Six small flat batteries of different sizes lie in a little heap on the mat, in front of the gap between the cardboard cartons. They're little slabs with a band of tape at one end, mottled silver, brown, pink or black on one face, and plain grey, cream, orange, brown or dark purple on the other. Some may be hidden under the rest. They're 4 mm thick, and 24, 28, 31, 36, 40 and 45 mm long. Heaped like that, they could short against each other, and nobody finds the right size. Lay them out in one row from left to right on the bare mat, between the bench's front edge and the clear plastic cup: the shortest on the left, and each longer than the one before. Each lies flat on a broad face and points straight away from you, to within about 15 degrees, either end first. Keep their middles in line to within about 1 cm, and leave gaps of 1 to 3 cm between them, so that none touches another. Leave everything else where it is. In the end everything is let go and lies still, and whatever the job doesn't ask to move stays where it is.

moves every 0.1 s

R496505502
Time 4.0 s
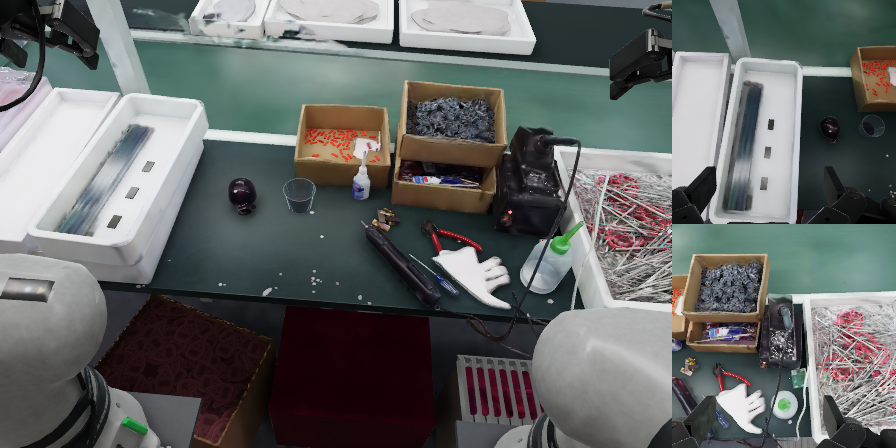C550 R596583369504588547599501490089e569533221 L415585382507588546600496493089e422533232

R492509504498501500500
R483520508496501501460
R475528513495502501460
R474529515495502501460
R471532516494503501467
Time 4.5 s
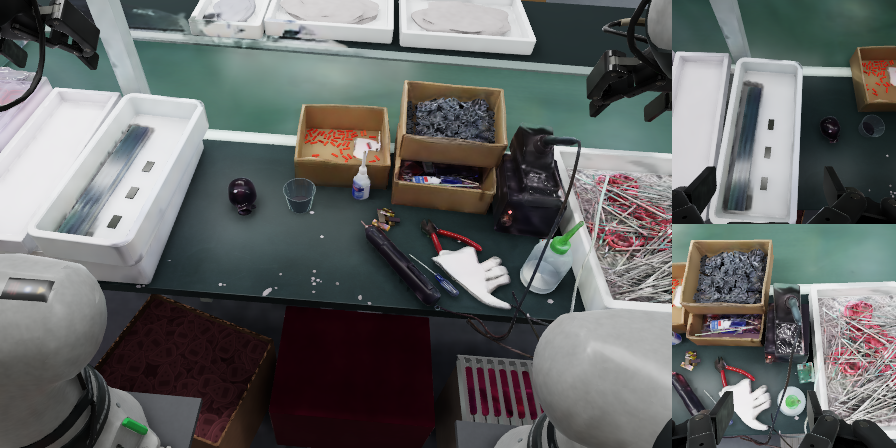C550 R590591371504591542599501489060e570528225 L415585382507588546600496493089e422533232

R470533517494503502478
R468535518494503502488
R474528515495503502500
R474529515495503502500
R473529516494503502500
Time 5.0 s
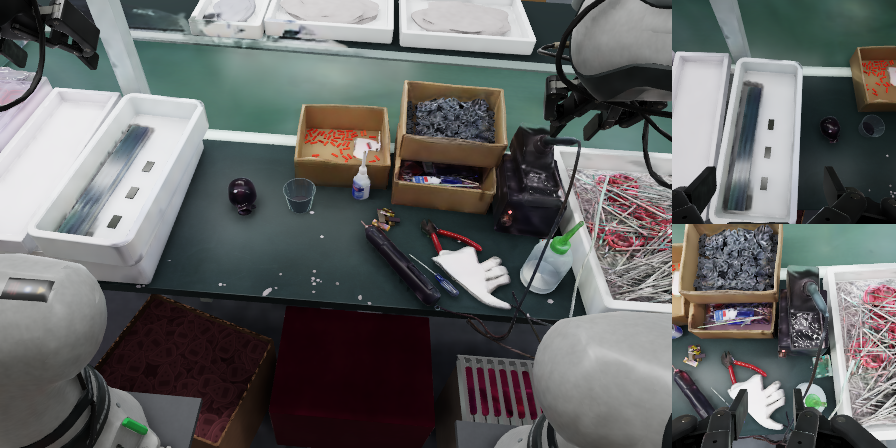C550 R581602376504594535599501487042e571520235 L415585382507588546600496493089e422533232

R469532518494503502500
R474525516495503502500
R473526517494503502500
R472527519494504502500
R468530521493504502500
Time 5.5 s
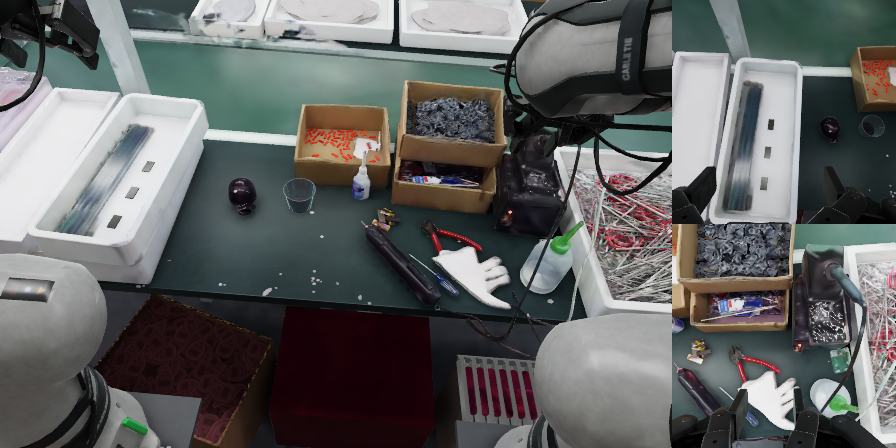C550 R573614380504596528599501485042e571512248 L415585382507588546600496493089e422533232

R473524518495503502500
R471526519494503502500
R470528520494503503500
R467531521493504503500
R472526519494503502500
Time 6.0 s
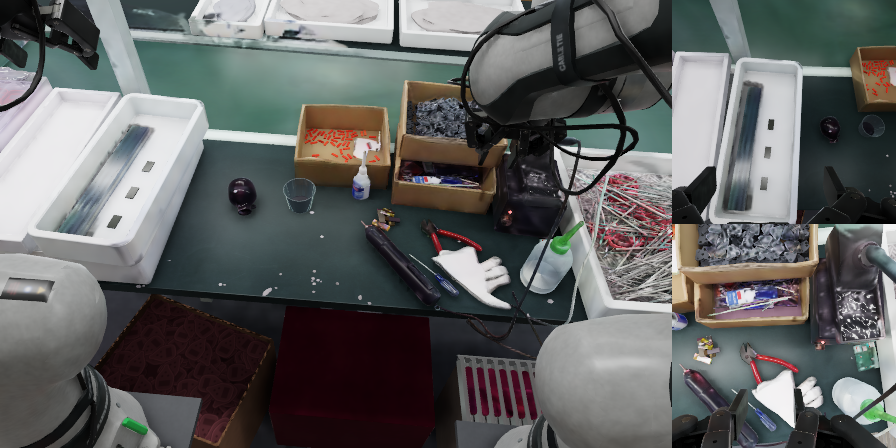C550 R564624385503598521599501483042e570507265 L415585382507588546600496493089e422533232

R471528520494503502500
R470529520494504502500
R466532521493504503500
R471526518495503502500
R471528520494503502500
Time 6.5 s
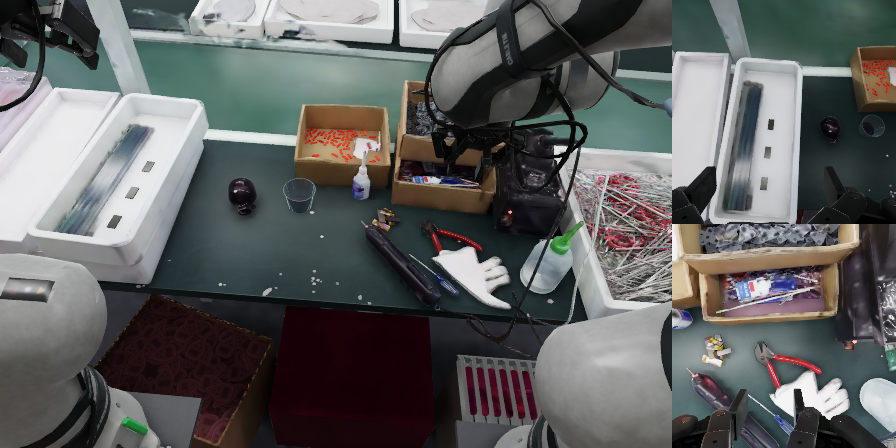C550 R555635389502599513598500481042e569506283 L415585382507588546600496493089e422533232

R470530520494504502500
R467533521493504502500
R472527519495503502500
R472529520495503501500
R472531521494503501500
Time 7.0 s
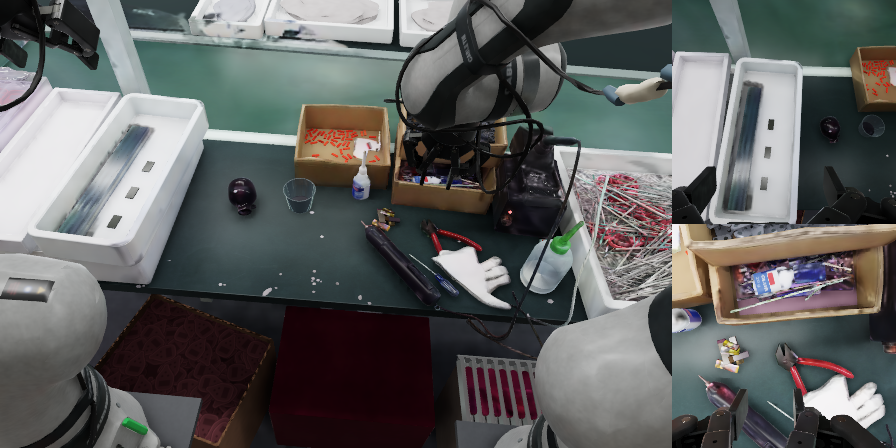C550 R546646394500600505598501478042e568508300 L415585382507588546600496493089e422533232

R470532521494503500500
R470532521494503500500
R473530519494503500500
R477525517495502500500
R483518514496502500500
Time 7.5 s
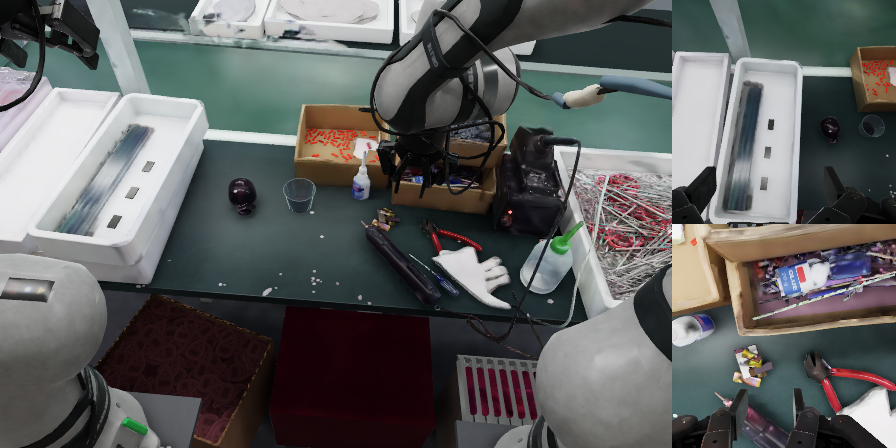C550 R536657399498600498597502476042e566513315 L415585382507588546600496493089e422533232

R486514512497502499500
R489510510498502499500
R490508508498502499500
R491506507
R492506507498501498500
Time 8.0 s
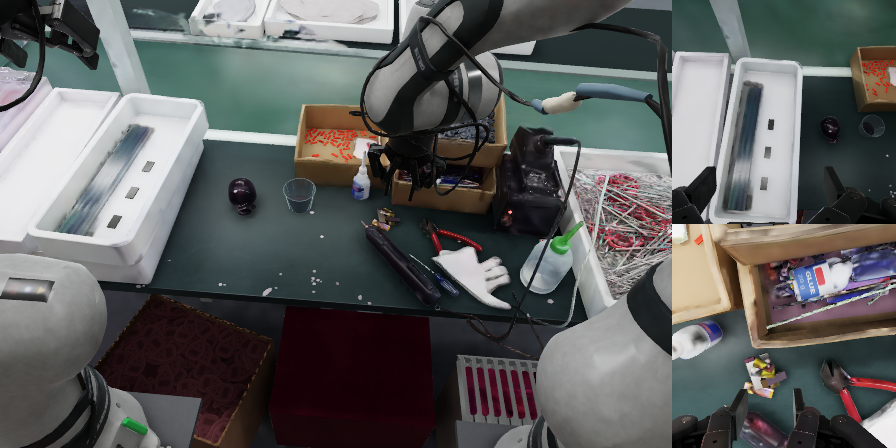C550 R533662402497600496597502475042e565516322 L415585382507588546600496493089e422533232

R494503505
R495504505
R495504505
R496503504
R498501504
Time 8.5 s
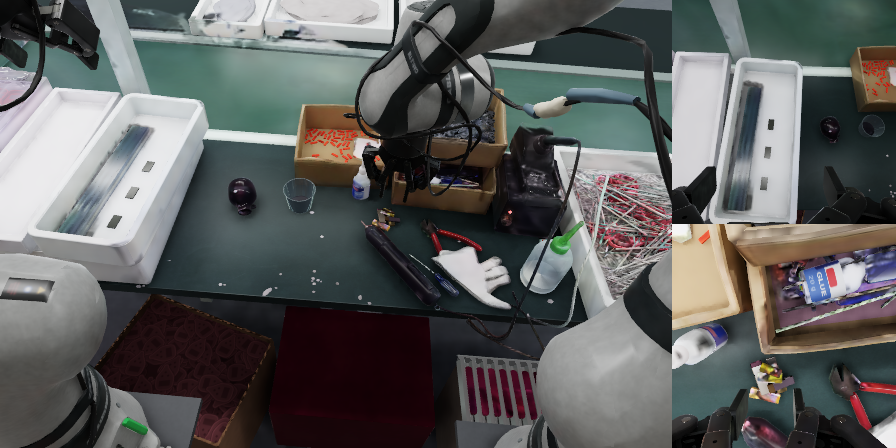C550 R531664403497600496597502475042e565518324 L415585382507588546600496493089e422533232

R499500503
R500498503
R500498502
R501497502
R500498502
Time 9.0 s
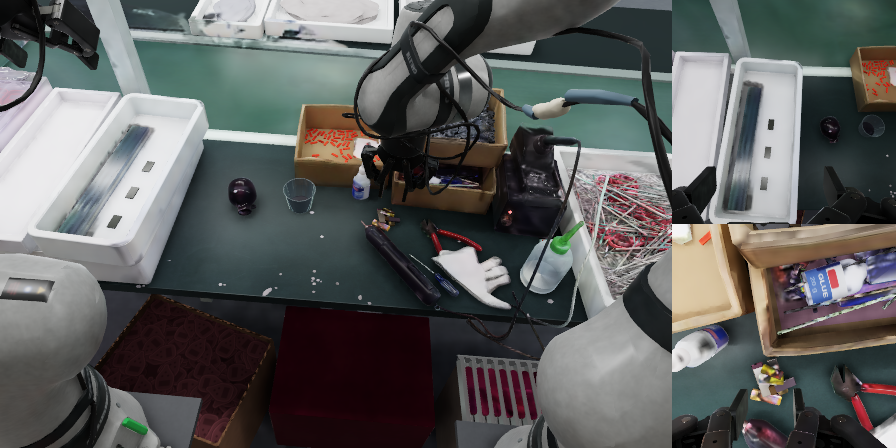C550 R531664403498600495597501474042e565518325 L415585382507588546600496493089e422533232

hold
hold
hold
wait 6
R499504500
R499509500
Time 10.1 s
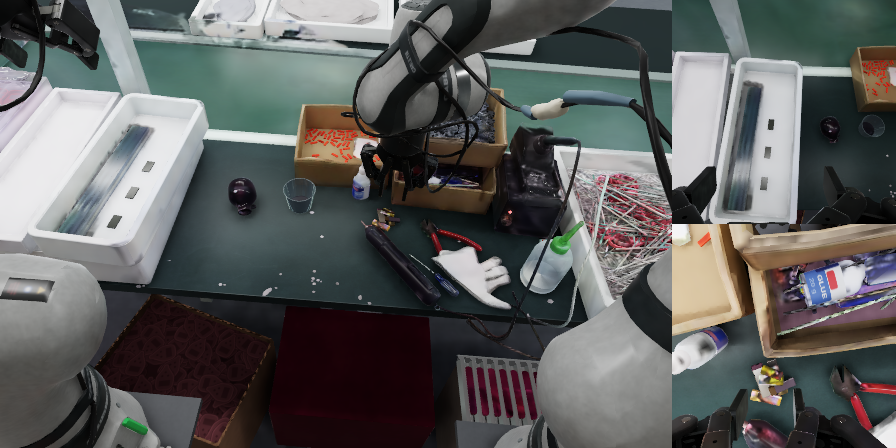C550 R531664403499600495597500474042e564519326 L415585382507588546600496493089e422533232

R497516500
R496521501
R495519503
R495518504
R496516505
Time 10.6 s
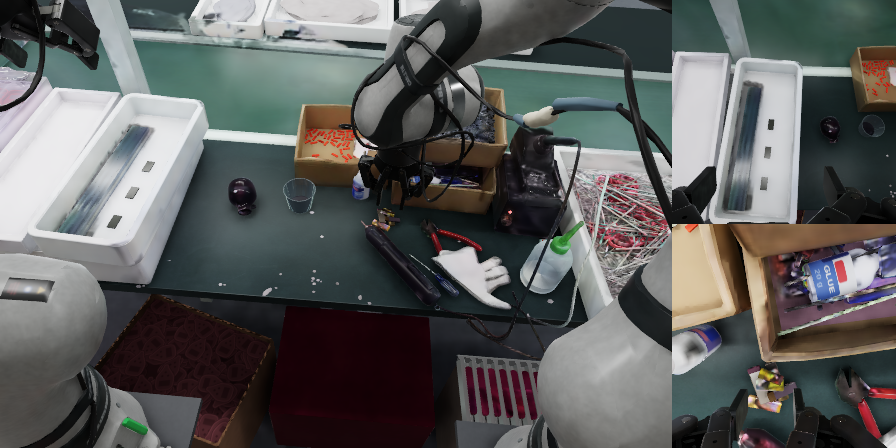C550 R530670402500600493597499474042e563521329 L415585382507588546600496493089e422533232

R496514505
R497513504
R497512504
R497510503
R498508503
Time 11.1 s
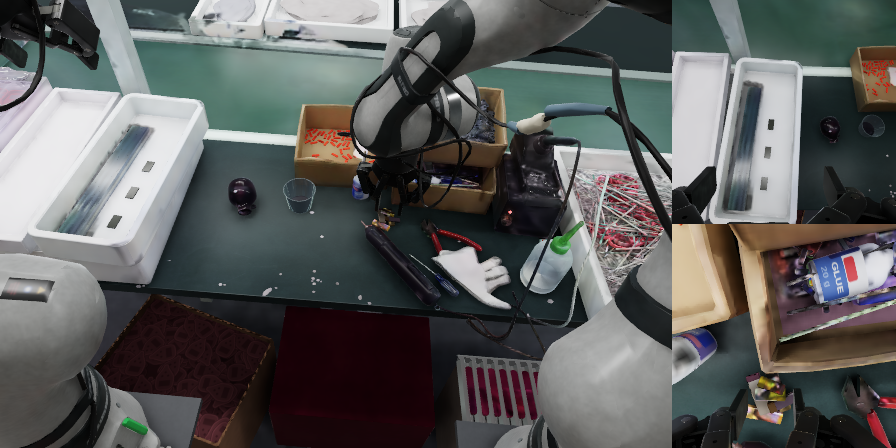C550 R530674402500600493597498474042e563523332 L415585382507588546600496493089e422533232

R498506503
R498505502
R499504501
R499503501
R499502502
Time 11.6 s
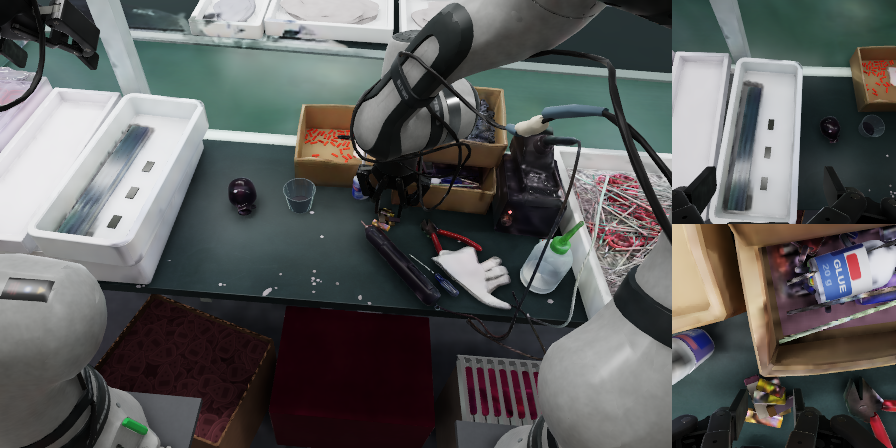C550 R530675402500600493597499474042e563524333 L415585382507588546600496493089e422533232

R499501502
R499501502
hold
hold
R500501498
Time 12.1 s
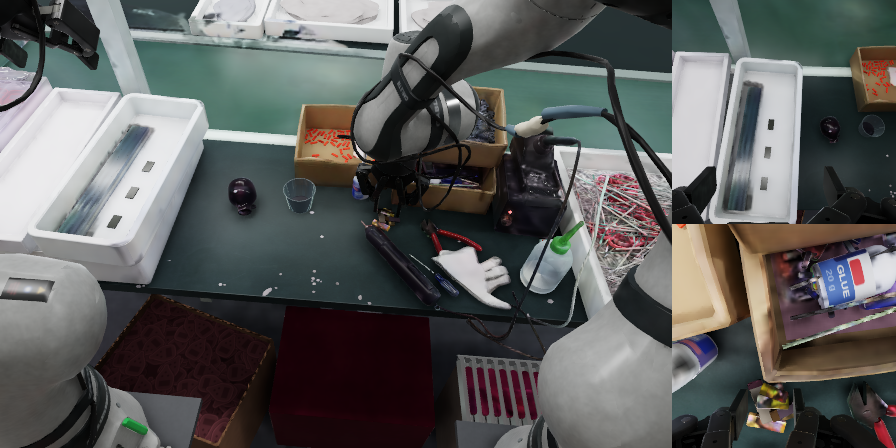C550 R529676403499600495597500474042e563524333 L415585382507588546600496493089e422533232

R501500497
R501499497
R501499498
R501498499
R501498499
R501498500
R500498500
R500498500
R501498500
R500498500
hold
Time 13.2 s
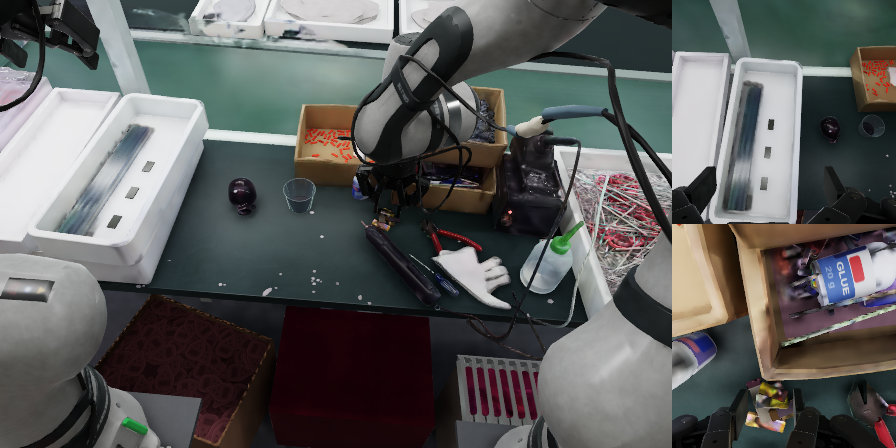C550 R529676403499600495597500474042e563524333 L415585382507588546600496493089e422533232

hold
hold
hold
hold
R500500499500500500460
R500500499500500500460
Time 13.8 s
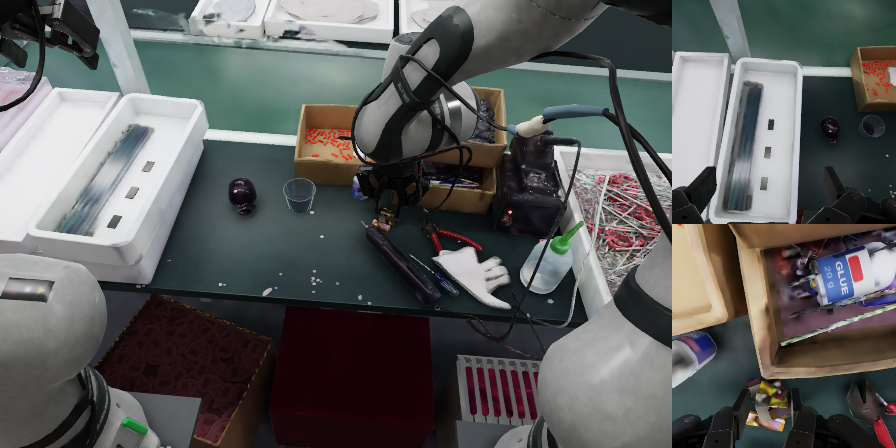C550 R529676403499600495597500474034e563524333 L415585382507588546600496493089e422533232

R500500499500500500461
R500500500500500500472
R500500500500500500474
R500500500500500500474
R500500500500500500474
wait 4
R500499499
R499498497
R499494495
R498490494
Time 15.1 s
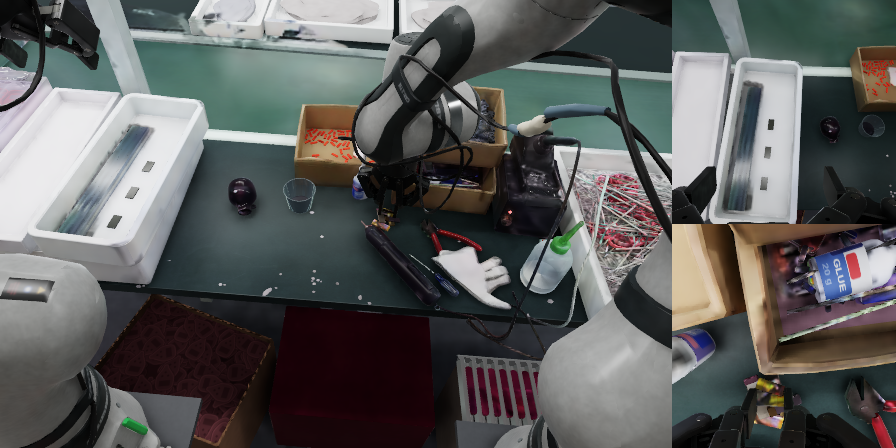C550 R530675402499600495597500474027e563523332 L415585382507588546600496493089e422533232

R497483494
R497478494
R490475491
R483474488
R479480487
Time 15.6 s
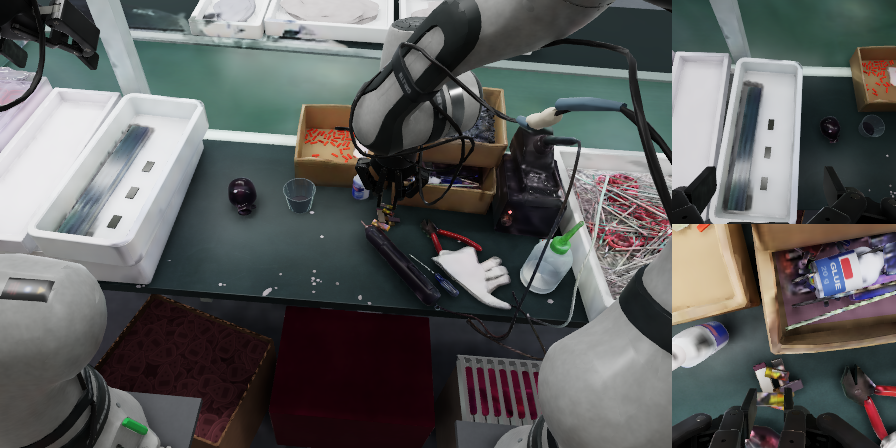C550 R528668401500600497597499475027e563520327 L415585382507588546600496493089e422533232

R479487487498501501490
R482493488497501502490
R486497490497501502490
R487498491497502502490
R490499493497502501490
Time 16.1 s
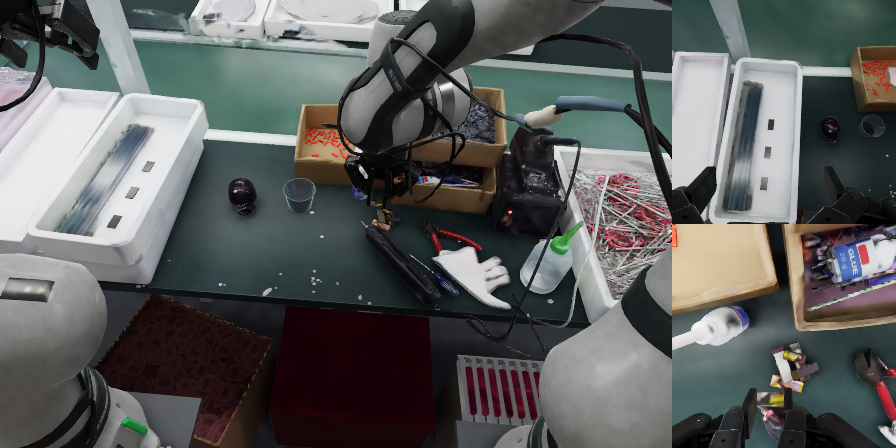C550 R523665399500600497597500475027e561518324 L415585382507588546600496493089e422533232

R489498493497501501490
R488498493497501501490
R489498494497501501490
R491498495
R492498496
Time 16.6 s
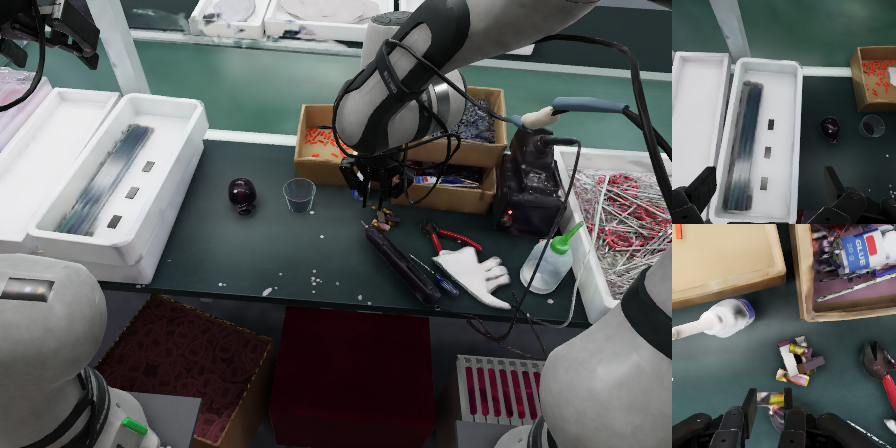C550 R521665398500600497597499474027e561518324 L415585382507588546600496493089e422533232

R494498497
R494498497
R494498498
R496498500
R497499502
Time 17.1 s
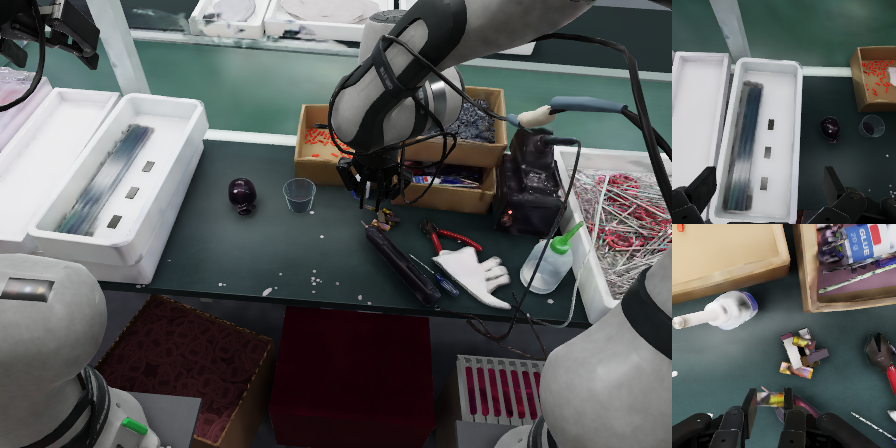C550 R519665397499600495596499473027e561518324 L415585382507588546600496493089e422533232

R499500502
R500501502
R501502501
R501502501
R501502501
R501502501
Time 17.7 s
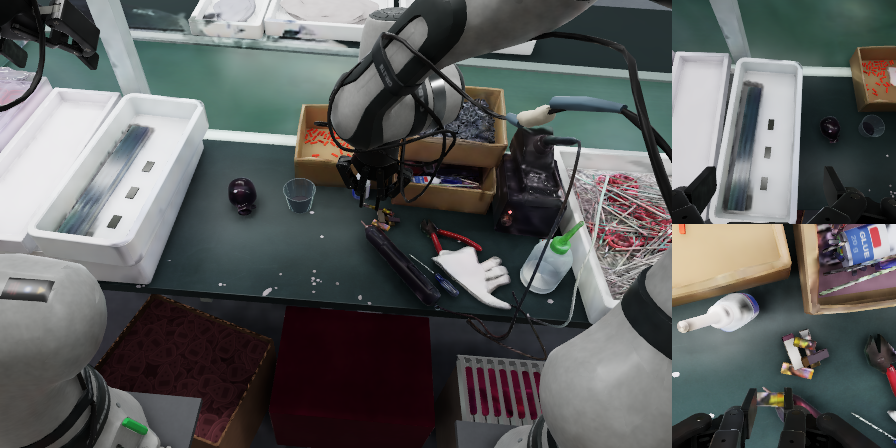C550 R519664397499600495596500473027e561518324 L415585382507588546600496493089e422533232

hold
R499502500
R499502500
R499502500
hold
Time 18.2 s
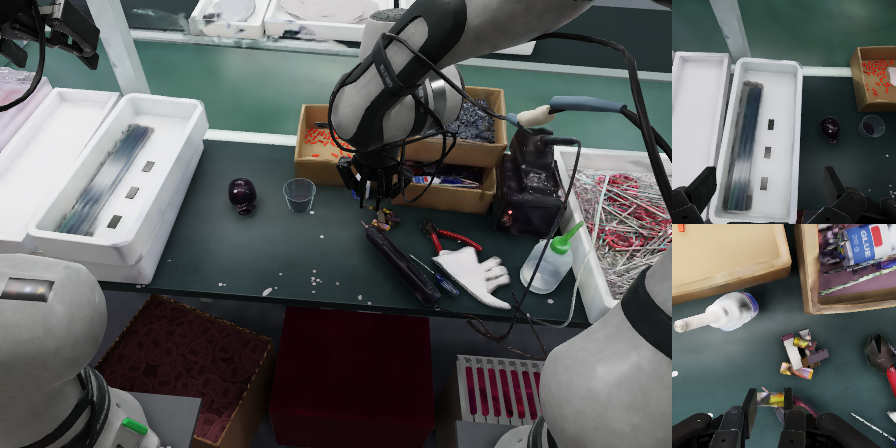C550 R520665397499600494596500474027e561518324 L415585382507588546600496493089e422533232

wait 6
R494500498501504500490
R489500497501508500490
R479500493502516499490
R470500490503522498490
R464500488503526497490
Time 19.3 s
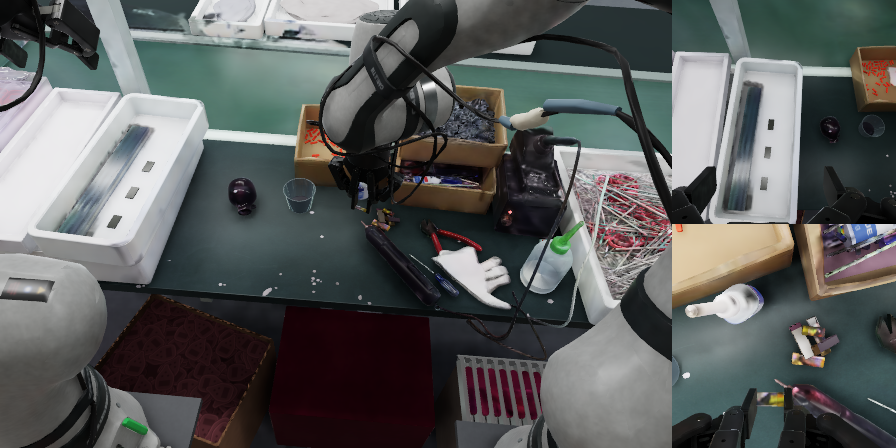C550 R514665395498600495592499461027e559519324 L415585382507588546600496493089e422533232

R463501488503527496490
R466501490503528496490
R468502492504528496490
R470502493504529495490
R470502493504529495490
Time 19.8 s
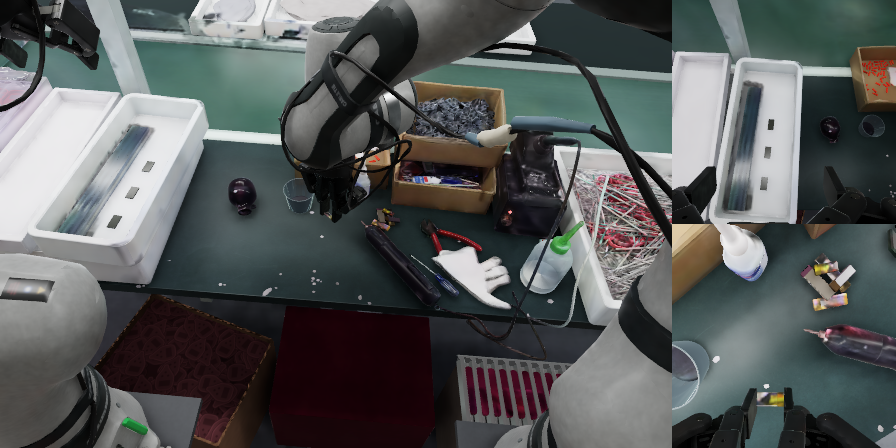C550 R499665390500600496574498433027e552519322 L415585382507588546600496493089e422533232

R470502494504528495490
R471502493503528494490
R472502493503528494490
R472502493503528494490
R472501494503528493490
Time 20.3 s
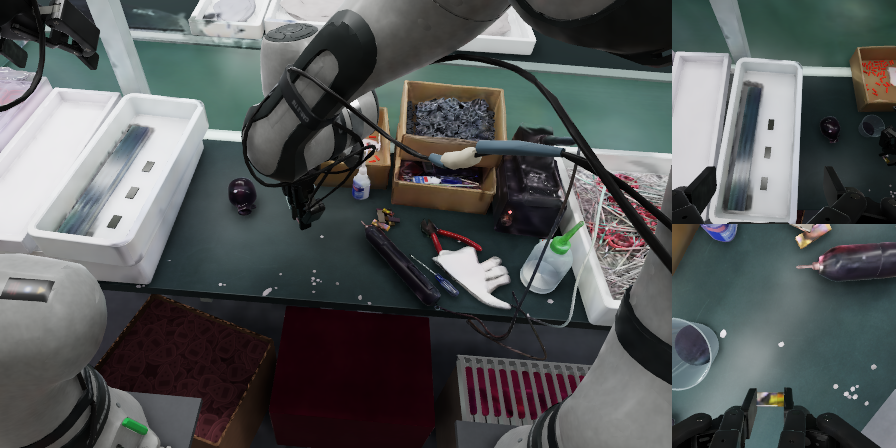C550 R486665386502600497547497412027e545521321 L415585382507588546600496493089e422533232

R472501494503528493490
R472504494504528493490
R472507494504528493490
R477513495504527493490
R483517497504524494490
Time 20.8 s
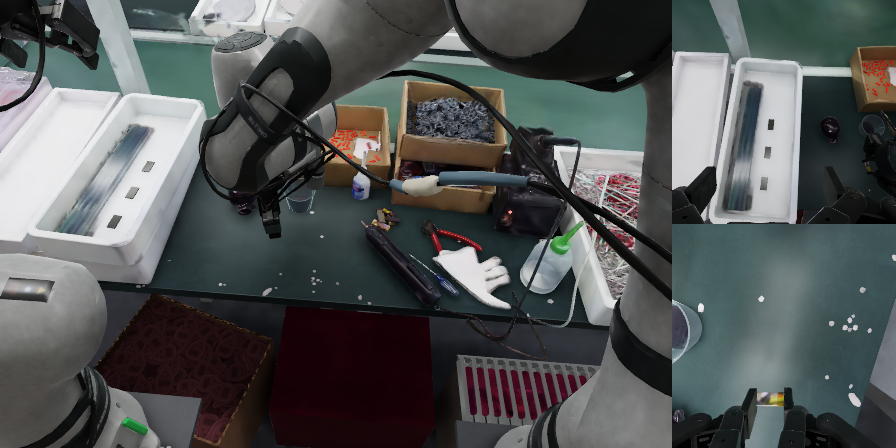C550 R474667382505600497516496401027e538525321 L415585382507588546600496493089e422533232

R488518499504521494490
R494518502503517495490
R498515503503513496490
R500512504503510496490
R500510504503509497490
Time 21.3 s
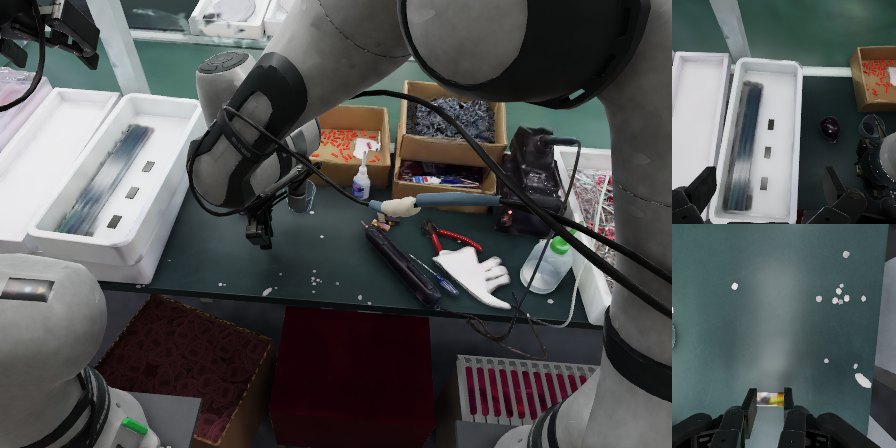C550 R471673381508600496499496400027e533529322 L415585382507588546600496493089e422533232

R500509503503508497490
R500509503503506497490
R500509503503504498490
R500507503503503498490
R500504504503503499490
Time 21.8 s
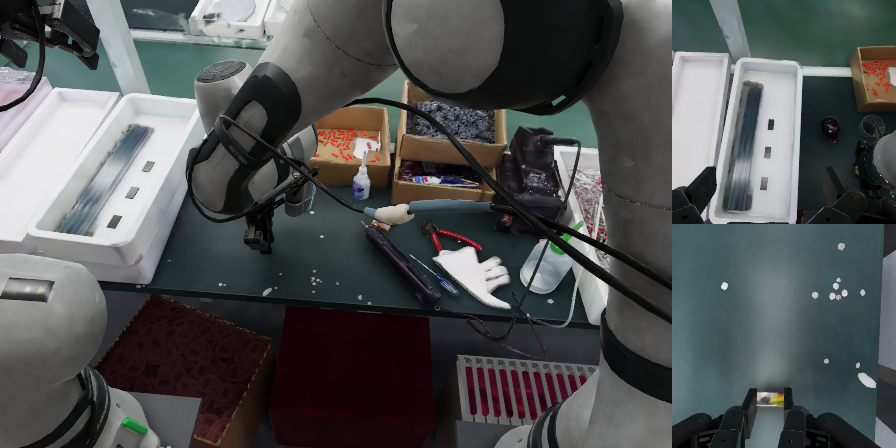C550 R471676380509599496495496400027e531531323 L415585382507588546600496493089e422533232

R500502505503502499490
R499501505503502499490
R499500504503502499490
R500501504503502499490
R500501503503502499490
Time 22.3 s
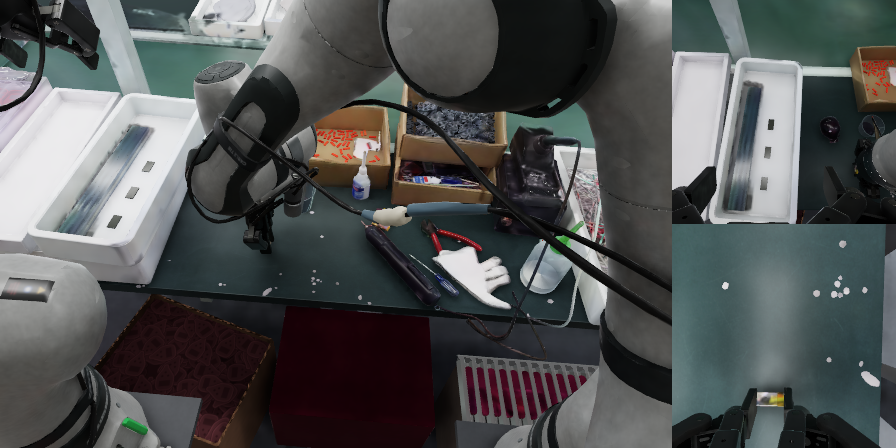C550 R471676381510599496493497400027e530531323 L415585382507588546600496493089e422533232

R500501502
hold
hold
R502500501
R502499501
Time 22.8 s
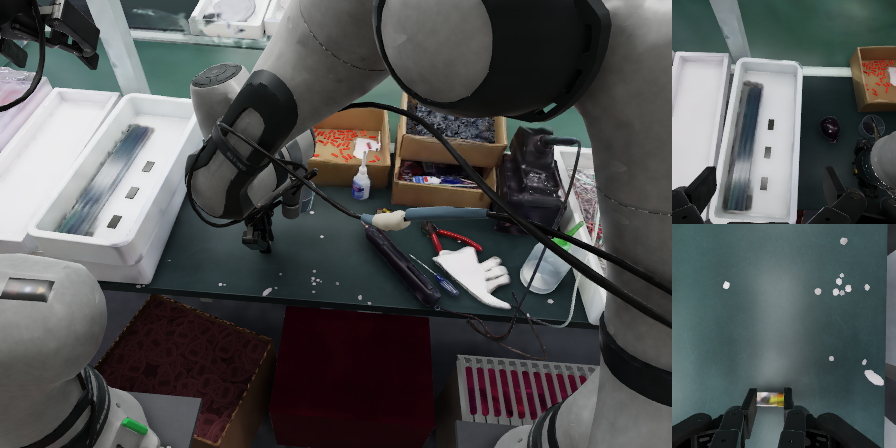C550 R471676381510599498492499400027e530531322 L415585382507588546600496493089e422533232

hold
hold
hold
hold
R500499499500499500514
R501499498500499500512
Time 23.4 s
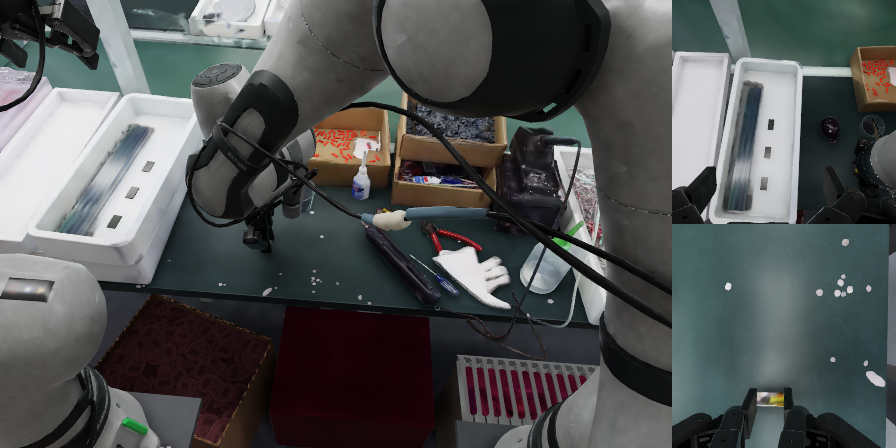C550 R471676381511599498492499400030e530531322 L415585382507588546600496493089e422533232

R501498498500500500512
R501498497
R501493497
R502488496
R507478496500495501500
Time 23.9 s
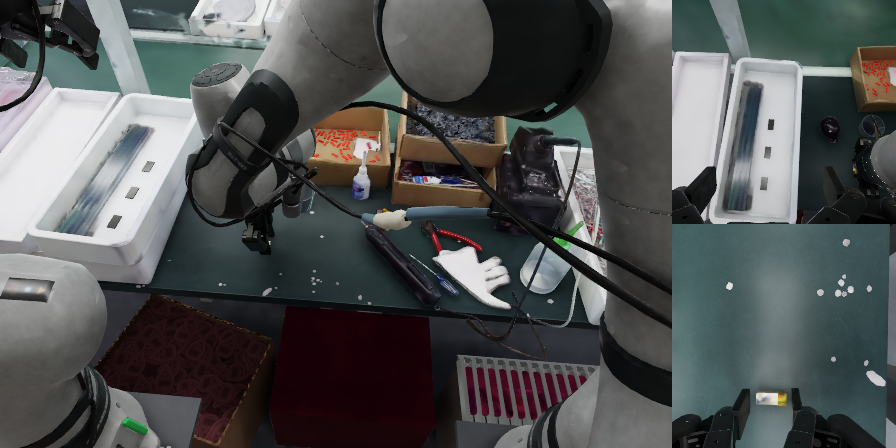C550 R471676382510599499493500400039e530530322 L415585382507588546600496493089e422533232

R513470495500489502500
R523469496500481502507
R532471498499476503507
R537479500499473504505
R539486502499472504500
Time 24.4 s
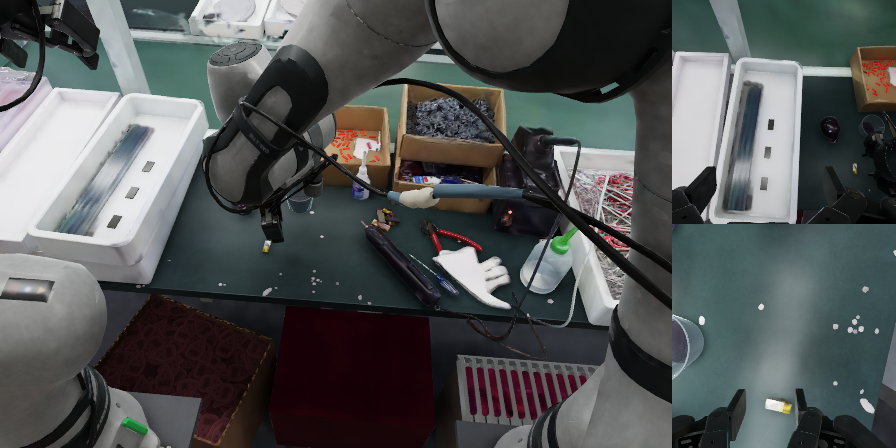C550 R478668384508600502515501401046e537524320 L415585382507588546600496493089e422533232

R540491503500471504500
R539494503500470504500
R537495503500470504500
R537494503500470504500
R536494504500470504500
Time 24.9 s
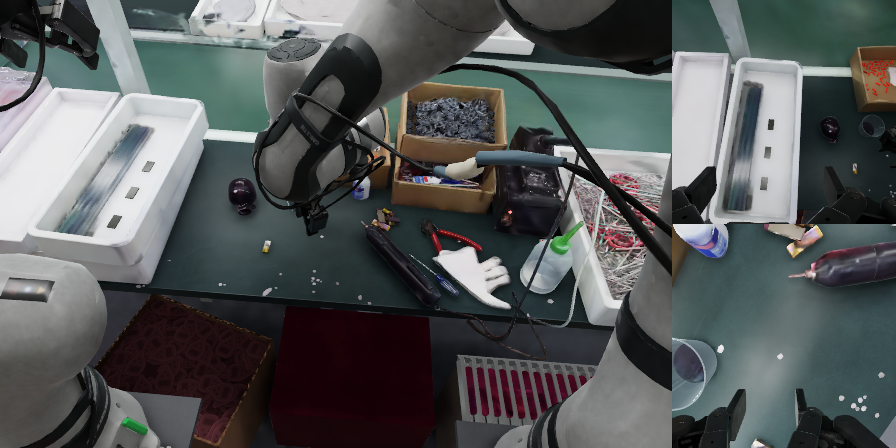C550 R491668388502600504547503412046e545521320 L415585382507588546600496493089e422533232

R536494504500470505500
R536494504500470505500
R535494504500471505500
R534494504500471505500
R533494504500471505500
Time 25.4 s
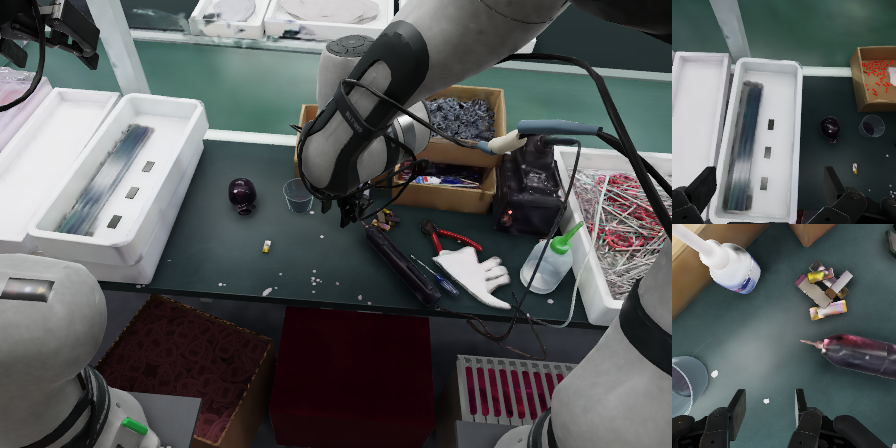C550 R504668392496600505575506434046e553519322 L415585382507588546600496493089e422533232

R533494504500471505500
R533494504500471505500
R533494504500471505500
R532494505500471505500
R532495505501472505500
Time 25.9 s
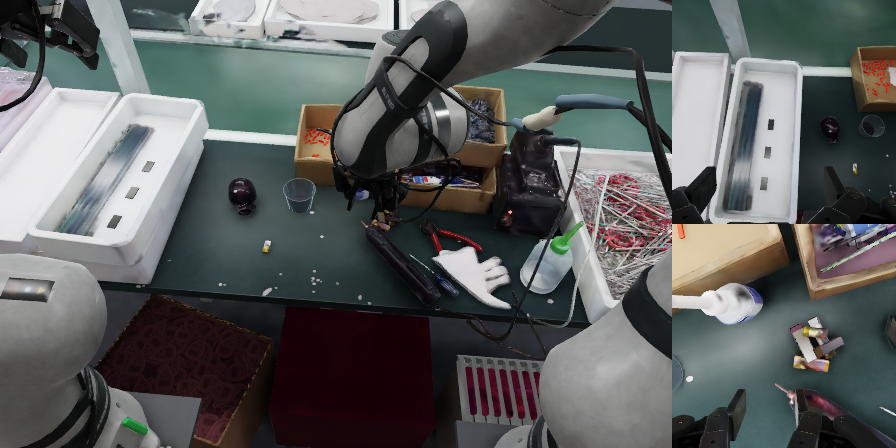C550 R517667396490599503593510464046e561518323 L415585382507588546600496493089e422533232

R532495505501472505500
R530498504500473505500
R526500503500475505500
R520502501500479504500
R514505499499483504500
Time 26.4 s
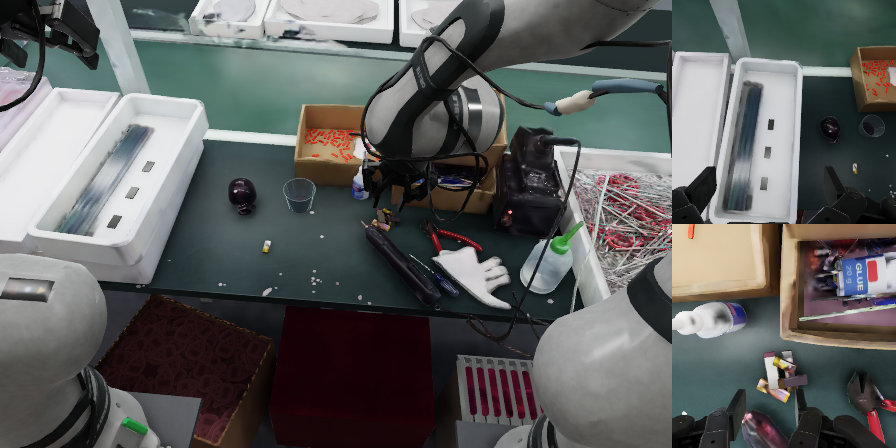C550 R529668399486599502599514493046e568518325 L415585382507588546600496493089e422533232

R509507498498486503500
R505508497498488503500
R504507498498490503500
R503506500498491503500
R502506501498494503500
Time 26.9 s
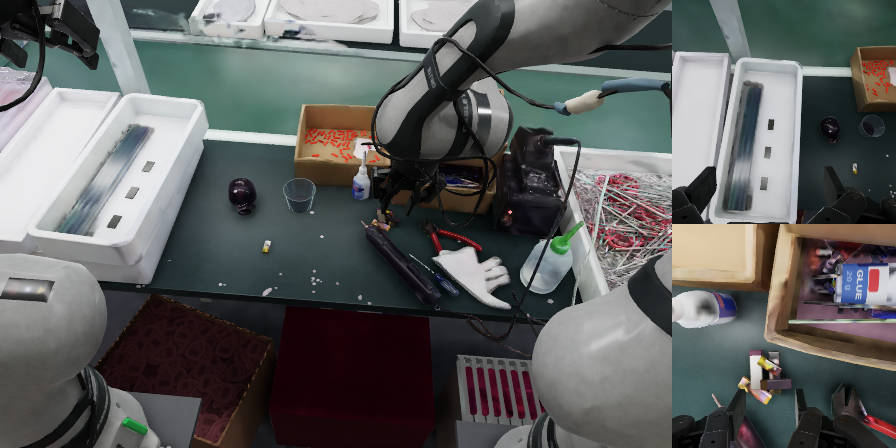C550 R532670399484599500599516505046e571519327 L415585382507588546600496493089e422533232

R501507502498496502500
R499505502499497502500
R498503503499498502500
R498501503
R498500504
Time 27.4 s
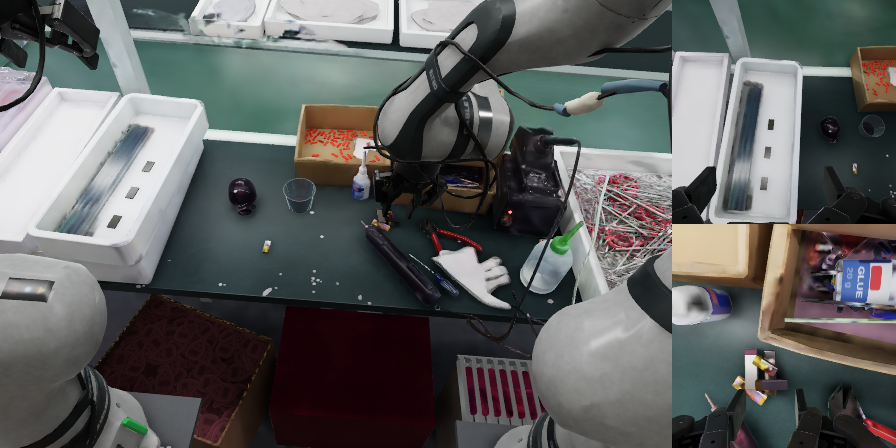C550 R533672398484599499599516506046e572520328 L415585382507588546600496493089e422533232

R498500504
R499500504
R498500503
R498500502
R498500500
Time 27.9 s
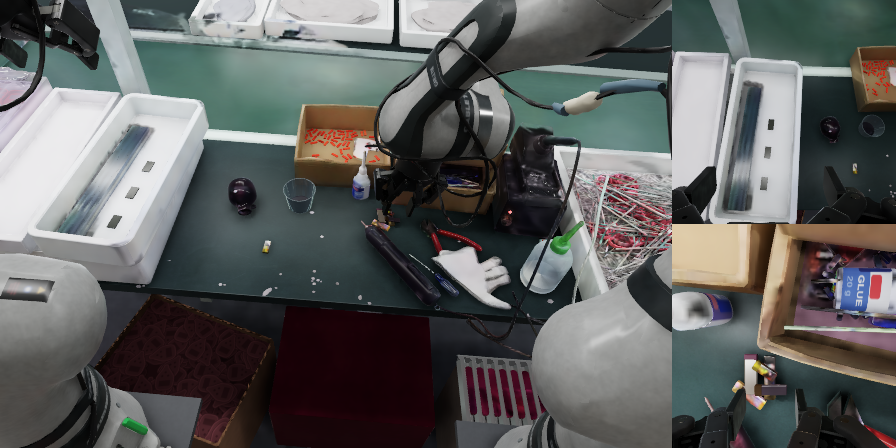C550 R533672400483599499598517508046e572520329 L415585382507588546600496493089e422533232

R498500499
R499499498
R500499498
hold
hold
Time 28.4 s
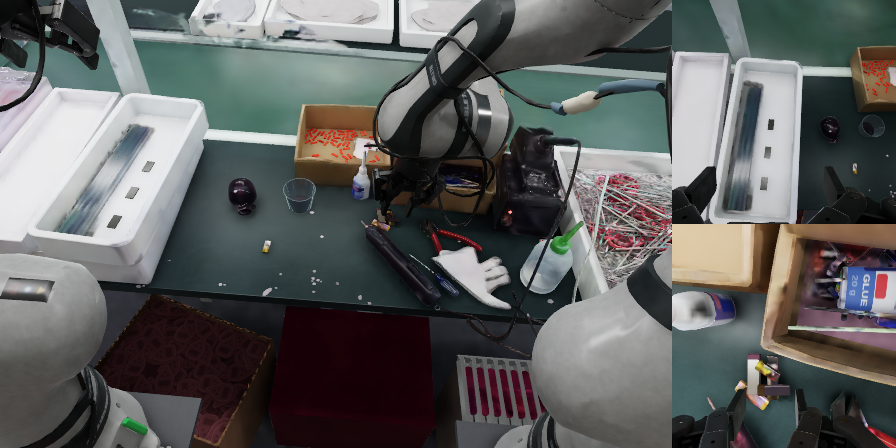C550 R532672399482598498598518508046e572521329 L415585382507588546600496493089e422533232

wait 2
R500503499
R499505499500499500500
R499506499
R499509499
R498511499
R498510500
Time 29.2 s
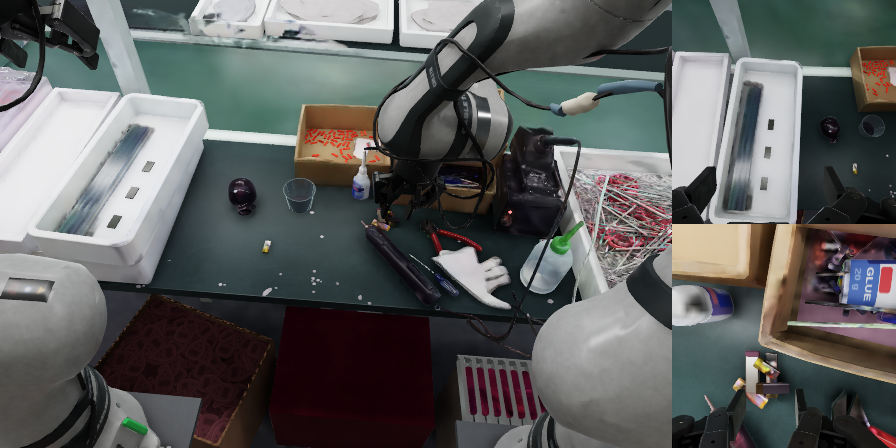C550 R532674398482598497598518508046e572521330 L415585382507588546600496493089e422533232

R498509502501499500500
R498509503
R499507504
R500507503
R500506504
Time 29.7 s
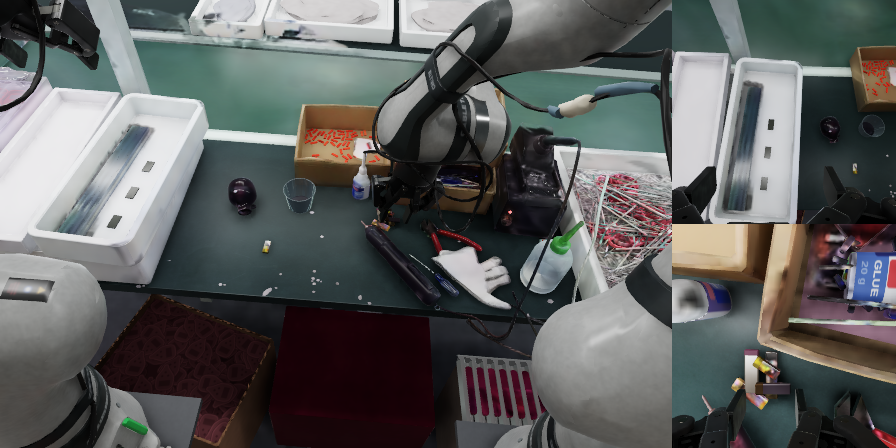C550 R532675398482598496598519508046e573522331 L415585382507588546600496493089e422533232

R500505504
R500504504503499499500
R500504505503499499500
R500504503
R501504501
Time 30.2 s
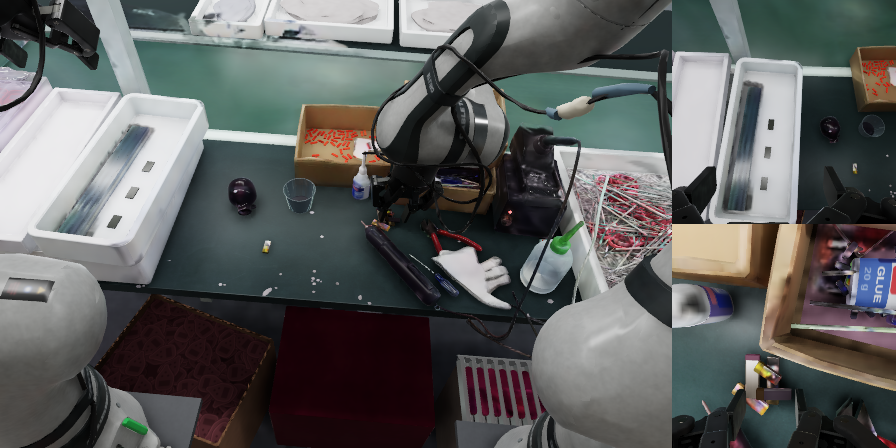C550 R531676399482598497598518509046e572522332 L415585382507588546600496493089e422533232

R502502500
R502501500
hold
hold
hold
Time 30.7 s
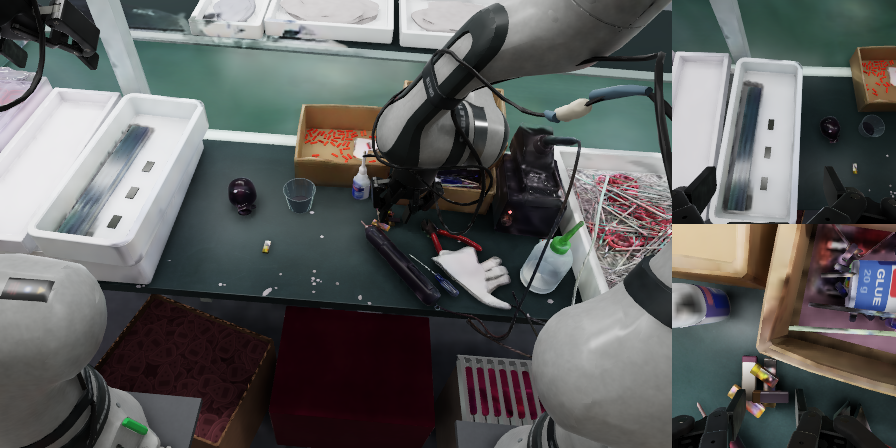C550 R532677399482598498598518510046e572523332 L415585382507588546600496493089e422533232

hold
hold
R500499499500501500460
R500499499500501500460
R500499499500500500460
R500499499500500500469
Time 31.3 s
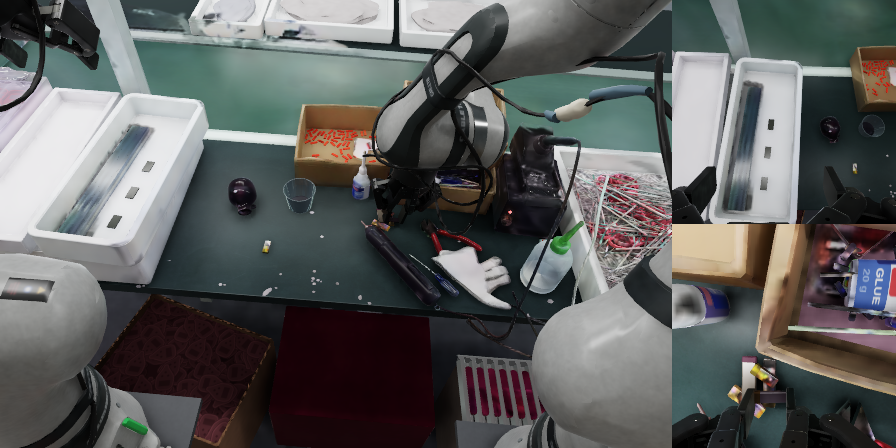C550 R532677399483598498598518510030e572523332 L415585382507588546600496493089e422533232

R500499499500500500470
R500499499500500500470
R500499499500500500470
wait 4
R500494499
R500490499
R498479498
R495469496
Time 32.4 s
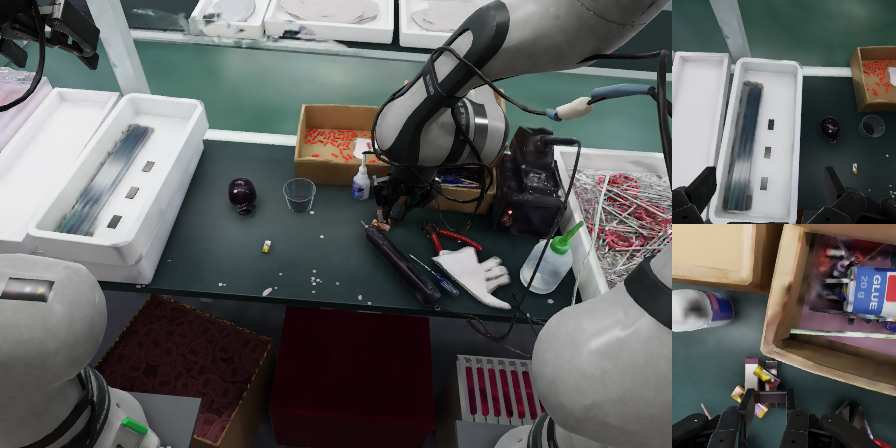C550 R531674400483598499598517510030e572522330 L415585382507588546600496493089e422533232

R488467491
R482468488
R482477486
R485486487
R489493488497501501490
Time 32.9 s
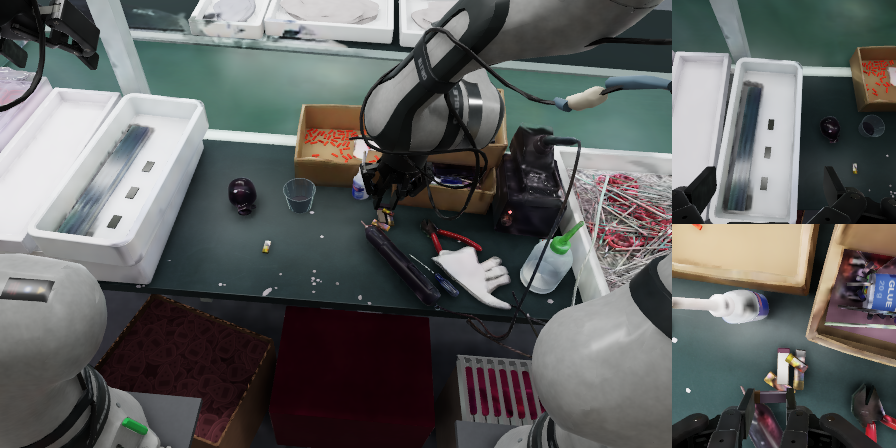C550 R526666398483599500598516511030e570517324 L415585382507588546600496493089e422533232

R490497490497501501490
R492498492497501501490
R492497493497501501490
R491497493
R493497494
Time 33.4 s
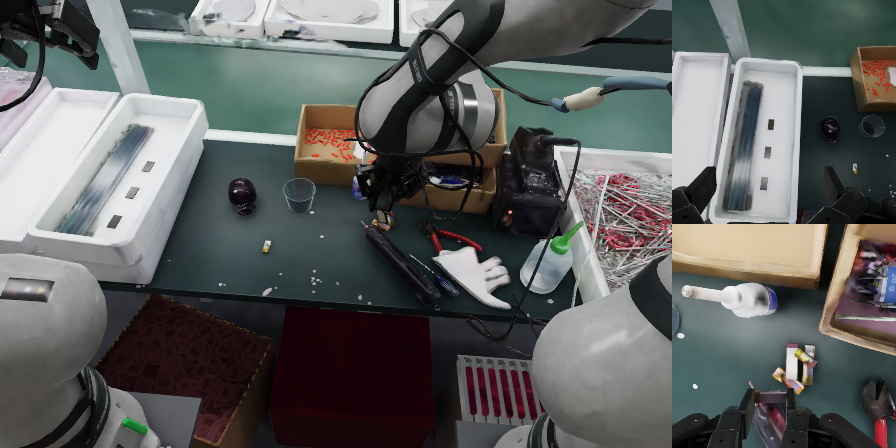C550 R524666397484599500598516511030e569517323 L415585382507588546600496493089e422533232

R494497495
R496497496
R497497496
R497497496
R497497496
R497497497
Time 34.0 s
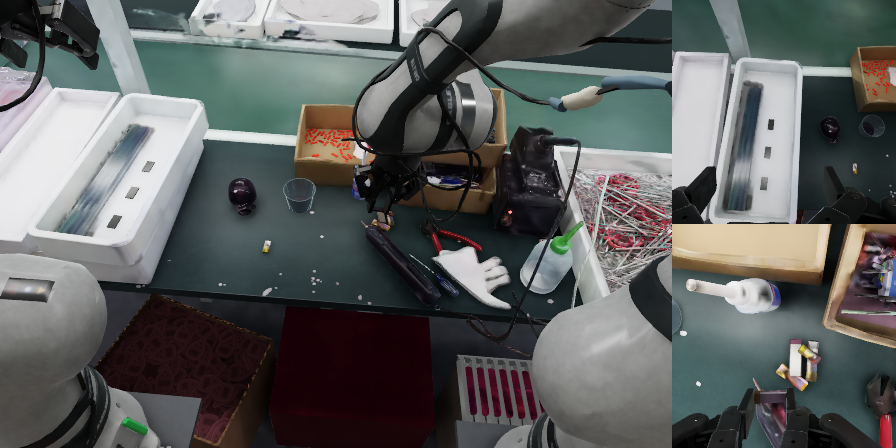C550 R523665396483599498598517509030e569517323 L415585382507588546600496493089e422533232

R497497499
R498498501
hold
hold
R500501502
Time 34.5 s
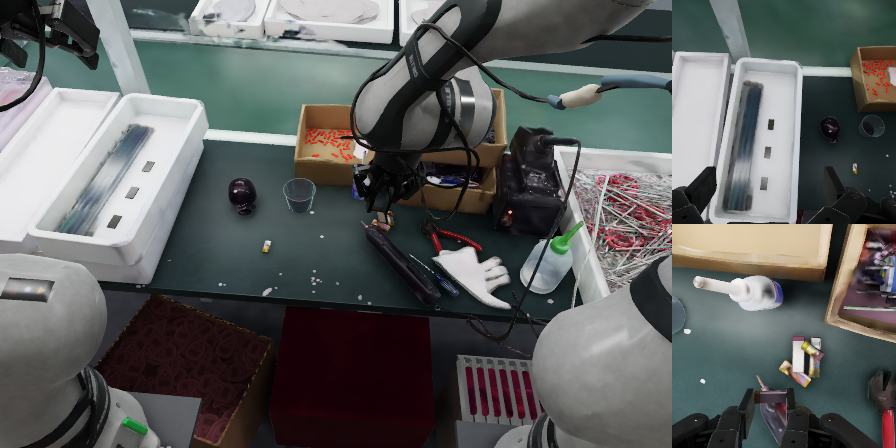C550 R522665395483598498598517509030e568516322 L415585382507588546600496493089e422533232

R500501502
R500501502
hold
hold
R500502501
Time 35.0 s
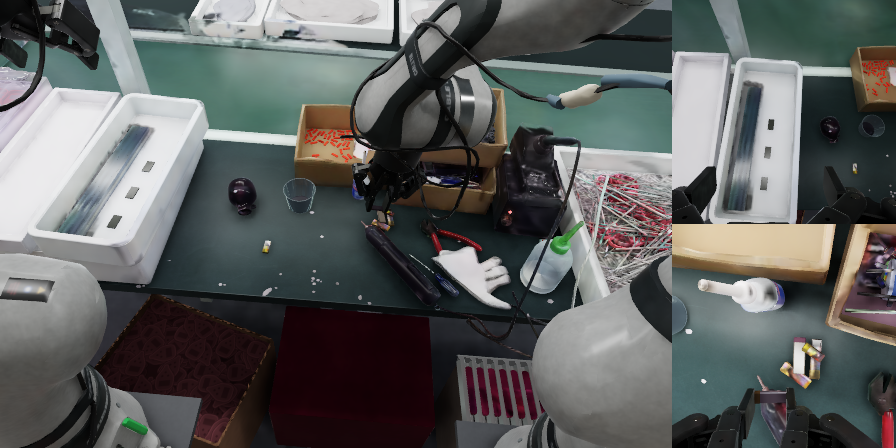C550 R522664395483598498598517510030e568516322 L415585382507588546600496493089e422533232

R500502500
R500502500
R500502500
R500502500
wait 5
R496500499500506500490
R490500497500511499490
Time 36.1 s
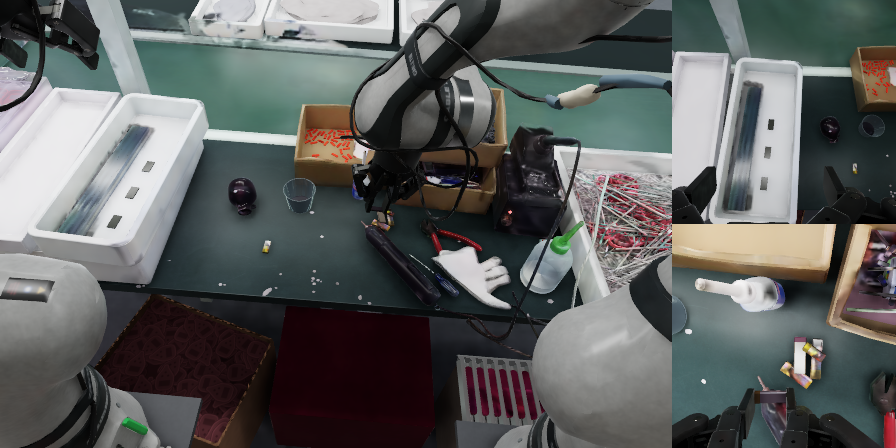C550 R522665395482598497598518508030e568517323 L415585382507588546600496493089e422533232

R483500495499518498490
R476500492499524497490
R471500492500527497490
R471500492500528497490
R472499492500529497490
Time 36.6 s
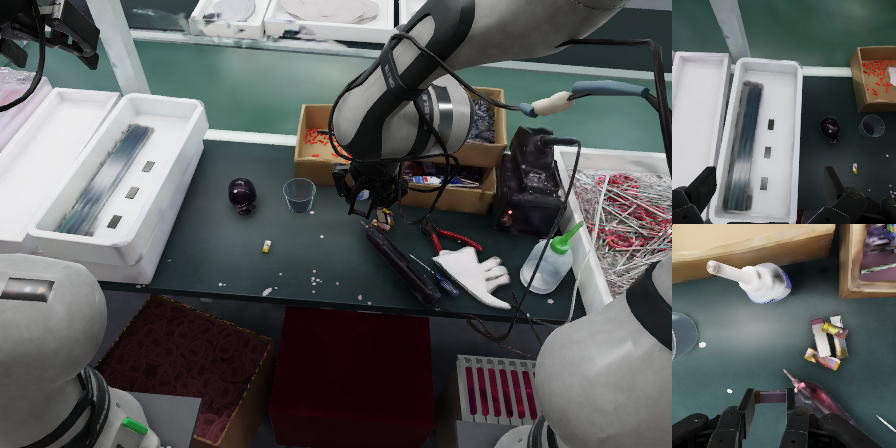C550 R513665392484599499597516480030e563517322 L415585382507588546600496493089e422533232

R475499492500529496490
R475499493500529496490
R475499493500529496490
R475499493500529496490
R475499493500529496490
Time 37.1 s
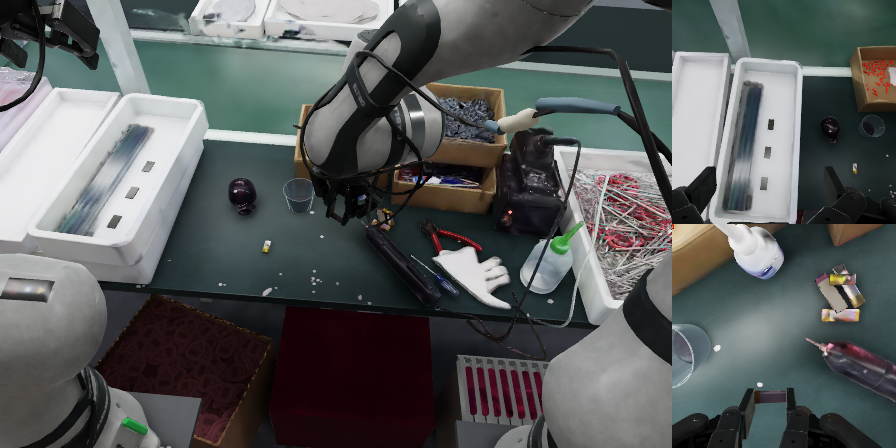C550 R503665389487599501584511448030e557517321 L415585382507588546600496493089e422533232

R475500493500529496490
R475500493500529496490
R475501493499529496490
R475502493499529496490
R475502492498529495490
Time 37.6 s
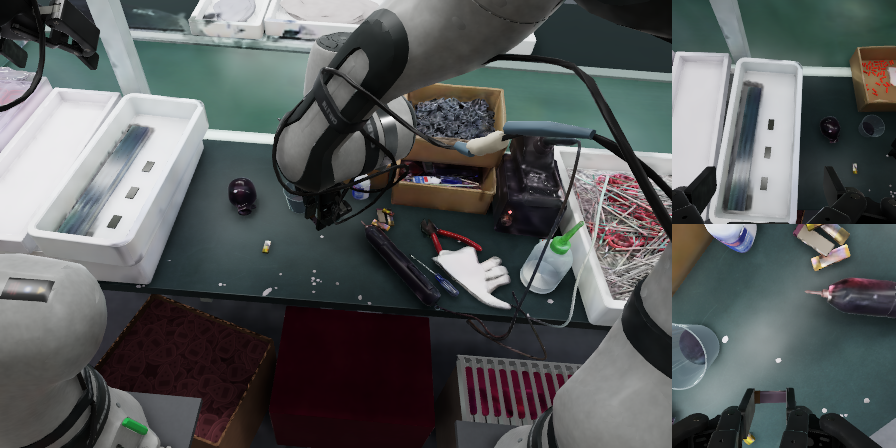C550 R493665386490599502561508421030e551518319 L415585382507588546600496493089e422533232

R475502492498529495490
R475504492498529495490
R476505492499528495490
R477509492499528495490
R479513492499529495490
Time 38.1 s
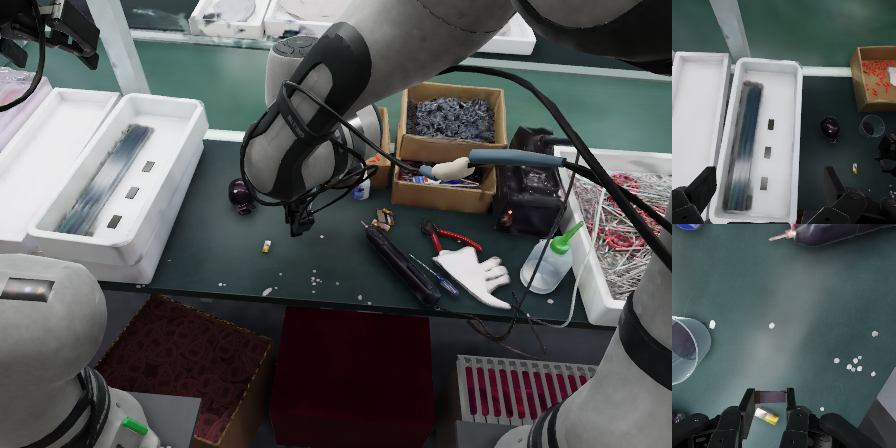C550 R483666383494600502531503405030e544520318 L415585382507588546600496493089e422533232

R483518494499528495490
R487521495499526495490
R491519498499521496490
R495517499499517496490
R497515500500514497490
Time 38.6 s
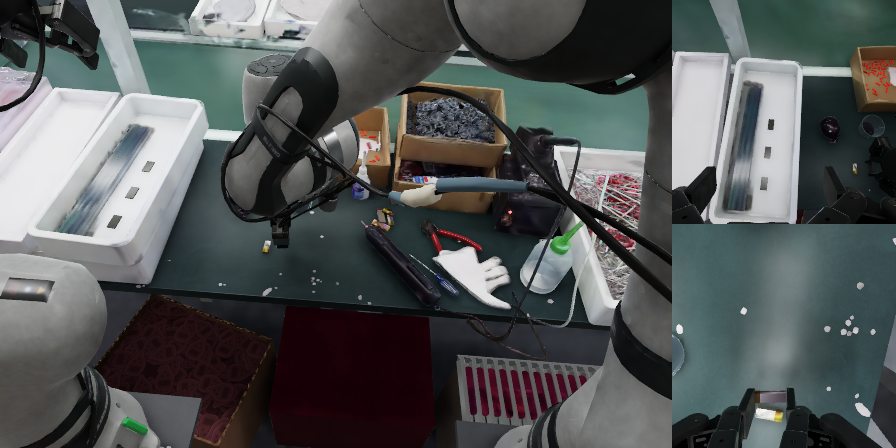C550 R479672381498600500505500400030e538524320 L415585382507588546600496493089e422533232

R498513499500512497490
R498511498500511498490
R497509498500510498490
R497509498500508499490
R498510498501505499490
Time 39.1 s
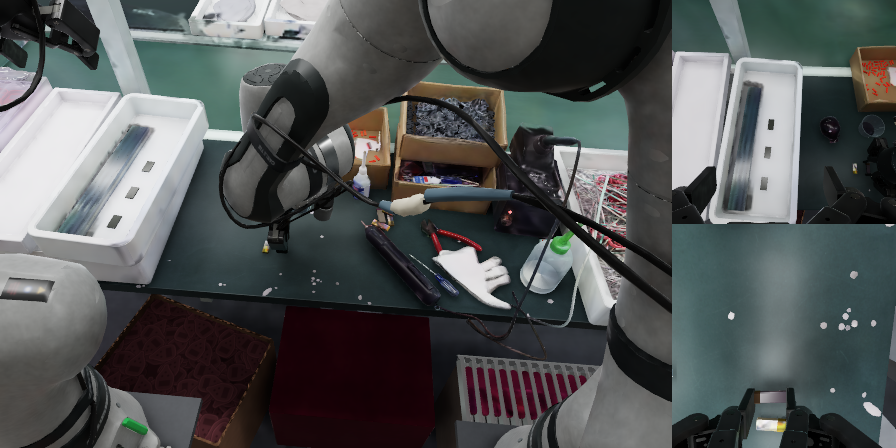C550 R479676381499600499496499400030e536526321 L415585382507588546600496493089e422533232

R498508498501504499490
R497506499501503500490
R496503499501503500490
R496502500501503500490
R496501500501503500490
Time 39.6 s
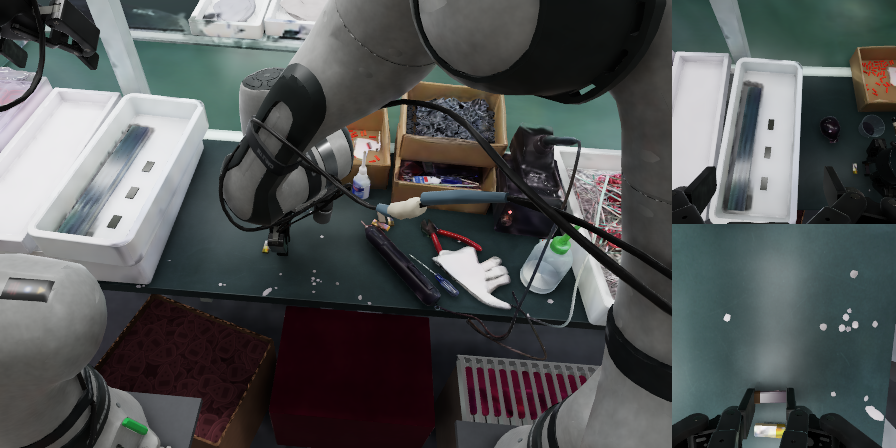C550 R479677381500600499495499400030e535527322 L415585382507588546600496493089e422533232

R497501499501503500490
R498501499
R498501499
hold
hold
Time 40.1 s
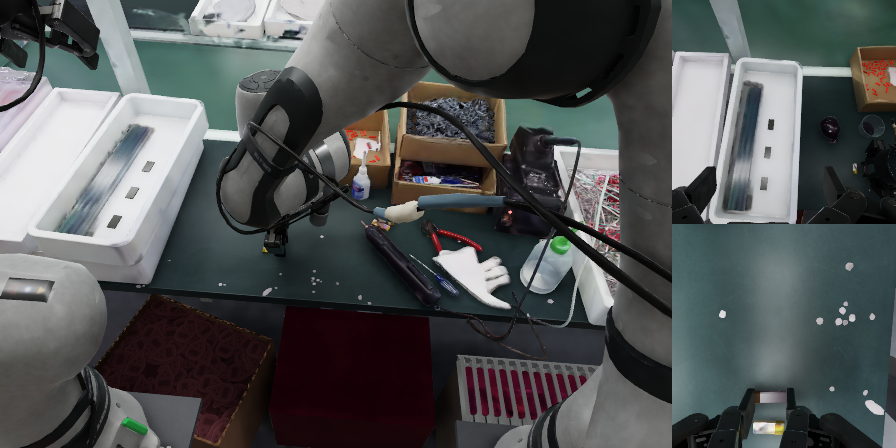C550 R478677380500600500492500400030e534527321 L415585382507588546600496493089e422533232

hold
hold
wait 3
R501499499500500500514
R501499499500500500509
R501498499500500500509
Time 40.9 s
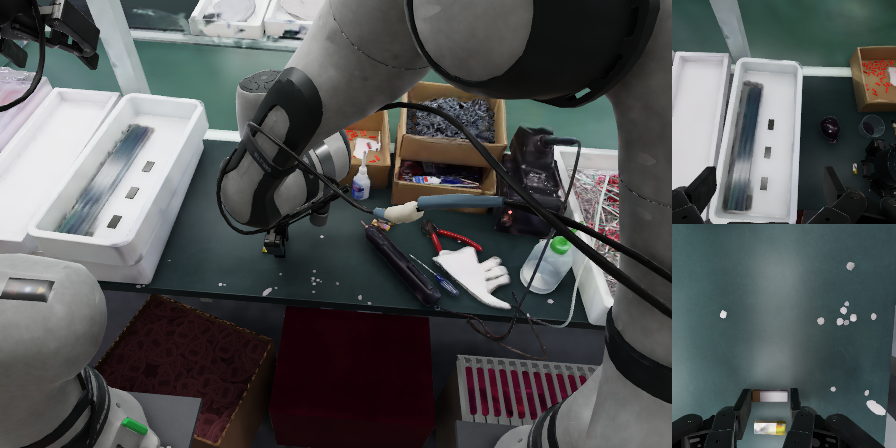C550 R478677381500600500492500400038e534527321 L415585382507588546600496493089e422533232

R502498498
R502493498
R502488498
R508475498501494500500
R515463498501488500500
R529462503501480500500
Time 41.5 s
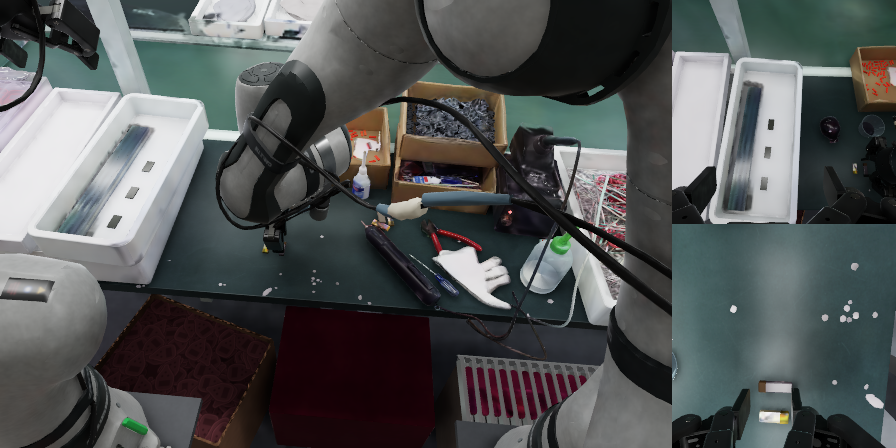C550 R477673382499600501497501400039e536525320 L415585382507588546600496493089e422533232

R543466507500475499500
R553476512500472499500
R556485514500470499500
R555491514499469499500
R551494513500469500500
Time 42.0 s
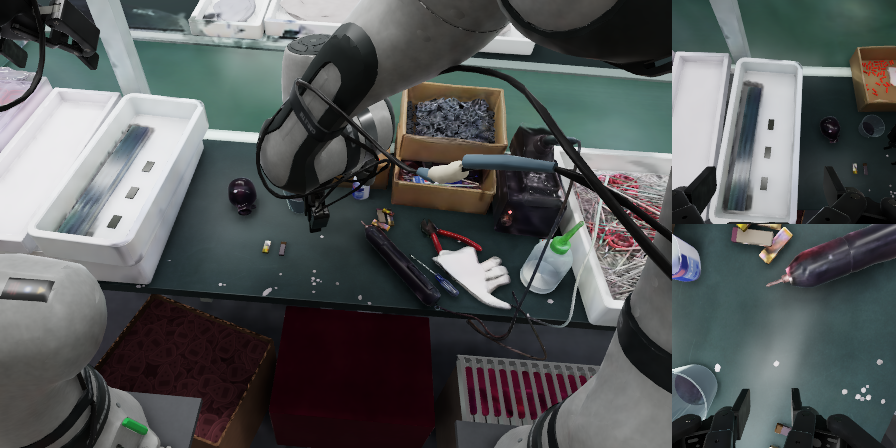C550 R494667389499600502528502404039e545520320 L415585382507588546600496493089e422533232

R548495514500469500500
R546495515501469501500
R545494515501469501500
R545494516501469501500
R545494516501469501500
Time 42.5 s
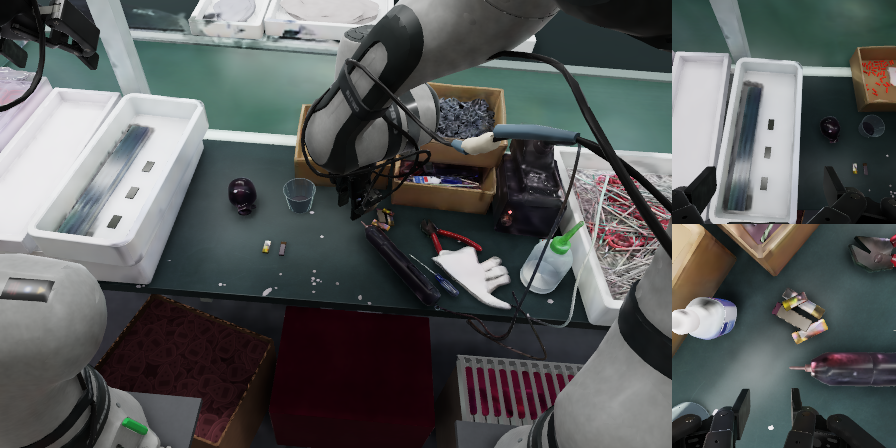C550 R511668397498600502560503420039e553519323 L415585382507588546600496493089e422533232

R543494516501469501500
R531494509501477501500
R527498507501479501500
R522501504501480501500
R520503504501481501500
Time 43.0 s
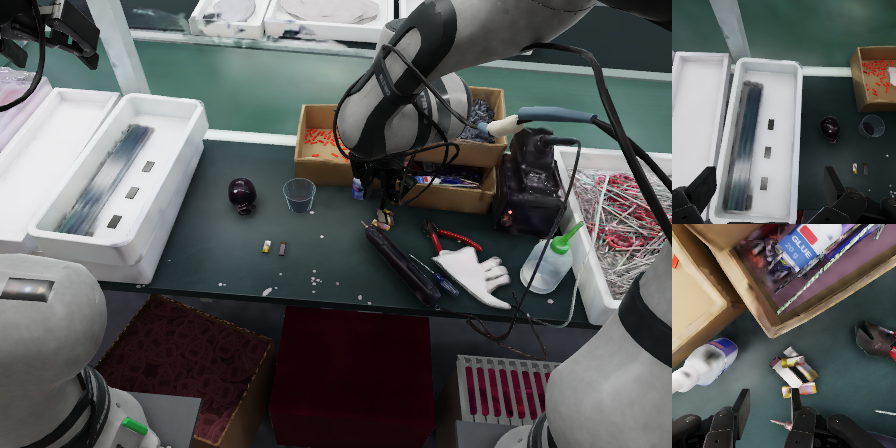C550 R523668403496600502578504438039e558519325 L415585382507588546600496493089e422533232

R516504502501485501500
R513507502501487501500
R510509501500489501500
R508509500500490500500
R507509500500491500500
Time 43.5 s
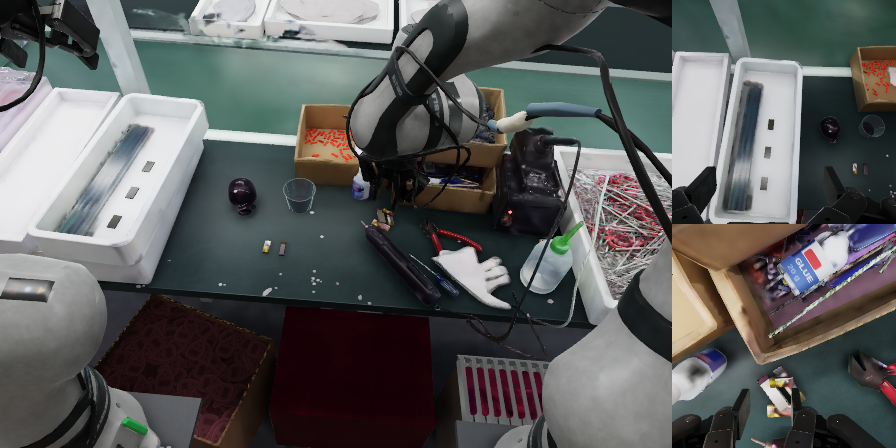C550 R528670404496600502585505447039e560520327 L415585382507588546600496493089e422533232

R506508501500492500500
R506508502500493501500
R505509502500494501500
R504507502500495501500
R502505501500496500500
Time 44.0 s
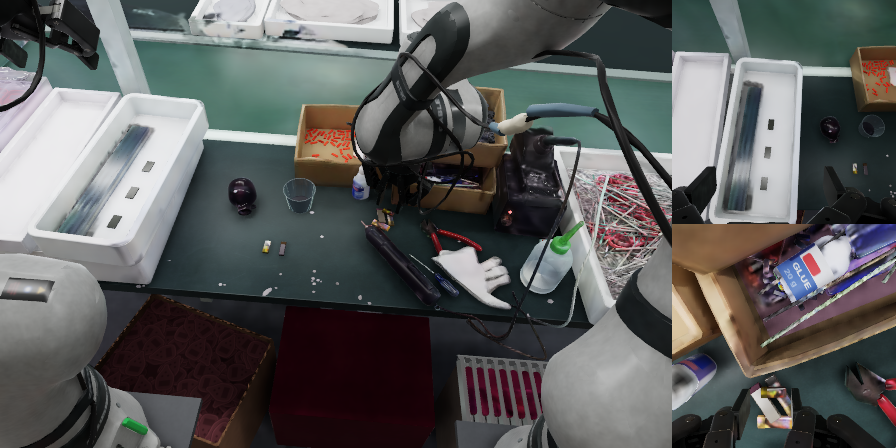C550 R530673404495600502587505450039e561522329 L415585382507588546600496493089e422533232

R500502501500497500500
R500500501500497500500
R499500502500497500500
R499500502500497500500
hold
hold
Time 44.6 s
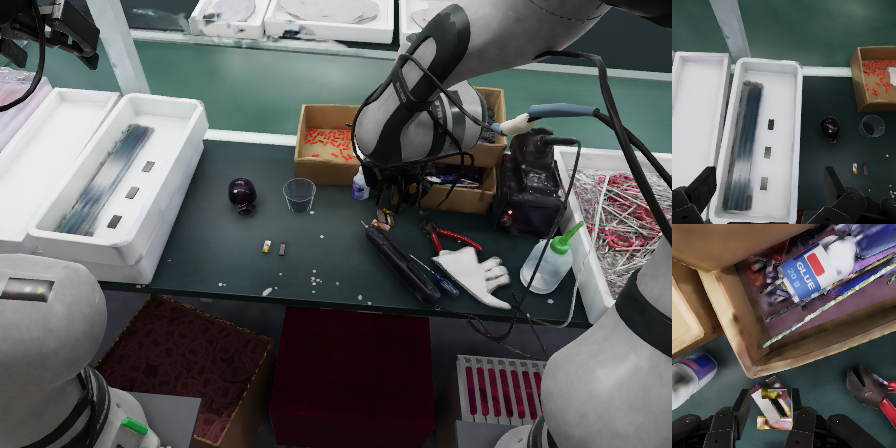C550 R530673405495600502588505452039e561522329 L415585382507588546600496493089e422533232

hold
hold
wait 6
R501502499
R501504498
R501507498
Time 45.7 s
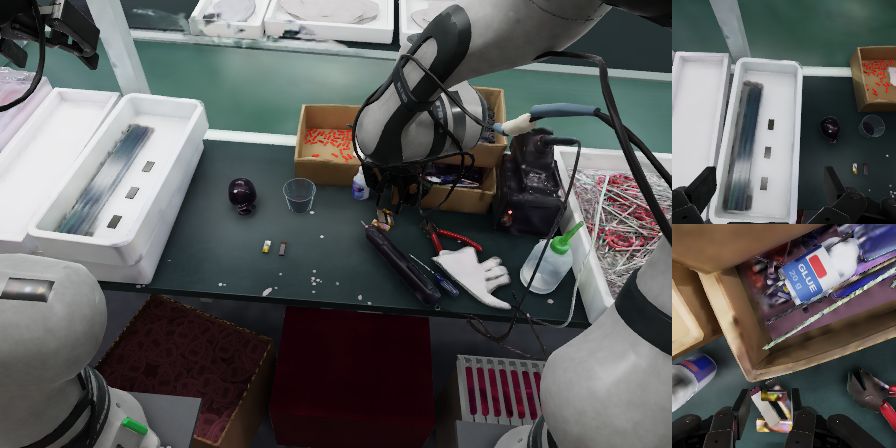C550 R530674405495600502588505453039e561522330 L415585382507588546600496493089e422533232

R501509499
R500508500
R500507501
R500505502
R500503502
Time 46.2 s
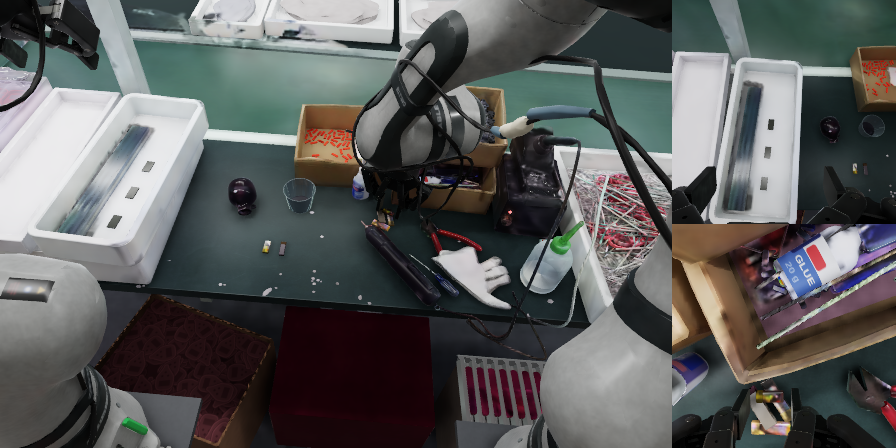C550 R530676404496600500588504453039e561523331 L415585382507588546600496493089e422533232

R500502502
R500501502
R500501503
R500501503
R501501502
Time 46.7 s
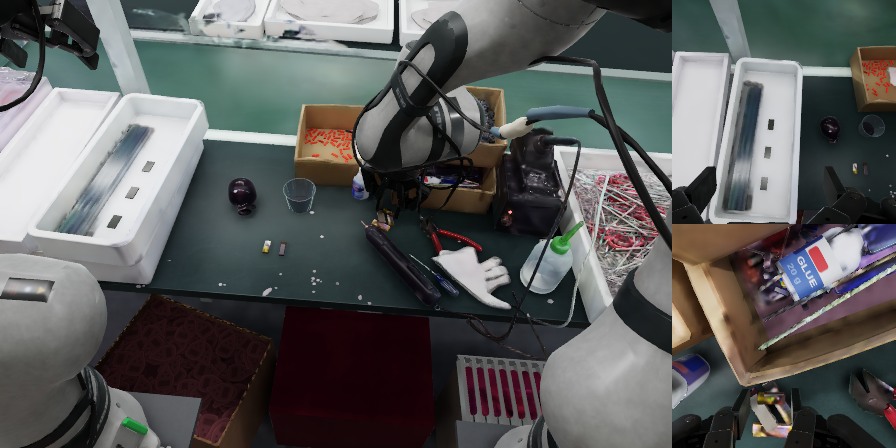C550 R530676404495600501588505453039e561524332 L415585382507588546600496493089e422533232

hold
hold
hold
hold
hold
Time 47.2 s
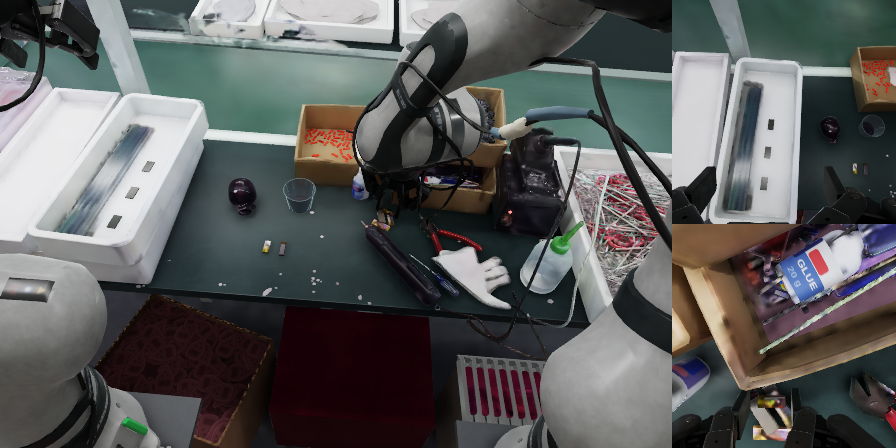C550 R530677405495600502588505453039e561524332 L415585382507588546600496493089e422533232

hold
hold
R499500498
R499500498
hold
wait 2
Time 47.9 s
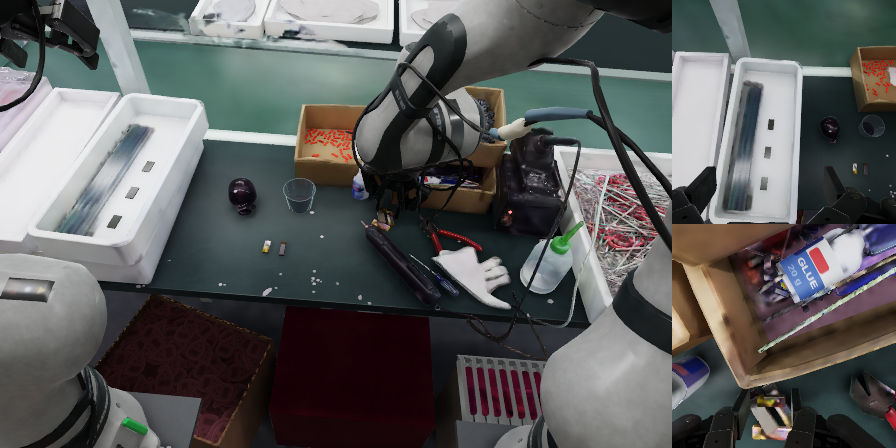C550 R530677404495600502588505453039e560524332 L415585382507588546600496493089e422533232

hold
hold
R500499500500500500461
R500499500500500500461
R500499500500500500465
R500499500500500500476
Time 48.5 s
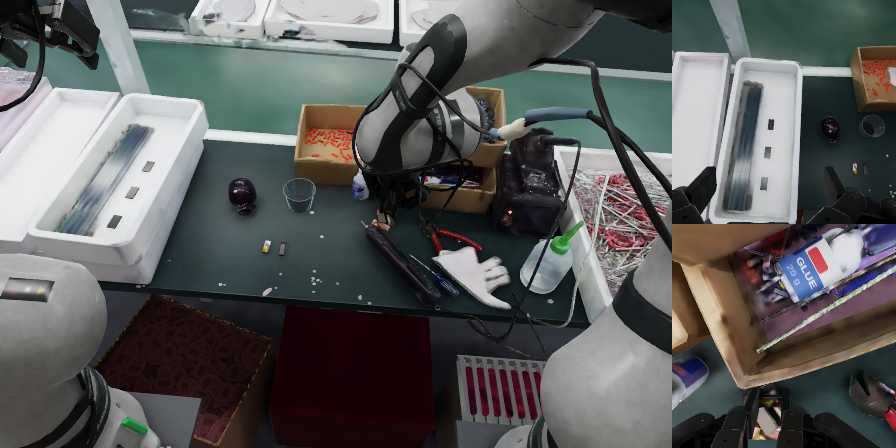C550 R530677404495600502588505453023e561524332 L415585382507588546600496493089e422533232

R500499500500500500478
R500499500500500500478
R500499500500500500478
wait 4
R500494500
R500490500
R498479499
R496469496
R488468491
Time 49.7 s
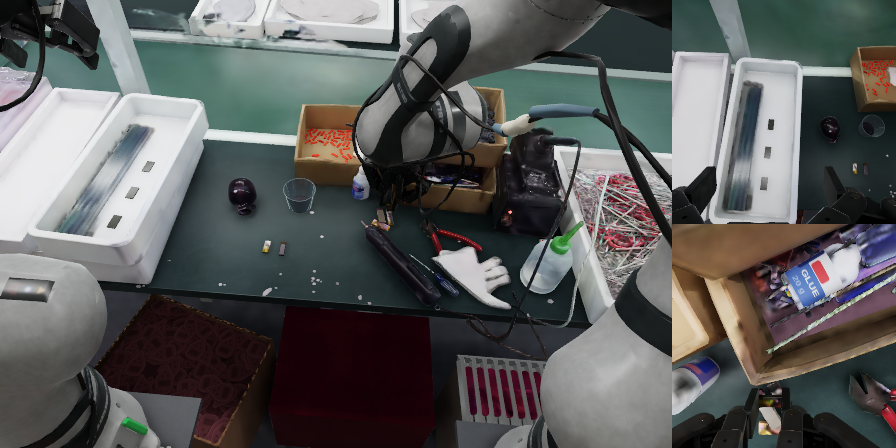C550 R530672406495600503588506453023e561522329 L415585382507588546600496493089e422533232

R481469486
R479479484
R482488485
R487495487
R490498489
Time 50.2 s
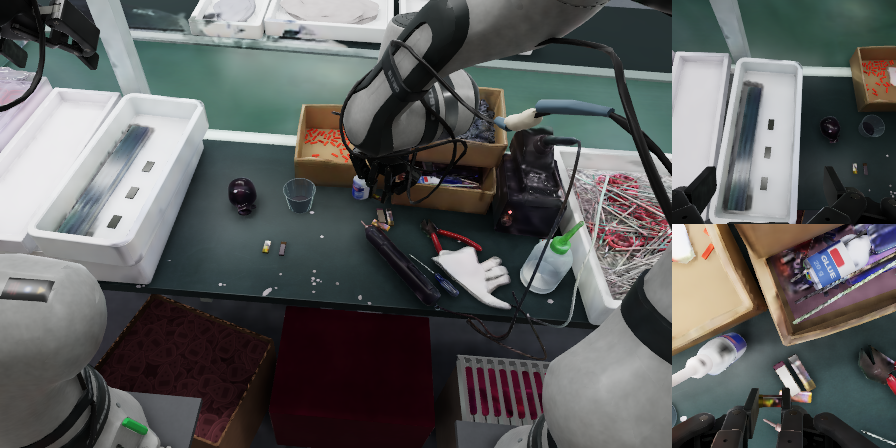C550 R524665403495600504589506454023e560518324 L415585382507588546600496493089e422533232

R493499491
R493499492
R492498492
R493498492
R495498493
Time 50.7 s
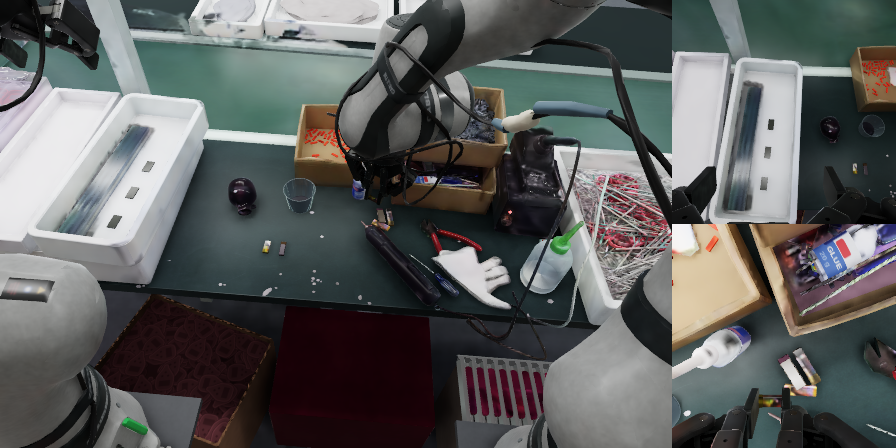C550 R522665403495600504588506454023e559518324 L415585382507588546600496493089e422533232

R497498494
R498498494
R498499495
R498499495
R498498496
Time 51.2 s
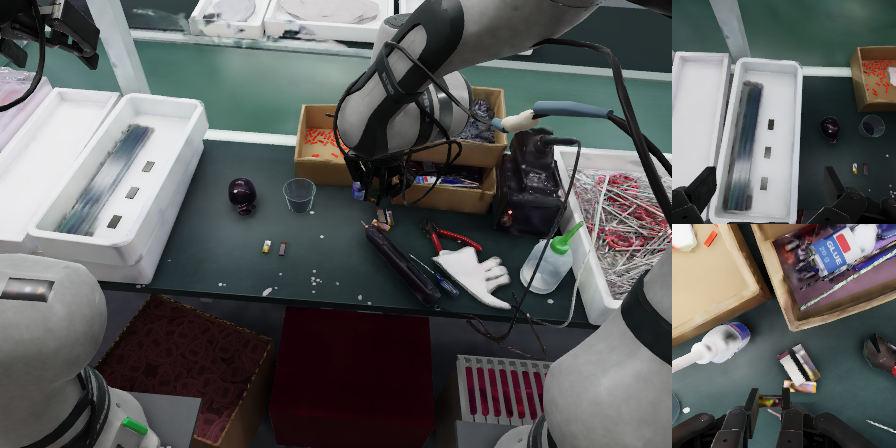C550 R521665402496600503588505454023e559518323 L415585382507588546600496493089e422533232

R498498497
R499499499
hold
hold
hold
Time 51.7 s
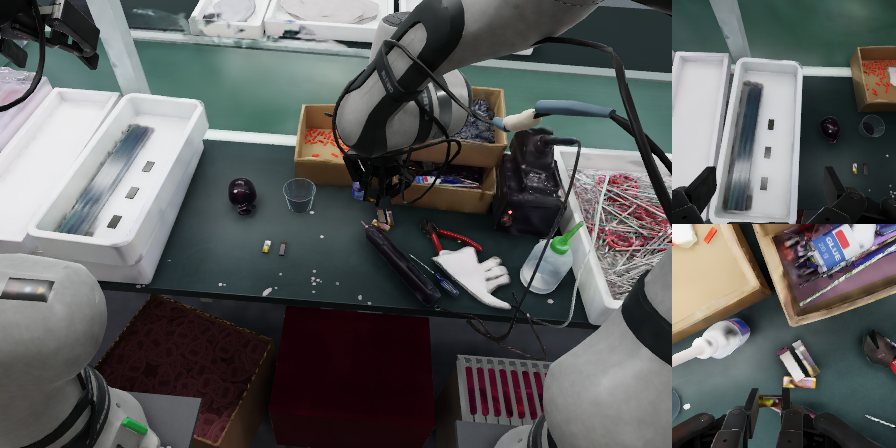C550 R521665401496600502588505453023e559518323 L415585382507588546600496493089e422533232

hold
hold
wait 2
R494501499500502500490
R489501497500505500490
R476501493500512500490
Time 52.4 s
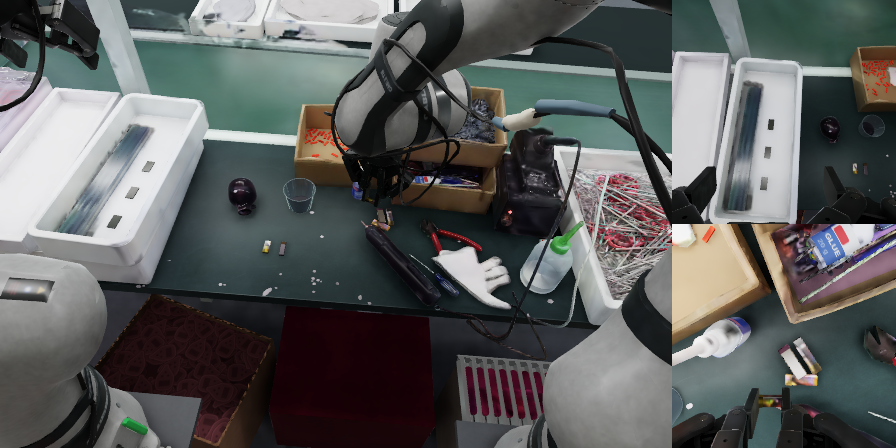C550 R520665400495600502587505450023e559518323 L415585382507588546600496493089e422533232

R465501489500518500490
R455501486500522499490
R451501486500524499490
R464502493500519499490
R467503495500519498490
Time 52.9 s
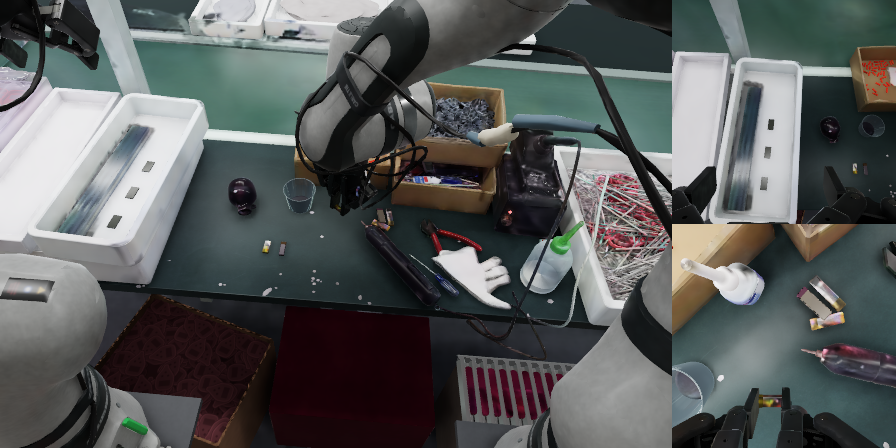C550 R504664394495600502572505431023e553518321 L415585382507588546600496493089e422533232

R467505496499521498490
R474505499500517498490
R468506497500518498490
R464506495500521498490
R472506498500517498490
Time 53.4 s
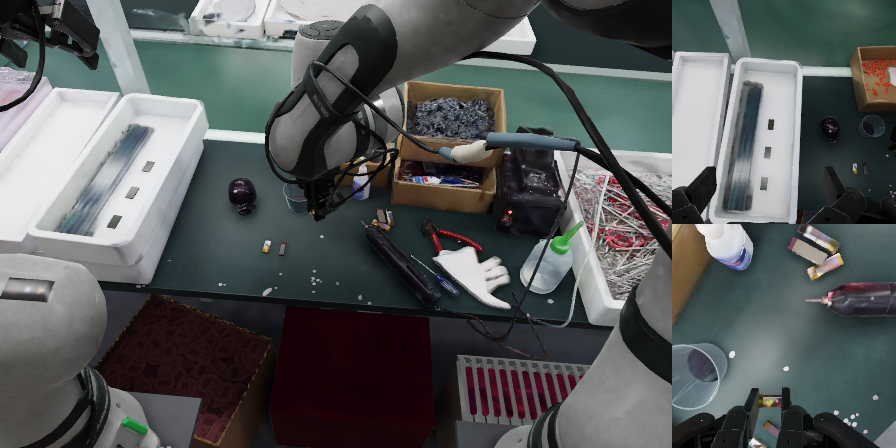C550 R492664390496600502554503416023e548519320 L415585382507588546600496493089e422533232

R467506496499518498490
R464506496499520498490
R471506499500516498490
R466506497500518498490
R463506495500521498490
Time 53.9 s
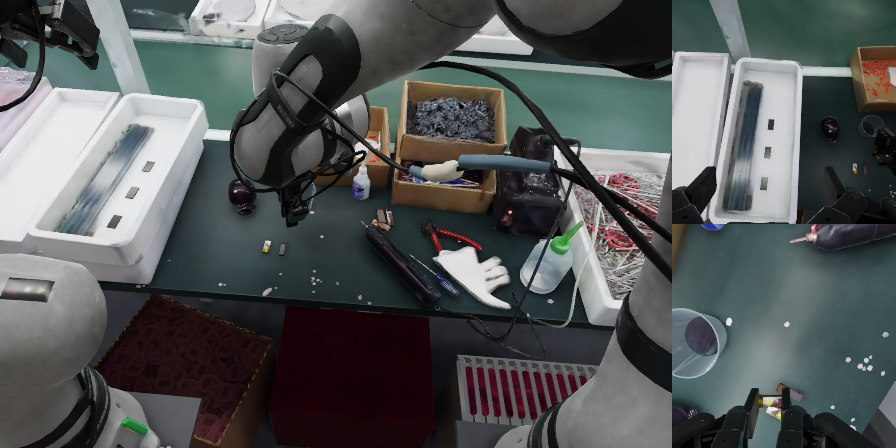C550 R481664386497600501534502406023e543521319 L415585382507588546600496493089e422533232

R470506498500517498490
R466509496500518498490
R465511496500520498490
R471511499500517498490
R474518499500516498490
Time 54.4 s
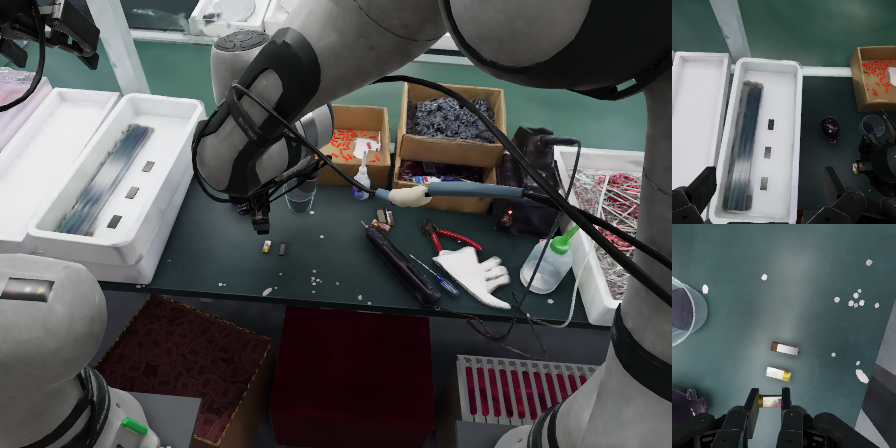C550 R469665382498600500513500401023e536524319 L415585382507588546600496493089e422533232

R479522501500515498490
R483524502500514498490
R487522504501511499490
R490520505501509499490
R492518507502507499490
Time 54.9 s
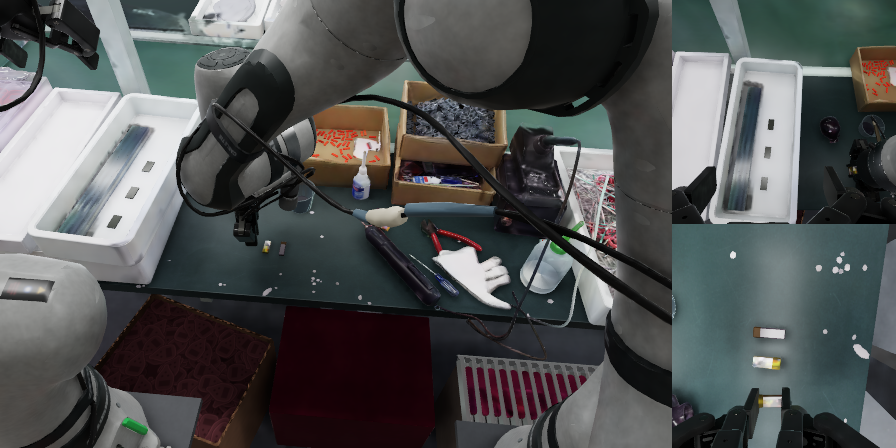C550 R465671380500600498499498400023e532528320 L415585382507588546600496493089e422533232

R493517507502506499490
R493516507502506500490
R493515507502505500490
R494515508503504500490
R494516508503502500490
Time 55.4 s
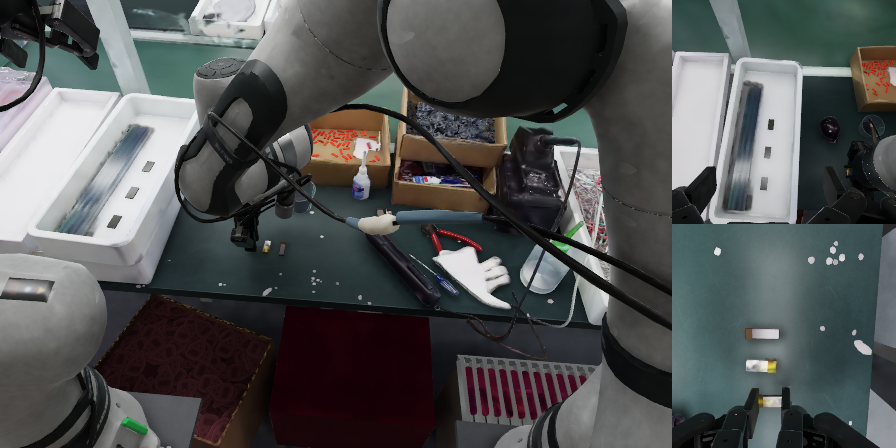C550 R464674380500600497494497400023e530530321 L415585382507588546600496493089e422533232

R494514508503501500490
R494511508503501500490
R495508509503501501490
R495506509503501501490
R495506509503501501490
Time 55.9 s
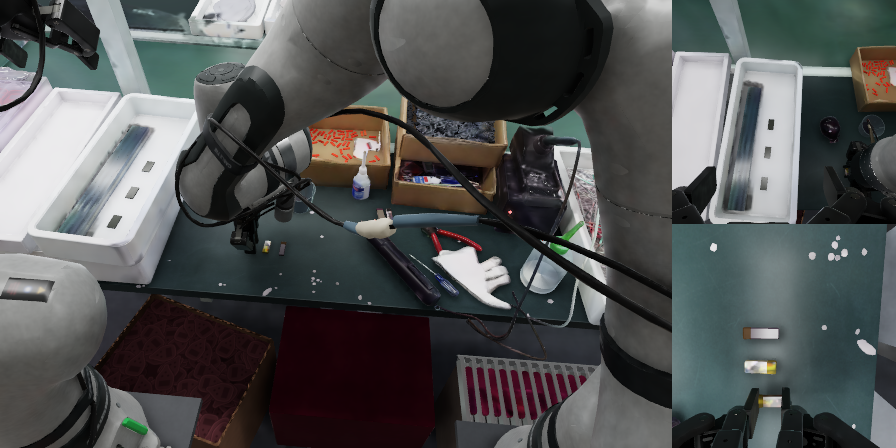C550 R464676380500600498493498400023e529531321 L415585382507588546600496493089e422533232

R496506508503501500490
R496506506
R497505504
R497503502
R499501502
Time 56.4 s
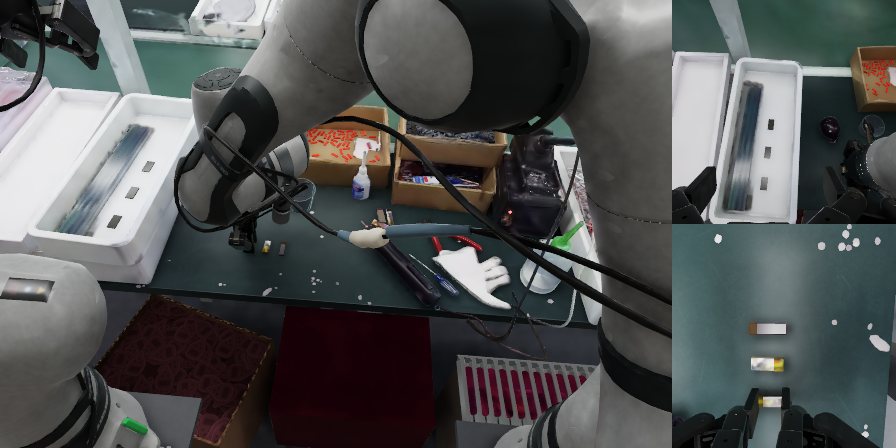C550 R463677382500600500492500400023e527532321 L415585382507588546600496493089e422533232

hold
R501498501
R501498500
R501499499
R501499498
R501499498
R501499498
R501499498
R501499498
R501499498
R501499498
R501499498
R501499498
R501499498
R501499498
R501499498
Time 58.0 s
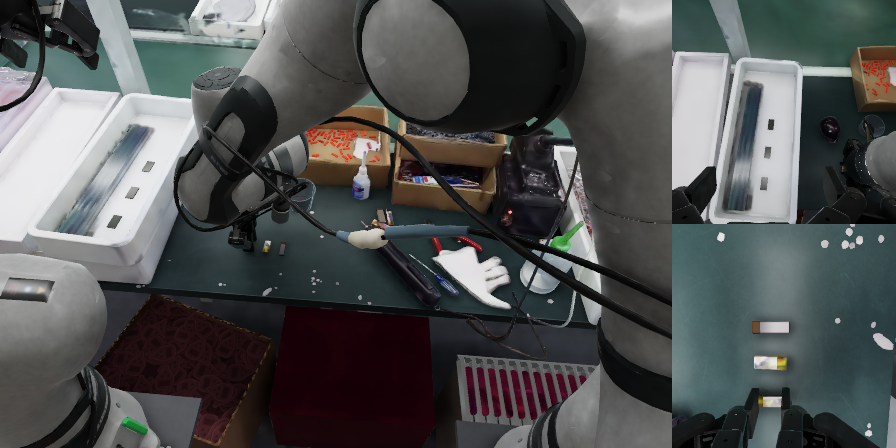C550 R463677382500600500492500400023e527533321 L415585382507588546600496493089e422533232

R502499498500500500514
R502498498500500500512
R503498498500500500512
R502497498
R502492498
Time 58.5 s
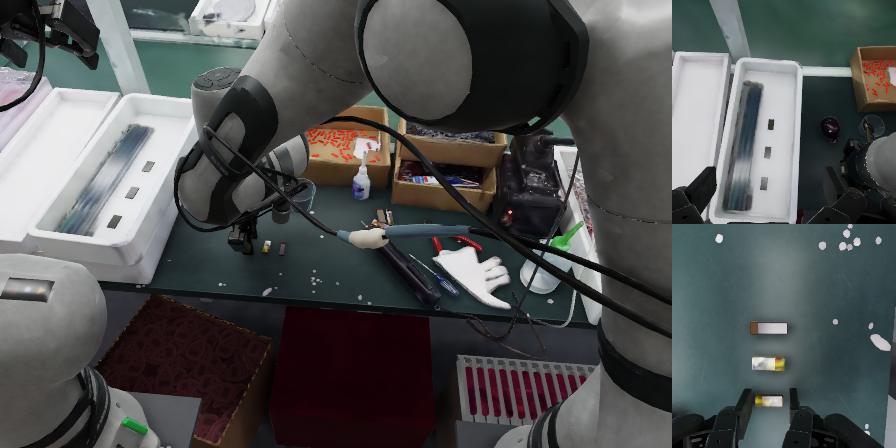C550 R463677382500600500492500400035e527532321 L415585382507588546600496493089e422533232

R502488498
R507478497500494500500
R511471497500489500500
R521470499500481500493
R529472503500475500493
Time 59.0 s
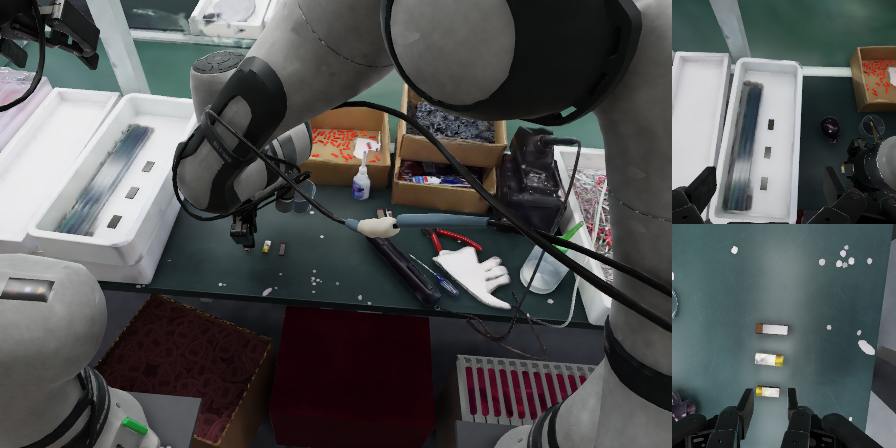C550 R465670381500600500502500400030e531528319 L415585382507588546600496493089e422533232

R537481508500472500495
R540488511500471500500
R541495512500470500500
R540498512500469500500
R538499513501469500500
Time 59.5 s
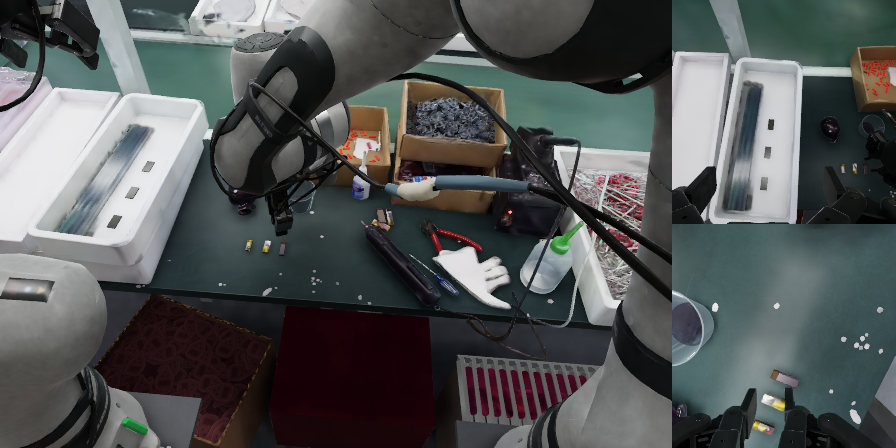C550 R479666384501600499534499406028e539523319 L415585382507588546600496493089e422533232

R536499514501469501500
R535499514501469501500
R534498515502469502500
R534498516502469502500
R534498516502469502500
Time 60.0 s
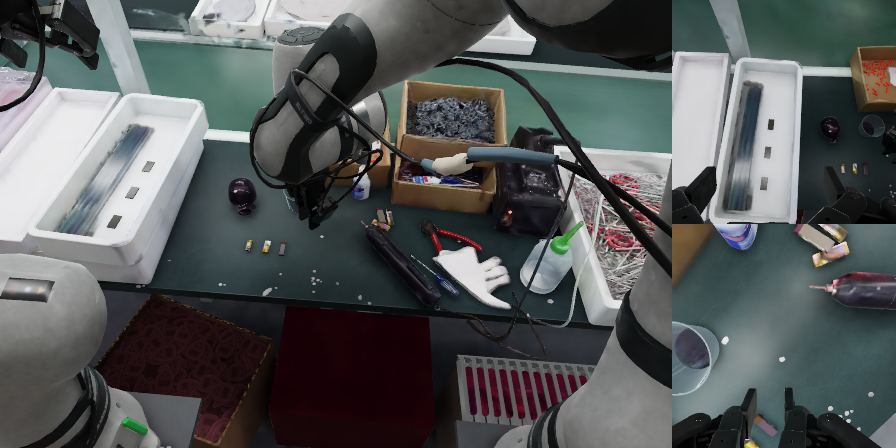C550 R492666388501600498565498424028e546521321 L415585382507588546600496493089e422533232

R535499515502469502500
R535499516502469502500
R535499516502469502500
R534498516502469502500
R534498516502469501500
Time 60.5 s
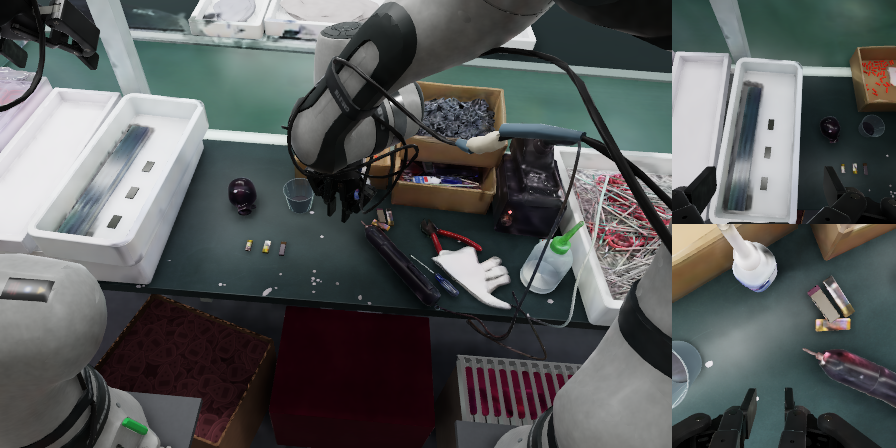C550 R506666392501600498587498451028e552519322 L415585382507588546600496493089e422533232

R534498516502469501500
R534499517502469502500
R534501517502469502500
R532504516502471502500
R527507514503474501500
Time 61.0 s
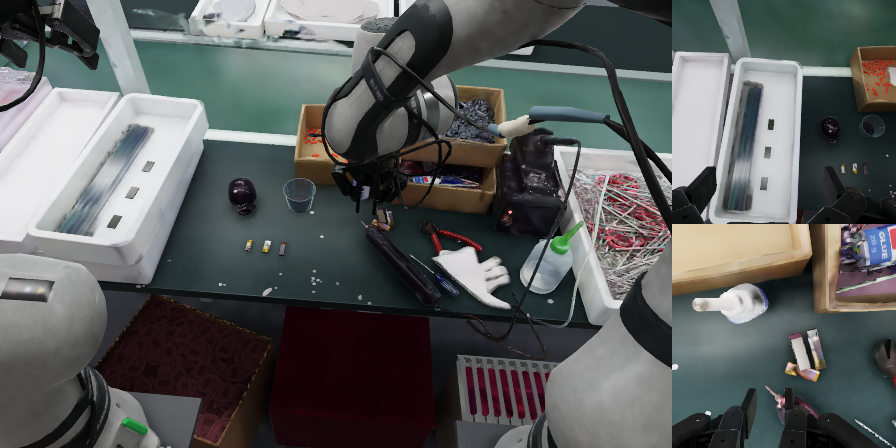C550 R519667397500600497599499483028e557519323 L415585382507588546600496493089e422533232

R521508512503477501500
R514510510503481501500
R510512510502484502500
R507513510502487502500
R506514510502489502500
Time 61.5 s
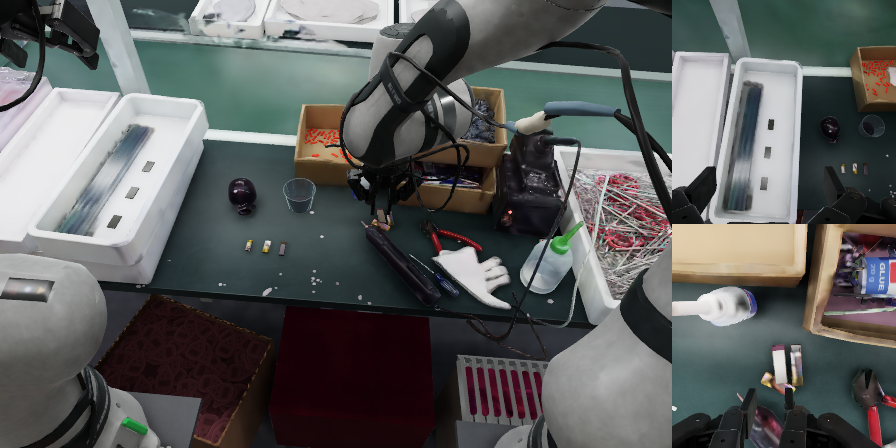C550 R525669397501600498600499501028e560519325 L415585382507588546600496493089e422533232

R505514510502490501500
R504514510502492501500
R503514510502494501500
R501511510502495501500
R501509510502496501500
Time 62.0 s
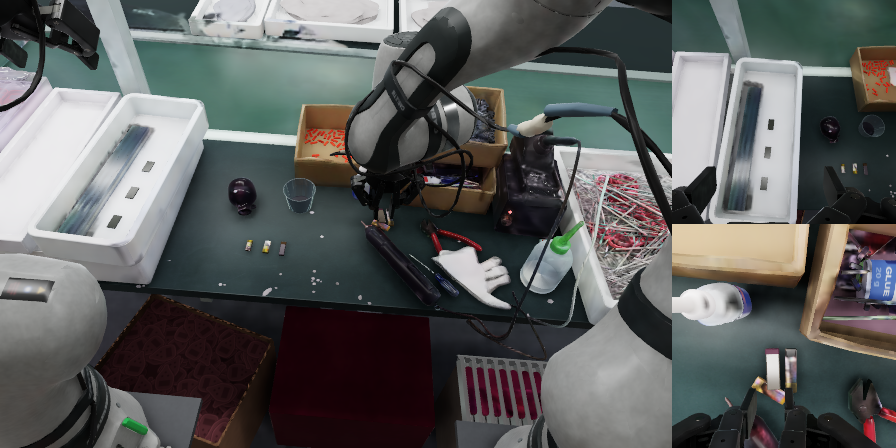C550 R527672397501600498600499506028e560520327 L415585382507588546600496493089e422533232

R500507510502496501500
R500505511502497501500
R500505511502497501500
R500505510502497501500
R500504508
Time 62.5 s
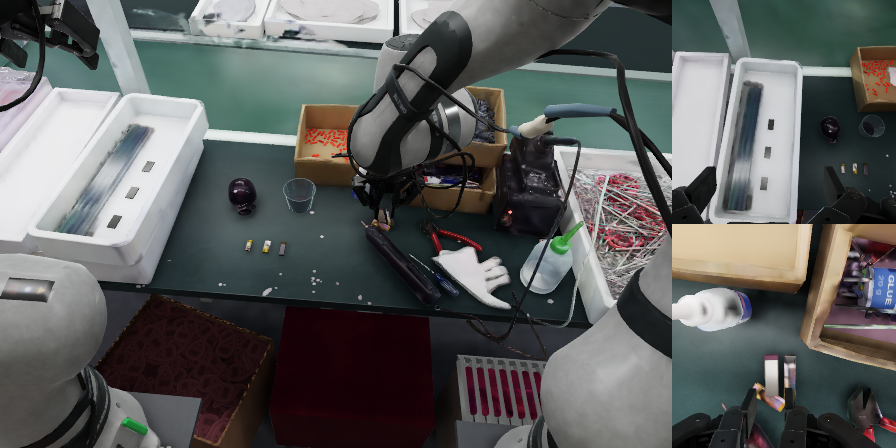C550 R527673399500600499600500508028e560521328 L415585382507588546600496493089e422533232

R499503506
R499501503
R499500501
R499499500
hold
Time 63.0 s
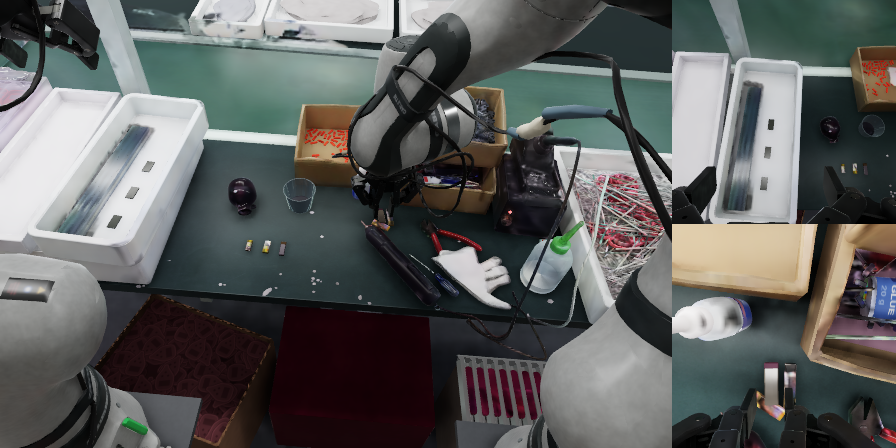C550 R527674400500600500600500510028e560522329 L415585382507588546600496493089e422533232

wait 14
R501502499
R501505499
R501506499
R501508499
R500510500
R501510499
R501509499
R501508500
R501506501
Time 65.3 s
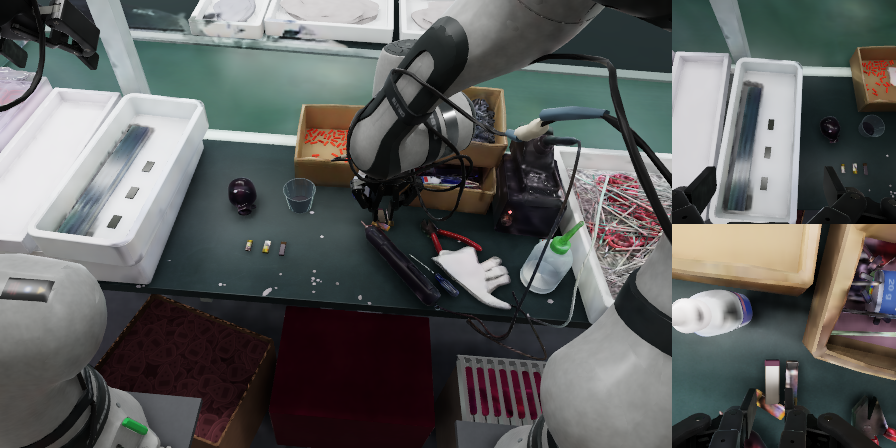C550 R527675399500600499600500510028e560522330 L415585382507588546600496493089e422533232

R501506501
R501505502
R501505502
R501505501
R501504501
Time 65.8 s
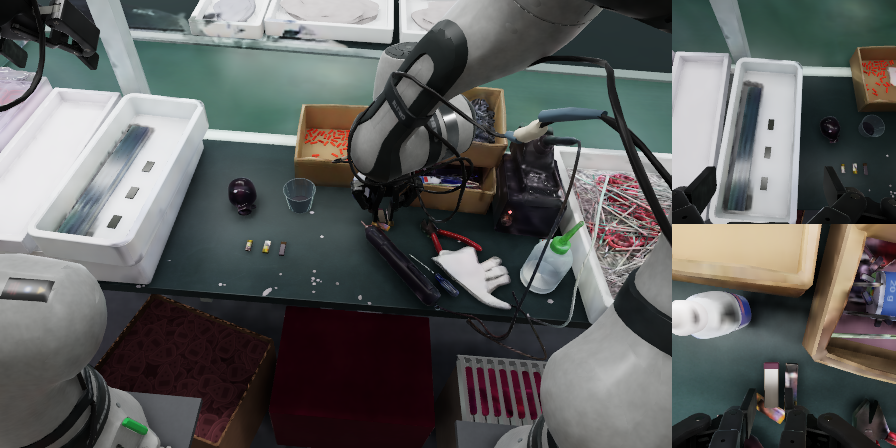C550 R527676400500600500600500510028e560523330 L415585382507588546600496493089e422533232

R501502500
hold
hold
hold
hold
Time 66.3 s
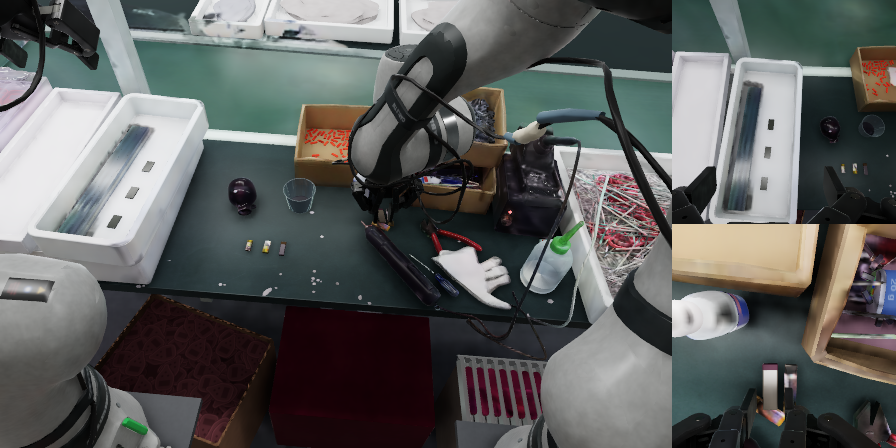C550 R527677400500600500600500509028e560523331 L415585382507588546600496493089e422533232

R500499500500500500472
R500499500500500500472
R500499500500500500476
R500499500500500500487
R500499500500500500489
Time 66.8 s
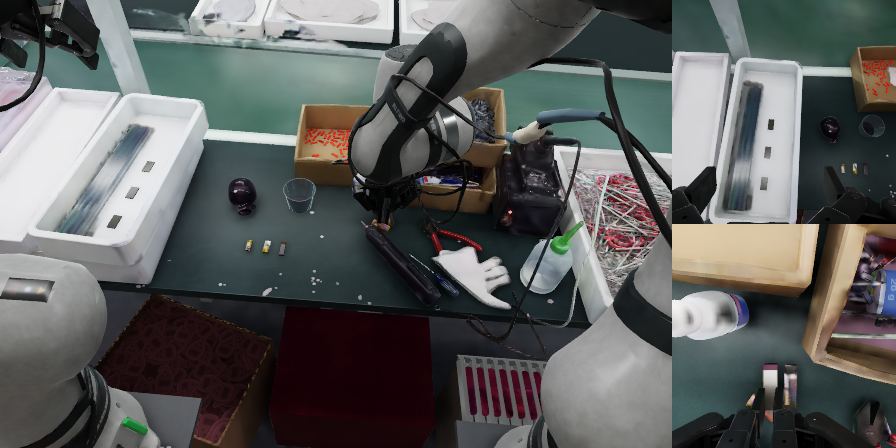C550 R527677400500600500600500509012e560523330 L415585382507588546600496493089e422533232

R500499500500500500489
R500499500500500500489
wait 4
R500494500
R500490500
R498478498
R497469496
R490467488
R483468481
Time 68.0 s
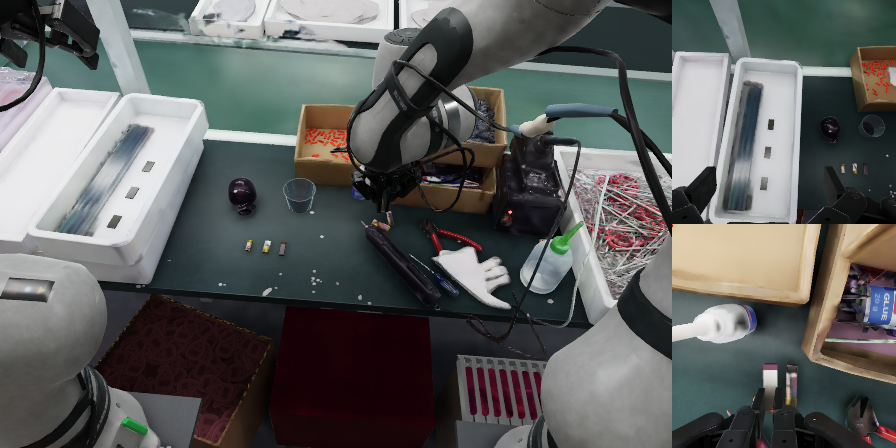C550 R526670401500600502600500510012e560520327 L415585382507588546600496493089e422533232

R482478478
R484487479497501501490
R489494482497501501490
R491497485497502501490
R494498488497502501490
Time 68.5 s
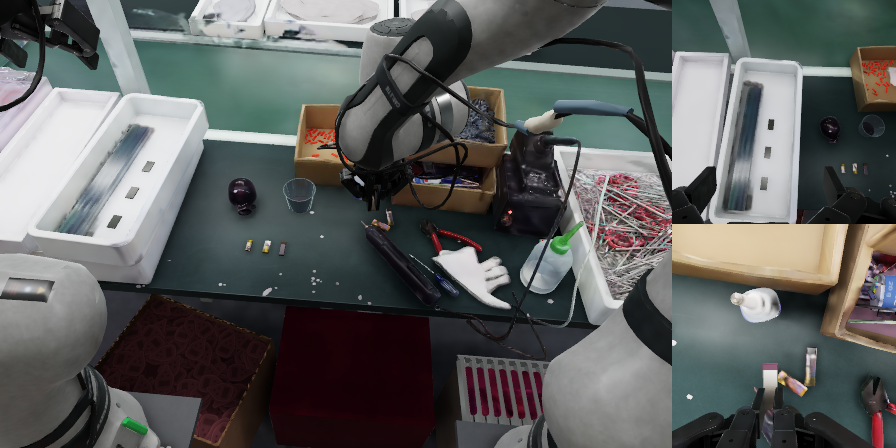C550 R521665397500600502599499510012e559517322 L415585382507588546600496493089e422533232

R493498489497501501490
R492498489497501501490
R493498489497501501490
R494498490497501501490
R496498491497501501490
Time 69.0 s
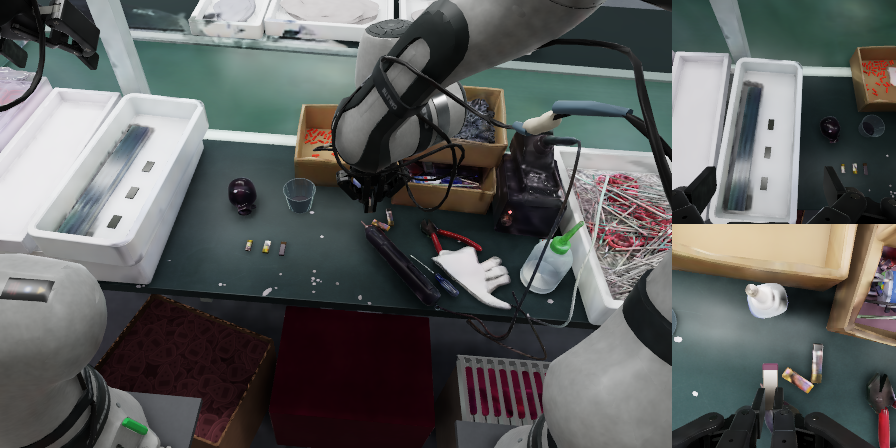C550 R519666396500600502599500510012e559517322 L415585382507588546600496493089e422533232

R497497492497501501490
R497497492497501501490
R498497492497501501490
R498498494
R500498496
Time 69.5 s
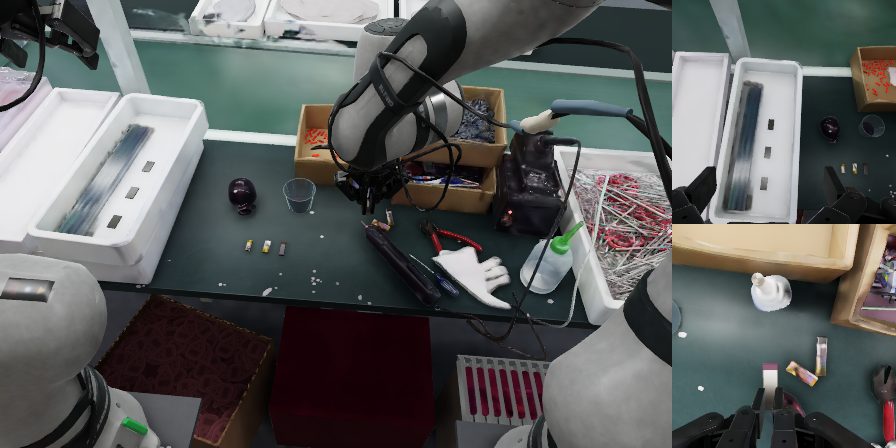C550 R518665395500600500600500508012e559517321 L415585382507588546600496493089e422533232

hold
hold
R502501501
hold
hold
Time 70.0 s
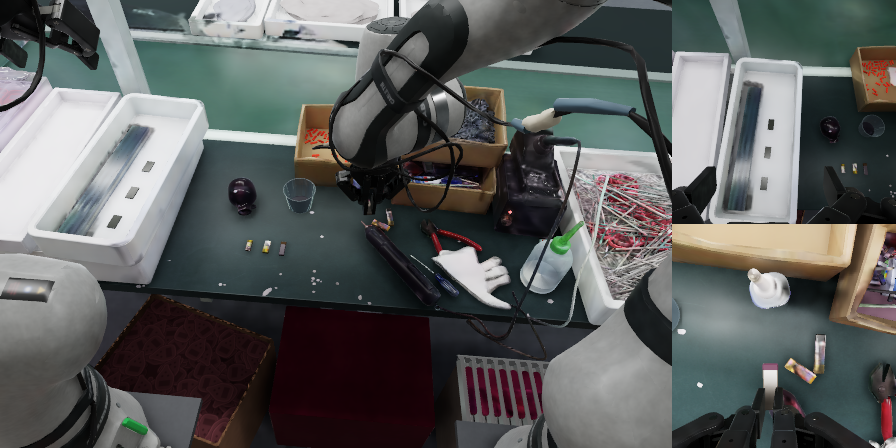C550 R519665394499600499600501509012e559517321 L415585382507588546600496493089e422533232

hold
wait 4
R494501497500501500490
R489501493500502500490
R478501484500504500490
R468502477500507499490
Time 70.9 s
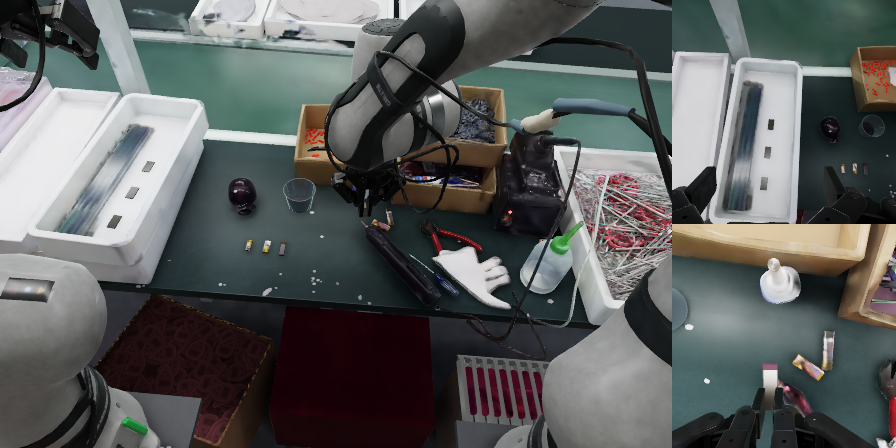C550 R516665392499600499600501509012e559517320 L415585382507588546600496493089e422533232

R468501476501507499490
R465502474501508499490
R465502474501509499490
R467502475502509499490
R471508478502509500490
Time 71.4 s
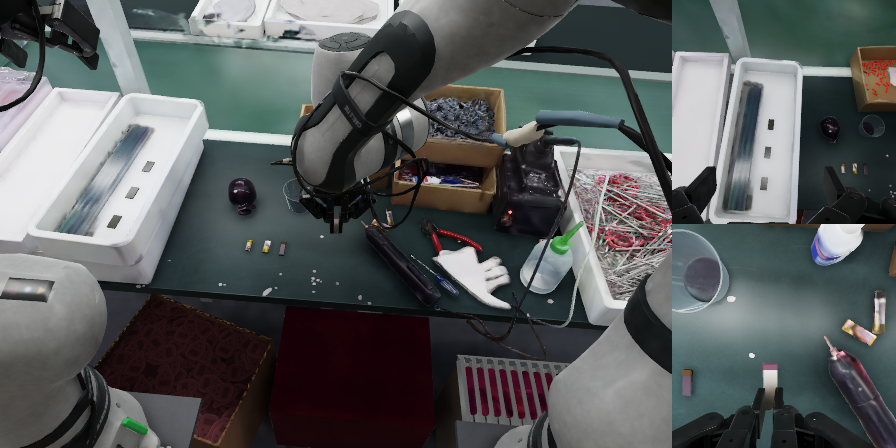C550 R502666382499600498600501502012e554517319 L415585382507588546600496493089e422533232

R476513481502508500490
R481517486502507500490
R486517492502506500490
R490518497502505499490
R494518500502504499490
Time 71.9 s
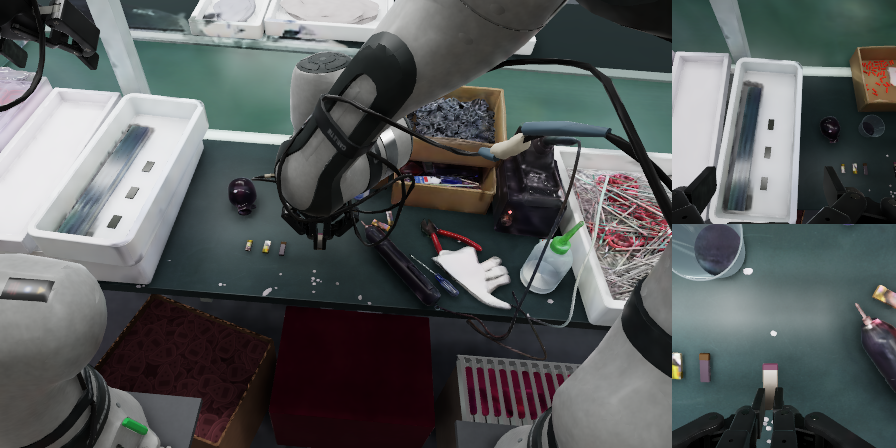C550 R496669376499600497600501496012e551518319 L415585382507588546600496493089e422533232

R496517502503503499490
R496517504503503499490
R496516505503503499490
R497513505503503499490
R497512506503502499490
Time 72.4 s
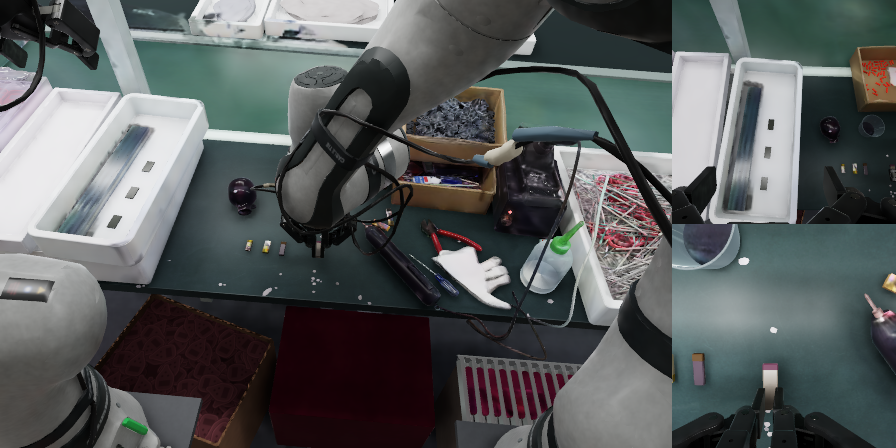C550 R495673375499600497600501494012e549520321 L415585382507588546600496493089e422533232

R497512506503502499490
R497511507503502500490
R497510507503501500490
R498508507503501499490
R498506507503501499490
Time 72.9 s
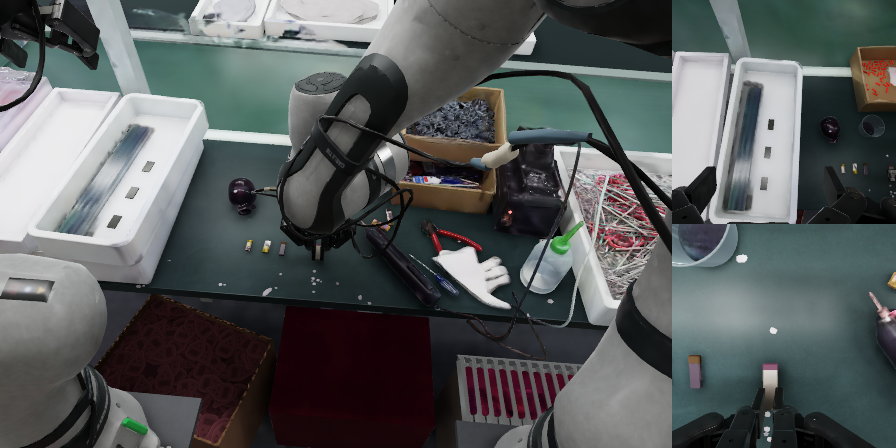C550 R495675375499600497600501494012e548521322 L415585382507588546600496493089e422533232

R498505507503501499490
R497505507503502499490
R497505505
R497504504
R498502503
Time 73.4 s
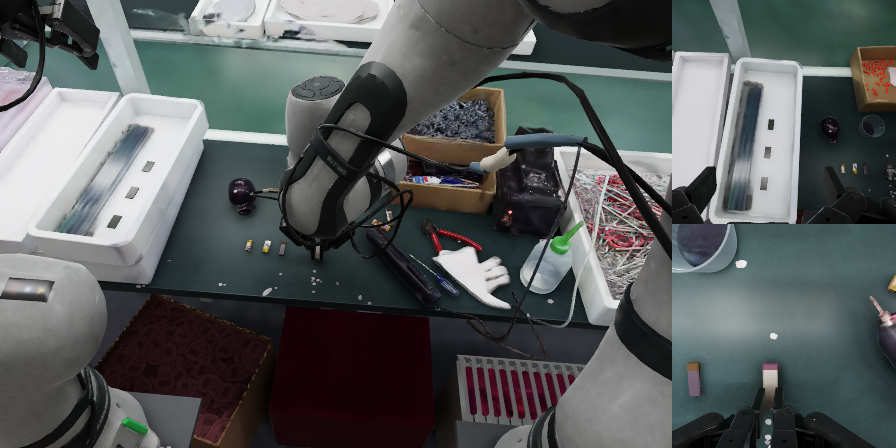C550 R495676376500600500600500492012e547521323 L415585382507588546600496493089e422533232

R499501503
hold
hold
hold
hold
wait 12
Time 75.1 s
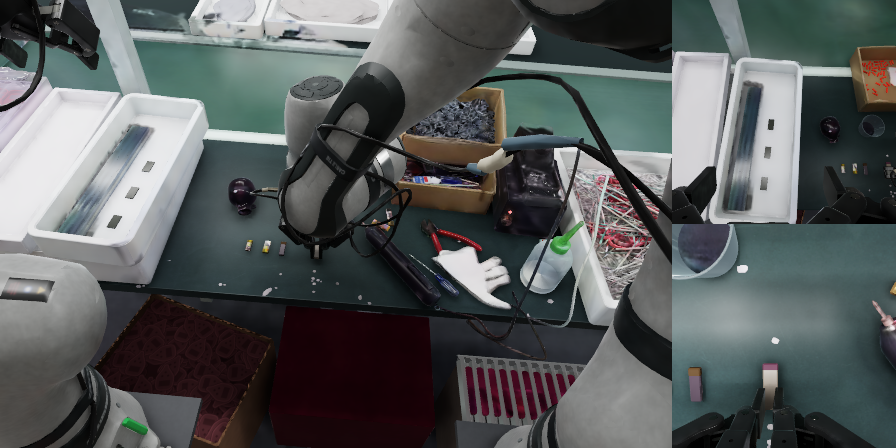C550 R495677377500600500600500492012e547522323 L415585382507588546600496493089e422533232

R501499498499499500514
R501498498499499500514
R501498497499499500514
R501497497499499500505
R502493497
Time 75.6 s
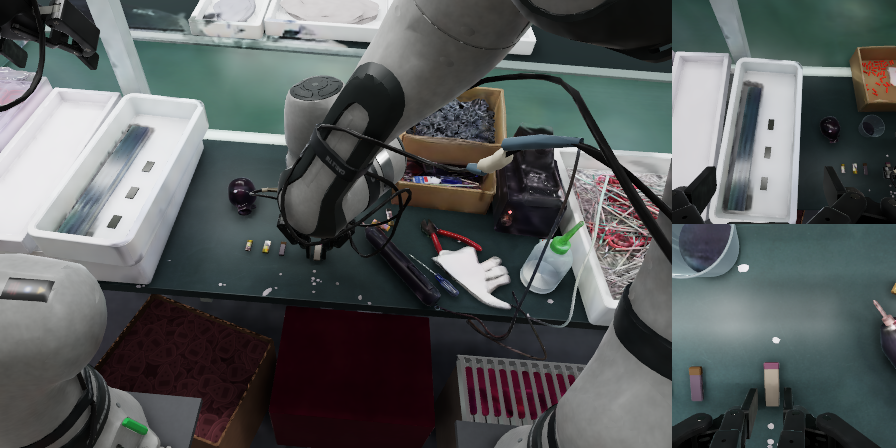C550 R495677377500600500600500492026e547521323 L415585382507588546600496493089e422533232

R503488497
R511475500
R519462503499498500500
R529465512500496500500
R537472519499495501500
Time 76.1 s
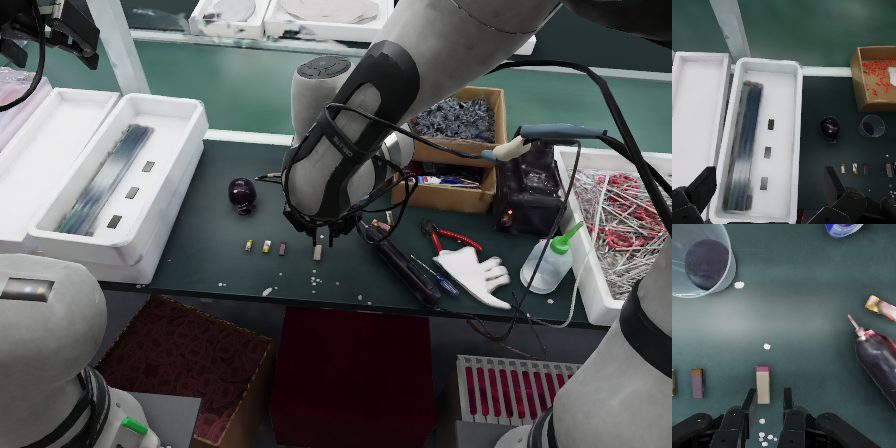C550 R499669380501600501600500494026e551518320 L415585382507588546600496493089e422533232

R541482522499495501500
R541490524498495501500
R539495525498495501500
R537497526498495501500
R525497518499496501500
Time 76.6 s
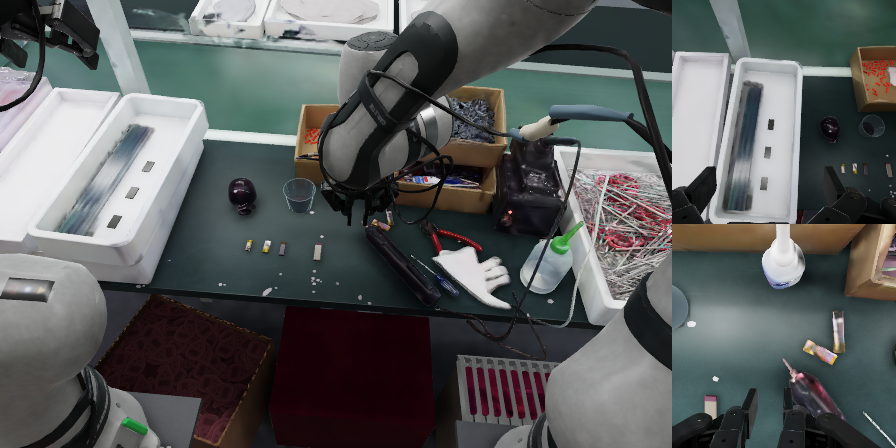C550 R515667390501600501600499499026e557517320 L415585382507588546600496493089e422533232

R524498521499496501500
R524499523499495501500
R524499525498495501500
R524505525498496501500
R520510523498497501500
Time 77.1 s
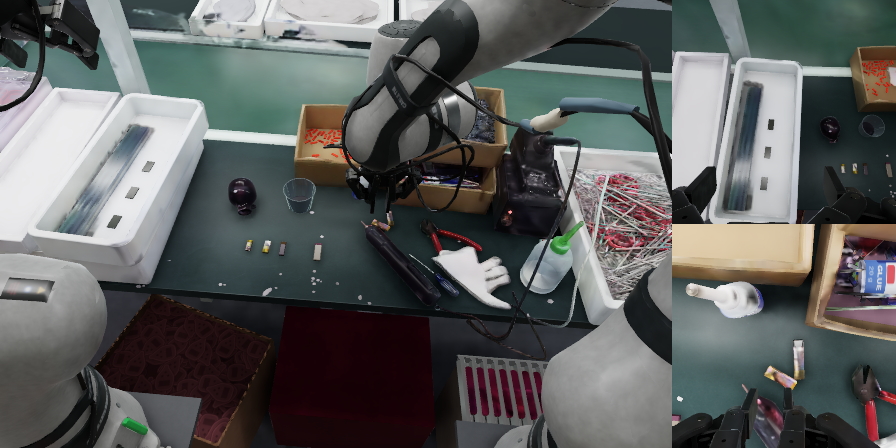C550 R525666397501600501600499503026e560517322 L415585382507588546600496493089e422533232

R515514519498497501500
R509514515498497501500
R506514513499497502500
R504513512499497502500
R503513511
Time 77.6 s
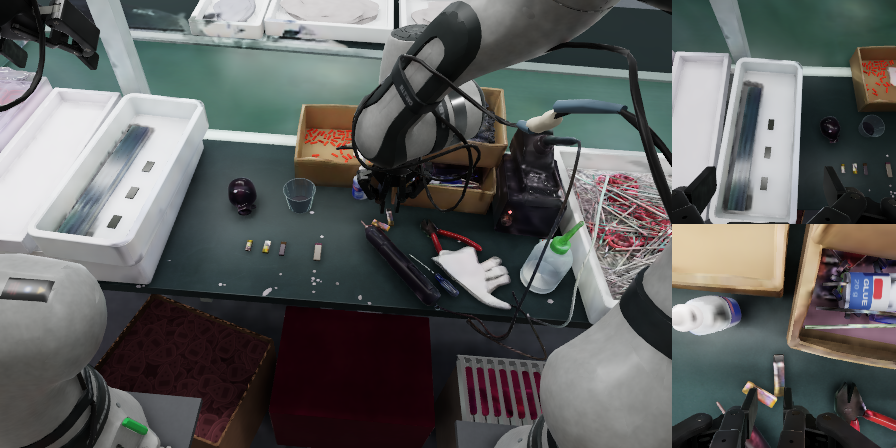C550 R530670400501600499600499505026e561519326 L415585382507588546600496493089e422533232

R502512511
R501512511
R501512511
R501512511
R501510510
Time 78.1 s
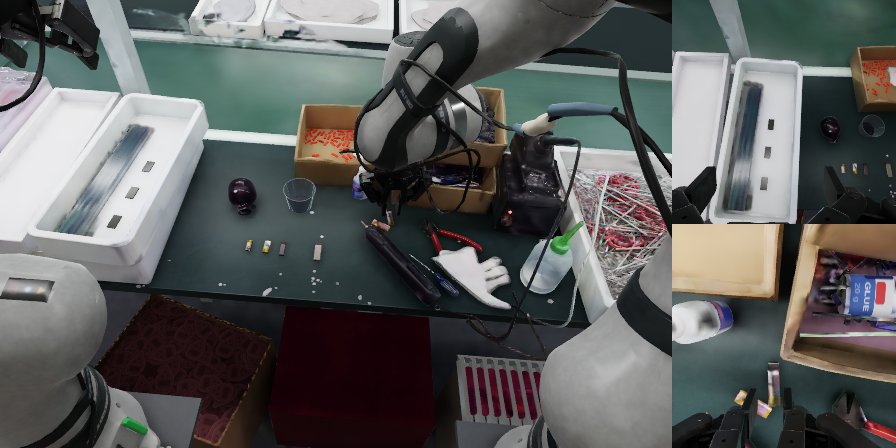C550 R531673401501600499600499506026e561521329 L415585382507588546600496493089e422533232

R500508509
R500505508
R499504508
R499503508
R499503508
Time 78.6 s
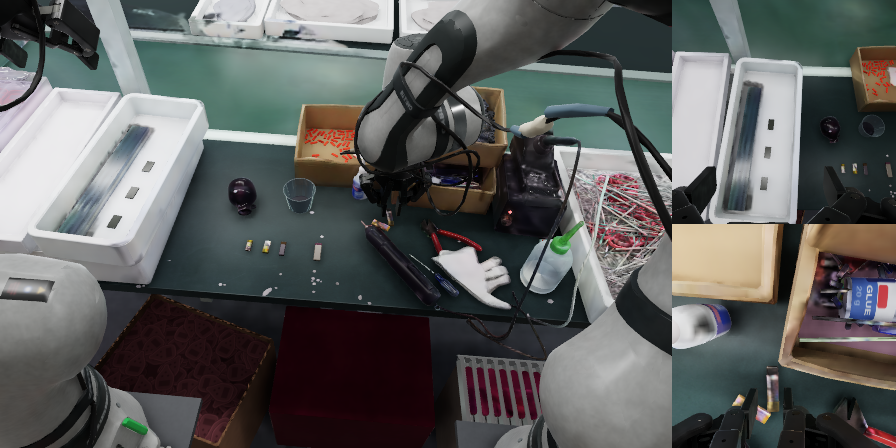C550 R531674402500600499600500506026e561522330 L415585382507588546600496493089e422533232

R500503506
R499502504
R499502502
hold
hold
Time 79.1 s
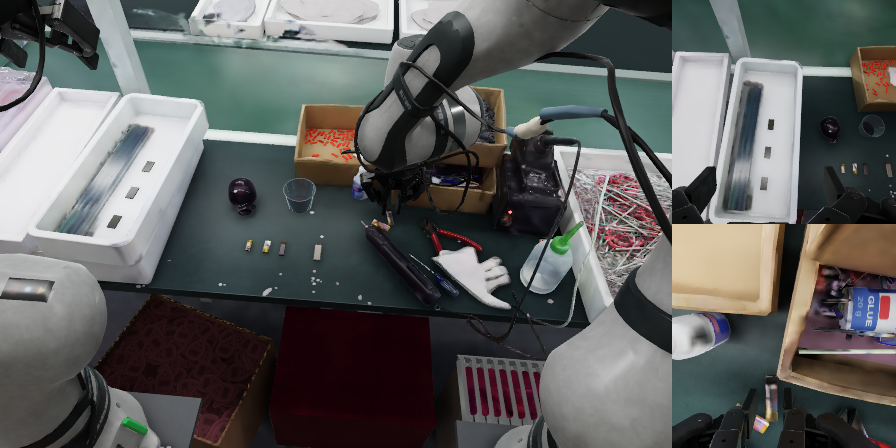C550 R531675403499600500600501507026e561523331 L415585382507588546600496493089e422533232

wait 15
R500502498
R500505498
R500505498
R500507498
R500508498
R501509497
R502508496
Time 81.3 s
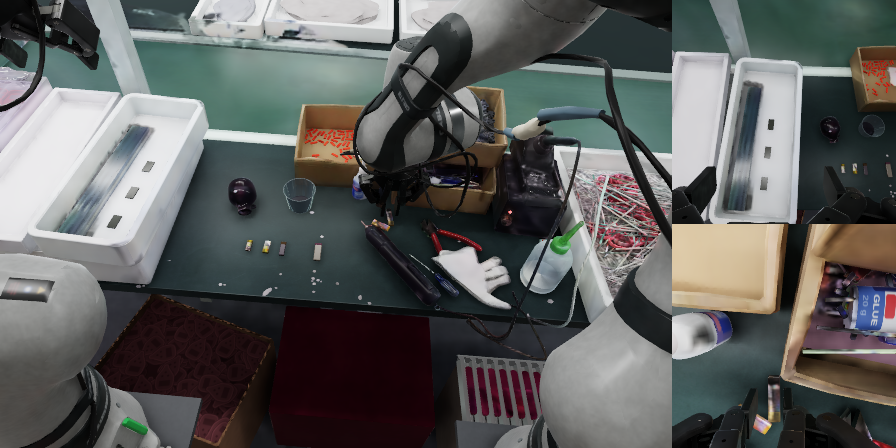C550 R530676403499600499600501507026e561523331 L415585382507588546600496493089e422533232

R502507497
R503506497
R502505498
R502505498
R502504499
R502504498
R502504499
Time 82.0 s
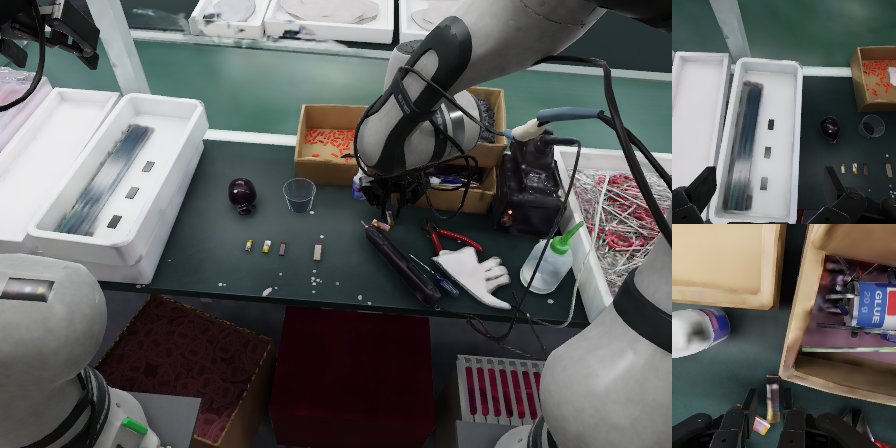C550 R531677402499600499600501507026e561524332 L415585382507588546600496493089e422533232

R502503499
hold
hold
hold
hold
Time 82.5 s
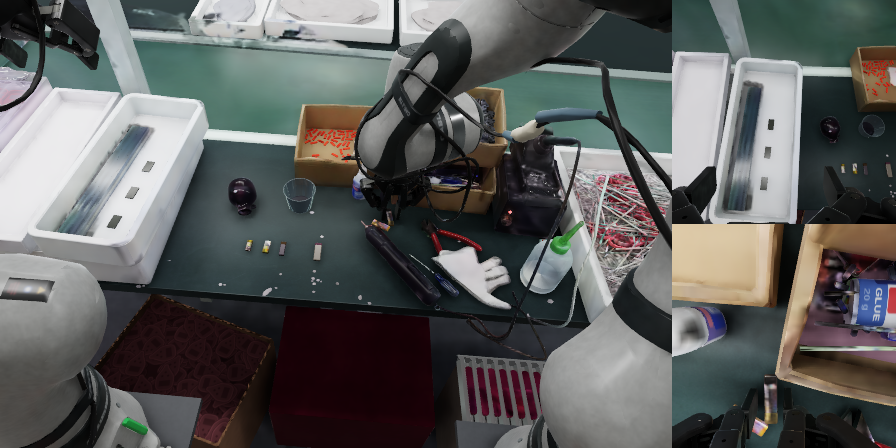C550 R531678402499600499600501507026e561524332 L415585382507588546600496493089e422533232

R500499500500500499474
R500499500500500499474
R500499500500500499478
R500499501500500500489
R501499501500500500491
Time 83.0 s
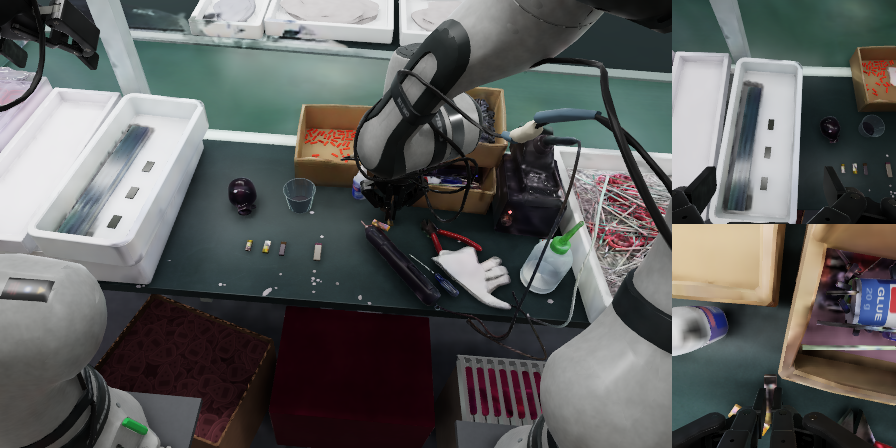C550 R531678402499600499600501507010e561524332 L415585382507588546600496493089e422533232

R501499501500500500491
R501499501500500500491
hold
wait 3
R500494500
R499490500
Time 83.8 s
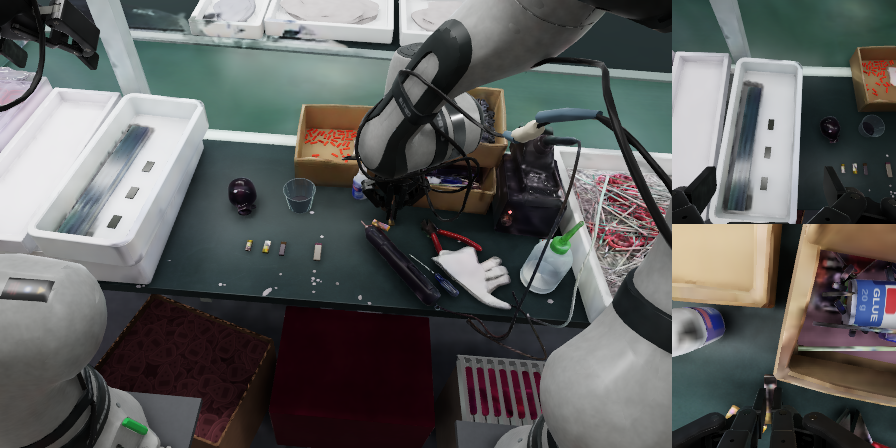C550 R531677402500600500600501507010e561523331 L415585382507588546600496493089e422533232

R497478498
R496467496
R490464488
R484465481
R483475477
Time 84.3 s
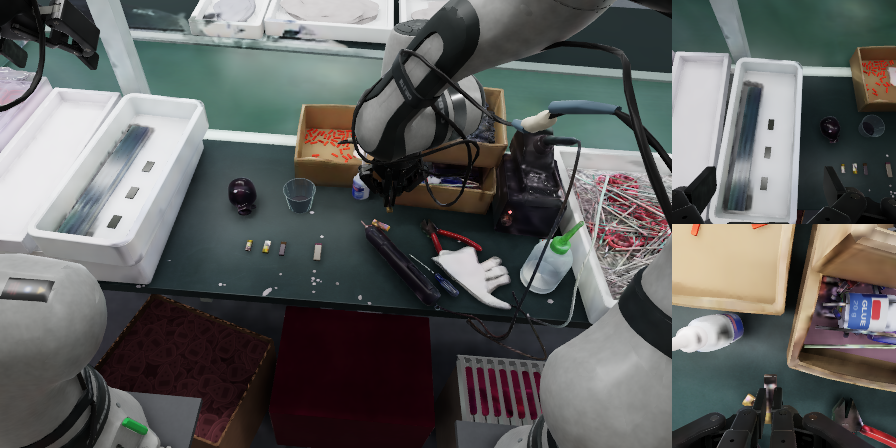C550 R529668403500600501600500508010e561520326 L415585382507588546600496493089e422533232

R486485476
R489493478
R490496480
R492498483
R491497484
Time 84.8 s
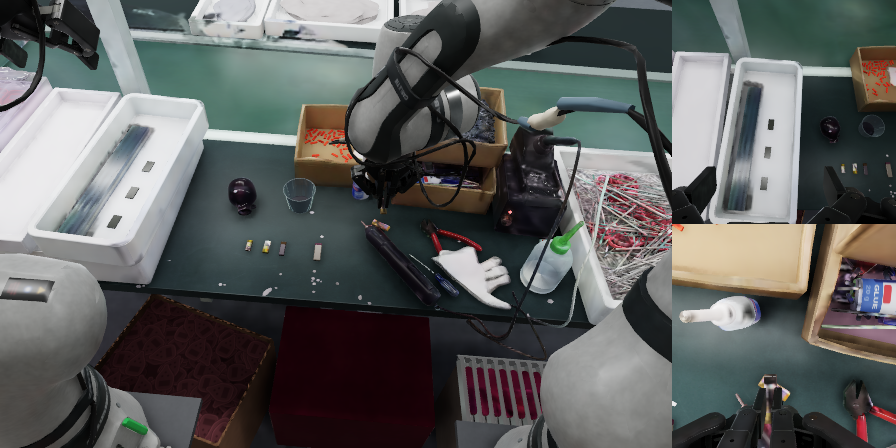C550 R526666399500600501600500508010e561518323 L415585382507588546600496493089e422533232

R491497485
R492496486
R493497488
R495497489
R496497490
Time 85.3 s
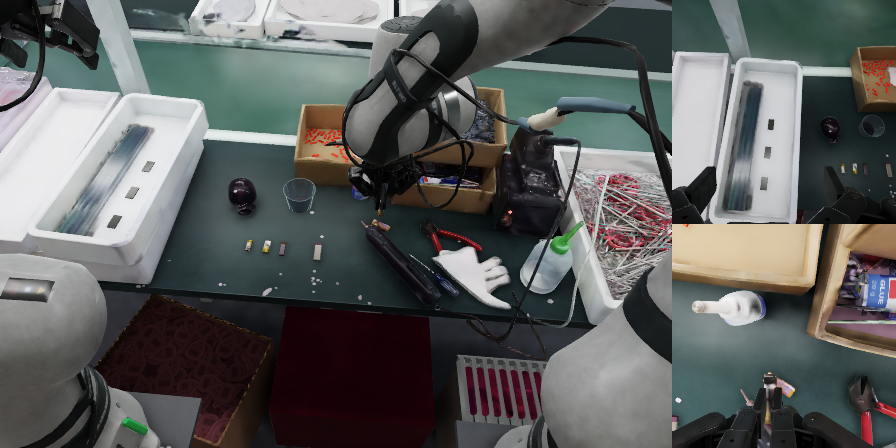C550 R524666398500600501600500508010e561517322 L415585382507588546600496493089e422533232

R496497490
R496497490
R496497491
R497498493
R499498496
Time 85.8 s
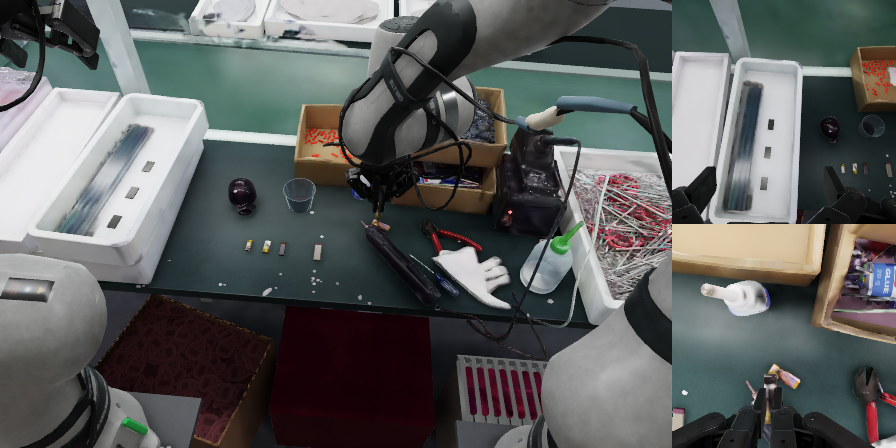C550 R523665396499600500600501506010e561517321 L415585382507588546600496493089e422533232

hold
hold
hold
R501501501
R501501501
R501501501
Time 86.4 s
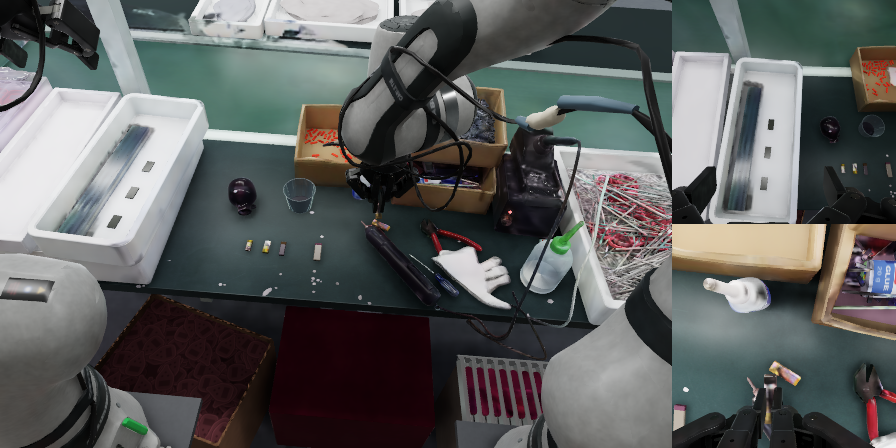C550 R523665395499600499600501507010e561516321 L415585382507588546600496493089e422533232

R501501501
R501501502
R501501502
R501501502
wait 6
R494501497
R490501493500502500491
R479502483500504500491
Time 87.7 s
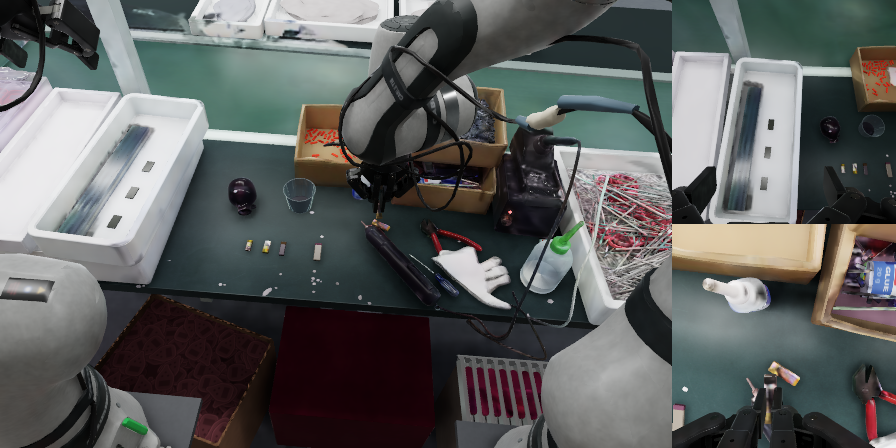C550 R523665395499600499600501507010e560516320 L415585382507588546600496493089e422533232

R468502474500506500491
R469502474500506500491
R466503471501507500491
R467503470501508500491
R469503472502508500491
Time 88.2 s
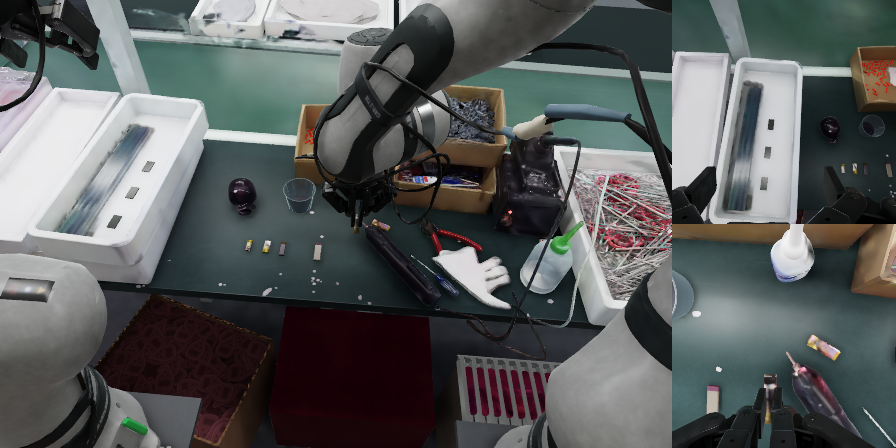C550 R511666386500600498600500502010e557516319 L415585382507588546600496493089e422533232

R473509476502508500491
R479514480502507500491
R484517485502506500491
R489517490502505500491
R493517495503504500491
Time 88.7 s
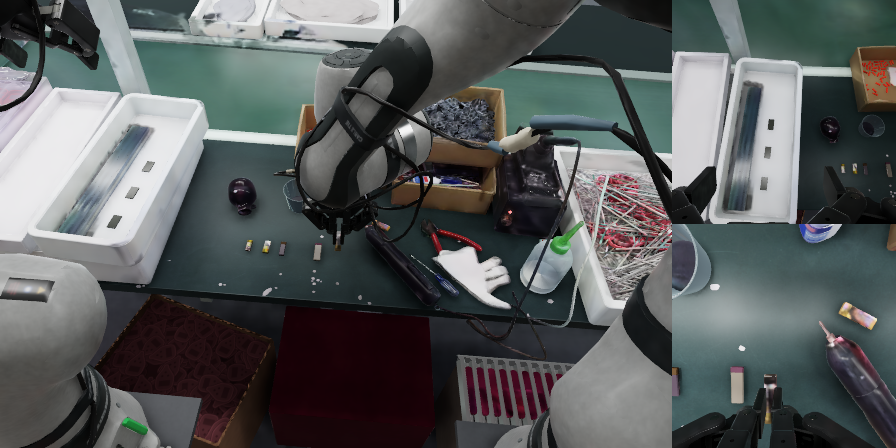C550 R504670380499600497600500496010e553517320 L415585382507588546600496493089e422533232

R496516498503504500491
R498514499503503500491
R498513499503503500491
R498512499503503499491
R498512499503502499491
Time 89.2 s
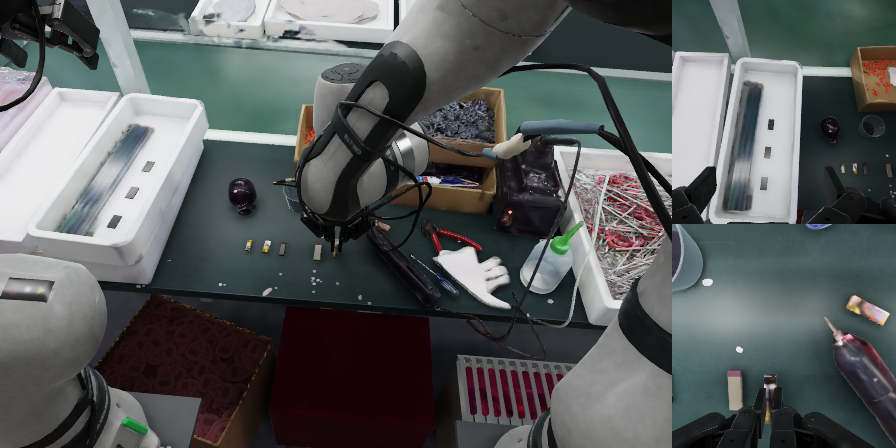C550 R504674379499600497600501494010e552519322 L415585382507588546600496493089e422533232

R498512499503502499491
R498510500503502500491
R498507501503502500491
R498504502503502500491
R498502502
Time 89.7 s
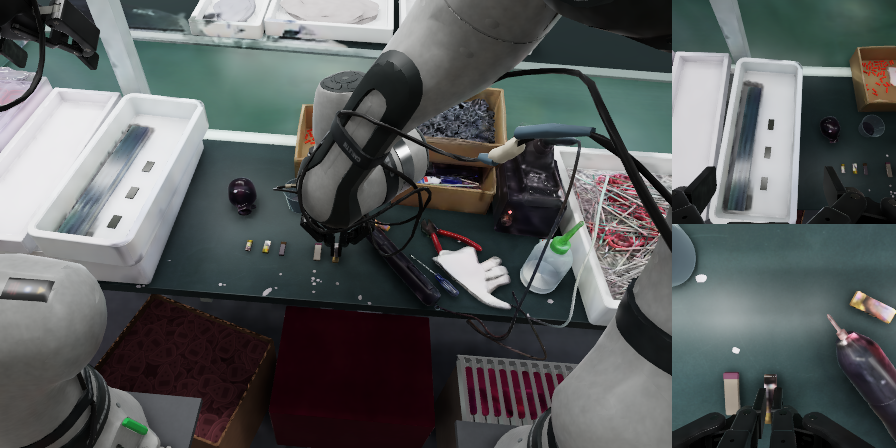C550 R504677378499600497600501493010e551521324 L415585382507588546600496493089e422533232

R498502502
R498502501
R499502500
hold
hold
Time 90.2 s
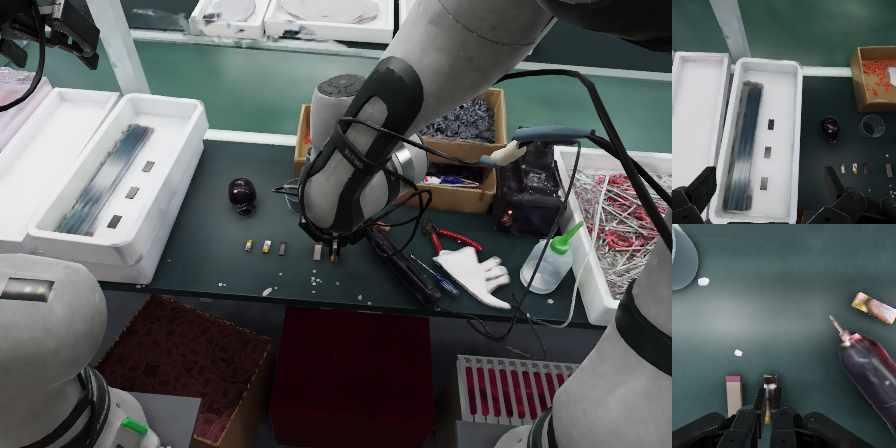C550 R503677379499600500600501492010e550521324 L415585382507588546600496493089e422533232

hold
hold
hold
hold
hold
R500499500500499500514
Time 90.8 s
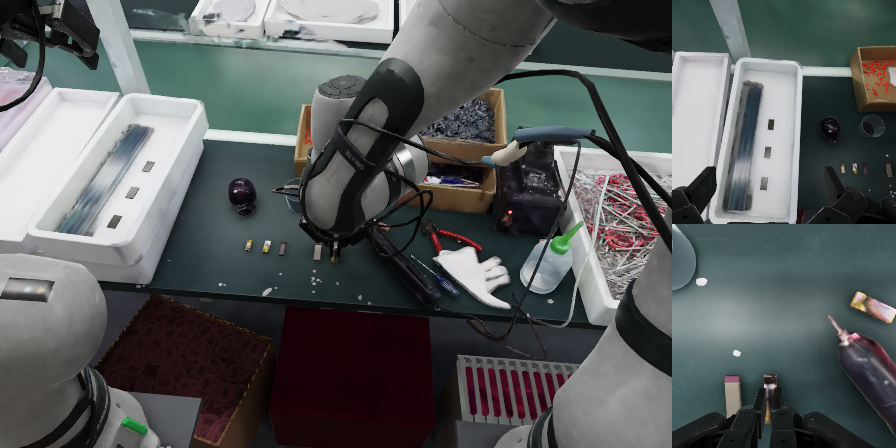C550 R503677379500600500600500492010e550521324 L415585382507588546600496493089e422533232

R500498499500499500512
R500498499500499500512
R501497498
R501492498
R501487498
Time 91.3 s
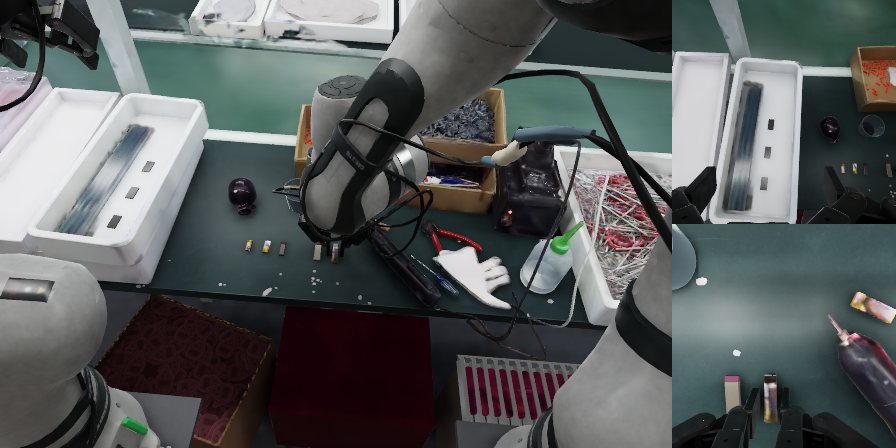C550 R503677379500600500600500492022e550520323 L415585382507588546600496493089e422533232

R508473501500504500537
R515461503499508500537
R526463512498513500534
R533470520498516500524
R537480525498517500514
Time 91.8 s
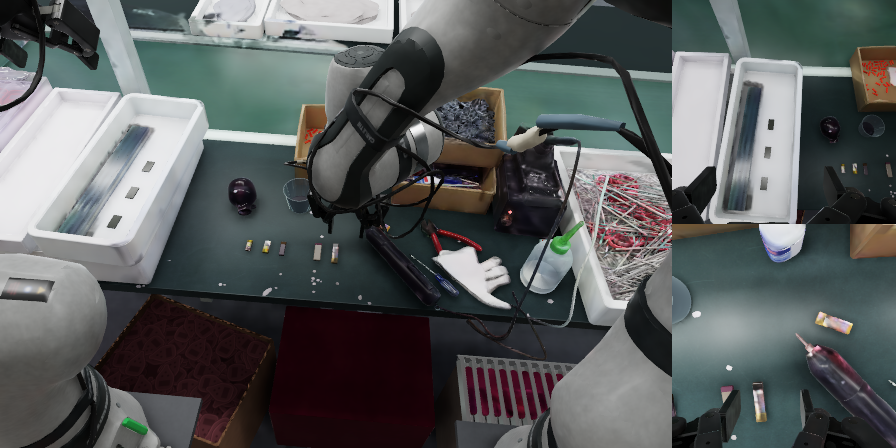C550 R510668385499600502598501481057e555516318 L415585382507588546600496493089e422533232

R528490517498513500500
R526497518497514500500
R524500521497515500500
R523501523497515500500
R520508524497515500500
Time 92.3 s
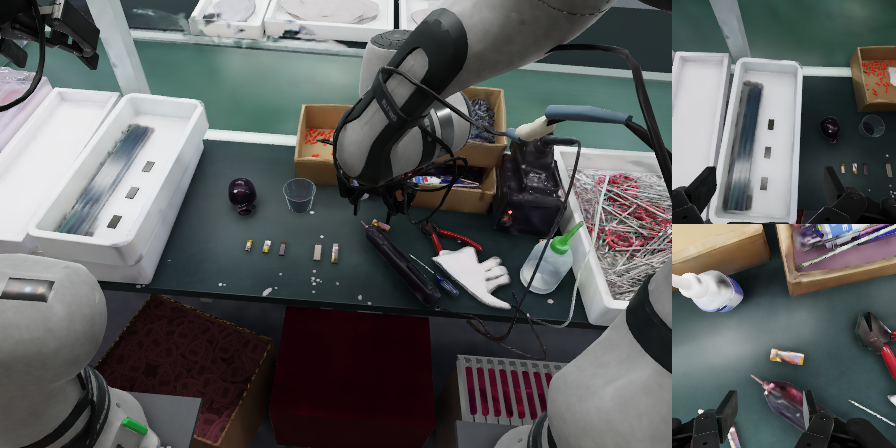C550 R522666392500600503594501465059e558516319 L415585382507588546600496493089e422533232

R515515521497514501500
R510520517497512501500
R504518513497509501500
R500518511498507501500
R497517509498505502500
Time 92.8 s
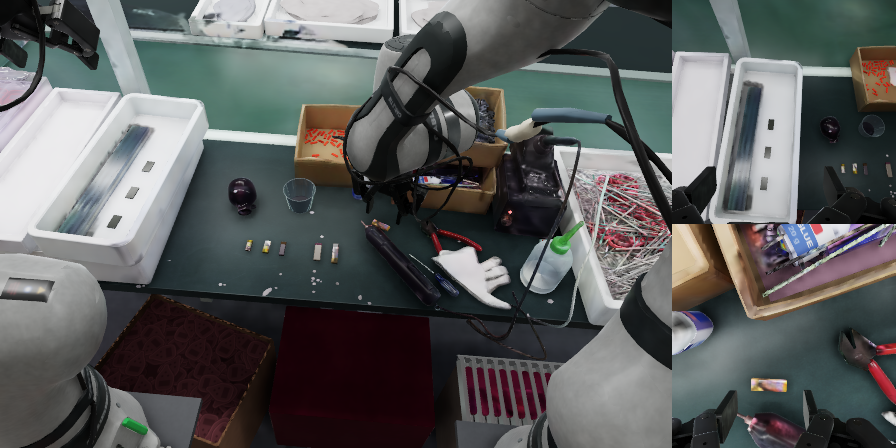C550 R527671396501600501590499455059e558519324 L415585382507588546600496493089e422533232

R497516508498504502500
R497515507499503502500
R497513508499503502500
R497512507499503501500
R497512506
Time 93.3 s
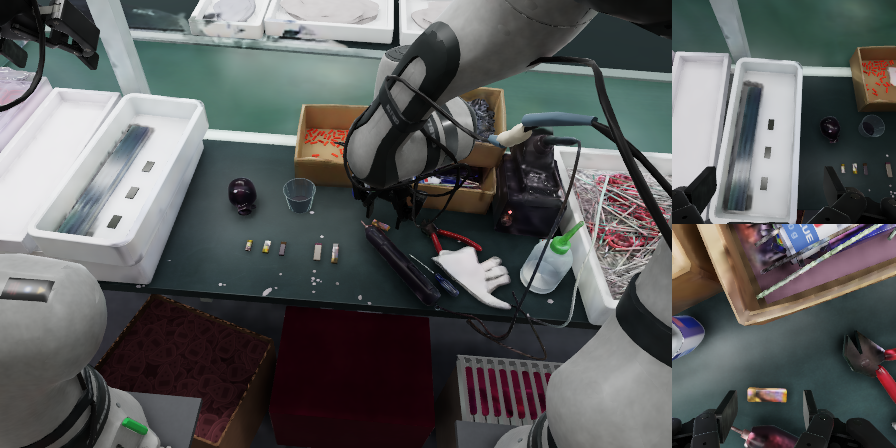C550 R527675396501600501589499454059e557521327 L415585382507588546600496493089e422533232

R497510505
R497508505
R497506504
R496504505
R496504505
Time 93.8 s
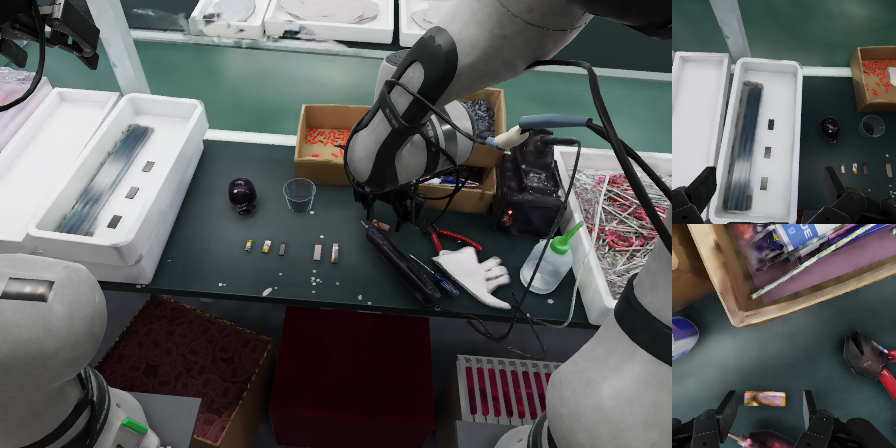C550 R527677396501600500589499453059e557522328 L415585382507588546600496493089e422533232

R496503505
R496503505
R496503504
R497503503
R498502501
hold
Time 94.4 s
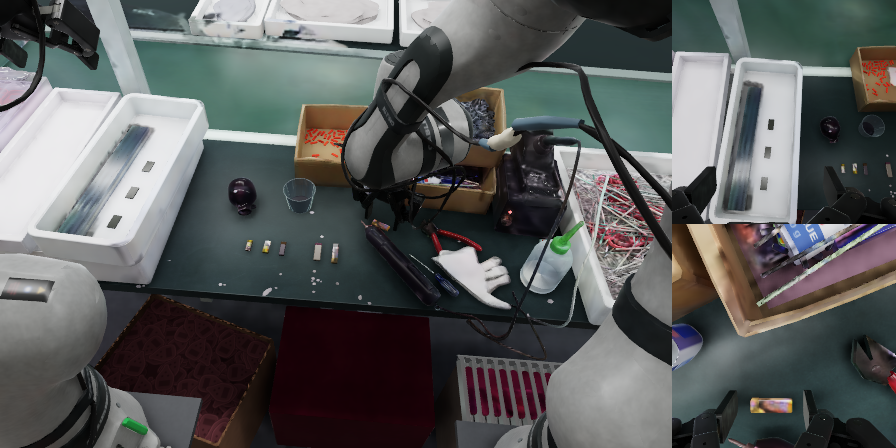C550 R527678398500600500588500452059e556523329 L415585382507588546600496493089e422533232

hold
R500499498
R500498498
R501498498
R501498499
R501498499
R501498499
R501498499
R501498499
R501498499
R501498499
R501498499
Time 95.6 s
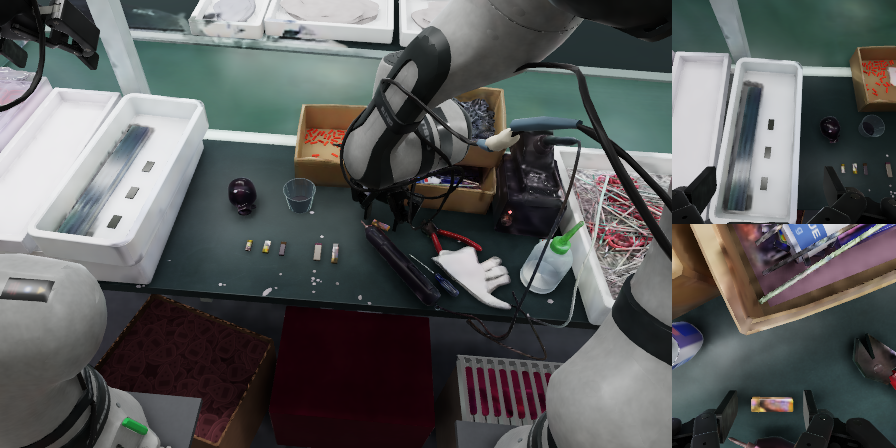C550 R526678398500600500588500452059e556523329 L415585382507588546600496493089e422533232

hold
hold
hold
hold
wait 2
R501501499500500500460
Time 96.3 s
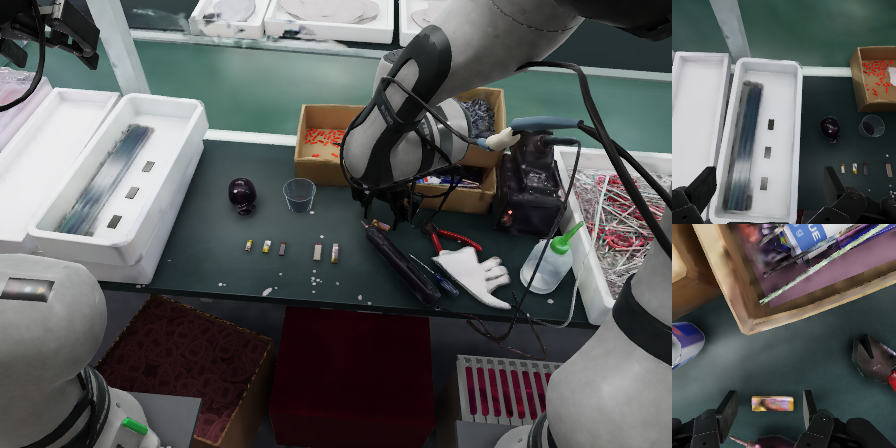C550 R526678398500600500588500452057e556523329 L415585382507588546600496493089e422533232

R501501499500500500460
R501501499500500500460
R501501499500500500460
R501500499500500501465
R501500499500500501465
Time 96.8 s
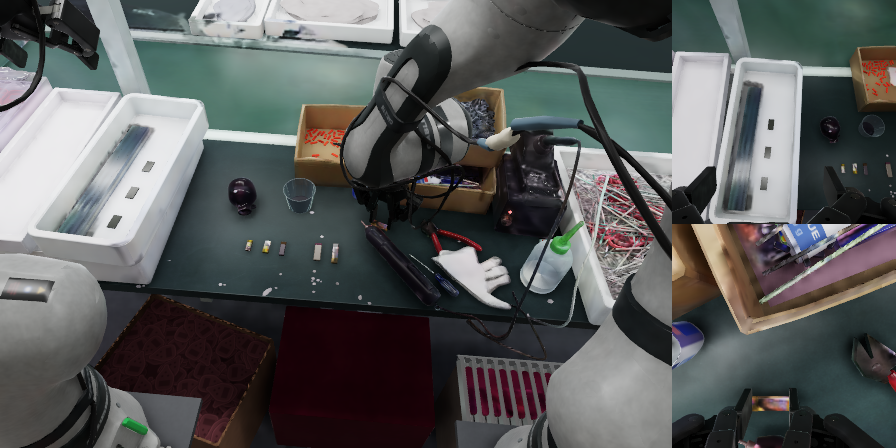C550 R526678398500600500588500452035e556523329 L415585382507588546600496493089e422533232

R501500500500500500465
R500501500
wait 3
R499494500
R499488500
R496476499500503500490
R493465496500505500490
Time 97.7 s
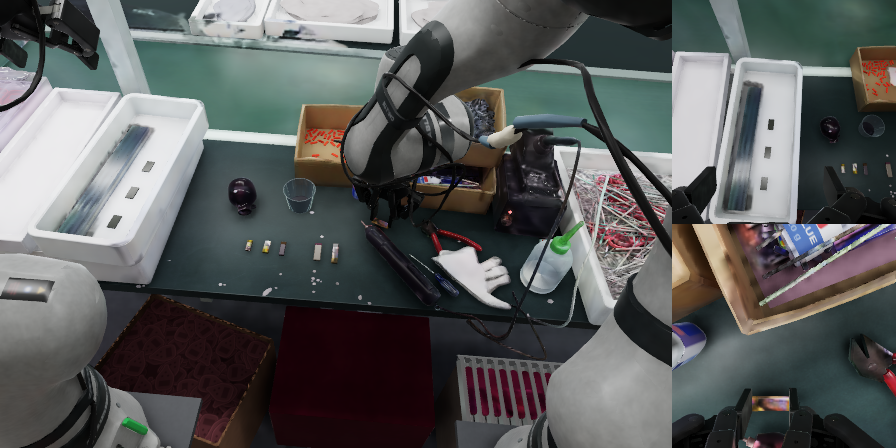C550 R527675398500600500588500452035e556522327 L415585382507588546600496493089e422533232

R483464491500514500490
R473467486500521500490
R465478480500527500490
R461488478499529500490
R461495478499530500490
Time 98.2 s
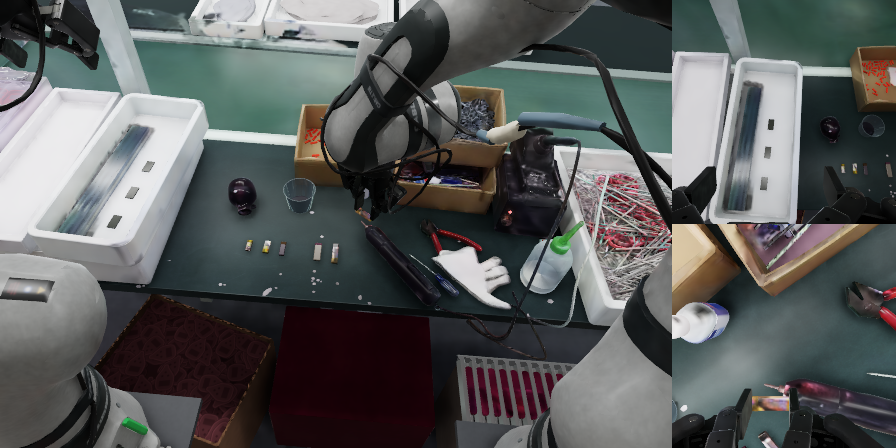C550 R516666394499600500573501432035e555517320 L415585382507588546600496493089e422533232

R463498480499530500490
R465499483499531499490
R465498484500531499490
R464498485500531499490
R462498486500531499490
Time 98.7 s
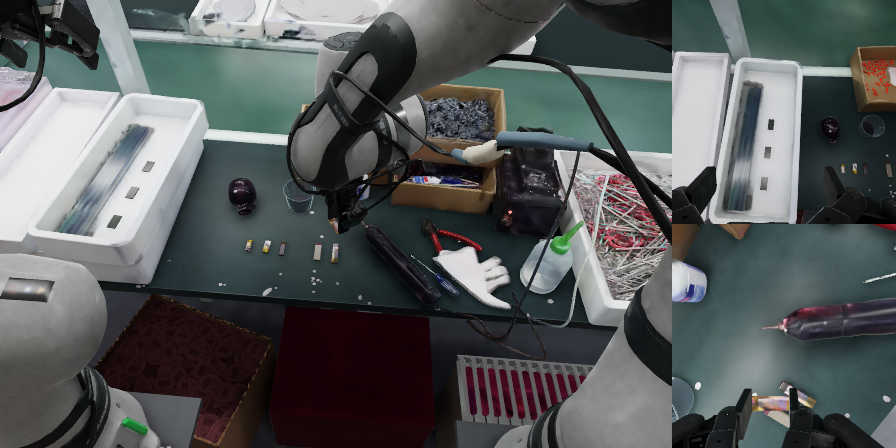C550 R503666386499600500545500411035e550517317 L415585382507588546600496493089e422533232

R461500488500531499490
R460503489500531500490
R465512491499530500490
R471518494499527499490
R477522498499524499490
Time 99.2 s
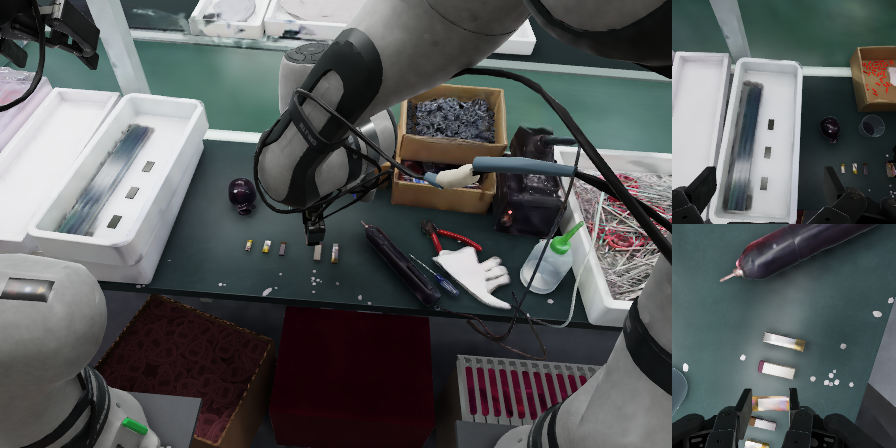C550 R492667379499600499513500401035e545518315 L415585382507588546600496493089e422533232

R483524503500519499490
R486522506501516500490
R488520508501513500490
R489518508501511500490
R489516508501510500490
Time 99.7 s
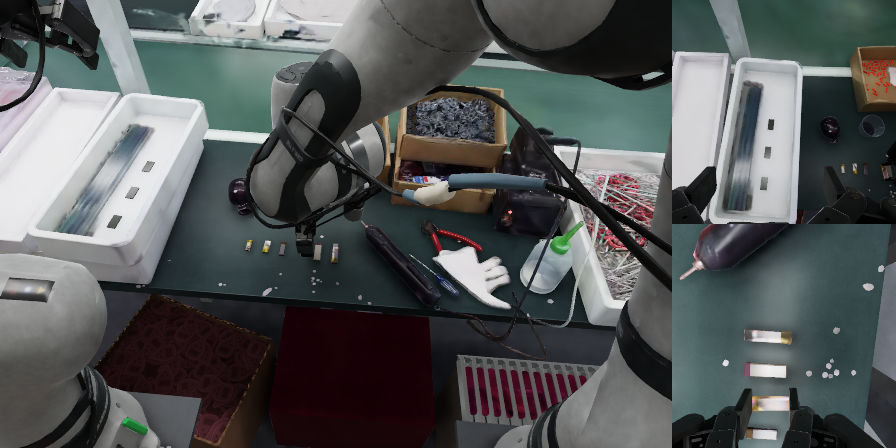C550 R490673378500600498498498400035e541521318 L415585382507588546600496493089e422533232

R489512508502507500490
R489512508502505501490
R490512508502504501490
R491511507501504501490
R491510507501503500490
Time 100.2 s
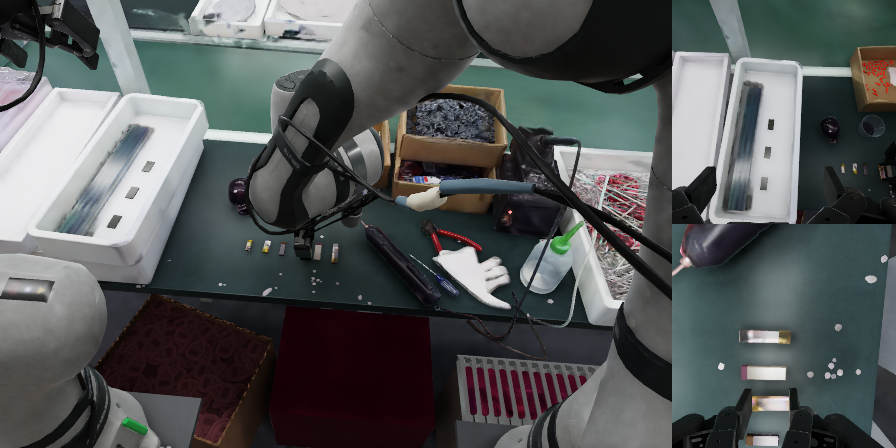C550 R490676378500600499495499400035e539523319 L415585382507588546600496493089e422533232

R491508507501503500490
R490506508502503500490
R490505508502503500490
R491505508502503500490
R491505508501503500490
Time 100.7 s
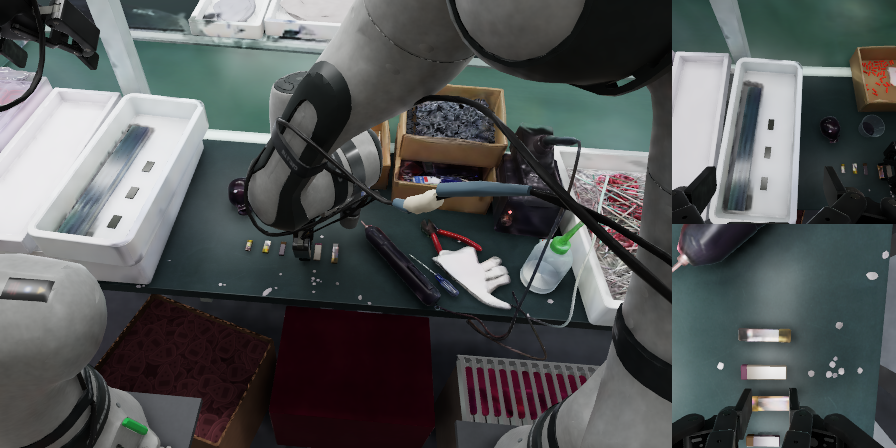C550 R489676378500600499494499400035e538523319 L415585382507588546600496493089e422533232

R493505507
R495504505
R497503503
hold
hold
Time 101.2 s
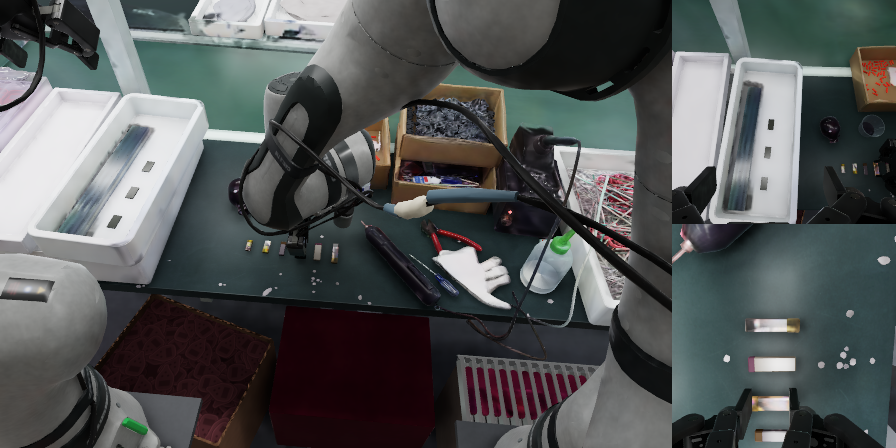C550 R487677380500600500492500400035e537525320 L415585382507588546600496493089e422533232

R501500498
R501500498
R501500498
R501500498
R501500498
R501500498
R501500498
R501500498
R501500498
R501500498
R502500498
R502500498
R502500498
R501500498
R501498498500499500514
R502497498
R502496498500499500512
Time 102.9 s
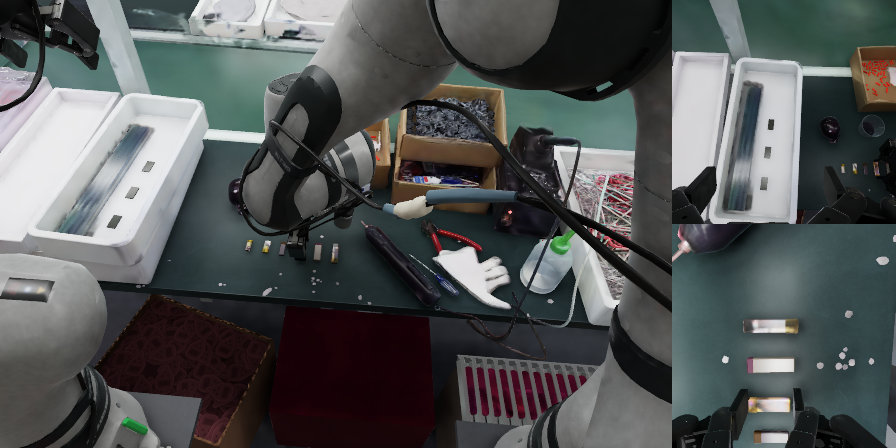C550 R488678380500600499492499400045e537525320 L415585382507588546600496493089e422533232

R501495499500499500505
R500493500
R499492501
R500488501
R500484501
R498467499501500501540
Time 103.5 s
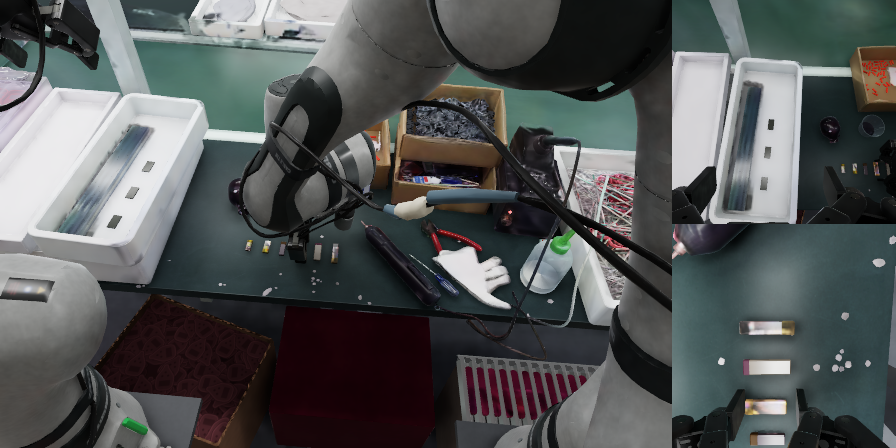C550 R488677379501600499492499400048e537524319 L415585382507588546600496493089e422533232

R497450497501500501540
R490434498501500501539
R484424500501500500529
R481427502501500500520
R479434505501501499510
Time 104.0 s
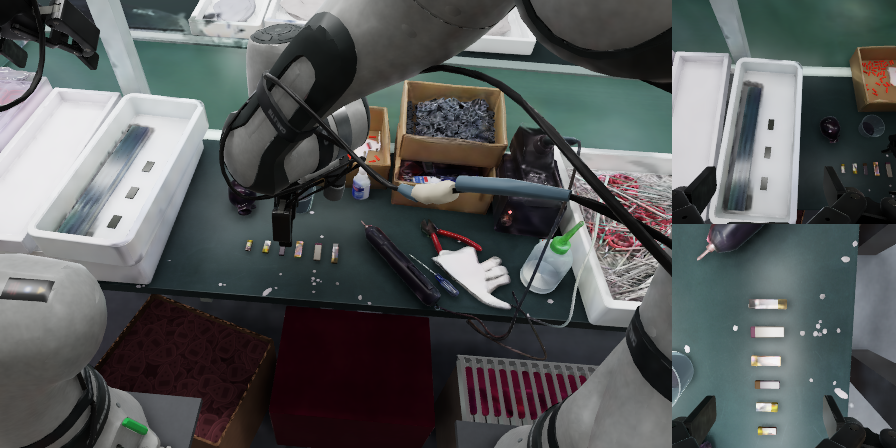C550 R482658378499600499493499400089e543517311 L415585382507588546600496493089e422533232

R482447508
R486458510
R491469511
R494477511
R498484511
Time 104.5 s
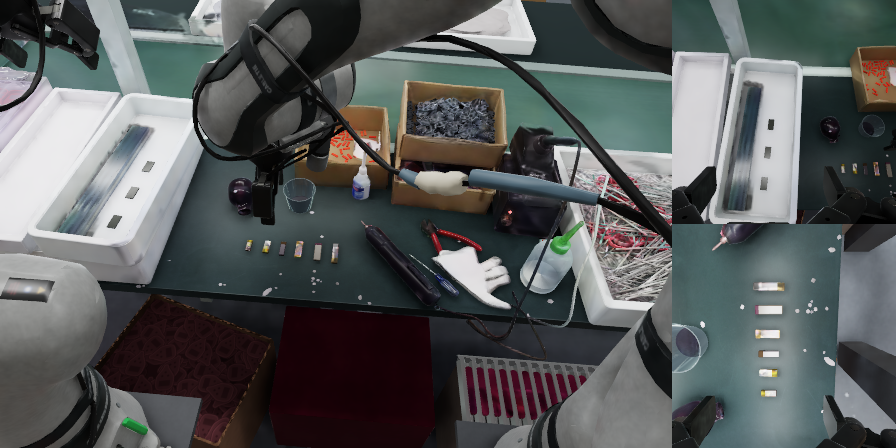C550 R476646378498600498493498400089e546514307 L415585382507588546600496493089e422533232

R500488510
R501490509
R501491509
R501491509
R501492508
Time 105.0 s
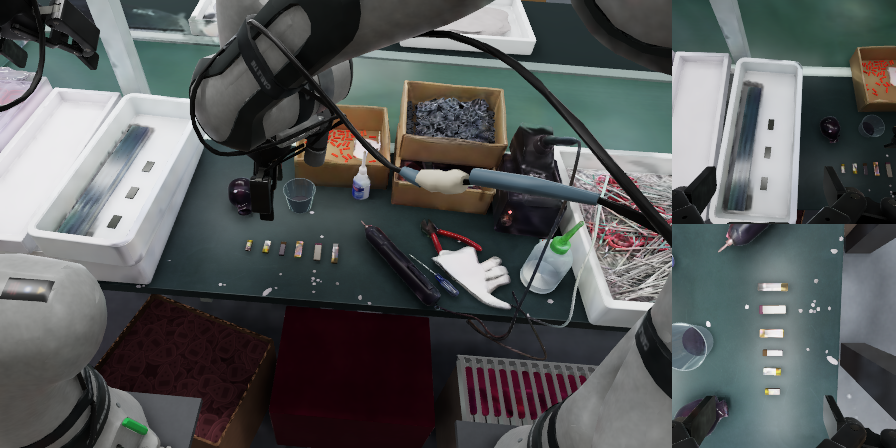C550 R476645380500600499493499400089e546514307 L415585382507588546600496493089e422533232

R501494505
R501497503
R501499500
hold
hold
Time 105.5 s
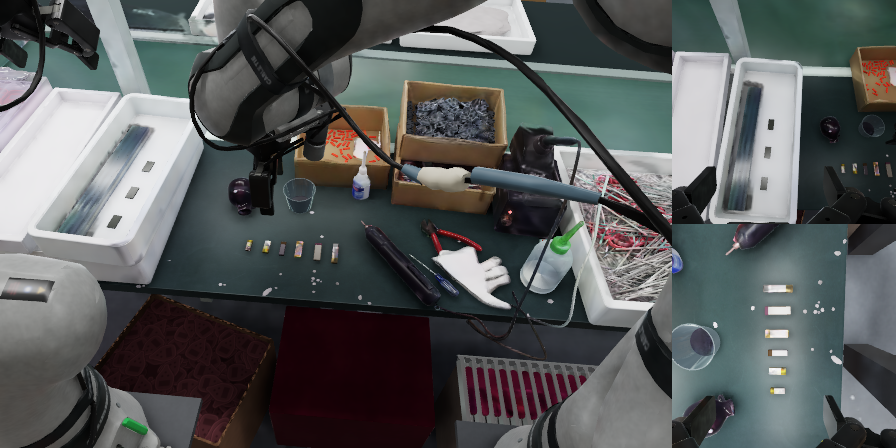C550 R476643381500600500492500400089e546514307 L415585382507588546600496493089e422533232

hold
hold
hold
hold
hold
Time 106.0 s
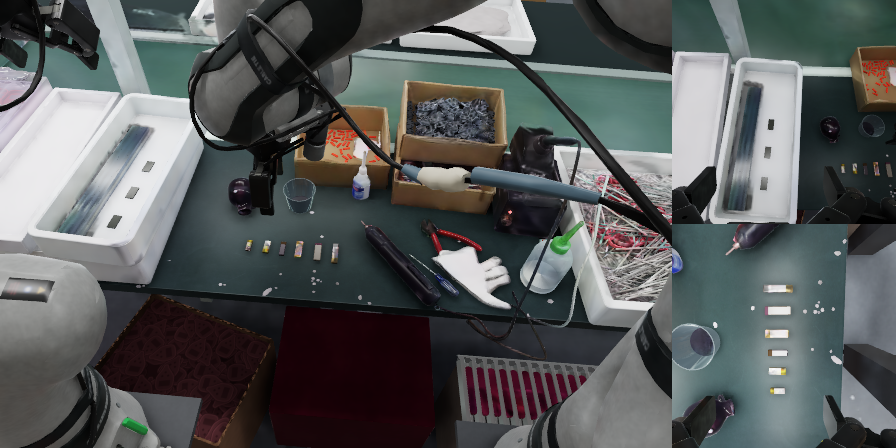C550 R476643381500600500492500400089e546514307 L415585382507588546600496493089e422533232

hold
hold
hold
hold
hold
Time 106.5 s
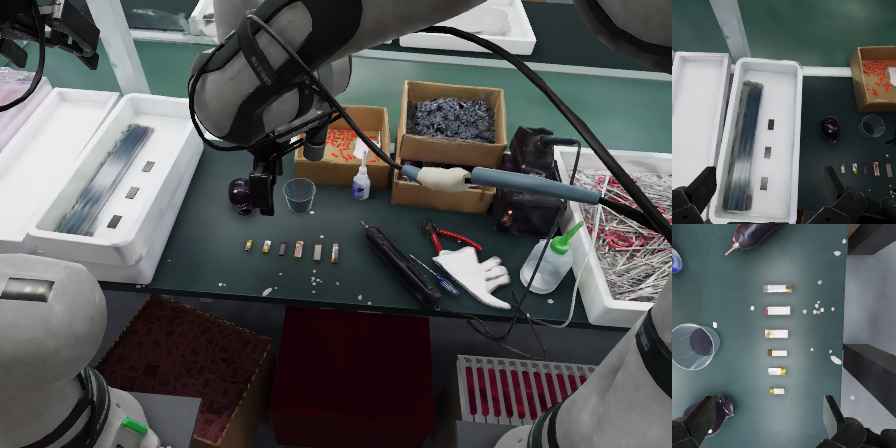C550 R476643381500600500492500400089e546514307 L415585382507588546600496493089e422533232

done
